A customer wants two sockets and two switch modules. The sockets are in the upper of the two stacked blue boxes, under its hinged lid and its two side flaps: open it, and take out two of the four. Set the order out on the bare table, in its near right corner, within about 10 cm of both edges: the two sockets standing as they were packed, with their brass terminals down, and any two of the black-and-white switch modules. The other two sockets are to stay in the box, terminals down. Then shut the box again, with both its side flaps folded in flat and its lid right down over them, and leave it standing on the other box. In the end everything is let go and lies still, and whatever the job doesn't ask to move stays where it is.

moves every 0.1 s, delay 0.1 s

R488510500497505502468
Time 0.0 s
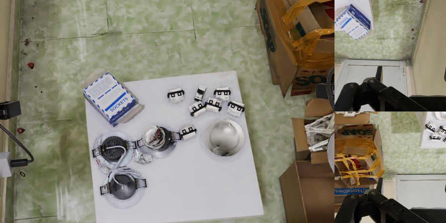C568 R587709350493588547400497492088e585664200 L411707337497587549400502490088e437665188

R477519500494510503468
R473522501493512503471
R468526502491514504481
R465528504490515505491
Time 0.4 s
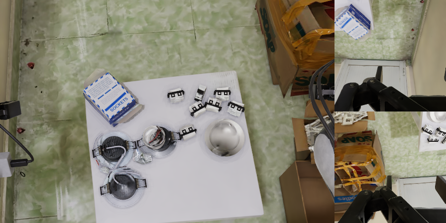C568 R582714350495590543400494500061e584663202 L411707337497587549400502490087e437665188

R469525504491514505500
R467527505491515505500
R465527506491516505500
R468524506492514505500
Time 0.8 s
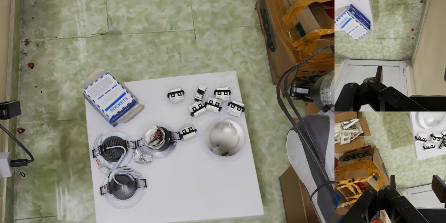C568 R573722350496594535402490515056e581658207 L411707337497587549400502490087e437665188

R466525506491514505500
R463525507491515505500
R466521507492514505500
R463522508491515505500
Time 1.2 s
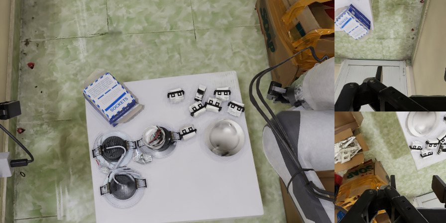C568 R564731350497596527405488530056e579653213 L411707337497587549400502490087e437665188

R460524508491516506500
R463521508491514505500
R461524508491514505500
R460525508490515506500
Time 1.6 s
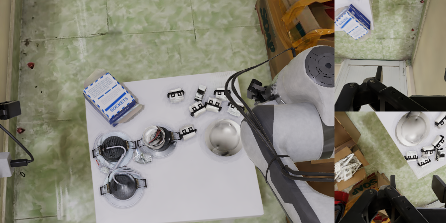C568 R555738350496598520411487545056e577647222 L411707337497587549400502490087e437665188

R463523507491514506500
R461524507491515506500
R460526508490516506500
R463523508491515505500
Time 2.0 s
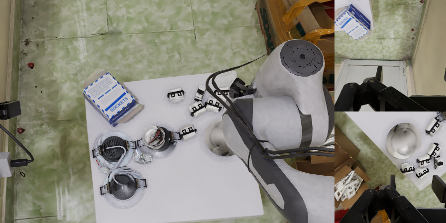C568 R545746351493599512419487558056e575643232 L411707337497587549400502490087e437665188

R461525508490515505500
R460526508490516506500
R464523508491515506500
R462525509491515506500
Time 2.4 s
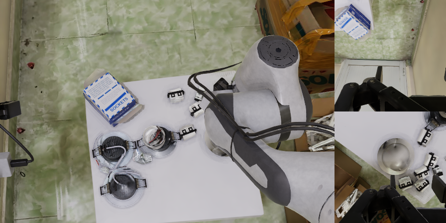C568 R535754351490599505429490570056e573639243 L411707337497587549400502490087e437665188

R461527509490516506500
R464524509491515505500
R463527508490516506500
R462529509490516506500
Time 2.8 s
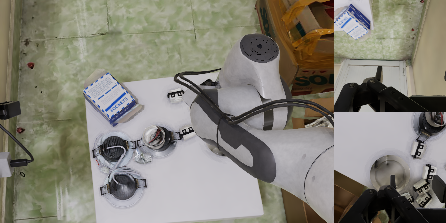C568 R526761351486599498440493580056e572638256 L411707337497587549400502490087e437665188

R464528508491515506500
R467532508491513505500
R471533508493512505500
R475532508494510504500
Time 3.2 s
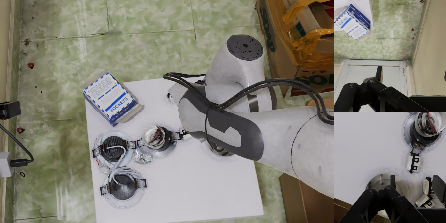C568 R518770352481598493451497587056e571638268 L411707337497587549400502490087e437665188

R481525507495508503500
R485521506496506503500
R488518506498504502500
R491515506499503502500
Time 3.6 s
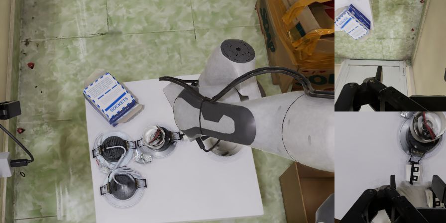C568 R514778353478597490457500590056e571640279 L411707337497587549400502490087e437665188

R492513505499503501500
R493511505
R493510505
R493510505
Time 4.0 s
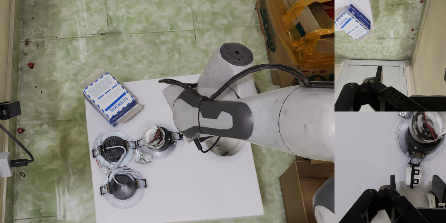C568 R513782353477597489458500591056e571641284 L411707337497587549400502490087e437665188

R494510504
R494508504
R494505504
R494503504
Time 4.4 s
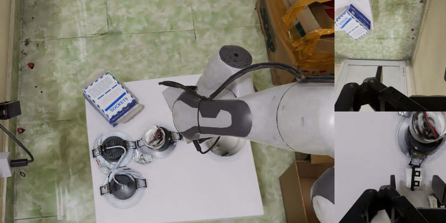C568 R513785353477597489459500591056e571642287 L411707337497587549400502490087e437665188

R495501504
R495500504
R495499504
R495499504
R495499504
R496500503
R496500503
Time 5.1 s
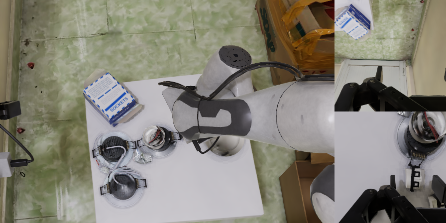C568 R512786353477597489459500591056e571642287 L411707337497587549400502490087e437665188

R496500503
R496500503
R497500502
R497500502
R497500502
R497500502
R497500502
R497500502
R497500502
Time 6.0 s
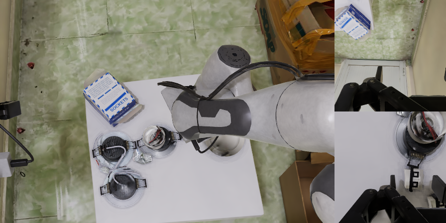C568 R512786354477597489459500591056e571642288 L411707337497587549400502490087e437665188

R498500501
hold
hold
hold
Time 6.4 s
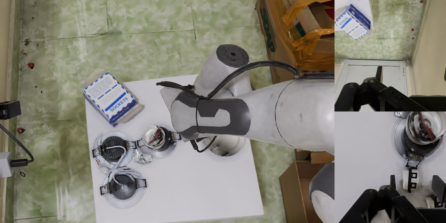C568 R511786354477597489459500591056e571642289 L411707337497587549400502490087e437665188

hold
R501511503
R501519506
R501524506
R502525506
R502523506
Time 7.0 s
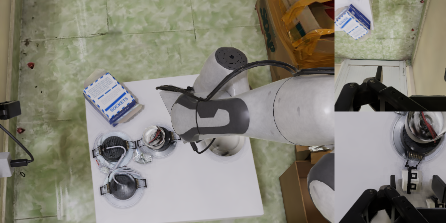C568 R511790355477597490459500591056e571644292 L411707337497587549400502490087e437665188

R502520505
R501515504
R501512503
R501510503
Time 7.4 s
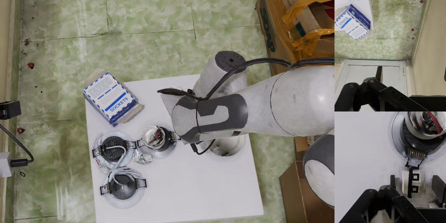C568 R511795356477597489459500591056e571647298 L411707337497587549400502490087e437665188

R502510503
R502510502
R502509502
R502507502
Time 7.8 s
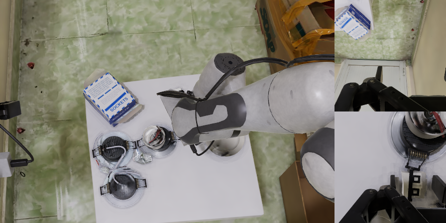C568 R511798356476597489459500591056e570648301 L411707337497587549400502490087e437665188

R503504502
R503502503
R503501503
R503500502
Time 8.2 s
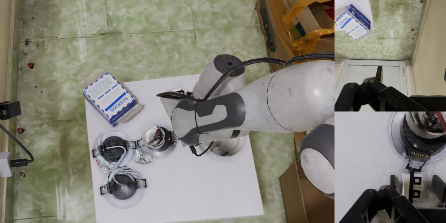C568 R511799356476597489459500591056e570649302 L411707337497587549400502490087e437665188

R503500502
R503500502
R504500502
R504501502
R504501501
R504501501
R504501501
R504500501
R504500501
R503500501
R503500501
R502500501
R502500501
R502500501
R502500501
R503500501
R502500501
hold
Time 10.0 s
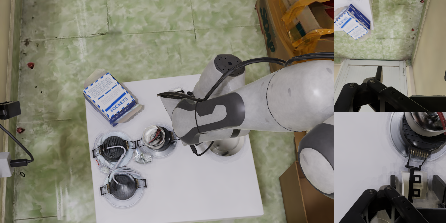C568 R511800356477597489459500591056e570649302 L411707337497587549400502490087e437665188

hold
hold
R501499500500500500460
R501499500500500500460
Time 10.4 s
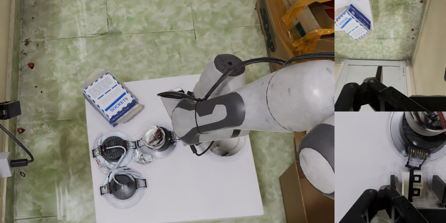C568 R511800356477597489460500591055e570649302 L411707337497587549400502490087e437665188

R501499500500500500460
R501499500500500500460
R501499500500500500464
R501499500500500500464
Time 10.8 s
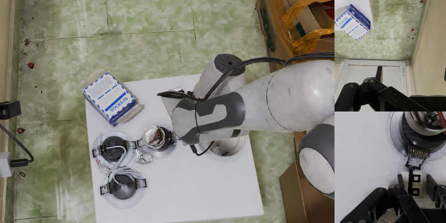C568 R511800356477597490460500591036e570649302 L411707337497587549400502490087e437665188

R501499500500500500464
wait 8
R506490502
R512481504
R513463504
R514446503
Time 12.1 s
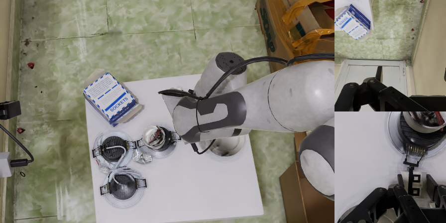C568 R513798358477597490460500592036e570648300 L411707337497587549400502490087e437665188

R518441494499492501490
R522441484500486501490
R527457475500480500490
R531474468500476500490
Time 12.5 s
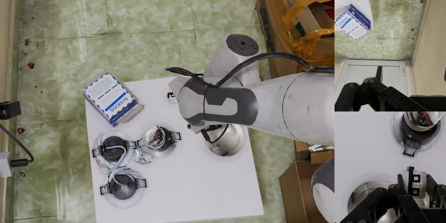C568 R517782358477596488453500588036e572642287 L411707337497587549400502490087e437665188

R534490463500474499490
R534498462500474500490
R534501463499474500490
R534501465499474500490
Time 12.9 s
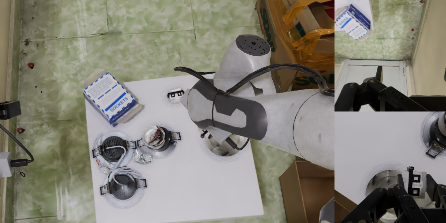C568 R525778349481597482432500573036e572639276 L411707337497587549400502490087e437665188

R535500467500473500490
R535500467500473500490
R536500467501473499490
R536500467501473499490
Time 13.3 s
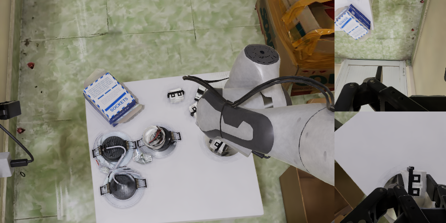C568 R532778340485596477415499553036e573638269 L411707337497587549400502490087e437665188

R537500467501472499490
R536500467501472498490
R536500466501472498490
R535500466501472498490
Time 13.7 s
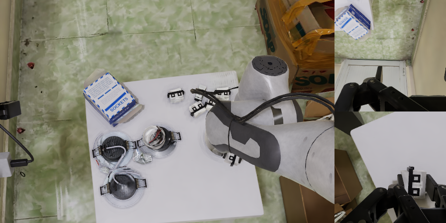C568 R541779331491596474404499528036e573637261 L411707337497587549400502490087e437665188

R535506466501472499490
R535511467501472499490
R529524474501478499490
R522533482501484499490
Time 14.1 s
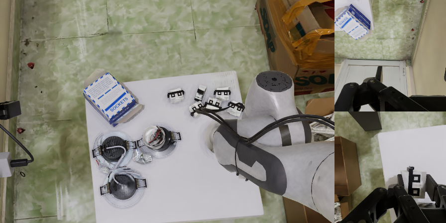C568 R549781322498596473400499502036e574638255 L411707337497587549400502490087e437665188

R515535489502489499490
R509535494501493499490
R505532497500495499490
R502529498499497499490
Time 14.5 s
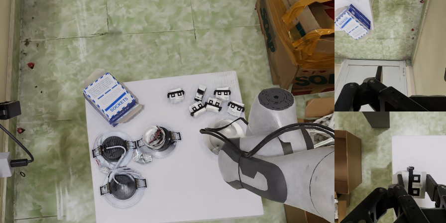C568 R553788318502597475400500492036e574637258 L411707337497587549400502490087e437665188

R500526499
R500522500
R501519501
R501516501
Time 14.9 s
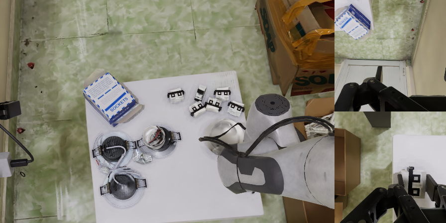C568 R553794317502597474401499490036e573637266 L411707337497587549400502490087e437665188

R501515502
R501515502
R501514503
R500512502
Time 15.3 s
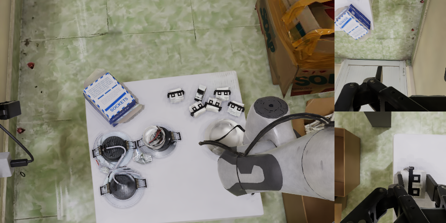C568 R554797317502597474401500490036e573638270 L411707337497587549400502490087e437665188

R500509502
R499507503
R499505503
R499504504
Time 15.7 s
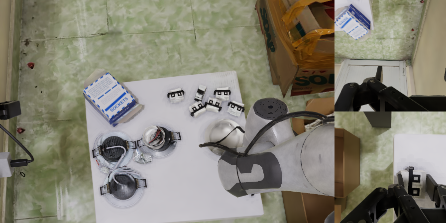C568 R554799317502596474401500490036e573638273 L411707337497587549400502490087e437665188

R500504503
R500504503
R500505503
R500505503
R500505503
R500505503
R500504503
R499504502
R499503501
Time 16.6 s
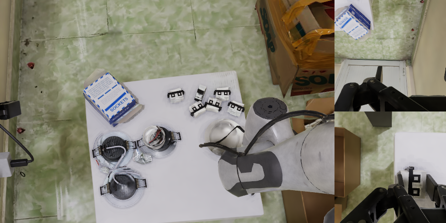C568 R554799318503597474401500490036e573638274 L411707337497587549400502490087e437665188

R499502501
hold
hold
hold
hold
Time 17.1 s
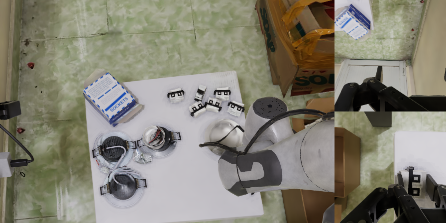C568 R554800318503596474400500490036e573638275 L411707337497587549400502490087e437665188

hold
hold
R499501500500500500520
R499501500500500500520
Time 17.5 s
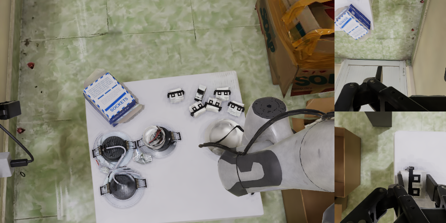C568 R554800318503597474401500490036e573638275 L411707337497587549400502490087e437665188

R499501500500500500520
R500501499500500500514
hold
hold
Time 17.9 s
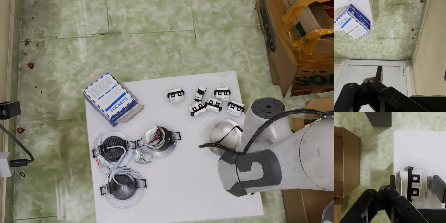C568 R553800318503597474400500490056e573639276 L411707337497587549400502490087e437665188

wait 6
R501486500
R501474500
R500453501
R498435502501501500500
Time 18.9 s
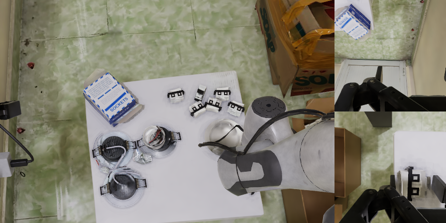C568 R554798318503596473400501491056e573638272 L411707337497587549400502490087e437665188

R488435512505506499500
R478442521508512498500
R471460527510518497500
R466476528509521496500
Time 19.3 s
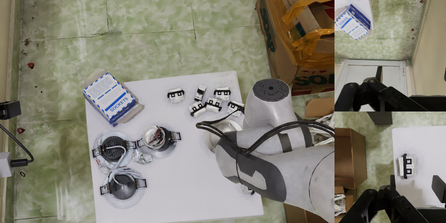C568 R552782324505598478400505499056e573638255 L411707337497587549400502490087e437665188

R464488529508523496500
R464494532507523496500
R465497536508523495500
R465500539508524495500
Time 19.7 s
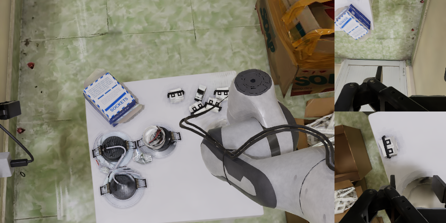C568 R543776333507599488403510522056e571638253 L411707337497587549400502490087e437665188

R464501540508524496500
R464501540507524496500
R463501540507523496500
R462501540507523496500
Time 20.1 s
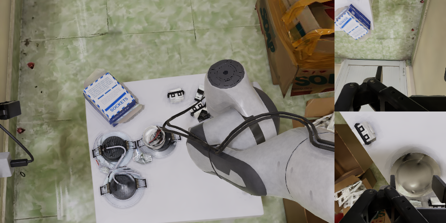C568 R536775345513599497412513546056e569638262 L411707337497587549400502490087e437665188

R461501540507524497500
R461502539507524497500
R463502538506524497500
R464502537505524496500
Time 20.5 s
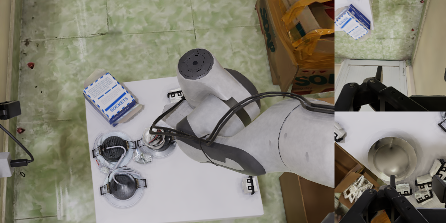C568 R527774358519598506426510567056e570639275 L411707337497587549400502490087e437665188

R464501537505524496500
R462502537505524495500
R461503536506524495500
R462505536506524494500
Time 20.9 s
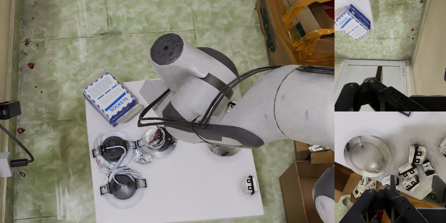C568 R519772369525596510445505583056e571643290 L411707337497587549400502490087e437665188

R465515534505523494500
R469522530504520494500
R474526526503517495500
R481529517501511496500
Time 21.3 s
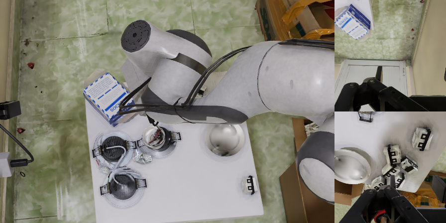C568 R510773380532594512465500594056e567650303 L411707337497587549400502490087e437665188

R487528510499507497500
R491525505498504498500
R494520502498502498500
R495516501499501497500
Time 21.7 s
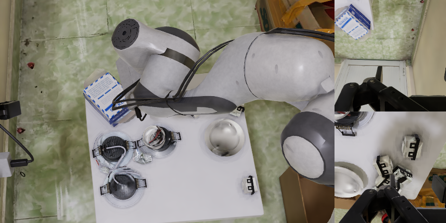C568 R507780384534593511473499596056e564656311 L411707337497587549400502490087e437665188

R495514500
R494513499
R495514499
R495513499499500498500
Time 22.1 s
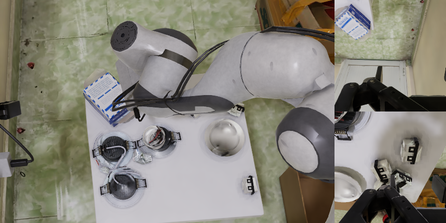C568 R507783384535593511474499597056e563658313 L411707337497587549400502490087e437665188

R496511499
R496508499
R496506499
R496505499
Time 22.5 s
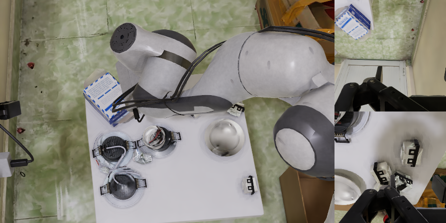C568 R507785384535593510475499597056e563659314 L411707337497587549400502490087e437665188

R496505498
R497503498
R499502498
hold
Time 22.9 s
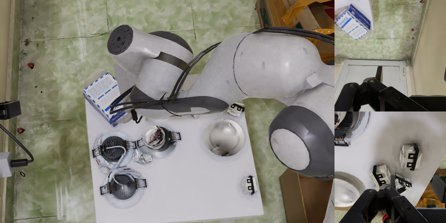C568 R505786384536593511474499597056e561660314 L411707337497587549400502490087e437665188

R502499499
R502499499
R501499498
R501499498
R501499498
R502500498
R502500498
R501500498
R501500498
R501500498
R501500498
R501500498
R501499498
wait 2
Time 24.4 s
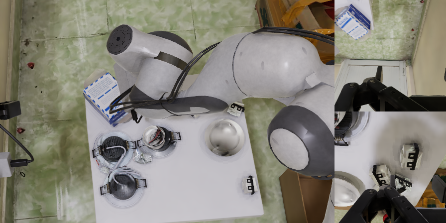C568 R506786384537592510474499597056e561661315 L411707337497587549400502490087e437665188

R499510500
R498519501
R498524501
R497526502
R496523504
R495519505
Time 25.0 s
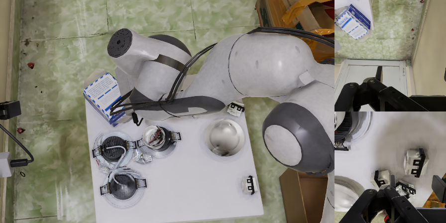C568 R506792383538592508474502597056e560663317 L411707337497587549400502490087e437665188

R495514506
R495512505502501502500
R496511505502501502500
R496511505503501502500
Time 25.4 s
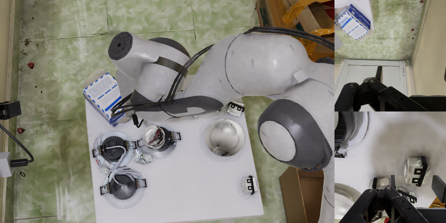C568 R506796384538592507475503597056e559665319 L411707337497587549400502490087e437665188

R496512505503500502500
R496511504503500502500
R496508504
R496505504
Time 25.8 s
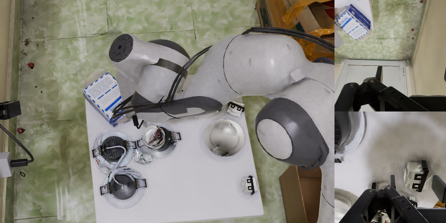C568 R506799384538592507475503597056e558667320 L411707337497587549400502490087e437665188

R496503504
R496502504
R496502504
R497502503
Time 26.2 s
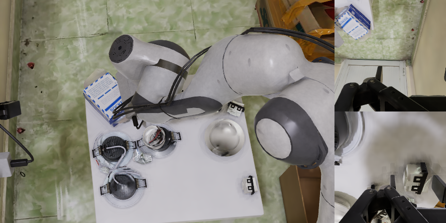C568 R506800384537593508475502597056e558667320 L411707337497587549400502490087e437665188

R499501501
hold
hold
hold
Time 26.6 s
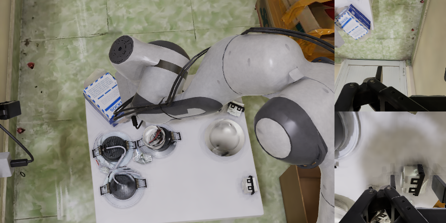C568 R505800385536593509475500597056e558667320 L411707337497587549400502490087e437665188

R501500500500500500460
R501500500500500500460
R501500499500500500460
R501500499500500500460
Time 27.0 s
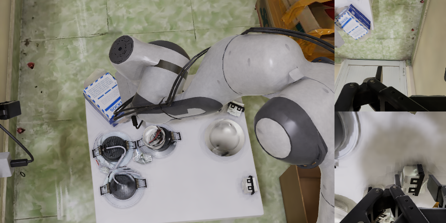C568 R505800385536593509475500597040e558667320 L411707337497587549400502490087e437665188

R501500499500500500464
R501500499500500500464
R501500499500500500464
hold
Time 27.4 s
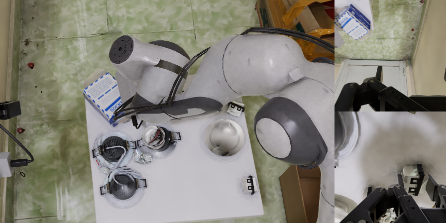C568 R505800385536593509475500597036e558667320 L411707337497587549400502490087e437665188

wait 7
R501481499
R501462499
R504444494
R507431486
R516440470498501499490
R523455458497501499490
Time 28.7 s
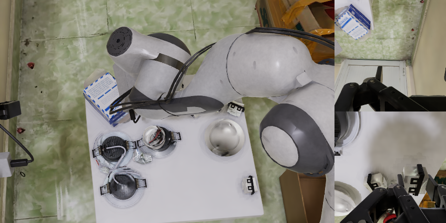C568 R504788386535593511476498597036e559662315 L411707337497587549400502490087e437665188

R528470453497501498490
R531483450497501498490
R531489449497502499490
R529492450498502501490
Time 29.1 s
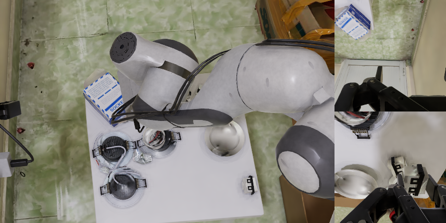C568 R510781374537592509478499597036e562652305 L411707337497587549400502490087e437665188

R528492450499503501490
R528491450500503501490
R527491451500504501490
R527490451500504501490
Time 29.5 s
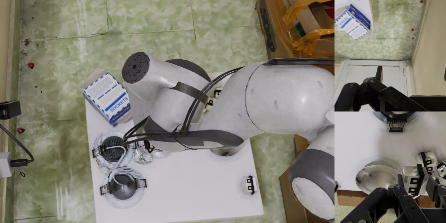C568 R517781361537593507480501598036e565646295 L411707337497587549400502490087e437665188

R528491452500504501490
R528491453501503500490
R528491453501503500490
R527491453501503500490
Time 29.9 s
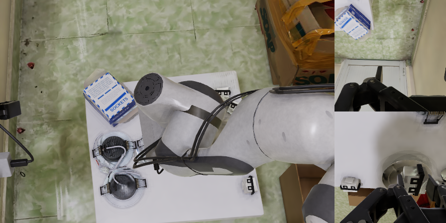C568 R523781347537593505483501599036e566642284 L411707337497587549400502490087e437665188

R526491454501503500490
R526491455
R526491454501501500490
R525492455501501501490
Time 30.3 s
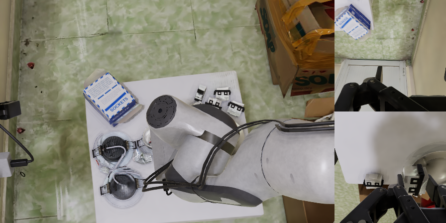C568 R530781334538593503488501599036e568639270 L411707337497587549400502490087e437665188

R525492455
R525492455502500501490
R525492457502500500490
R524498458502500500490
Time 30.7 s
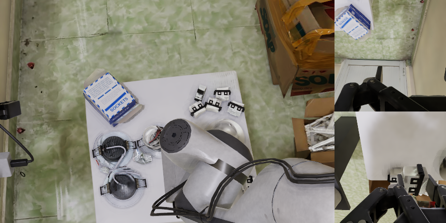C568 R536781320538593502491501600036e572638256 L411707337497587549400502490087e437665188

R524504459501500500490
R521507465
R514519476501500501490
R508526486
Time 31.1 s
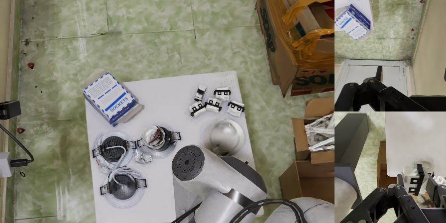C568 R542783309538592502493500600036e576639245 L411707337497587549400502490087e437665188

R504529491
R501529494
R499527496
R497524497497500499490
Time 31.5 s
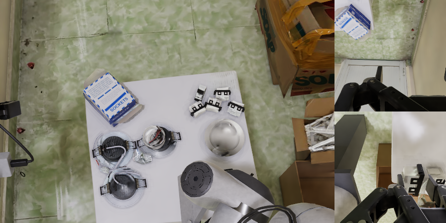C568 R545790306537593505492497600036e574639247 L411707337497587549400502490087e437665188

R495521497497500499490
R495517498497500499490
R493514498
R492512499
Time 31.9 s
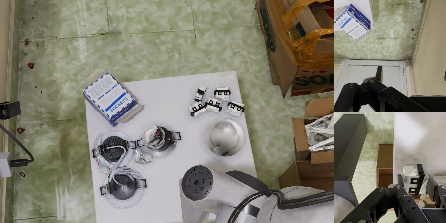C568 R546796305537593505492498600036e569638255 L411707337497587549400502490087e437665188

R491511500
R492511500
R492510500
R492507500
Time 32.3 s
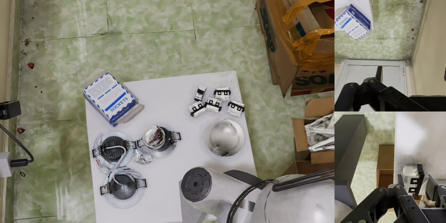C568 R546798305538593505492498600036e568638261 L411707337497587549400502490087e437665188

R491505500
R491502501
R492501502
R492501502
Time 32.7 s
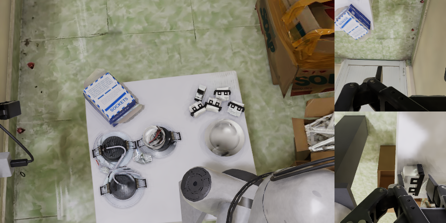C568 R546800305538593504492499600036e567638264 L411707337497587549400502490087e437665188

R493501502
R493501502
R493501501
R493501501
R493501501
R493501501499500500540
R493501501499500500540
R494501501498500500540
R495501501498500500540
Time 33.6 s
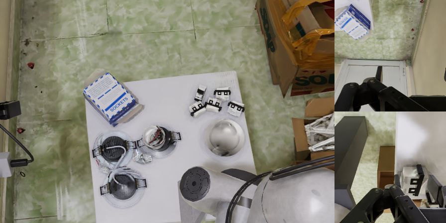C568 R545800305537593504492499600049e567638264 L411707337497587549400502490087e437665188

R496500501499500500534
R496500501499500500524
R496500501499500500515
R496500501499500500506
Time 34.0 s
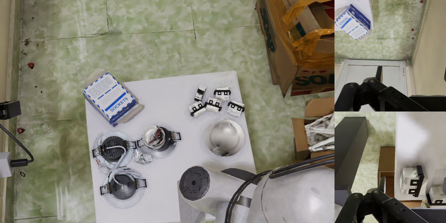C568 R545800305537593503493499600085e567638265 L411707337497587549400502490087e437665188

R496500501
R496500501
R496500501
R497500501
hold
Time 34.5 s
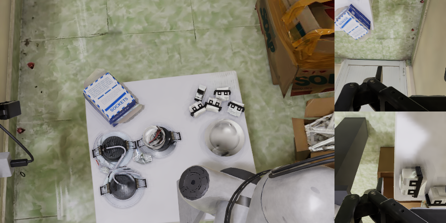C568 R544800305537593503493499600088e567638265 L411707337497587549400502490087e437665188

hold
hold
R501488500
R501477500
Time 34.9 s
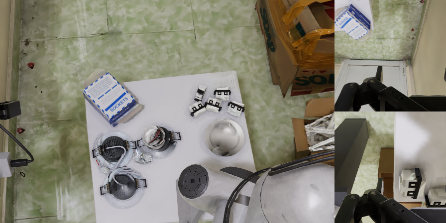C568 R544800305536593503493500600088e567638265 L411707337497587549400502490087e437665188

R501455501
R501437504503497499500
R497424509505495501500
R492419512506494503500
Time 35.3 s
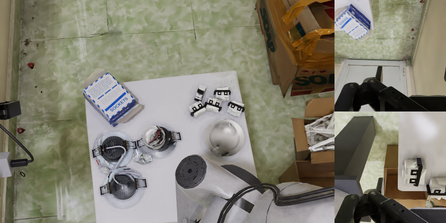C568 R543791304538592498495504600088e570639253 L411707337497587549400502490087e437665188

R481435517507492506500
R472454520507490509500
R468471519505489509500
R465484518503489509500
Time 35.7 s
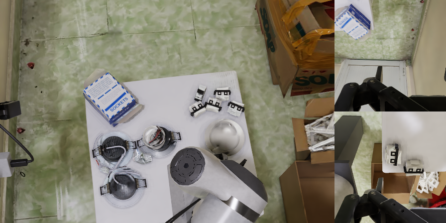C568 R538773311534593509487495599088e580642233 L411707337497587549400502490087e437665188

R460491521503488510500
R459495523504488510500
R458498525504488510500
R457499527504488509500
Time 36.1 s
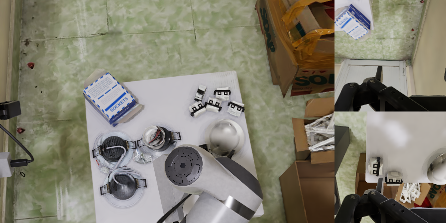C568 R527770318524595518478488597088e580642234 L411707337497587549400502490087e437665188

R457499527504488509500
R456499527504487509500
R455499527504487509500
R456499527504487508500
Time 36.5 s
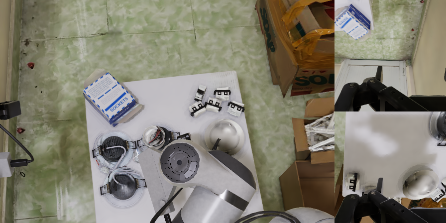C568 R515769326512596526468479593088e576640240 L411707337497587549400502490087e437665188

R456499527504487508500
R455499527504487509500
R455499527504488509500
R455499527504488509500
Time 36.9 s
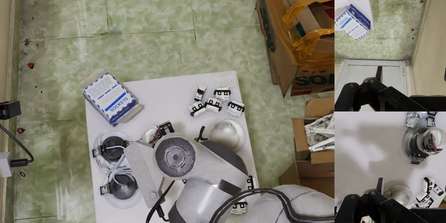C568 R503768335501595532460471587088e571639249 L411707337497587549400502490087e437665188

R454499527504488509500
R454499525504488509500
R453500525504489510500
R452500525504489510500
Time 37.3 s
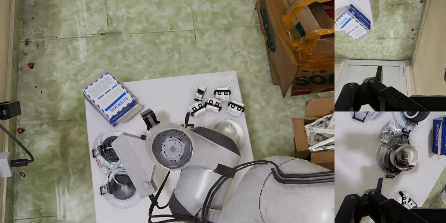C568 R492767343489592538451462579088e567638260 L411707337497587549400502490087e437665188

R452500524503489511500
R450499524502489511500
R449499524502489512500
R449500523502489511500
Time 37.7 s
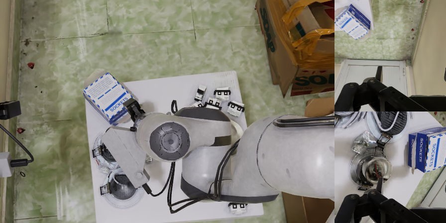C568 R480766352477588542446453569088e567640276 L411707337497587549400502490087e437665188

R451508524502490511500
R453516523501491509500
R459519517501492508500
R467526511499494505500e468521528
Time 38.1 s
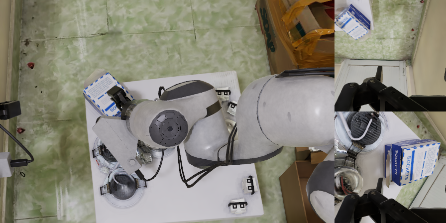C568 R469767361466583543444445562088e568645293 L411707337497587549400502490087e437665188

R475527506498496502500e456516506
R482519501501498503500
R484514500502499503500
R485509500503499504500e430510451
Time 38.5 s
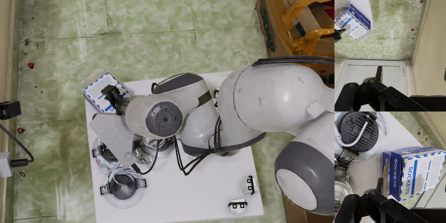C568 R465776364463584540442446561088e559650299 L411707337497587549400502490087e437665188

R487504499503500504500e433511447
R486502501503500504500e444511456
R485498504503499503500e456510465
R485495506504498503500e470508476
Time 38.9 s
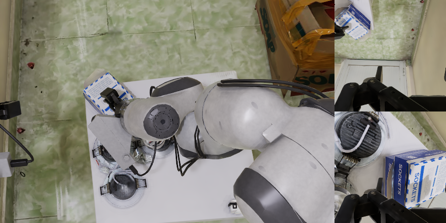C568 R463780365463584540443446562088e546652293 L411707337497587549400502490087e437665188

R488495505503498502500e483506488
R492497504
R491497506
R491496505
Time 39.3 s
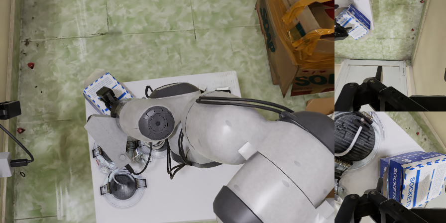C568 R461781366463583541443444561088e539655289 L411707337497587549400502490087e437665188

R491495503
R492495500
R492495498500498502500
R492494498
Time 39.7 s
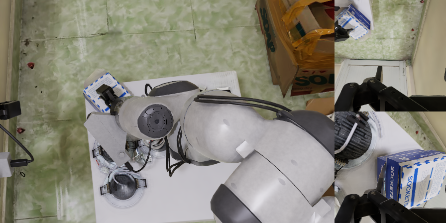C568 R461782368463583542443444560088e539655289 L411707337497587549400502490087e437665188

R493494497
R493494498
R493494498
R493494498
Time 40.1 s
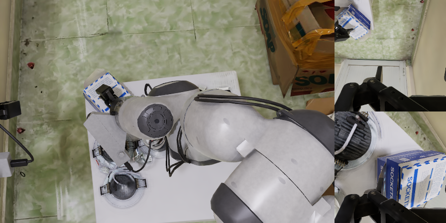C568 R460782368463583542443444561088e539655290 L411707337497587549400502490087e437665188

R494494498
R494494498
R494494498
R494494498
R494494498
R494494498
R494494497
R494494497
R496496498
R497496498
R498497498
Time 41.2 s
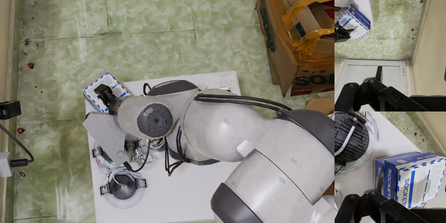C568 R459781368462582542443443560088e539655290 L411707337497587549400502490087e437665188

R498497498
R498497498
R498497498
R498497498
R498497498
R498497499
R499498499
R500498499
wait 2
R498496503500501501500
R495493506
R491494510499502501500
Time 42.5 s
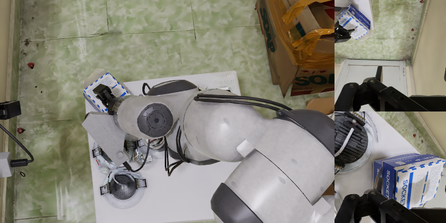C568 R458780368461582541443443559088e539655290 L411707337497587549400502490087e437665188

R490496513
R491497514
R492498513
R494500508e499502502
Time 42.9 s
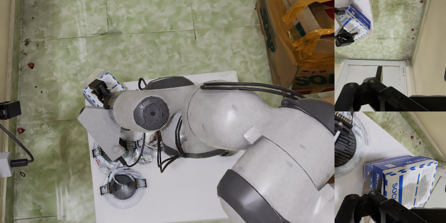C568 R455779371459582541444443560088e541656295 L411707337497587549400502490087e437665188

R497502505e497501499
R507493502499502498500
R517484500498502498500
R523473506500502497500
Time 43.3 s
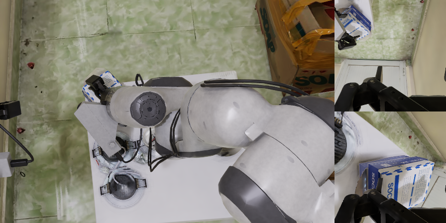C568 R453778373459582541445442560088e543656296 L411707337497587549400502490087e437665188

R528464512502502495500
R533462518504502493500
R534464518505502491500
R538475521506501490500
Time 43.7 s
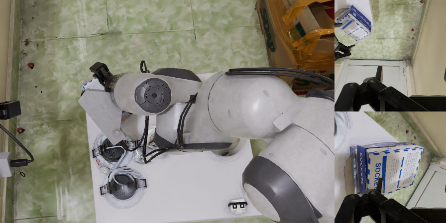C568 R458769379461581543444442559088e551652297 L411707337497587549400502490087e437665188

R540484523507501490500
R533493516505501492500
R526503516504501493500
R519509517504502493500
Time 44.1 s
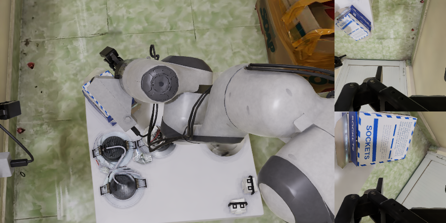C568 R467763387467581549440442555088e555649295 L411707337497587549400502490087e437665188

R513508512503502495500
R507507508502503496500
R493507491497502499500
R483508476492502502500
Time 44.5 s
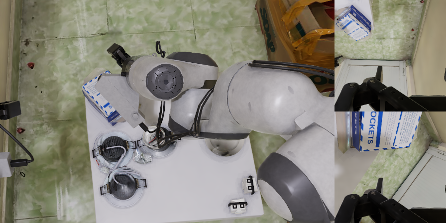C568 R471764390469581551438443553088e555649296 L411707337497587549400502490087e437665188

R482508473491502502500
R477511475489502501500
R473513480488502499500
R478512487490501499500
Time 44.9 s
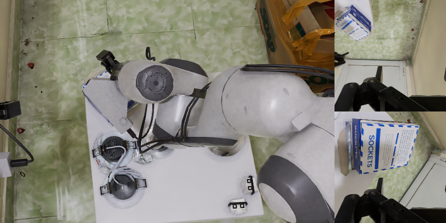C568 R463765383466583544440445558088e555650296 L411707337497587549400502490087e437665188

R473516491489501497500
R472520495488501496500e486516518
R475520497489501496500
R476522499491500496500
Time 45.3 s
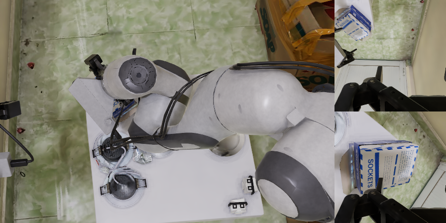C568 R455767380467587536440451564088e553652299 L411707337497587549400502490087e437665188

R481523500492500497500
R485523501493500497500
R489519501495501497500
R493518502497501497500
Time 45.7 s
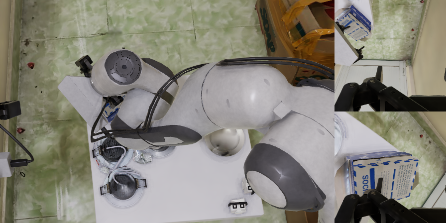C568 R449772380468590531439456566088e550656303 L411707337497587549400502490087e437665188

R495516501498501497500
R496515500499500497500
R496515500500500497500
R497515501501500497500
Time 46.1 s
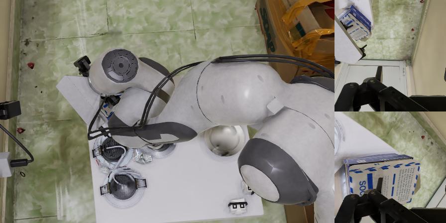C568 R448775381468590530439457567088e548659306 L411707337497587549400502490087e437665188

R497515502501500496500
R497512502501501497500
R498509501
R499507501
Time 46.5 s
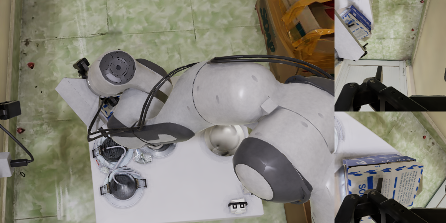C568 R447778382469590530438457566088e547660306 L411707337497587549400502490087e437665188

R499506500
R499505500
R499505500
R500505499
R500506499
R500506499
R500506499
R500506499
R500505499
R500505499
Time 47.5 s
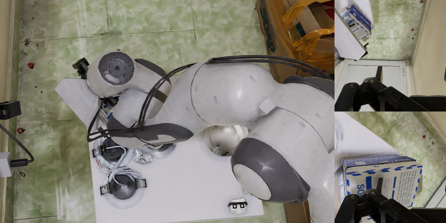C568 R447778382470590530438457566088e546661306 L411707337497587549400502490087e437665188

R500503500
R501502501
R501501501
R501501501
R501502500
R501502500
R502502500
R502501500
R502501500
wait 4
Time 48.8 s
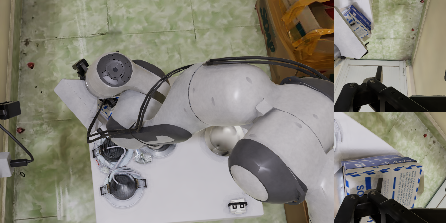C568 R447779382471591531438458566088e545661306 L411707337497587549400502490087e437665188

hold
hold
hold
hold
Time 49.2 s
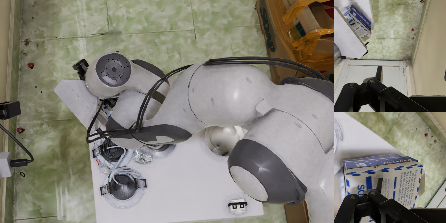C568 R447779382471591531438458567088e545661306 L411707337497587549400502490087e437665188

hold
R505492494503501502500
R510484489505503505500
R518482477507503508500
R527483467508502509500
R528487467505501507500
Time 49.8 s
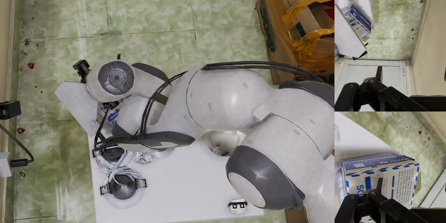C568 R448777381469588537441452565088e544659303 L411707337497587549400502490087e437665188

R529492466504500506500
R526495469503500506500
R524498471502500506500
R518499476500500505500
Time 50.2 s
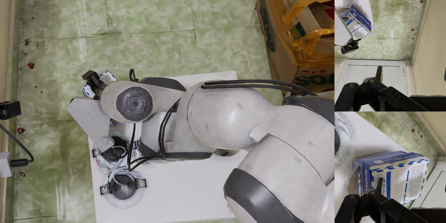C568 R453776374465583543444445562088e543655294 L411707337497587549400502490087e437665188

R512503482499500503500
R508505488
R506507491
R504509492498499503500
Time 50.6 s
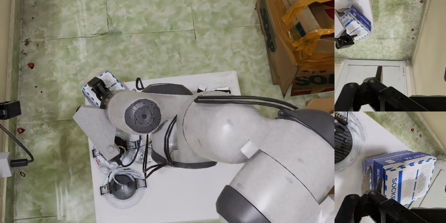C568 R456777371465582544445443561088e540654289 L411707337497587549400502490087e437665188

R503509493498499503500
R501508495498499502500
R498506497
R496504499498499502500
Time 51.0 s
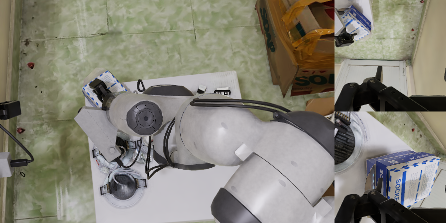C568 R456779371464582544445443561088e538655289 L411707337497587549400502490087e437665188

R496503500498499502500
R497503500
R498504500
R499503499
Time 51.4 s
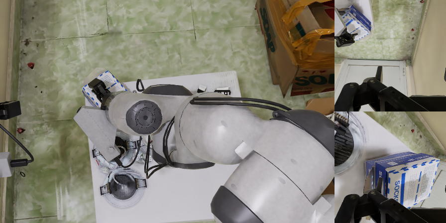C568 R456779371464582544446443562088e538655290 L411707337497587549400502490087e437665188

R499503498
R499503498
R499503498
R500503498
R500503498
R500503499
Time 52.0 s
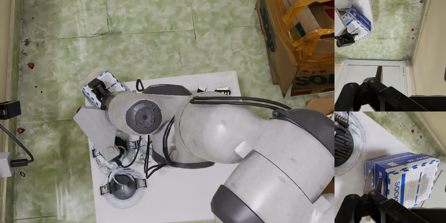C568 R455779371464582544446443562088e538656290 L411707337497587549400502490087e437665188

R500502499
R499502499
R499501499
hold
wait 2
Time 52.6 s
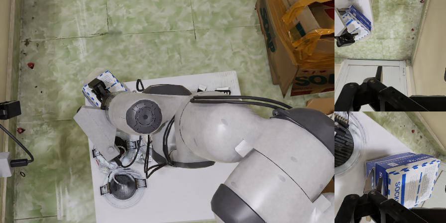C568 R455779371464582544446443562088e538656290 L411707337497587549400502490087e437665188

R500502499
hold
hold
hold
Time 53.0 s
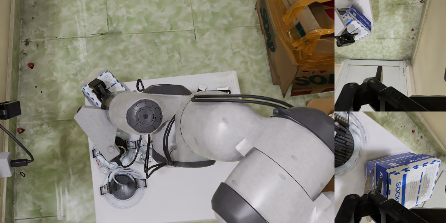C568 R456780371463582543446443562088e539656291 L411707337497587549400502490087e437665188

hold
R497500501
R496500503
R494500506
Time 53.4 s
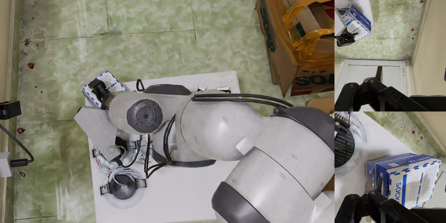C568 R455780371463582543445443562088e539656291 L411707337497587549400502490087e437665188

R493501508500499501500
R494501506
R496502504
R498501502
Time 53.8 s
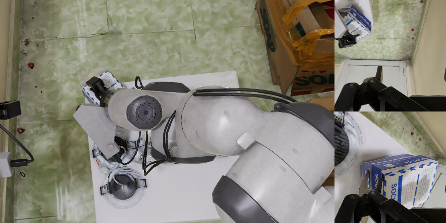C568 R454780373462582542445443561088e539657293 L411707337497587549400502490087e437665188

R498501501
hold
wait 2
R499500503
R498501505500501499500
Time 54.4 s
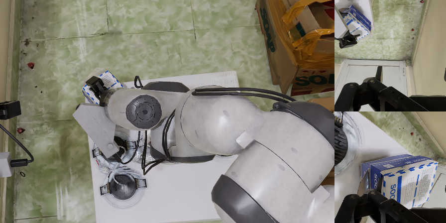C568 R454780373462582542445443561088e539657294 L411707337497587549400502490087e437665188

R502495502501501500500
R506489498
R508485497502500501500
R510482496503500502500
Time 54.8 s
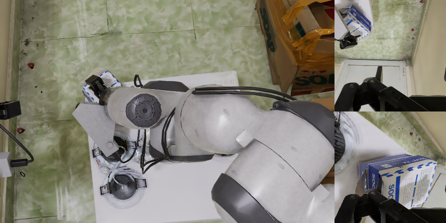C568 R453780374461582543445443561088e539657294 L411707337497587549400502490087e437665188

R508483497503500502500
R506486498
R503489498501502502500
R502490500501502502500
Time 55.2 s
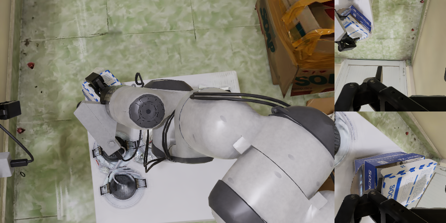C568 R454777375460580545445440558088e538657291 L411707337497587549400502490087e437665188

R502491499
R502493498
R502495497
R502495497
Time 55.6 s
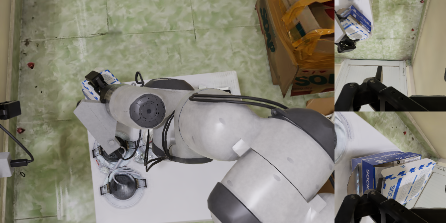C568 R453776375459579545446439558088e538657291 L411707337497587549400502490087e437665188

R502495497
R503495497
R502495497
R502495497
R502495497
R502495497
R502495497
R502496497
R503497496
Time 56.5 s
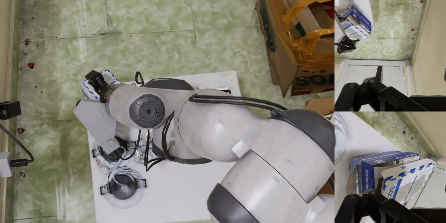C568 R453775376459579546447439558088e537656290 L411707337497587549400502490087e437665188

R503498497
R504498497
R504499497
R504499497
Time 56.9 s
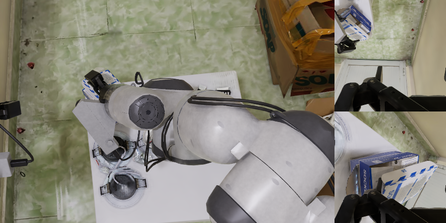C568 R453775375459579546447438559088e537656289 L411707337497587549400502490087e437665188

R504499497
R504499497
R504499497
R504499497
R503498498
R502499498
R502499498
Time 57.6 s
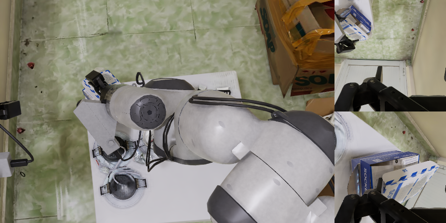C568 R454775375459579546447438559088e538656290 L411707337497587549400502490087e437665188

R502500498
R501500499
R506495503
R511490508499500498500
R513482518501500495500
R514475527503501492500
R517472532505500491500
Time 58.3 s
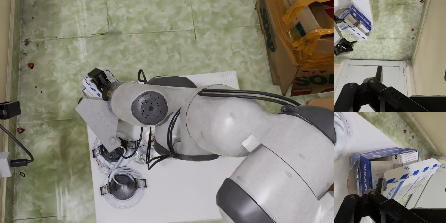C568 R456773377461580546447440560088e541654291 L411707337497587549400502490087e437665188

R518474530505500490500
R514483522504500492500
R514492518502500493500
R512498516502499494500
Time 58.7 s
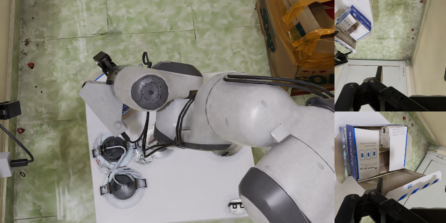C568 R462765385467580550443441557088e549651293 L411707337497587549400502490087e437665188

R512501515501499494500
R511502515501500494500
R507501511501500495500
R506501509501500496500
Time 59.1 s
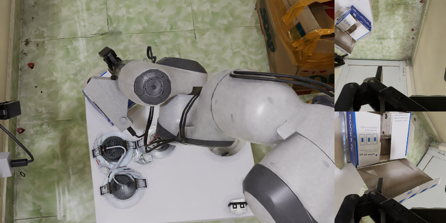C568 R466765388470581551441442556088e550651293 L411707337497587549400502490087e437665188

R506501508502499496500
R508501509503499495500
R510502509504499494500
R510502509504500495500
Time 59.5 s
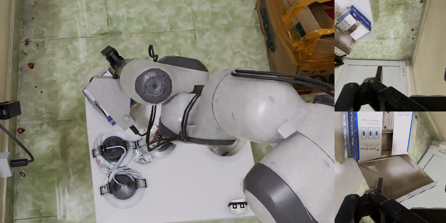C568 R467765389471581552439443555088e550651293 L411707337497587549400502490087e437665188

R506502506503501496500
R503502504502501497500
R500502503
R500502503
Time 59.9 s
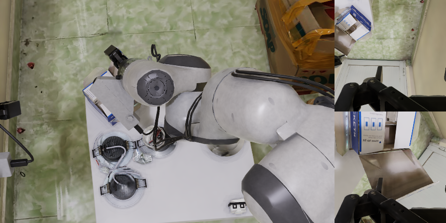C568 R469766390473580554437443553088e550650293 L411707337497587549400502490087e437665188

R500502504
R500502504
R500502504
R500502504
R500502504
R500501504
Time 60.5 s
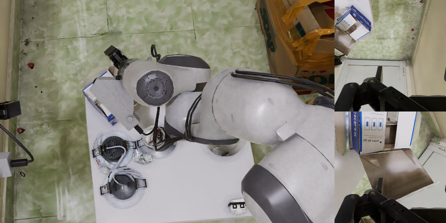C568 R470766390473580554437443553088e550650293 L411707337497587549400502490087e437665188

R499501504
R499501503
R499501502
R499501502
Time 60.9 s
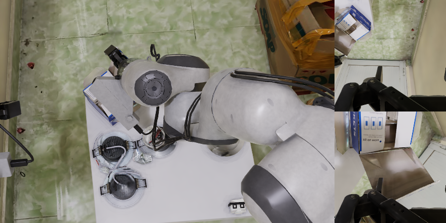C568 R470766391475580554437444553088e550650293 L411707337497587549400502490087e437665188

R499501502
R499501502
R499501502
R499501502
R499501502
R498501502
R498501501
R498502501
R498502501
R498502500
R498502500
R498502500
R487506491496500500500
R475509482493499500500
R475509482492499500500
R472514490490499498500
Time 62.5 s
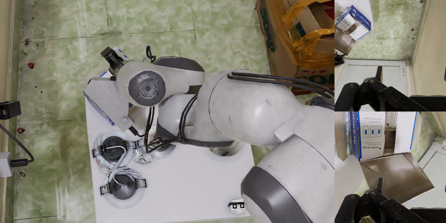C568 R466767388475582552437446556088e549651293 L411707337497587549400502490087e437665188

R475518500488500496500
R479517506489500496500
R481519510491499497500
R484519510493499498500
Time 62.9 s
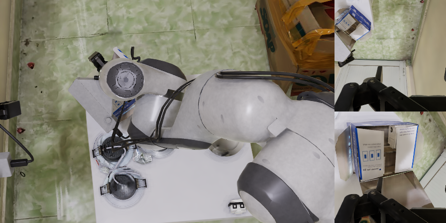C568 R460770386479587544436454562088e547653296 L411707337497587549400502490087e437665188

R486519509494499498500
R488517508494498499500
R490511506496498499500
R493509506
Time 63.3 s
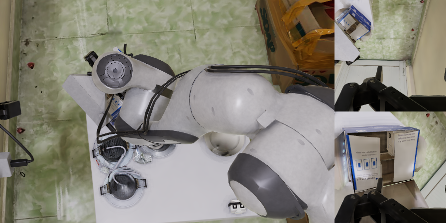C568 R456775388481590540436458564088e545657301 L411707337497587549400502490087e437665188

R495507506499499500500
R496508506
R497509507500499500500
R497509507
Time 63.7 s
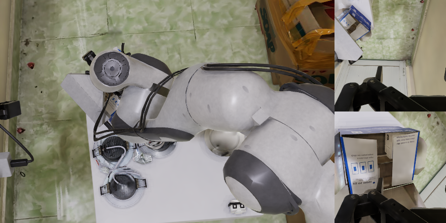C568 R455777389482590539435459564088e543659302 L411707337497587549400502490087e437665188

R498506507
R498503506
R498501504
R498500503
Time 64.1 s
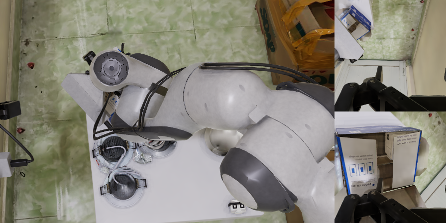C568 R455779390482590539435459565088e543661304 L411707337497587549400502490087e437665188

R498500503
R498500503
R498500503
R498501503
R499501503
R499501502
R499501502
R499500502
R499500502
R499500502
R499500502
R499500502
R499500502
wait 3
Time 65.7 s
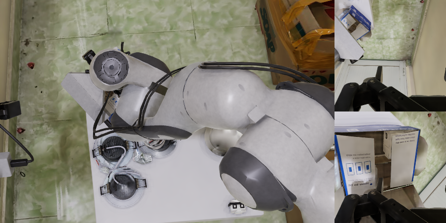C568 R455779391482590539435459564088e542661304 L411707337497587549400502490087e437665188

hold
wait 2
R497506502
R494512505
R492517507
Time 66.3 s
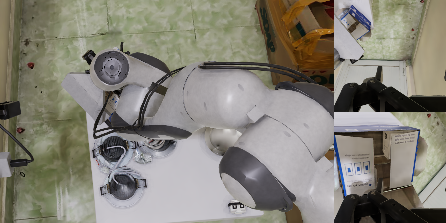C568 R454780391481590539435459563088e542662304 L411707337497587549400502490087e437665188

R491521509501499500500
R491522509
R490521510
R493517506
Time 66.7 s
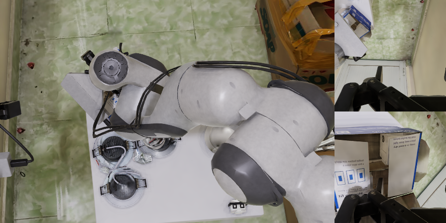C568 R453785394480590539435458563088e540665307 L411707337497587549400502490087e437665188

R495511503501498499500
R498497500499499499500
R500485497497500499500
R499477498496501498500
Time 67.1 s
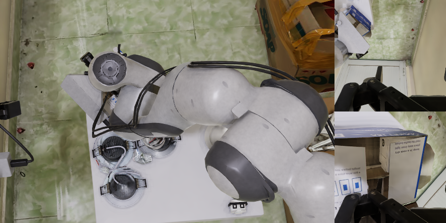C568 R451788395480590539434458562088e538668309 L411707337497587549400502490087e437665188

R500473499496501498500
R497472502496501497500
R494472505496501497500
R488477509496501497500
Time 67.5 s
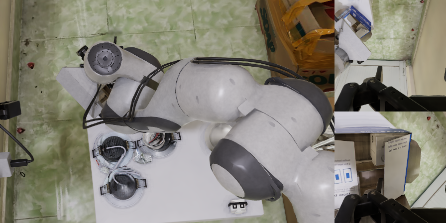C568 R450782396481591537434460563088e540667309 L411707337497587549400502490087e437665188

R484481513496501497500
R481489516496501498500
R477497519495500498500
R483502514496500499500
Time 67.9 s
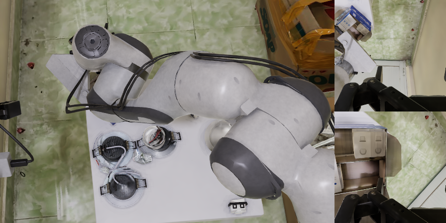C568 R446776401483592536433463564088e539669310 L411707337497587549400502490087e437665188

R489505508496500499500
R502502493493501497500
R513498479490501495500
R520492469488502493500
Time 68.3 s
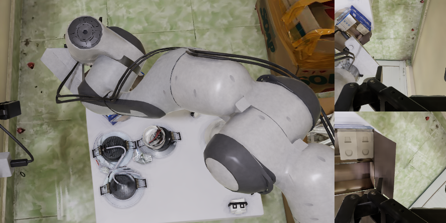C568 R443777403484593533432466565088e538672312 L411707337497587549400502490087e437665188

R525488463487501492500
R530484456485501490500
R534484450483501489500
R533485452484502490500
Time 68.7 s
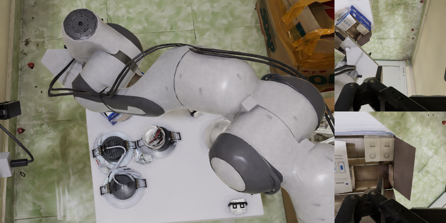C568 R447777395491597521431478569088e540670312 L411707337497587549400502490087e437665188

R530487453482502489500
R526490454479502487500
R522492457477501485500
R515492462477501484500
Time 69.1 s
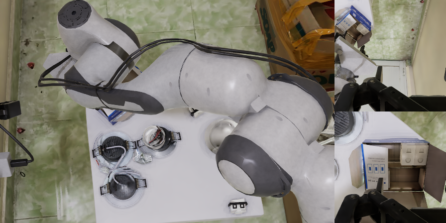C568 R455774383502600504432499573088e541668310 L411707337497587549400502490087e437665188

R508495468478500484500
R503499473478500484500
R500504475478501485500
R498507478480501486500
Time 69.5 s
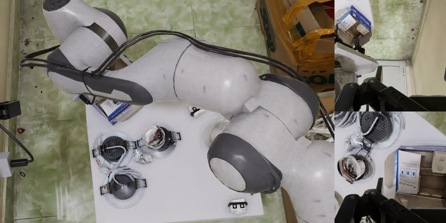C568 R459772373519597482434525570088e537674313 L411707337497587549400502490087e437665188

R497507483484501489500
R497508490490501494500
R498507495495501497500
R501504497498501498500
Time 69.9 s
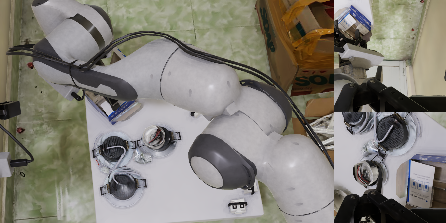C568 R460776369528591469437541566088e531687317 L411707337497587549400502490087e437665188

R503501497
R504500497
R505501498500501498500
R505501498
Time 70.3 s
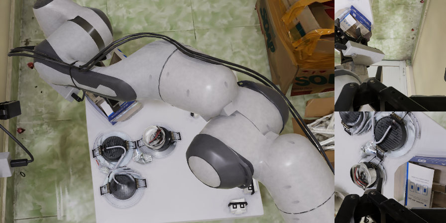C568 R460779369528591468438542566088e530689317 L411707337497587549400502490087e437665188

R504500498
R504499499
R504498499e500493496
R504497499e500493496
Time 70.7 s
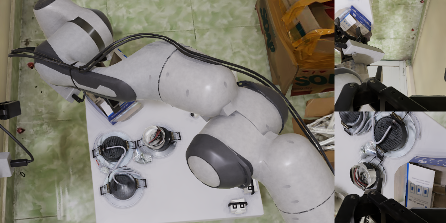C568 R460780369528590468438543566088e530689317 L411707337497587549400502490087e437665188

R503497498
R502496497
R502496497
R502495497
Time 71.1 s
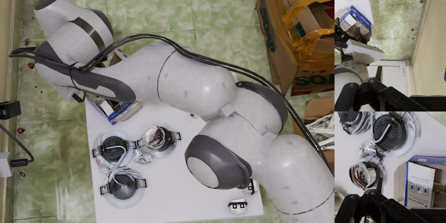C568 R460780369529590468438543566088e530689317 L411707337497587549400502490087e437665188

R502495497
R502495498
R502495498
R502495498
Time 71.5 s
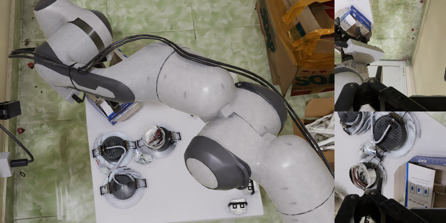C568 R460780369529590468439543566088e530689317 L411707337497587549400502490087e437665188

R502495498
R502495498
R502495498
R503495498
R503497498
R503498498
R504500498
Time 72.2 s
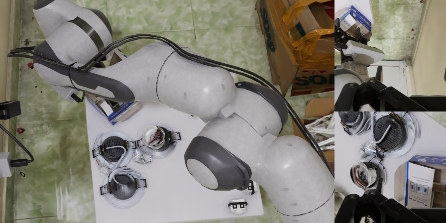C568 R460779369528591469438542567088e530688316 L411707337497587549400502490087e437665188

R504500498
R503500497
R503500497
R503500497
R503500498
R503500498
R507506494
R510512490
R511517489
R512519488
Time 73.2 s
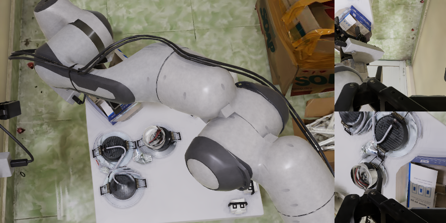C568 R461781368529590469438543566088e530687316 L411707337497587549400502490087e437665188

R512519489
R512519489
R509512492
R507506494500502501500
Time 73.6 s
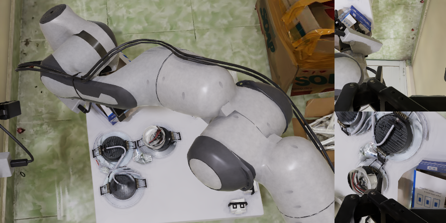C568 R463787365530590469438543566088e531685316 L411707337497587549400502490087e437665188

R506494494
R507485493499502500500
R507479492
R507477492
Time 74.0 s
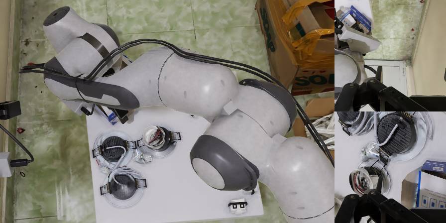C568 R464786364529590469438543566088e532683315 L411707337497587549400502490087e437665188

R510476489
R512476487
R513479485499501500500
R515481483500501500500
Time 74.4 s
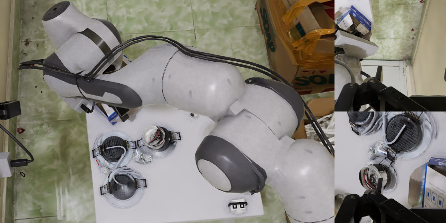C568 R466780363529591469438542566088e534678313 L411707337497587549400502490087e437665188

R518486480
R519490477
R515495481
R510498486
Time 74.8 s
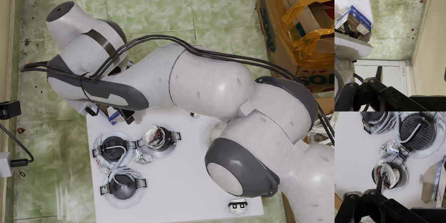C568 R470775359529590469438543566088e537671311 L411707337497587549400502490087e437665188

R499497505506500505500
R489496521511498510500
R488496524511497510500
R487494531514497511500
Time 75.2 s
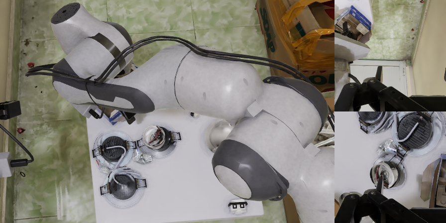C568 R469775361524593474436536569088e540667309 L411707337497587549400502490087e437665188

R485494534515497512500
R489496526512497510500
R492498525511497510500
R493500524511498509500
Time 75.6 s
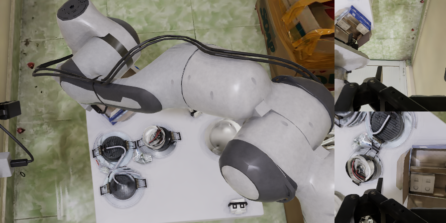C568 R465773371513598487433519572088e542664308 L411707337497587549400502490087e437665188

R494501523511498509500
R497501518509498506500
R496504513508498505500
R495505509506499505500
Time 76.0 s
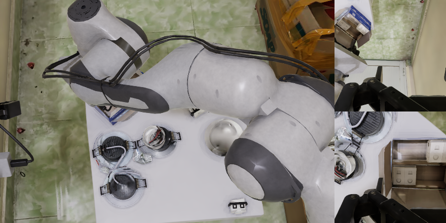C568 R462773378504600496432506573088e544663307 L411707337497587549400502490087e437665188

R495506507505499505500
R495506506505499504500
R496506505504500504500
R495506505504500504500
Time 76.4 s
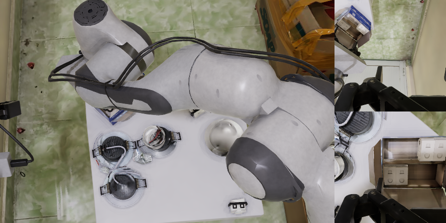C568 R461775380499600501432499573088e545662307 L411707337497587549400502490087e437665188

R495506505504500504500
R496504503503500503500
R497503501
R498502499
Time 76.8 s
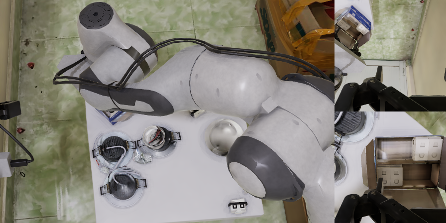C568 R460776382495600504433494574088e545662308 L411707337497587549400502490087e437665188

R498501499
R498501498
R498501498
R498501498
R498501498
R498501498
R499500498
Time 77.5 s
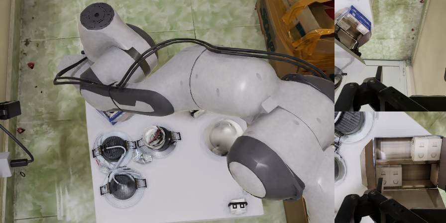C568 R460776382495600504433494574088e545662308 L411707337497587549400502490087e437665188

R499500498
hold
hold
hold
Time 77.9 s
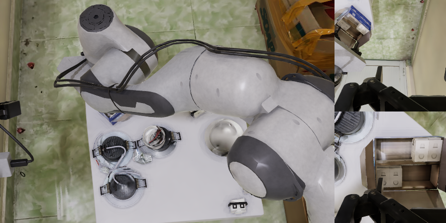C568 R459777382495600505432493573088e545662308 L411707337497587549400502490087e437665188

hold
hold
hold
hold
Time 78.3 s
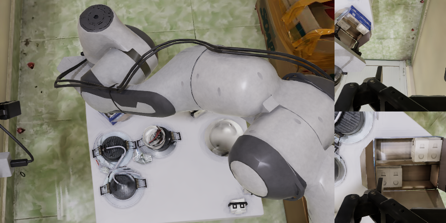C568 R459776382495600505432493573088e546662308 L411707337497587549400502490087e437665188

hold
R488502497503500502460
R479503495505500505460
R474504493506500506460
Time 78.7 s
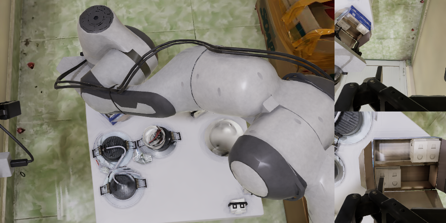C568 R458776382494600506433491573080e546662308 L411707337497587549400502490087e437665188

R477509492505500505461
R482512493504500503471
R486513496504500502480
R488513499503500502490
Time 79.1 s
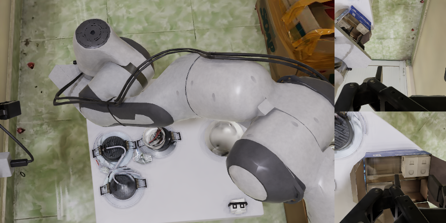C568 R452778380488599511433484573040e544662307 L411707337497587549400502490087e437665188

R491514502
R494515504
R496516505
R497517505
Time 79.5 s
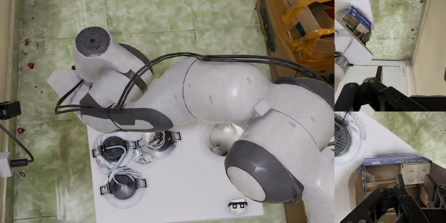C568 R450780378486598513433481572035e544663307 L411707337497587549400502490087e437665188

R497515505
R496512505
R496509505
R496507505
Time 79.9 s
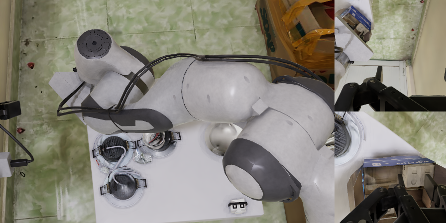C568 R450782378486598513433481572035e543663308 L411707337497587549400502490087e437665188

R496507505
R496507505
R496507505
R496506504
R495504504
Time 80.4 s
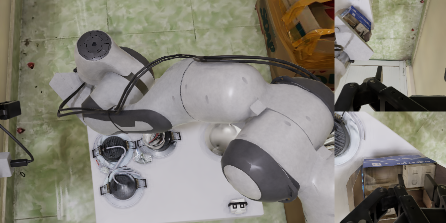C568 R450783379487598513433481572035e543664308 L411707337497587549400502490087e437665188

R495501504
R496500504
R497499504
R497499504
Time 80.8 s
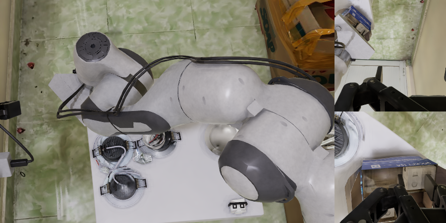C568 R450784379487598514433481572035e542665308 L411707337497587549400502490087e437665188

R497499504
R497499503
R497500503
R497500503
R497500503
R497500503
R497499503
R498500503
R499500502
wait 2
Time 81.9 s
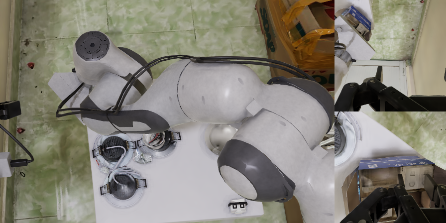C568 R449784380487598514434481572035e542665308 L411707337497587549400502490087e437665188

hold
R498504501
R497509502501500501500
R497513501
R497515501
R498511501
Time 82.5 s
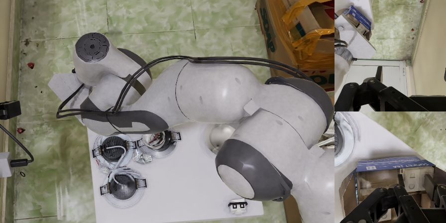C568 R449786380486598514434480572035e541666308 L411707337497587549400502490087e437665188

R499509500
R505508494
R510506490499500499500
R511506489
R513505487498500500500
R515505486
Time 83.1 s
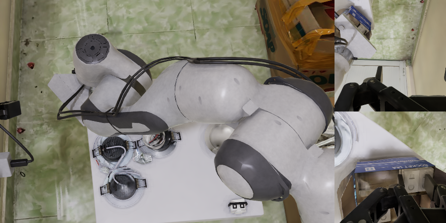C568 R448786380486598515434479572035e541666308 L411707337497587549400502490087e437665188

R515505483496501500500
R516504481495501500500
R517504479495500500500
R518505477494500500500
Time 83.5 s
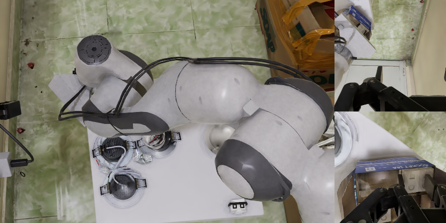C568 R449786380485598516434478572035e541666308 L411707337497587549400502490087e437665188

R516506481495500499500
R514508484496500497500
R513509488497500496500
R512510489497500495500
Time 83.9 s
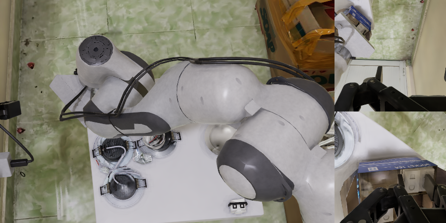C568 R449786380485598515434479572035e541665308 L411707337497587549400502490087e437665188

R512510489497500496500
R512510489497500496500
R512510490497500496500
R512510490497500496500
R512510490497500496500
R512510489497500496500
R512510490497500496500
R512510490497500496500
R511510490497500496477
R510509491497500496477
R510510491497500496479
R510511490497500496489
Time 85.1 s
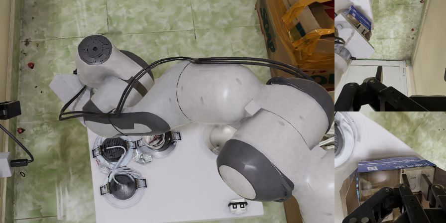C568 R449786380485598515434479572022e541665308 L411707337497587549400502490087e437665188

R510511491497500496491
R510511491497500496491
R510511491497500496491
R509511491497500496490
R509511492497500497490
R509511492497500497490
R509511492497500497490
R509511492497500497490
R511511490497500497490
R512510489497500497490
R513510488497500497490
R515510486497500497490
R516510485497500497490
R517509484497500497490
R518509482497500497490
R520509481497500497490
R519509482497500497490
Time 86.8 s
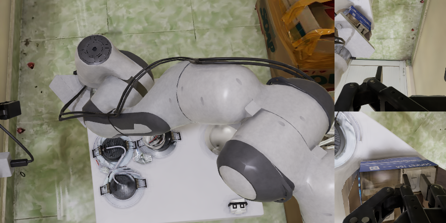C568 R450786379486598515434479572021e541665308 L411707337497587549400502490087e437665188

R518509483498500497490
R517509484498500497490
R517509484498500497490
R517509484497500497490
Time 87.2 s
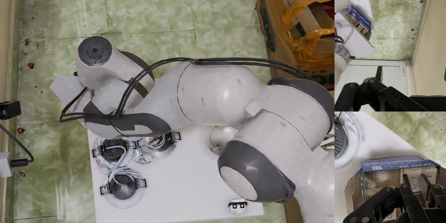C568 R450786379486598515434480572021e542665307 L411707337497587549400502490087e437665188

R517509484497500497490
R517509484497500497490
R517509484497500497490
R517509484497500497490
R517509484497500497490
R517509484497500497490
R517509484497500497490
R517506484497500497490
R517503484497500497490
R517501484497500497490
R517498484497500497490
R517498484497500497490
R517499484497500497490
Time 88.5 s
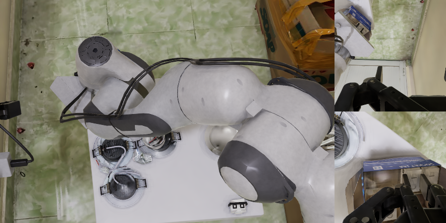C568 R450786378486598515434480572021e542664307 L411707337497587549400502490087e437665188

R514499487497500497490
R512500489497500497490
R509500492498500498490
R509500492498500498490
R509500492498500498490
R509500492498500498490
R509500492498500498490
R509500492498500498490
R509501492498500498490
R508501493
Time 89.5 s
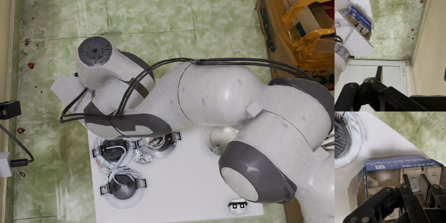C568 R451786378487598514434481572021e542664307 L411707337497587549400502490087e437665188

R506501493
R506501493
R506501494
R505502495498500499514
R504504496498500499509
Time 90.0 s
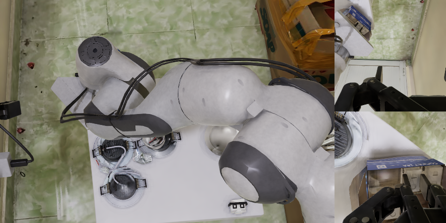C568 R451786378487598514433481572021e542664307 L411707337497587549400502490087e437665188

R502506497498500499509
R498506501
R495503503
R495502503
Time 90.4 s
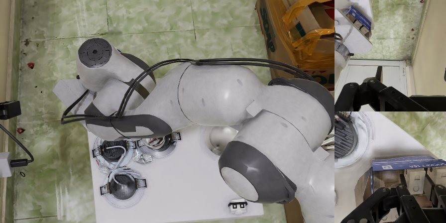C568 R453788376490599513433484572030e542664307 L411707337497587549400502490087e437665188

R494500504
R494499504
R494499504
R494499504
R494499504
R494499504
R494499504
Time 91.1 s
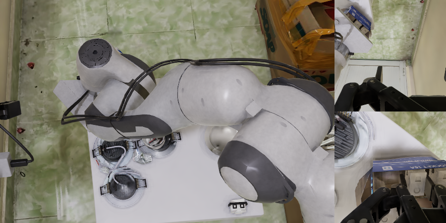C568 R453788376490599512433484573030e542664307 L411707337497587549400502490087e437665188

R494499504
R495499503
R496499502
R497499501
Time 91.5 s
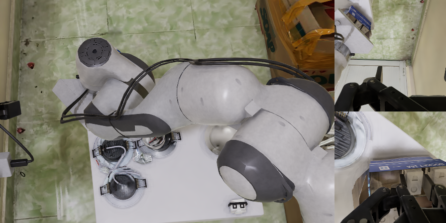C568 R452788377489599513433484573030e541665308 L411707337497587549400502490087e437665188

R497498501
R498498501
R498498500
R498499500
R498499500
R498499500
R498498500
R498498500
R498498500
R498499500
R498499500
R498499500
R498499500
R498499500
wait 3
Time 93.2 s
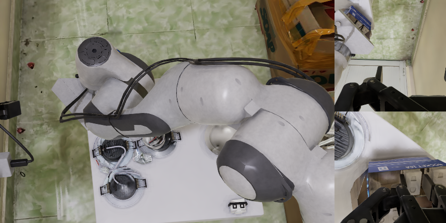C568 R452788377489599513434483573030e541665308 L411707337497587549400502490087e437665188

hold
hold
hold
R501500500500500500470
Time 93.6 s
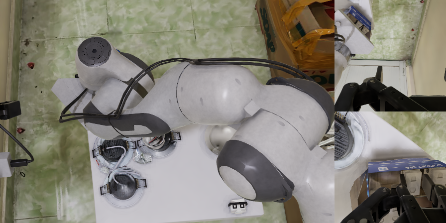C568 R451788377488599513433483573030e541665308 L411707337497587549400502490087e437665188

R501500500500500500470
R501500500500500500473
R501500500500500500477
R501500500500500500478
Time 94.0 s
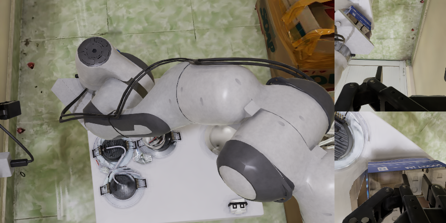C568 R451788377488598513433483572023e541665308 L411707337497587549400502490087e437665188

R501500500500500500478
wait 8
R506492495498500500490
R510484489496500500490
R512472488496500500490
R515461488497499499490
R516448487
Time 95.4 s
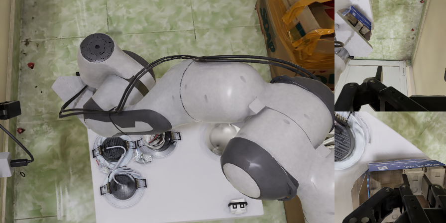C568 R451785376486598510434483573023e543664308 L411707337497587549400502490087e437665188

R517440484
R526440477499503497490
R536443471499506496490
R547462469499509496490
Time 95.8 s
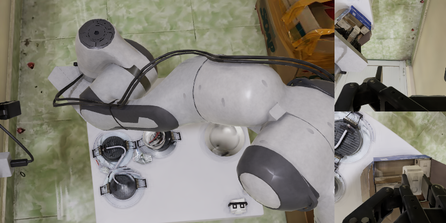C568 R453770374486599509434483573023e548657302 L411707337497587549400502490087e437665188

R555479468499511496490
R554492471499511496490
R555500472500511496490
R554501473500512497490
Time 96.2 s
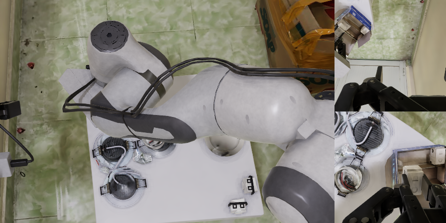C568 R464764367489599509438486578023e555648293 L411707337497587549400502490087e437665188

R549500476501512498490
R549498475500512499490
R550497475500512499490
R552497474500512499490
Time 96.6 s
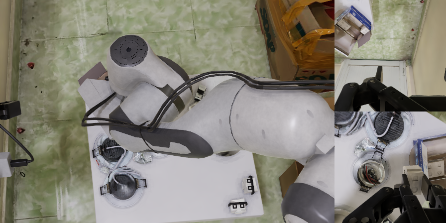C568 R476766360492599508445489583023e560644287 L411707337497587549400502490087e437665188

R553497474500512499490
R554497473500513499490
R553497473500513499490
R553496473500513499490
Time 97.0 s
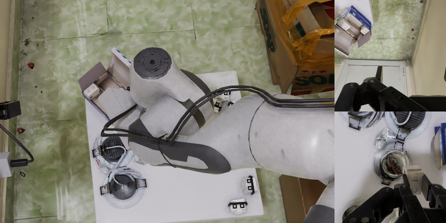C568 R488767353494600506453492588023e565641279 L411707337497587549400502490087e437665188

R553496473500512499490
R552496473500512499490
R552497474500512500490
R551497473500513500490
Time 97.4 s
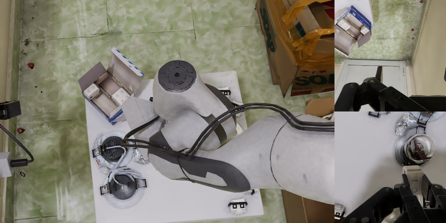C568 R501769345497600504461495592023e571638270 L411707337497587549400502490087e437665188

R551497474500513500490
R550497474500513500490
R550497474500512500490
R550497473500512499490
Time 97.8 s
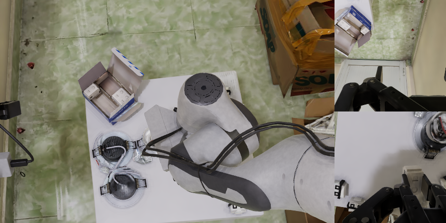C568 R514770338498600503470497595023e577637260 L411707337497587549400502490087e437665188

R550498473500512499490
R550498472499513499490
R550497471499513499490
R548504472499512500490
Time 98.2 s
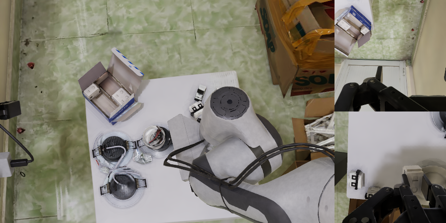C568 R527771331499600502479498598023e583638251 L411707337497587549400502490087e437665188

R545510473499512500490
R539513476499510500490
R528523483499508500490
R518532489500506501490
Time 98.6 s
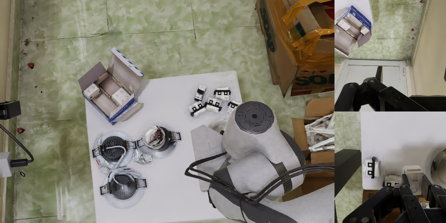C568 R539775324501600500487500599023e587639243 L411707337497587549400502490087e437665188

R510530494500505501490
R505533496500504500490
R502532498e456496526
R501531499e456497527
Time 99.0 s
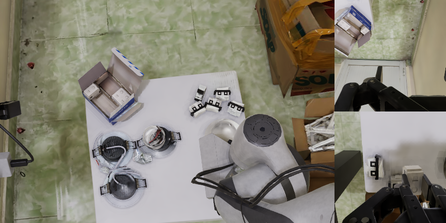C568 R542783321500600501492499600023e583638246 L411707337497587549400502490087e437665188

R501528500
R501523500
R499519500
R498516500
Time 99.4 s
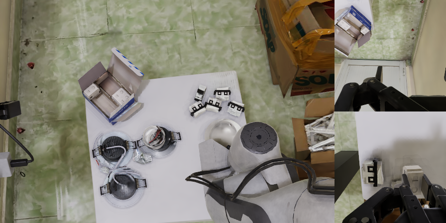C568 R543791321501600501492499600023e573638252 L411707337497587549400502490087e437665188

R498512501
R498510501
R497510501
R497510502
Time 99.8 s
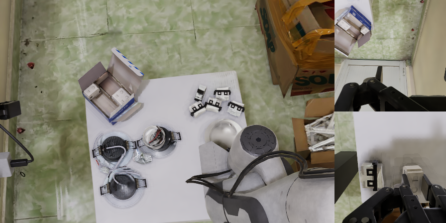C568 R543794321501600501492499600023e571638258 L411707337497587549400502490087e437665188

R497509502
R497507502
R497504502
R497502502
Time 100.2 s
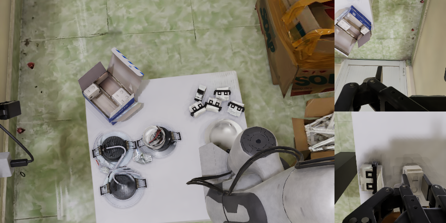C568 R543797321500600501492499600023e570638262 L411707337497587549400502490087e437665188

R497502502
R497502502
R497502502
R497502502
R497502502
R498502501
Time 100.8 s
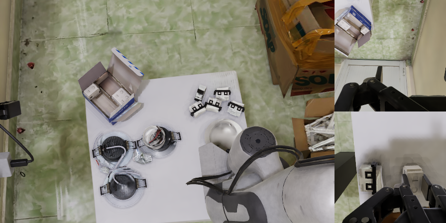C568 R543797321500600501491499600023e570638263 L411707337497587549400502490087e437665188

R498501500
R498501500e501500505
R498501500
R501497499505502500490
R504492498510502499490
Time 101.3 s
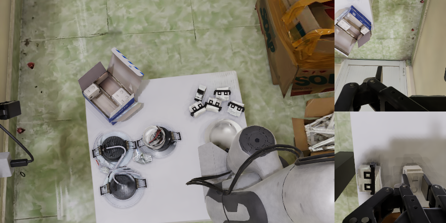C568 R543797321501600501491499600023e569638262 L411707337497587549400502490087e437665188

R503494498515502500490e440528406
R506495499519500500490e443528412
R510498502516499499490e450524430
R514502506513498498490e458520453
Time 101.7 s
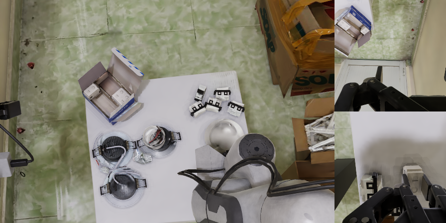C568 R539796320497600506494493600022e562640255 L411707337497587549400502490087e437665188

R514502509509498498490e468516470
R511500510505499498490
R507499509
R506499506
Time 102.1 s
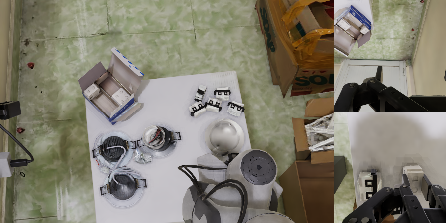C568 R541797321499599515492485599022e554643247 L411707337497587549400502490087e437665188

R505499504
R505499503
R505499503
R505499502
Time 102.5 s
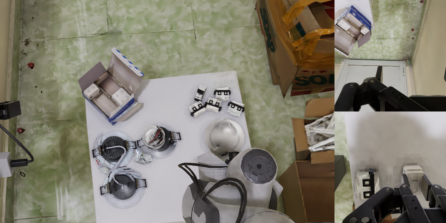C568 R541797321499599515492485599022e553644247 L411707337497587549400502490087e437665188

R505499502
R504499502
R504499502
R503498501500500500514
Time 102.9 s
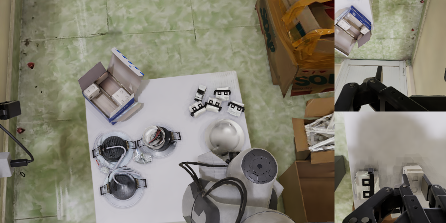C568 R541797322498599515492485599022e553644247 L411707337497587549400502490087e437665188

R502498501500500500512
R502488501500500500512
R502478502500500500505
R498457507499500499500
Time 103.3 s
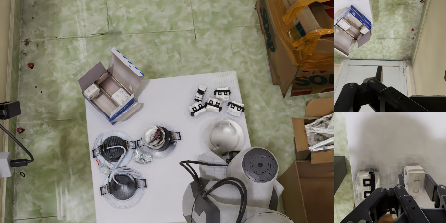C568 R541797321497599513493487599035e553645244 L411707337497587549400502490087e437665188

R496441511498500497500e510546392
R492428515497500496500
R487420519497500497500
R479432521497499497500
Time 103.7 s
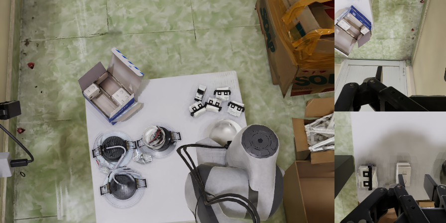C568 R539784324498600506491493599034e553651226 L411707337497587549400502490087e437665188

R473447522496497497500
R471462521495496497500
R468477523494495498500
R463487524494493499500
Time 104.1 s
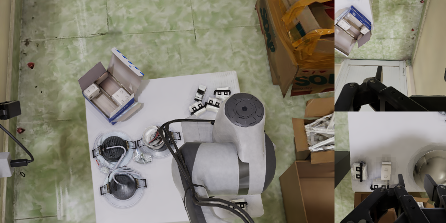C568 R532768331501600505485495599034e550656220 L411707337497587549400502490087e437665188

R458496524493492499500
R455499524492490499500
R453500525493490499500
R452499527493490500500e492482562
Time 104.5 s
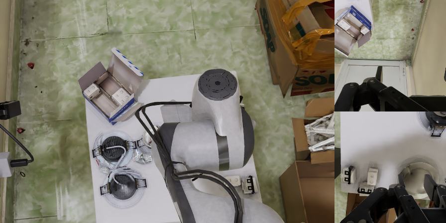C568 R522766339503600501476500597034e546652232 L411707337497587549400502490087e437665188

R451498527494490500500
R451498528494490500500
R452497527495490500500
R453496527495491500500
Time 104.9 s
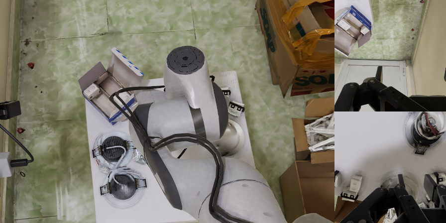C568 R510767348505600497465505594034e542649248 L411707337497587549400502490087e437665188

R454495526495491499500
R455494524494490498500
R457495524494489497500
R458496525495489496500
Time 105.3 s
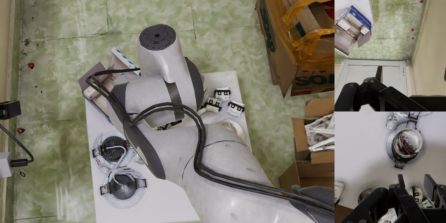C568 R496767357504600493456508590034e538650262 L411707337497587549400502490087e437665188

R461499527496489495500
R461502527497488494500
R460506527497488493500
R459508527496488493500
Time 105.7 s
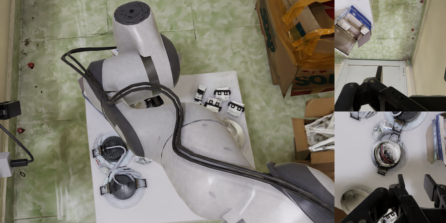C568 R484764365504599490447511584034e531655271 L411707337497587549400502490087e437665188

R458511528496488494500
R457513530496488494500
R459514528497489494500
R467524523497492495500
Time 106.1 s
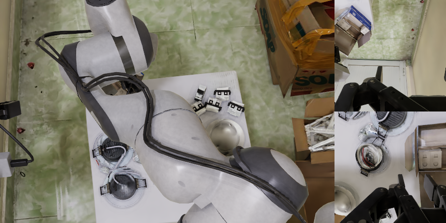C568 R474765373508599487438515577034e523665280 L411707337497587549400502490087e437665188

R475532517498494495500
R482534511498496496500
R488533506499497496500
R491528502499498497500e484529506
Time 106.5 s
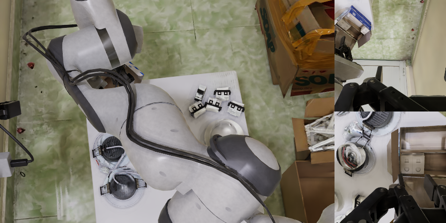C568 R468772379510599486435517574034e518675287 L411707337497587549400502490087e437665188

R492523500499498497500
R493519500
R495513500
R496511500
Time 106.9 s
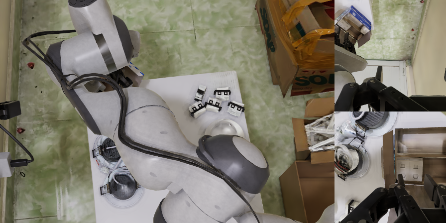C568 R466778380511598486434518573034e515680288 L411707337497587549400502490087e437665188

R497510500
R497511500
R497513500
R496513500
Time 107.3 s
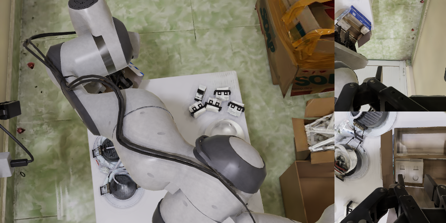C568 R466780380512598485434519573034e515681289 L411707337497587549400502490087e437665188

R495510500
R495508500
R494506500
R494505500
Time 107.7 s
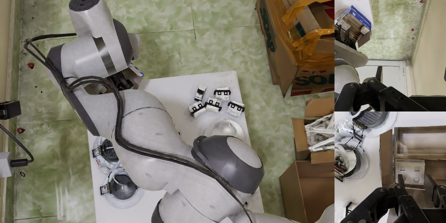C568 R467782380513598485434520573034e514682289 L411707337497587549400502490087e437665188

R494505500
R495505500
R495505500
R496505500
R497504500
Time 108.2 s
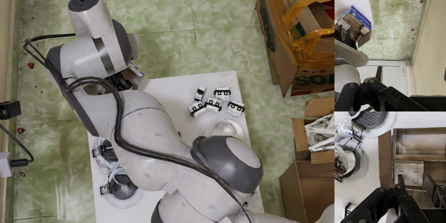C568 R466782380513598485434519573034e514683289 L411707337497587549400502490087e437665188

R497503500
R497503500
R497503500
R497503500
R498503500
R498502500
hold
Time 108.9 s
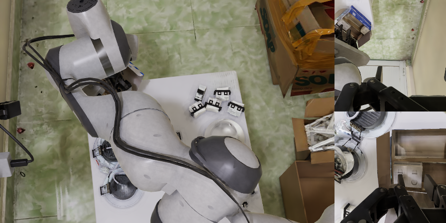C568 R466783380513598485434519572034e514683289 L411707337497587549400502490087e437665188

hold
hold
hold
hold
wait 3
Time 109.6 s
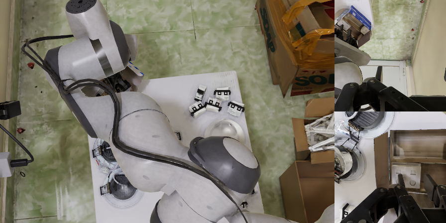C568 R465783380513598486434519572034e513684289 L411707337497587549400502490087e437665188

hold
hold
hold
R500504499
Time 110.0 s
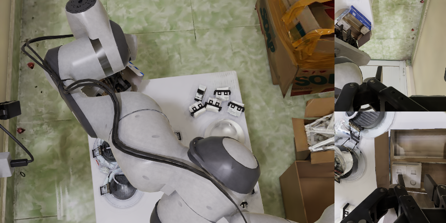C568 R465783380513598486434520572034e513684289 L411707337497587549400502490087e437665188

R500509499
R500513499
R500515500
R500512500
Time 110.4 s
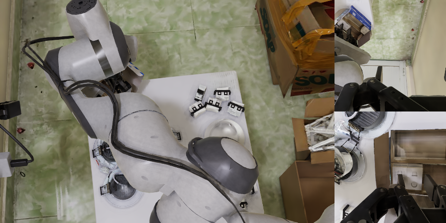C568 R466785379514598485434520572034e513685289 L411707337497587549400502490087e437665188

R499507501
R497506503
R495506504
R494506506
R493507507
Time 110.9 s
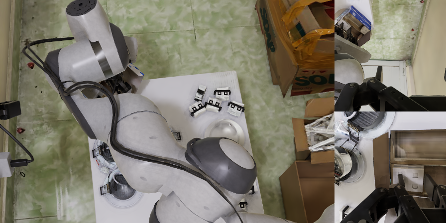C568 R465786379514598485434521572034e513686289 L411707337497587549400502490087e437665188

R493507508
R493507509
R494507508
R496507506
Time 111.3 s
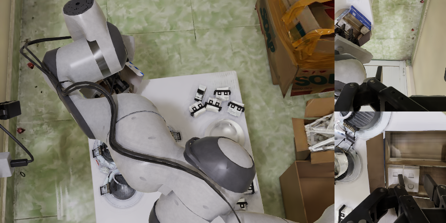C568 R464786381514598486433520572034e512687290 L411707337497587549400502490087e437665188

R499506502
R502506499
R502506499
R502506499
R502506499
R502506499
R502506499
R502506499
R502506499
R502505499
R502505499500501501478
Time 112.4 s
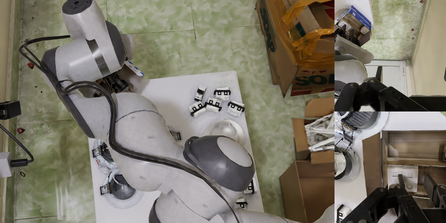C568 R463786381514598486433520572034e512688291 L411707337497587549400502490087e437665188

R502505499500501501478
R502506499500501501480
R503507499500501501490
R502507499500501501492
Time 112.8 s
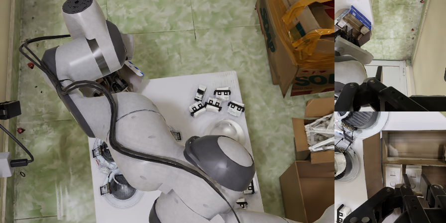C568 R463786382514598486433520572021e512688291 L411707337497587549400502490087e437665188

R502507499500501501492
R502507499500501501492
R502507499
R502507499
R502507499
R502507499
R502507499
R502507499
R502507499
R502507499
R502507499
R502507499
R502507499
R502507499
R501504500500501501514
R500502501500501501508
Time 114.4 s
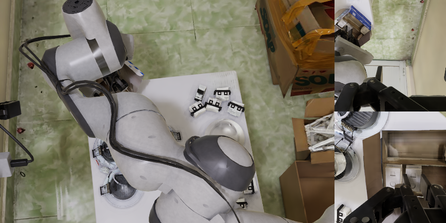C568 R463786382514598486433520572021e512688291 L411707337497587549400502490087e437665188

R499504501500501500508
R498503502
R497501502
R496498503
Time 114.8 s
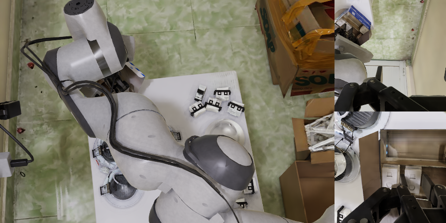C568 R464788381514598485434521572028e512688291 L411707337497587549400502490087e437665188

R496497503
R496497503
R496497503
R496497503
R496497503
R496497503
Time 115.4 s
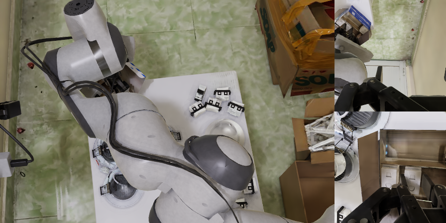C568 R464788381514598485434521572028e512688291 L411707337497587549400502490087e437665188

R496496503
R497496502
R498497501
R499498500
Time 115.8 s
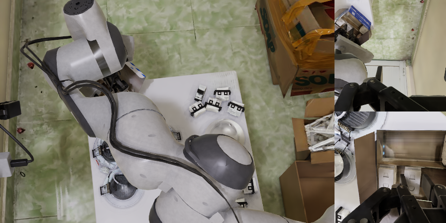C568 R463788382514598486434520572028e512688292 L411707337497587549400502490087e437665188

R499498500
R500498500
R500498500
R500498500
R500498500
R500498500
R501498500
R501498500
R501498500
R501498500
R501498500
R501498500
R501498500
R501498500
R501498500
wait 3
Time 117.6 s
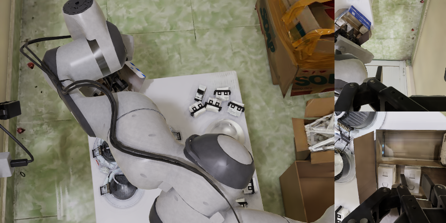C568 R463787382514598486434519572028e512688292 L411707337497587549400502490087e437665188

hold
hold
hold
R500500499499500500472
R500500499499500500472
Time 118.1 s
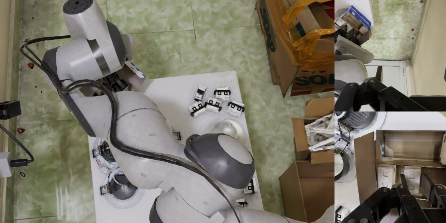C568 R463787382514598486434519572027e513688292 L411707337497587549400502490087e437665188

R500500499500500500474
R500500499500500500478
R500500499500500500478
R500500499500500500478
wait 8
R503491499501500498490
R506483498501500497490
R506471497501500497490
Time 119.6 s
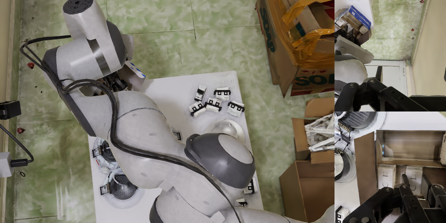C568 R463787382514598486434519572022e513687292 L411707337497587549400502490087e437665188

R506462495
R508451491
R510445487
R518447480500503500490
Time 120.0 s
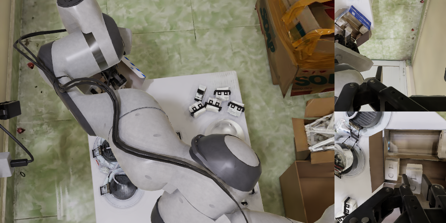C568 R463776382515598487434519572022e514683289 L411707337497587549400502490087e437665188

R525451474501505501490
R535468467500508501490e514460458
R541484462498509501490e515463456
R539497465498509501490
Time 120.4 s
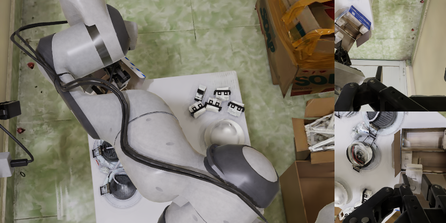C568 R469762376514598488437518575022e518673282 L411707337497587549400502490087e437665188

R539505466498509502490
R539507468499510502490
R536505470499510503490
R536502469499510503490
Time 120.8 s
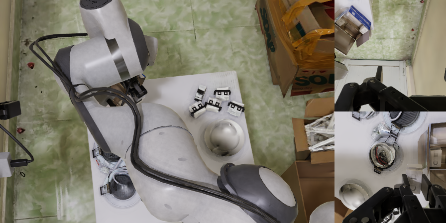C568 R480763366514598485444521580022e521665272 L411707337497587549400502490087e437665188

R537501469500510503490
R538500469500510503490
R539500468501510503490
R540501468501510502490
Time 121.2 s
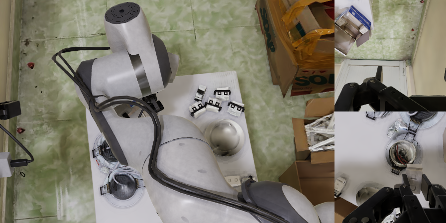C568 R490764357512598483451521585022e527659264 L411707337497587549400502490087e437665188

R540501468501510502490e529478470
R540501469500510502490e528481470
R540501470501510502490
R537501472501510502490
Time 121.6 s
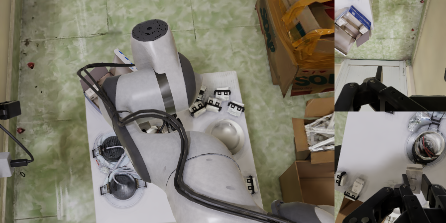C568 R501765347510598481459521589023e534653256 L411707337497587549400502490087e437665188

R536501472502510503490
R535501473502510503490
R534501474503510503490
R534500476503511503490
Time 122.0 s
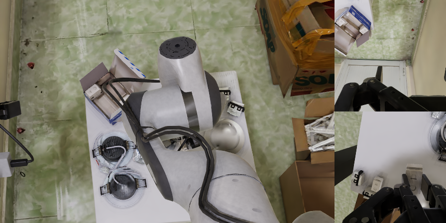C568 R513767337509597479467523591023e540650247 L411707337497587549400502490087e437665188

R535499477504511502490
R535497480505511502490
R536496479506510501490
R536495478506510501490
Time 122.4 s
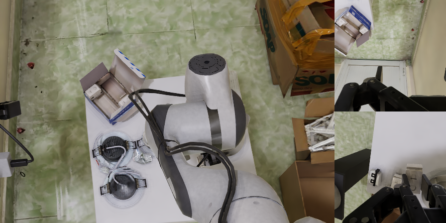C568 R524769327506597476476525594023e544650239 L411707337497587549400502490087e437665188

R535494477506510501490
R535496477506510502490
R534498477506510502490
R530499479506509502490
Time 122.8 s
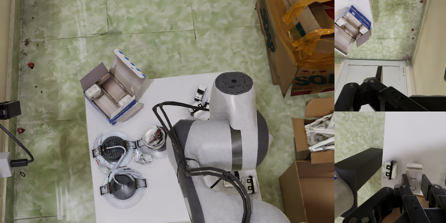C568 R535771319505597476485524596023e546654228 L411707337497587549400502490087e437665188

R522511485505507503490
R513519491505505503490
R505519498505503504490
R500521504505501503490
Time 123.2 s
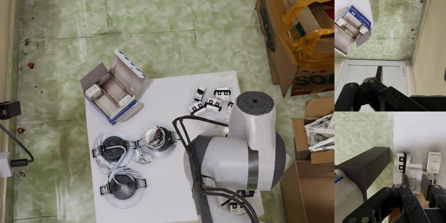C568 R543776312504597477493523597023e547657220 L411707337497587549400502490087e437665188

R495519507504500504490
R493518508503499504490
R492516509503500504490e490497513
R492511510502500505490e490499510
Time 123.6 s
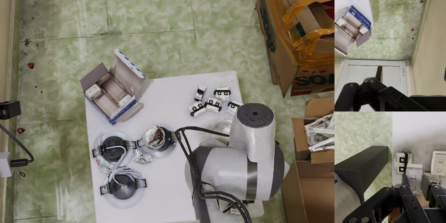C568 R545783311505598479494522597023e546657222 L411707337497587549400502490087e437665188

R493508510502500505490
R493506511503499505490
R493506511503499504490
R493506511503500504490
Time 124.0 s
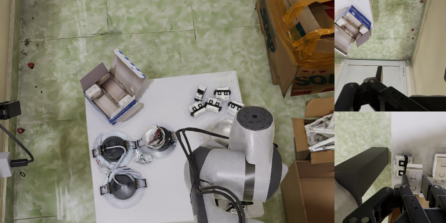C568 R545787310505597478494522597023e544656225 L411707337497587549400502490087e437665188

R493507511503500504490
R493505511503500504490
R493503511503500504490e493502505
R493500511503500504490e494503502
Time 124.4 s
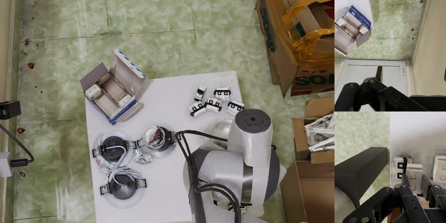C568 R544790310505598478494522597023e543655227 L411707337497587549400502490087e437665188

R493498511503500504490
R493497512503499504490
R493496512503499504490
R493496512503500504490
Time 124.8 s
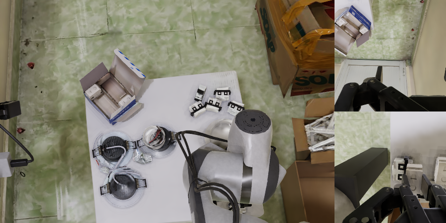C568 R544790310505597478493522597023e542655228 L411707337497587549400502490087e437665188

R493496512503500504490
R493496512503500504490
R492495515503500504490
R490495518503500504490
R489494519503500504490
R489494518503500504490
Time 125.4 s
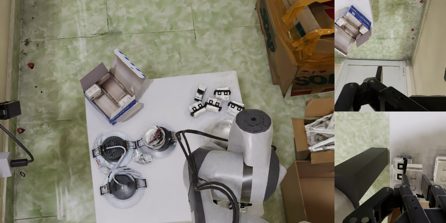C568 R544790311505597478494522597023e542655228 L411707337497587549400502490087e437665188

R490494516503499504490
R492496512503499504490
R494497508503499503490
R495497506503499503490e496507492
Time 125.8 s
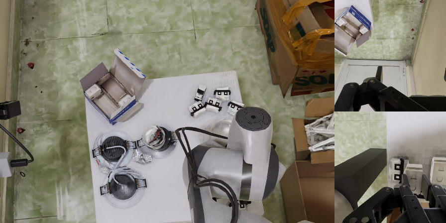C568 R544790312504598478494522597023e542655229 L411707337497587549400502490087e437665188

R495497506503499503490
R495497506503499503490
R496496507503499503490
R495496508503500503490
R495496508503500503490
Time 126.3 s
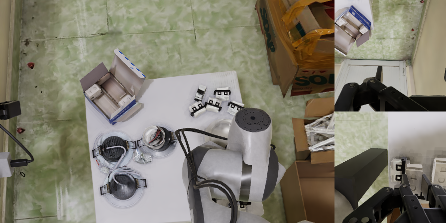C568 R544791311504597478493522597023e541656229 L411707337497587549400502490087e437665188

R495495508503500503490
R495495509503499503490
R495495509503499503490
R495495509503500503490
R495495509503500503490
R495495509503500503490
R495495509503500503490
R495495509503500503490
R496495508503499503490
R498496507503499502490
R499496505
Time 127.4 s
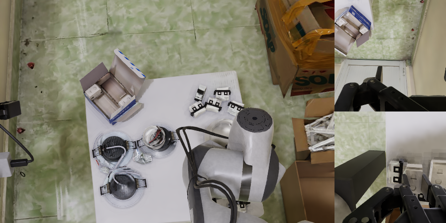C568 R543790312502598480493520598022e541656228 L411707337497587549400502490087e437665188

R499497503
R499497502
R499498501
R499498501
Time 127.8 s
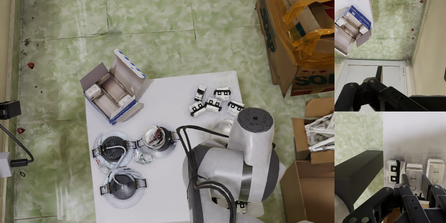C568 R543790313502598481492519598022e541657227 L411707337497587549400502490087e437665188

R499498501
R499498501
R499498501
R499498500
R499498500
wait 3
R497504500500500502490
R495509502501499503490
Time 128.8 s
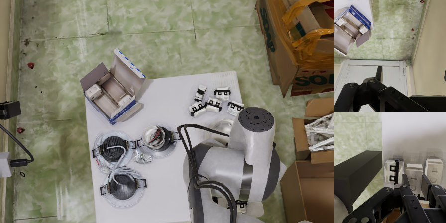C568 R543790314501598482492519598022e541657227 L411707337497587549400502490087e437665188

R496509502501499503490
R498513502
R500515501
R500515501e493496517
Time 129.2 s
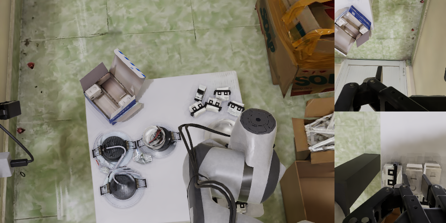C568 R542791314499599483491517598022e540657227 L411707337497587549400502490087e437665188

R500514500e493496517
R500513501
R501512501499501498490
R503511499498501497490
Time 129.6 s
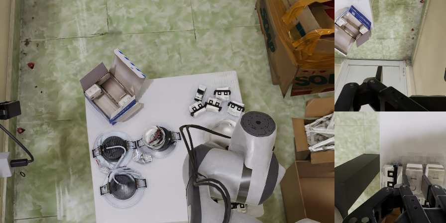C568 R542794313499598483491517598022e538657229 L411707337497587549400502490087e437665188

R501509499498501497490
R498506501
R496505502
R496504502
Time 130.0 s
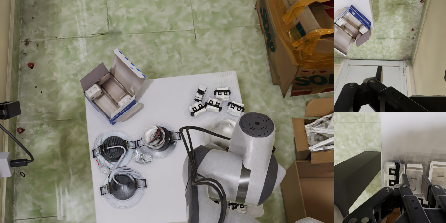C568 R544795313501598481492519598022e537658230 L411707337497587549400502490087e437665188

R496504502e498496510
R496503502
R496503502
R496503502
R497503502
R497503502
R497503501
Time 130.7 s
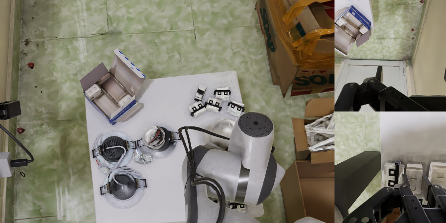C568 R543795313501598481491519598022e536658231 L411707337497587549400502490087e437665188

R497503501
R497503500
R497502501
R497502501
R497502501
R497502501
R497502501
R498502501
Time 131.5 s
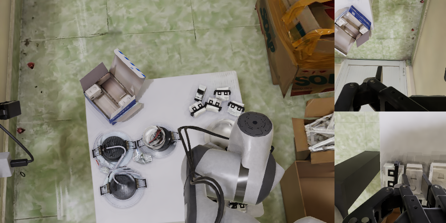C568 R543796313502598481492519598022e536658231 L411707337497587549400502490087e437665188

R499502500
R500501500
hold
hold
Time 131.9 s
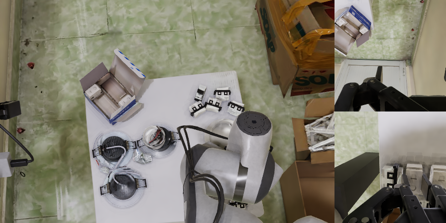C568 R542796313501598481493519598022e536657233 L411707337497587549400502490087e437665188

hold
hold
R504500499500500499514
R506500499500500499507
R508492498500500497507
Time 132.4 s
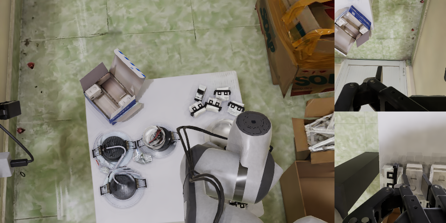C568 R543796313501598481493519598026e536657233 L411707337497587549400502490087e437665188

R511485498500500495500
R508472499500501496500
R502461499
R495451502
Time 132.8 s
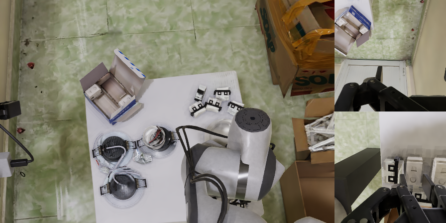C568 R545793313505598479494521598029e538657231 L411707337497587549400502490087e437665188

R489444504502499500500
R482440509505499501500e509530449
R477439511506499502500e507530453
R474439513508498503500
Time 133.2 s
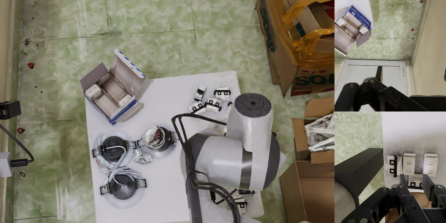C568 R541778317504598480494520598029e541660222 L411707337497587549400502490087e437665188

R473439513508498503500
R474438512507498503500
R474437511506499502500
R481453505504499502500
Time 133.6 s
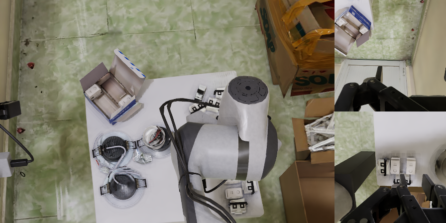C568 R534762323502599488493512599029e541665215 L411707337497587549400502490087e437665188

R488471499
R495486493
R498493491
R499494490
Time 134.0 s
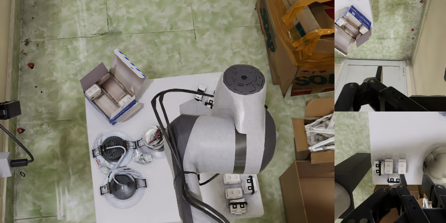C568 R531754326501600492493508599029e541666214 L411707337497587549400502490087e437665188

R498494491
R498494491
R498494491
R498494491
R498494491
R498494492
R498495494
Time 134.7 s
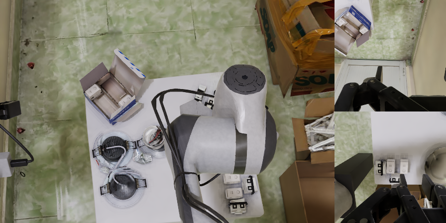C568 R531753325501600491493509599029e541667213 L411707337497587549400502490087e437665188

R498497496
R499499498
hold
hold
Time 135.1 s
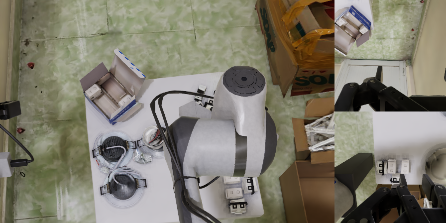C568 R531752324501600491493509599029e542668212 L411707337497587549400502490087e437665188

hold
R497499499e503498500
R489494499500497502500e508493502
R477486499499493503500e515484506
R463476499499489505500e524473512
R450466500498485507500e533461522
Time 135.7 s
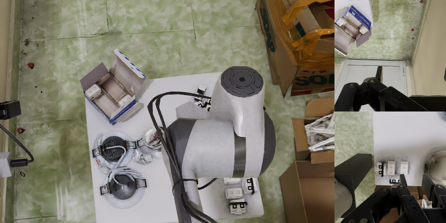C568 R528750324500600492489508599029e544667211 L411707337497587549400502490087e437665188

R440457501497482509500e541450534
R433450504495481511500e546442549
R429444510495480513500e548437564
R427442518494480514500e548437580
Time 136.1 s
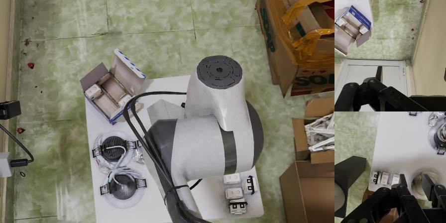C568 R513736323495600494471505596029e554658215 L411707337497587549400502490087e437665188

R427443527494481514500e545440595
R427448537493483513500e538447608
R428457547493484512500e528457620
R428470557493486511500e516469627
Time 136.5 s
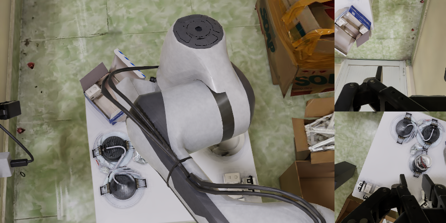C568 R495717330485599492452500588029e566644233 L411707337497587549400502490087e437665188

R429486566494488509500e502483631
R429504573494491506500e487497630
R429522576496493503500e472512625
R428539577497494500500e458525617
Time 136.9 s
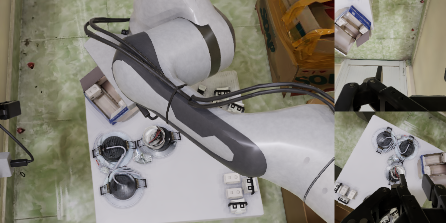C568 R481710347479597488442497581029e571638262 L411707337497587549400502490087e437665188

R429554574499495498500e448537605
R431565569501496495500e441547591
R435572563504496494500e437554577
R439575555506496492500e435558562
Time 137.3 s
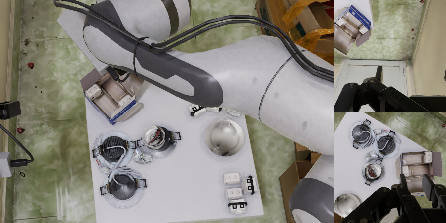C568 R466724368483598487438499578029e561645290 L411707337497587549400502490087e437665188

R443574546507496492500e437559549
R449570538508496492500e441559537
R454563532508496493500e447555527
R461553526508496494500e455549519
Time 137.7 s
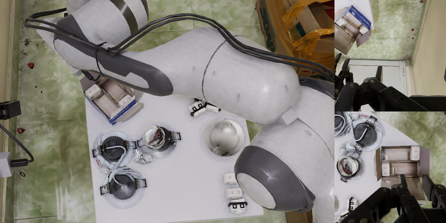C568 R455746380494600493434501575029e546659304 L411707337497587549400502490087e437665188

R468541520507497495500e464542514
R474528515505498497500e474531509
R481516510503499500500e483522506
R486509507
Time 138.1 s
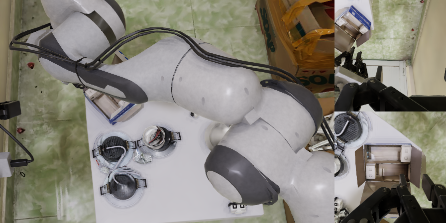C568 R448757385501600499432502573029e537669308 L411707337497587549400502490087e437665188

R490505505
R491504503
R491505502
R491506500
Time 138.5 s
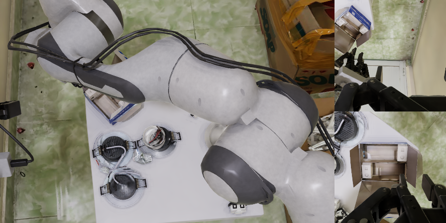C568 R448757387501600500432501573029e536670308 L411707337497587549400502490087e437665188

R491507500
R492506500
R493506501
R493505501
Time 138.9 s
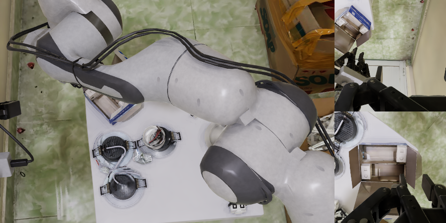C568 R447758387501600500432501573029e535670308 L411707337497587549400502490087e437665188

R494505501
R494505500
R494506500
R494506500
R494506500
R494505500
R494505500
R494505500
R494504501
R494503501
R495503501
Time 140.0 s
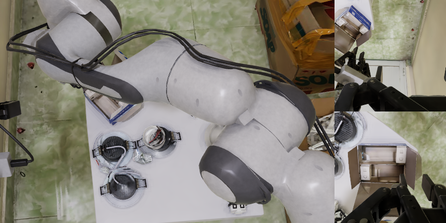C568 R446759387501600500432501573029e535671308 L411707337497587549400502490087e437665188

R496502501
R496502500
R496502500
R496502500
R497502500
R493515506501501500521
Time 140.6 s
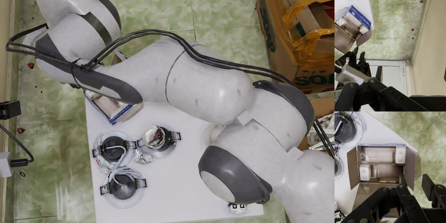C568 R446759387501600500432501573029e535672308 L411707337497587549400502490087e437665188

R489528512502503500521
R486539517502504500519
R490548513502503500509
R495551507
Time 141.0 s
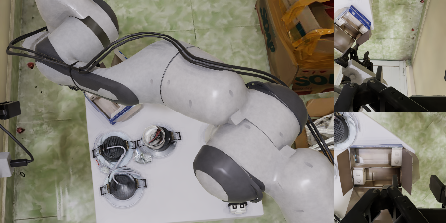C568 R444765389501600501433500574050e533675310 L411707337497587549400502490087e437665188

R499542503
R508528493
R516516485
R525505472499501501500
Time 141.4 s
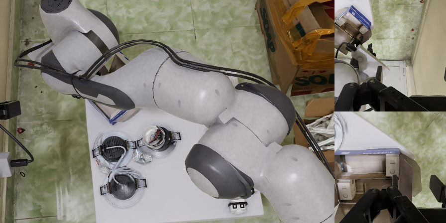C568 R443779390500600501434499575051e530680312 L411707337497587549400502490087e437665188

R533497462498501502500
R531491465497501501500
R533497464497502501500
R533505465498502501500
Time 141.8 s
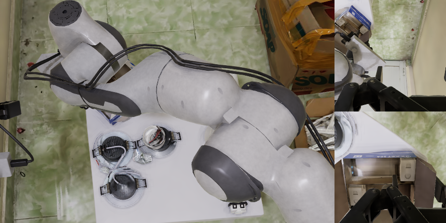C568 R448781385500600501434499575051e533675310 L411707337497587549400502490087e437665188

R527517472
R521524480499501500500
R517514486
R514502490500500499500
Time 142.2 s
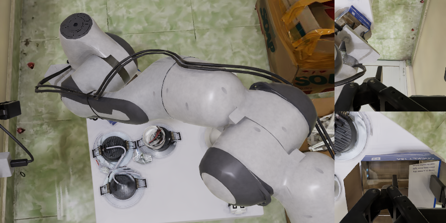C568 R452785380500600501434499575051e535670307 L411707337497587549400502490087e437665188

R513482486498500499500
R513464481497500499500
R521451473496499499500
R527443466496499500500
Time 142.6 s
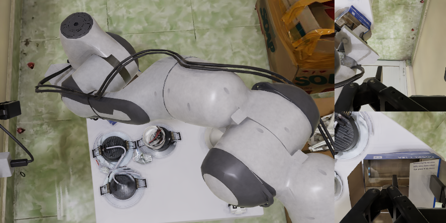C568 R453782379500600501434499575051e536668306 L411707337497587549400502490087e437665188

R536457456496500501500
R543475450497500502500
R542491454
R533513466499500501500
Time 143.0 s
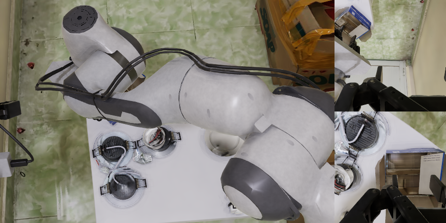C568 R458770372500600500434499575051e542659300 L411707337497587549400502490087e437665188

R525530479501500500500
R518537487
R505529501500499498500
R493518513
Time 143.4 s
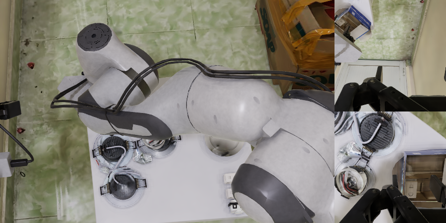C568 R464776366500600500434500575051e545656298 L411707337497587549400502490087e437665188

R483509523
R477505528499498499500
R478511526
R480517524499498498500
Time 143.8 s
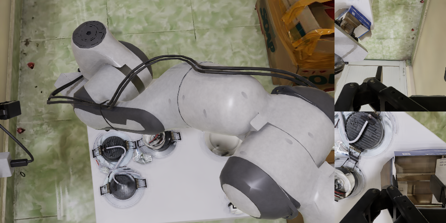C568 R459779372500600501434499575051e541661302 L411707337497587549400502490087e437665188

R485524518
R489527513500499499500
R496517505
R500505500
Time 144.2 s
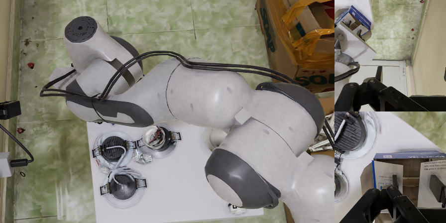C568 R455785377500600501434500575051e537667306 L411707337497587549400502490087e437665188

R505481499
R509460498499500500500
R509461497
R511468495
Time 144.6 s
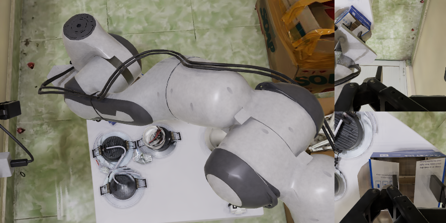C568 R454781379500600502434499575051e537667306 L411707337497587549400502490087e437665188

R510481493
R509493491497499499500
R509499491497499499500
R508500491497499500500
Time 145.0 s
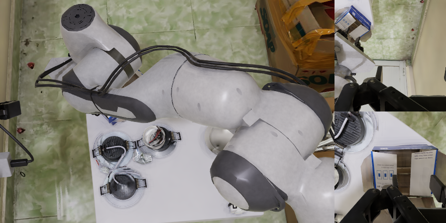C568 R455775379500600502434498575050e539664304 L411707337497587549400502490087e437665188

R508499491
R508499491
R507499491497499500500
R507499491497499500500
R507499491497499500500
R507499491497499500500
R507499491497499500500
R506499491
R505498492
R504497494
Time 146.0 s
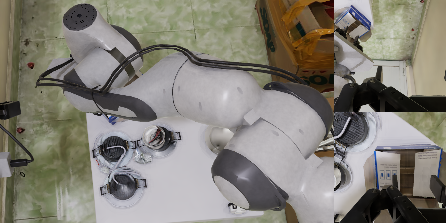C568 R456776378500600500434500575050e539664305 L411707337497587549400502490087e437665188

R502496496
R501497498
hold
hold
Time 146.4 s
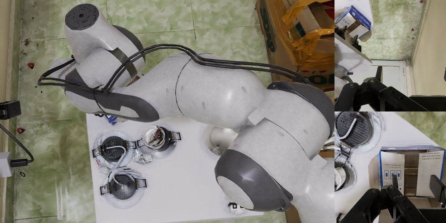C568 R457775377500600499434500575051e540663304 L411707337497587549400502490087e437665188

hold
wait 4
R504479507
R509458513
R521444525501501500500
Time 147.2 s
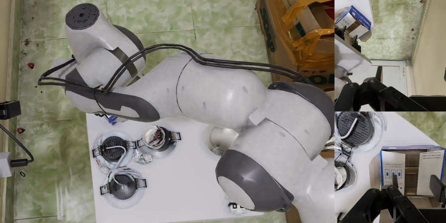C568 R458773377500600499434501575050e541662304 L411707337497587549400502490087e437665188

R531439534
R536454537
R538473537
R536488535
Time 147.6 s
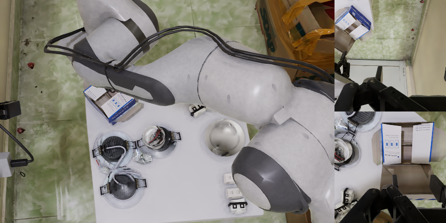C568 R467757386500600500434500576050e547657303 L411707337497587549400502490087e437665188

R531505533
R528516532501500500500
R524522530
R513534521502500500500
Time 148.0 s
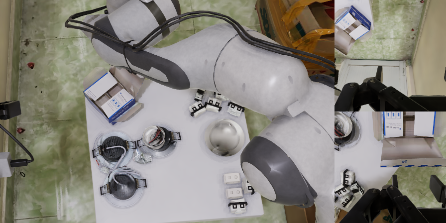C568 R479757395500600500435500576050e551657305 L411707337497587549400502490087e437665188

R503544513503500500500
R495549506504500500500
R484534493504500499500
R476516482504500498500
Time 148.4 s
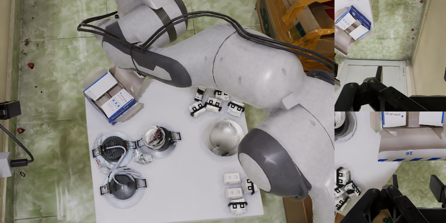C568 R481767397500600500435500576050e550659307 L411707337497587549400502490087e437665188

R476502482505501498500
R473495479504501498500
R472494476504501498500
R479494480503501498500
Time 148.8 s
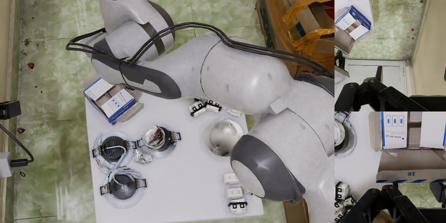C568 R473770390500600500434500575050e547660306 L411707337497587549400502490087e437665188

R475502481503502498500
R473509482504502498500
R475511486504502498500
R474520485504501499500
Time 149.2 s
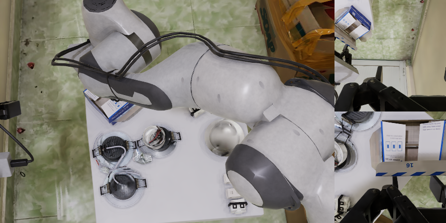C568 R465770383500600501434500575050e544660304 L411707337497587549400502490087e437665188

R475526487504501499500
R478527491504501499500
R482528495503502499500
R486526498503502500500
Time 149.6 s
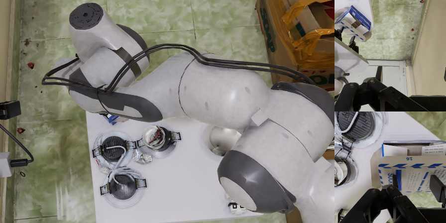C568 R459775377501600500434500575050e541662303 L411707337497587549400502490087e437665188

R488523502504502500500
R489520503504501500500
R491518504504501500500
R492516504504501500500
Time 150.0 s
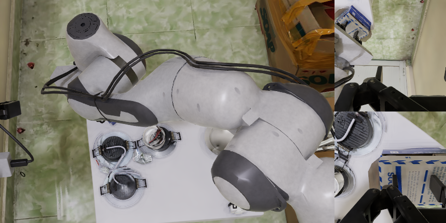C568 R457781376500600500434500575050e539664304 L411707337497587549400502490087e437665188

R493515505504501500500
R493513505504501499500
R494513504502501500500
R493513503500500500500
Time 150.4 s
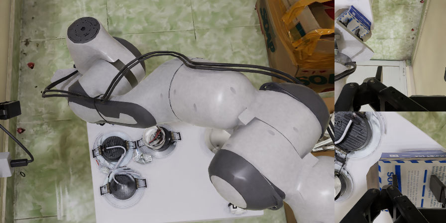C568 R457784375500600500434500575050e538665305 L411707337497587549400502490087e437665188

R493510503
R493510504
R493510504
R493510504
R493510504
R493510504
R493510504
R493510504
R495500502500500500466
R497490501500500500466
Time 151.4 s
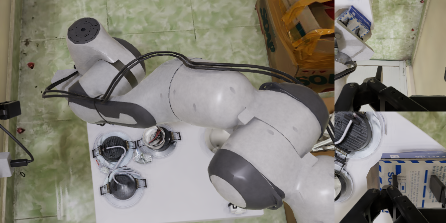C568 R457784375500600500434500575049e538665305 L411707337497587549400502490087e437665188

R501480499500500500468
R506471497500500500479
R513461494500501500489
R518454491
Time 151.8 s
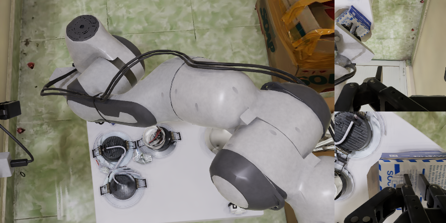C568 R456781375500600500434500575017e539664305 L411707337497587549400502490087e437665188

R517464491
R514477491
R511489492
R508497493
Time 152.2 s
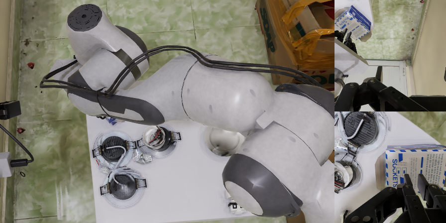C568 R459771375500600500435500576016e543659302 L411707337497587549400502490087e437665188

R506499495
R504497496
R503496497
R503495497
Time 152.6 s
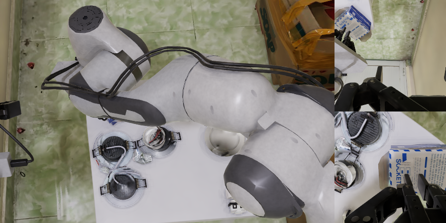C568 R460772374500600500435501576016e543658301 L411707337497587549400502490087e437665188

R503495498
R515493491500496501500
R528491484500493501500
R539488478501490501500
R545486475501489502500
R548486473501488502500
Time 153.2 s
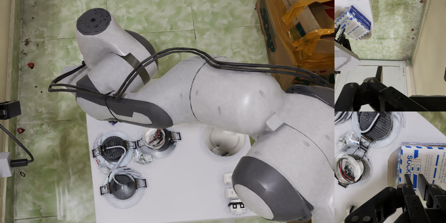C568 R466771371501600499430502571016e547655299 L411707337497587549400502490087e437665188

R550488472501487502500
R551490472502486502500
R538492479502490502500
R538493479502489502500
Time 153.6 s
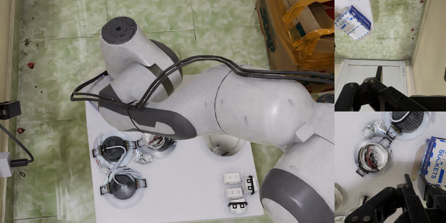C568 R479769364501600498421502561016e555648292 L411707337497587549400502490087e437665188

R539493478501488503500
R544494477501486503500
R535494482501490502500
R537493482502490502500
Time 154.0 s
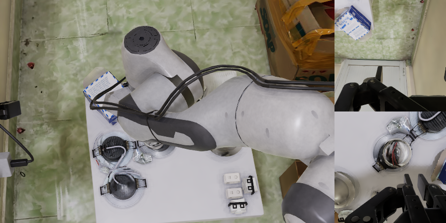C568 R489769358501600497414502551016e561644286 L411707337497587549400502490087e437665188

R538492481502489502500
R543493478502487502500
R535493483502490502500
R537492483502490502500
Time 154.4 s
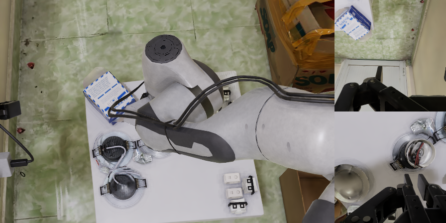C568 R499769352501600496409502541016e566640279 L411707337497587549400502490087e437665188

R539492483502489502500
R544493482502487503500
R536493487502490503500
R537493485502490503500
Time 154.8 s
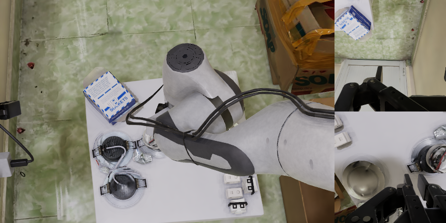C568 R510768347501600496405503530016e572638272 L411707337497587549400502490087e437665188

R538493483502489503500
R543493480502487503500
R533493485502490503500
R533493485502491502500
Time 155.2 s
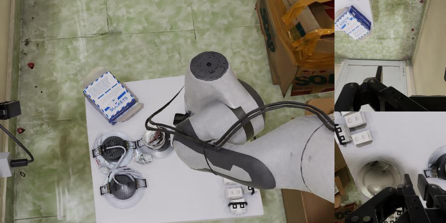C568 R520768342501600495402502519016e578637265 L411707337497587549400502490087e437665188

R532492485502490501500
R536493484502489500500
R541493483501488499500
R545499483502487500500
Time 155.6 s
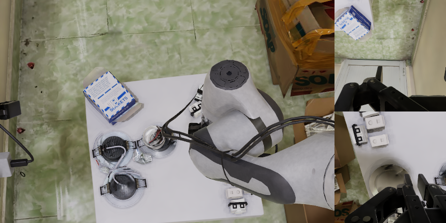C568 R529768337501600494400502509016e583637258 L411707337497587549400502490087e437665188

R547505482503486501500
R543508484503487501500
R529520489503490501500
R516530495503493501500
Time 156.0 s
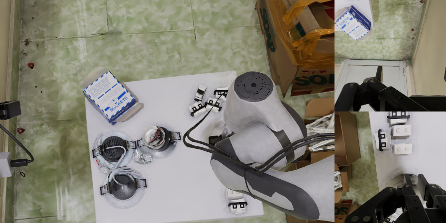C568 R541770331503600494400502497016e589638251 L411707337497587549400502490087e437665188

R508535499502496501500
R503537501
R500535502500498501500
R497531503
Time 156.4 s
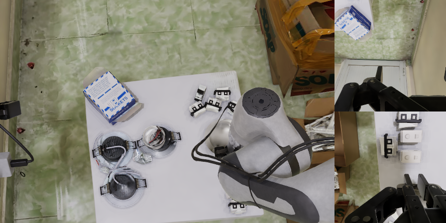C568 R543779329502600495400501493016e587637254 L411707337497587549400502490087e437665188

R496525503
R494520504
R493516504500500502500
R492513505
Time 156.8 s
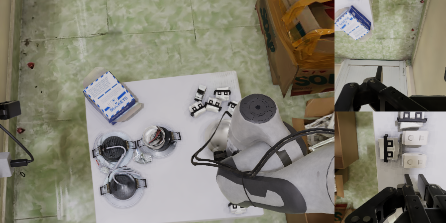C568 R543786328502600494400502493016e583637262 L411707337497587549400502490087e437665188

R492512506499500502500
R492511507
R492510508
R492509508
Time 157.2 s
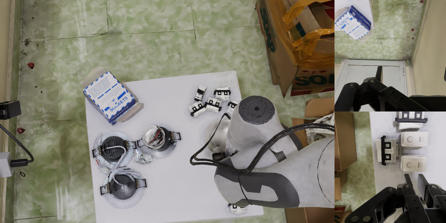C568 R543789328501600493400501493016e580637266 L411707337497587549400502490087e437665188

R493507508
R493504507
R494502507
R494501507
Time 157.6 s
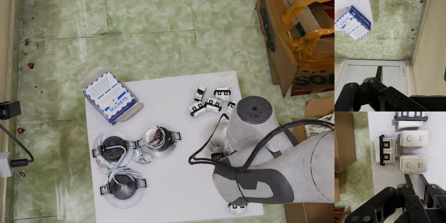C568 R542791328501600492400501493016e579637269 L411707337497587549400502490087e437665188

R494500507
R494500507
R494500506
R495500506
R495500506
R495500506
R495500506
R495500506
R495501505
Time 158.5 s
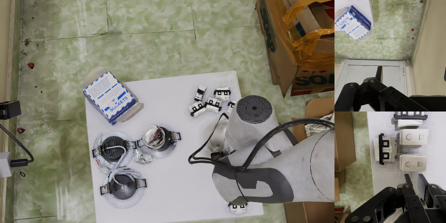C568 R542791329501600493400500493016e579637269 L411707337497587549400502490087e437665188

R496501504
R498501502
hold
hold
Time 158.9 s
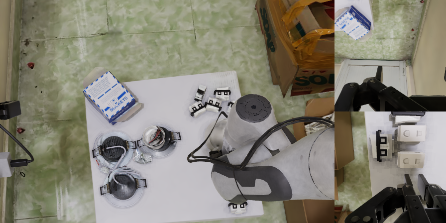C568 R541791330500600493400500493016e578637270 L411707337497587549400502490087e437665188

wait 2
R496510503499499500500
R492520504
R492526504
R493529504
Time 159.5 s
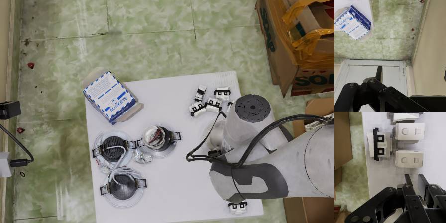C568 R540793331499600493400499492016e576638273 L411707337497587549400502490087e437665188

R498525498
R501520493
R501508489
R500498487501501501500
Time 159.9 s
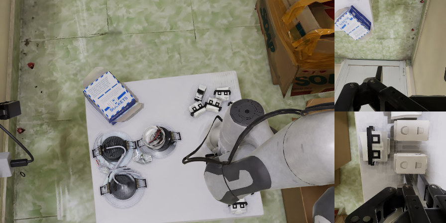C568 R539800330500600492400500492016e570640280 L411707337497587549400502490087e437665188

R500494486
R501494485
R501493484501500501500
R501493484
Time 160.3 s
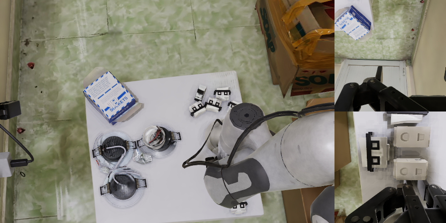C568 R539801328500600492400500492016e570640280 L411707337497587549400502490087e437665188

R503493487
R506493490501501500500
R508494493
R507494495
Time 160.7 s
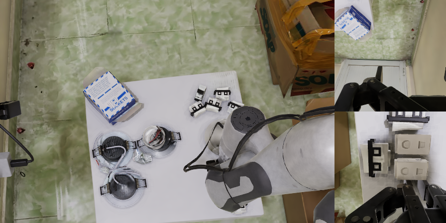C568 R540801326500600492400500491016e571640279 L411707337497587549400502490087e437665188

R507494495
R507494496
R506494496
R506494496
R506494497
R506494497
R506494496
R506494497
R506494497
R506494497
R506494496
R506494497
R505494497
R504495497
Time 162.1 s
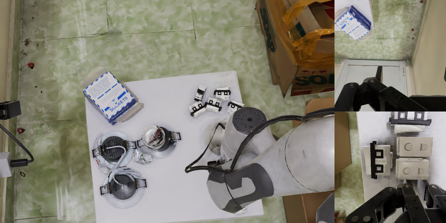C568 R541801326500600492400500491016e571639279 L411707337497587549400502490087e437665188

R504496497
R504496497
R504496497
R504496497
R504496497
R504496497
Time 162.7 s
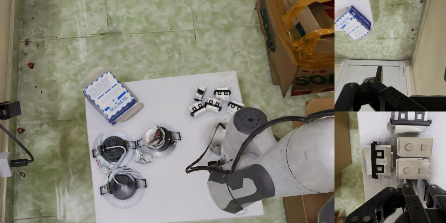C568 R541800326500600492400499491016e572639278 L411707337497587549400502490087e437665188

R503497498
R501497498
R500498498
hold
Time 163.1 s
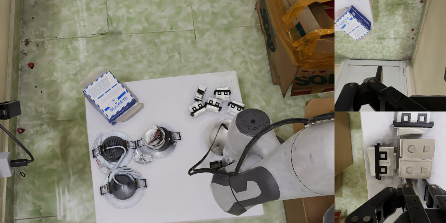C568 R542800325500600493400500492016e573639277 L411707337497587549400502490087e437665188

hold
hold
hold
hold
R499499503499499499500
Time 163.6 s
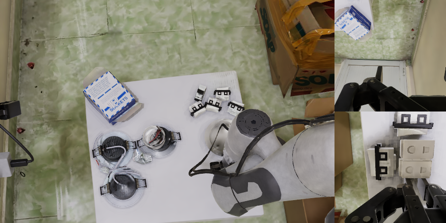C568 R542799325500600493400500492016e573639276 L411707337497587549400502490087e437665188

R499498506498499498500
R499492509
R498485511499501498500
R498476512
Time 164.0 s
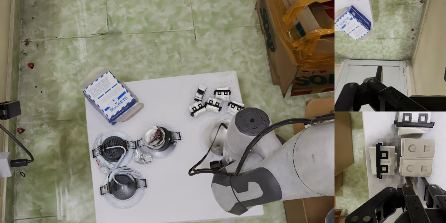C568 R542799326501600493400501492016e574639275 L411707337497587549400502490087e437665188

R498468510
R500459510
R500453510500500502500
R500463507
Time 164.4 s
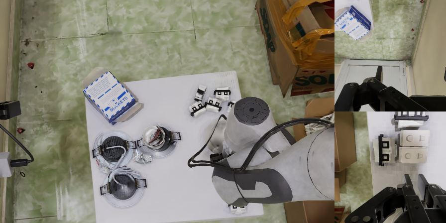C568 R542791329502600492400502492016e579637269 L411707337497587549400502490087e437665188

R501475504
R501488501
R502497499
R502501499
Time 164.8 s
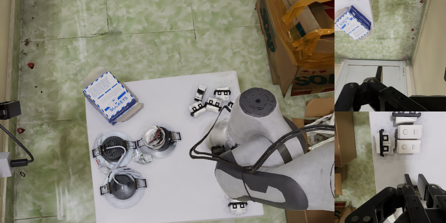C568 R542783331500600494400500494016e584637261 L411707337497587549400502490087e437665188

R502501499
R502501500
R502501500
R502501500
R502501500
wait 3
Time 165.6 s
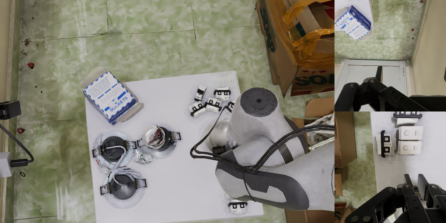C568 R542783330500600494400500493016e585637261 L411707337497587549400502490087e437665188

hold
R506480506500499500540
R515461512500500500540
R524443519501500500540
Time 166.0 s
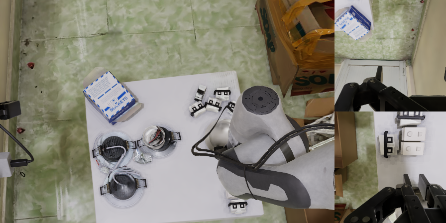C568 R544782330501600492400500492023e586637259 L411707337497587549400502490087e437665188

R530431524502501501540
R538433527504501501540
R543439529504500502540
R549449530505500501531
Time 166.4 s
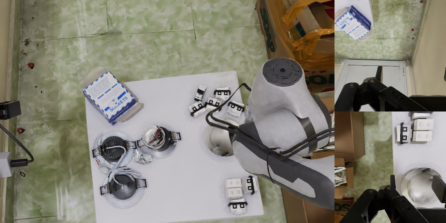C568 R553765337501600492400501492061e593639248 L411707337497587549400502490087e437665188

R552456532505500501522
R553459534505500501513
R552460535505500500500
R536472525504500500500
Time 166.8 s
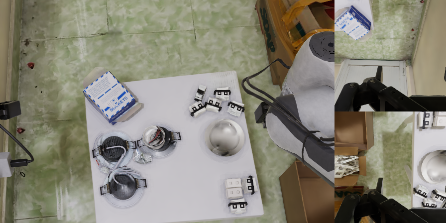C568 R569751346500600497400500492088e597641240 L411707337497587549400502490087e437665188

R519483515
R505493507
R499497503
R499498503
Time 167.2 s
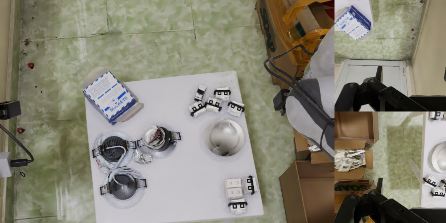C568 R577746351499600500400499493088e598642239 L411707337497587549400502490087e437665188

R499498503
R499498503
R499498503
R499498503
R499498503
R498498502
R499499502
R499499501
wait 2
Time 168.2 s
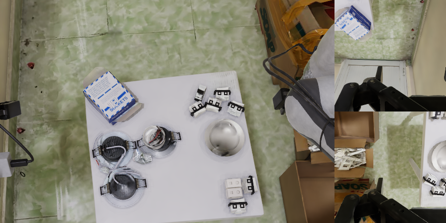C568 R576746351500600500400500492088e598642239 L411707337497587549400502490087e437665188

hold
hold
hold
hold
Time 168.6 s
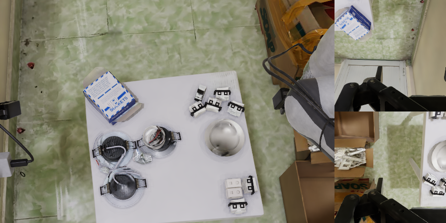C568 R576745351500600500400500492088e598642239 L411707337497587549400502490087e437665188

hold
hold
hold
hold
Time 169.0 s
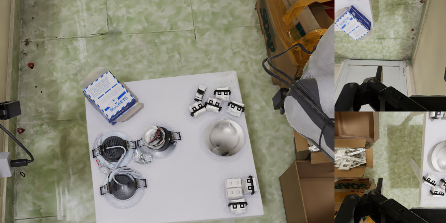C568 R576745351500600500400500492088e598642239 L411707337497587549400502490087e437665188

hold
hold
hold
hold
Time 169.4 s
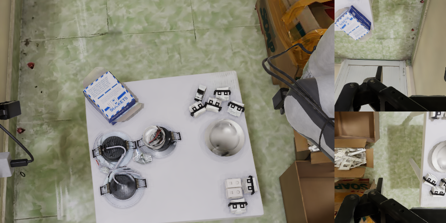C568 R576745351500600500400500492088e598642239 L411707337497587549400502490087e437665188

done
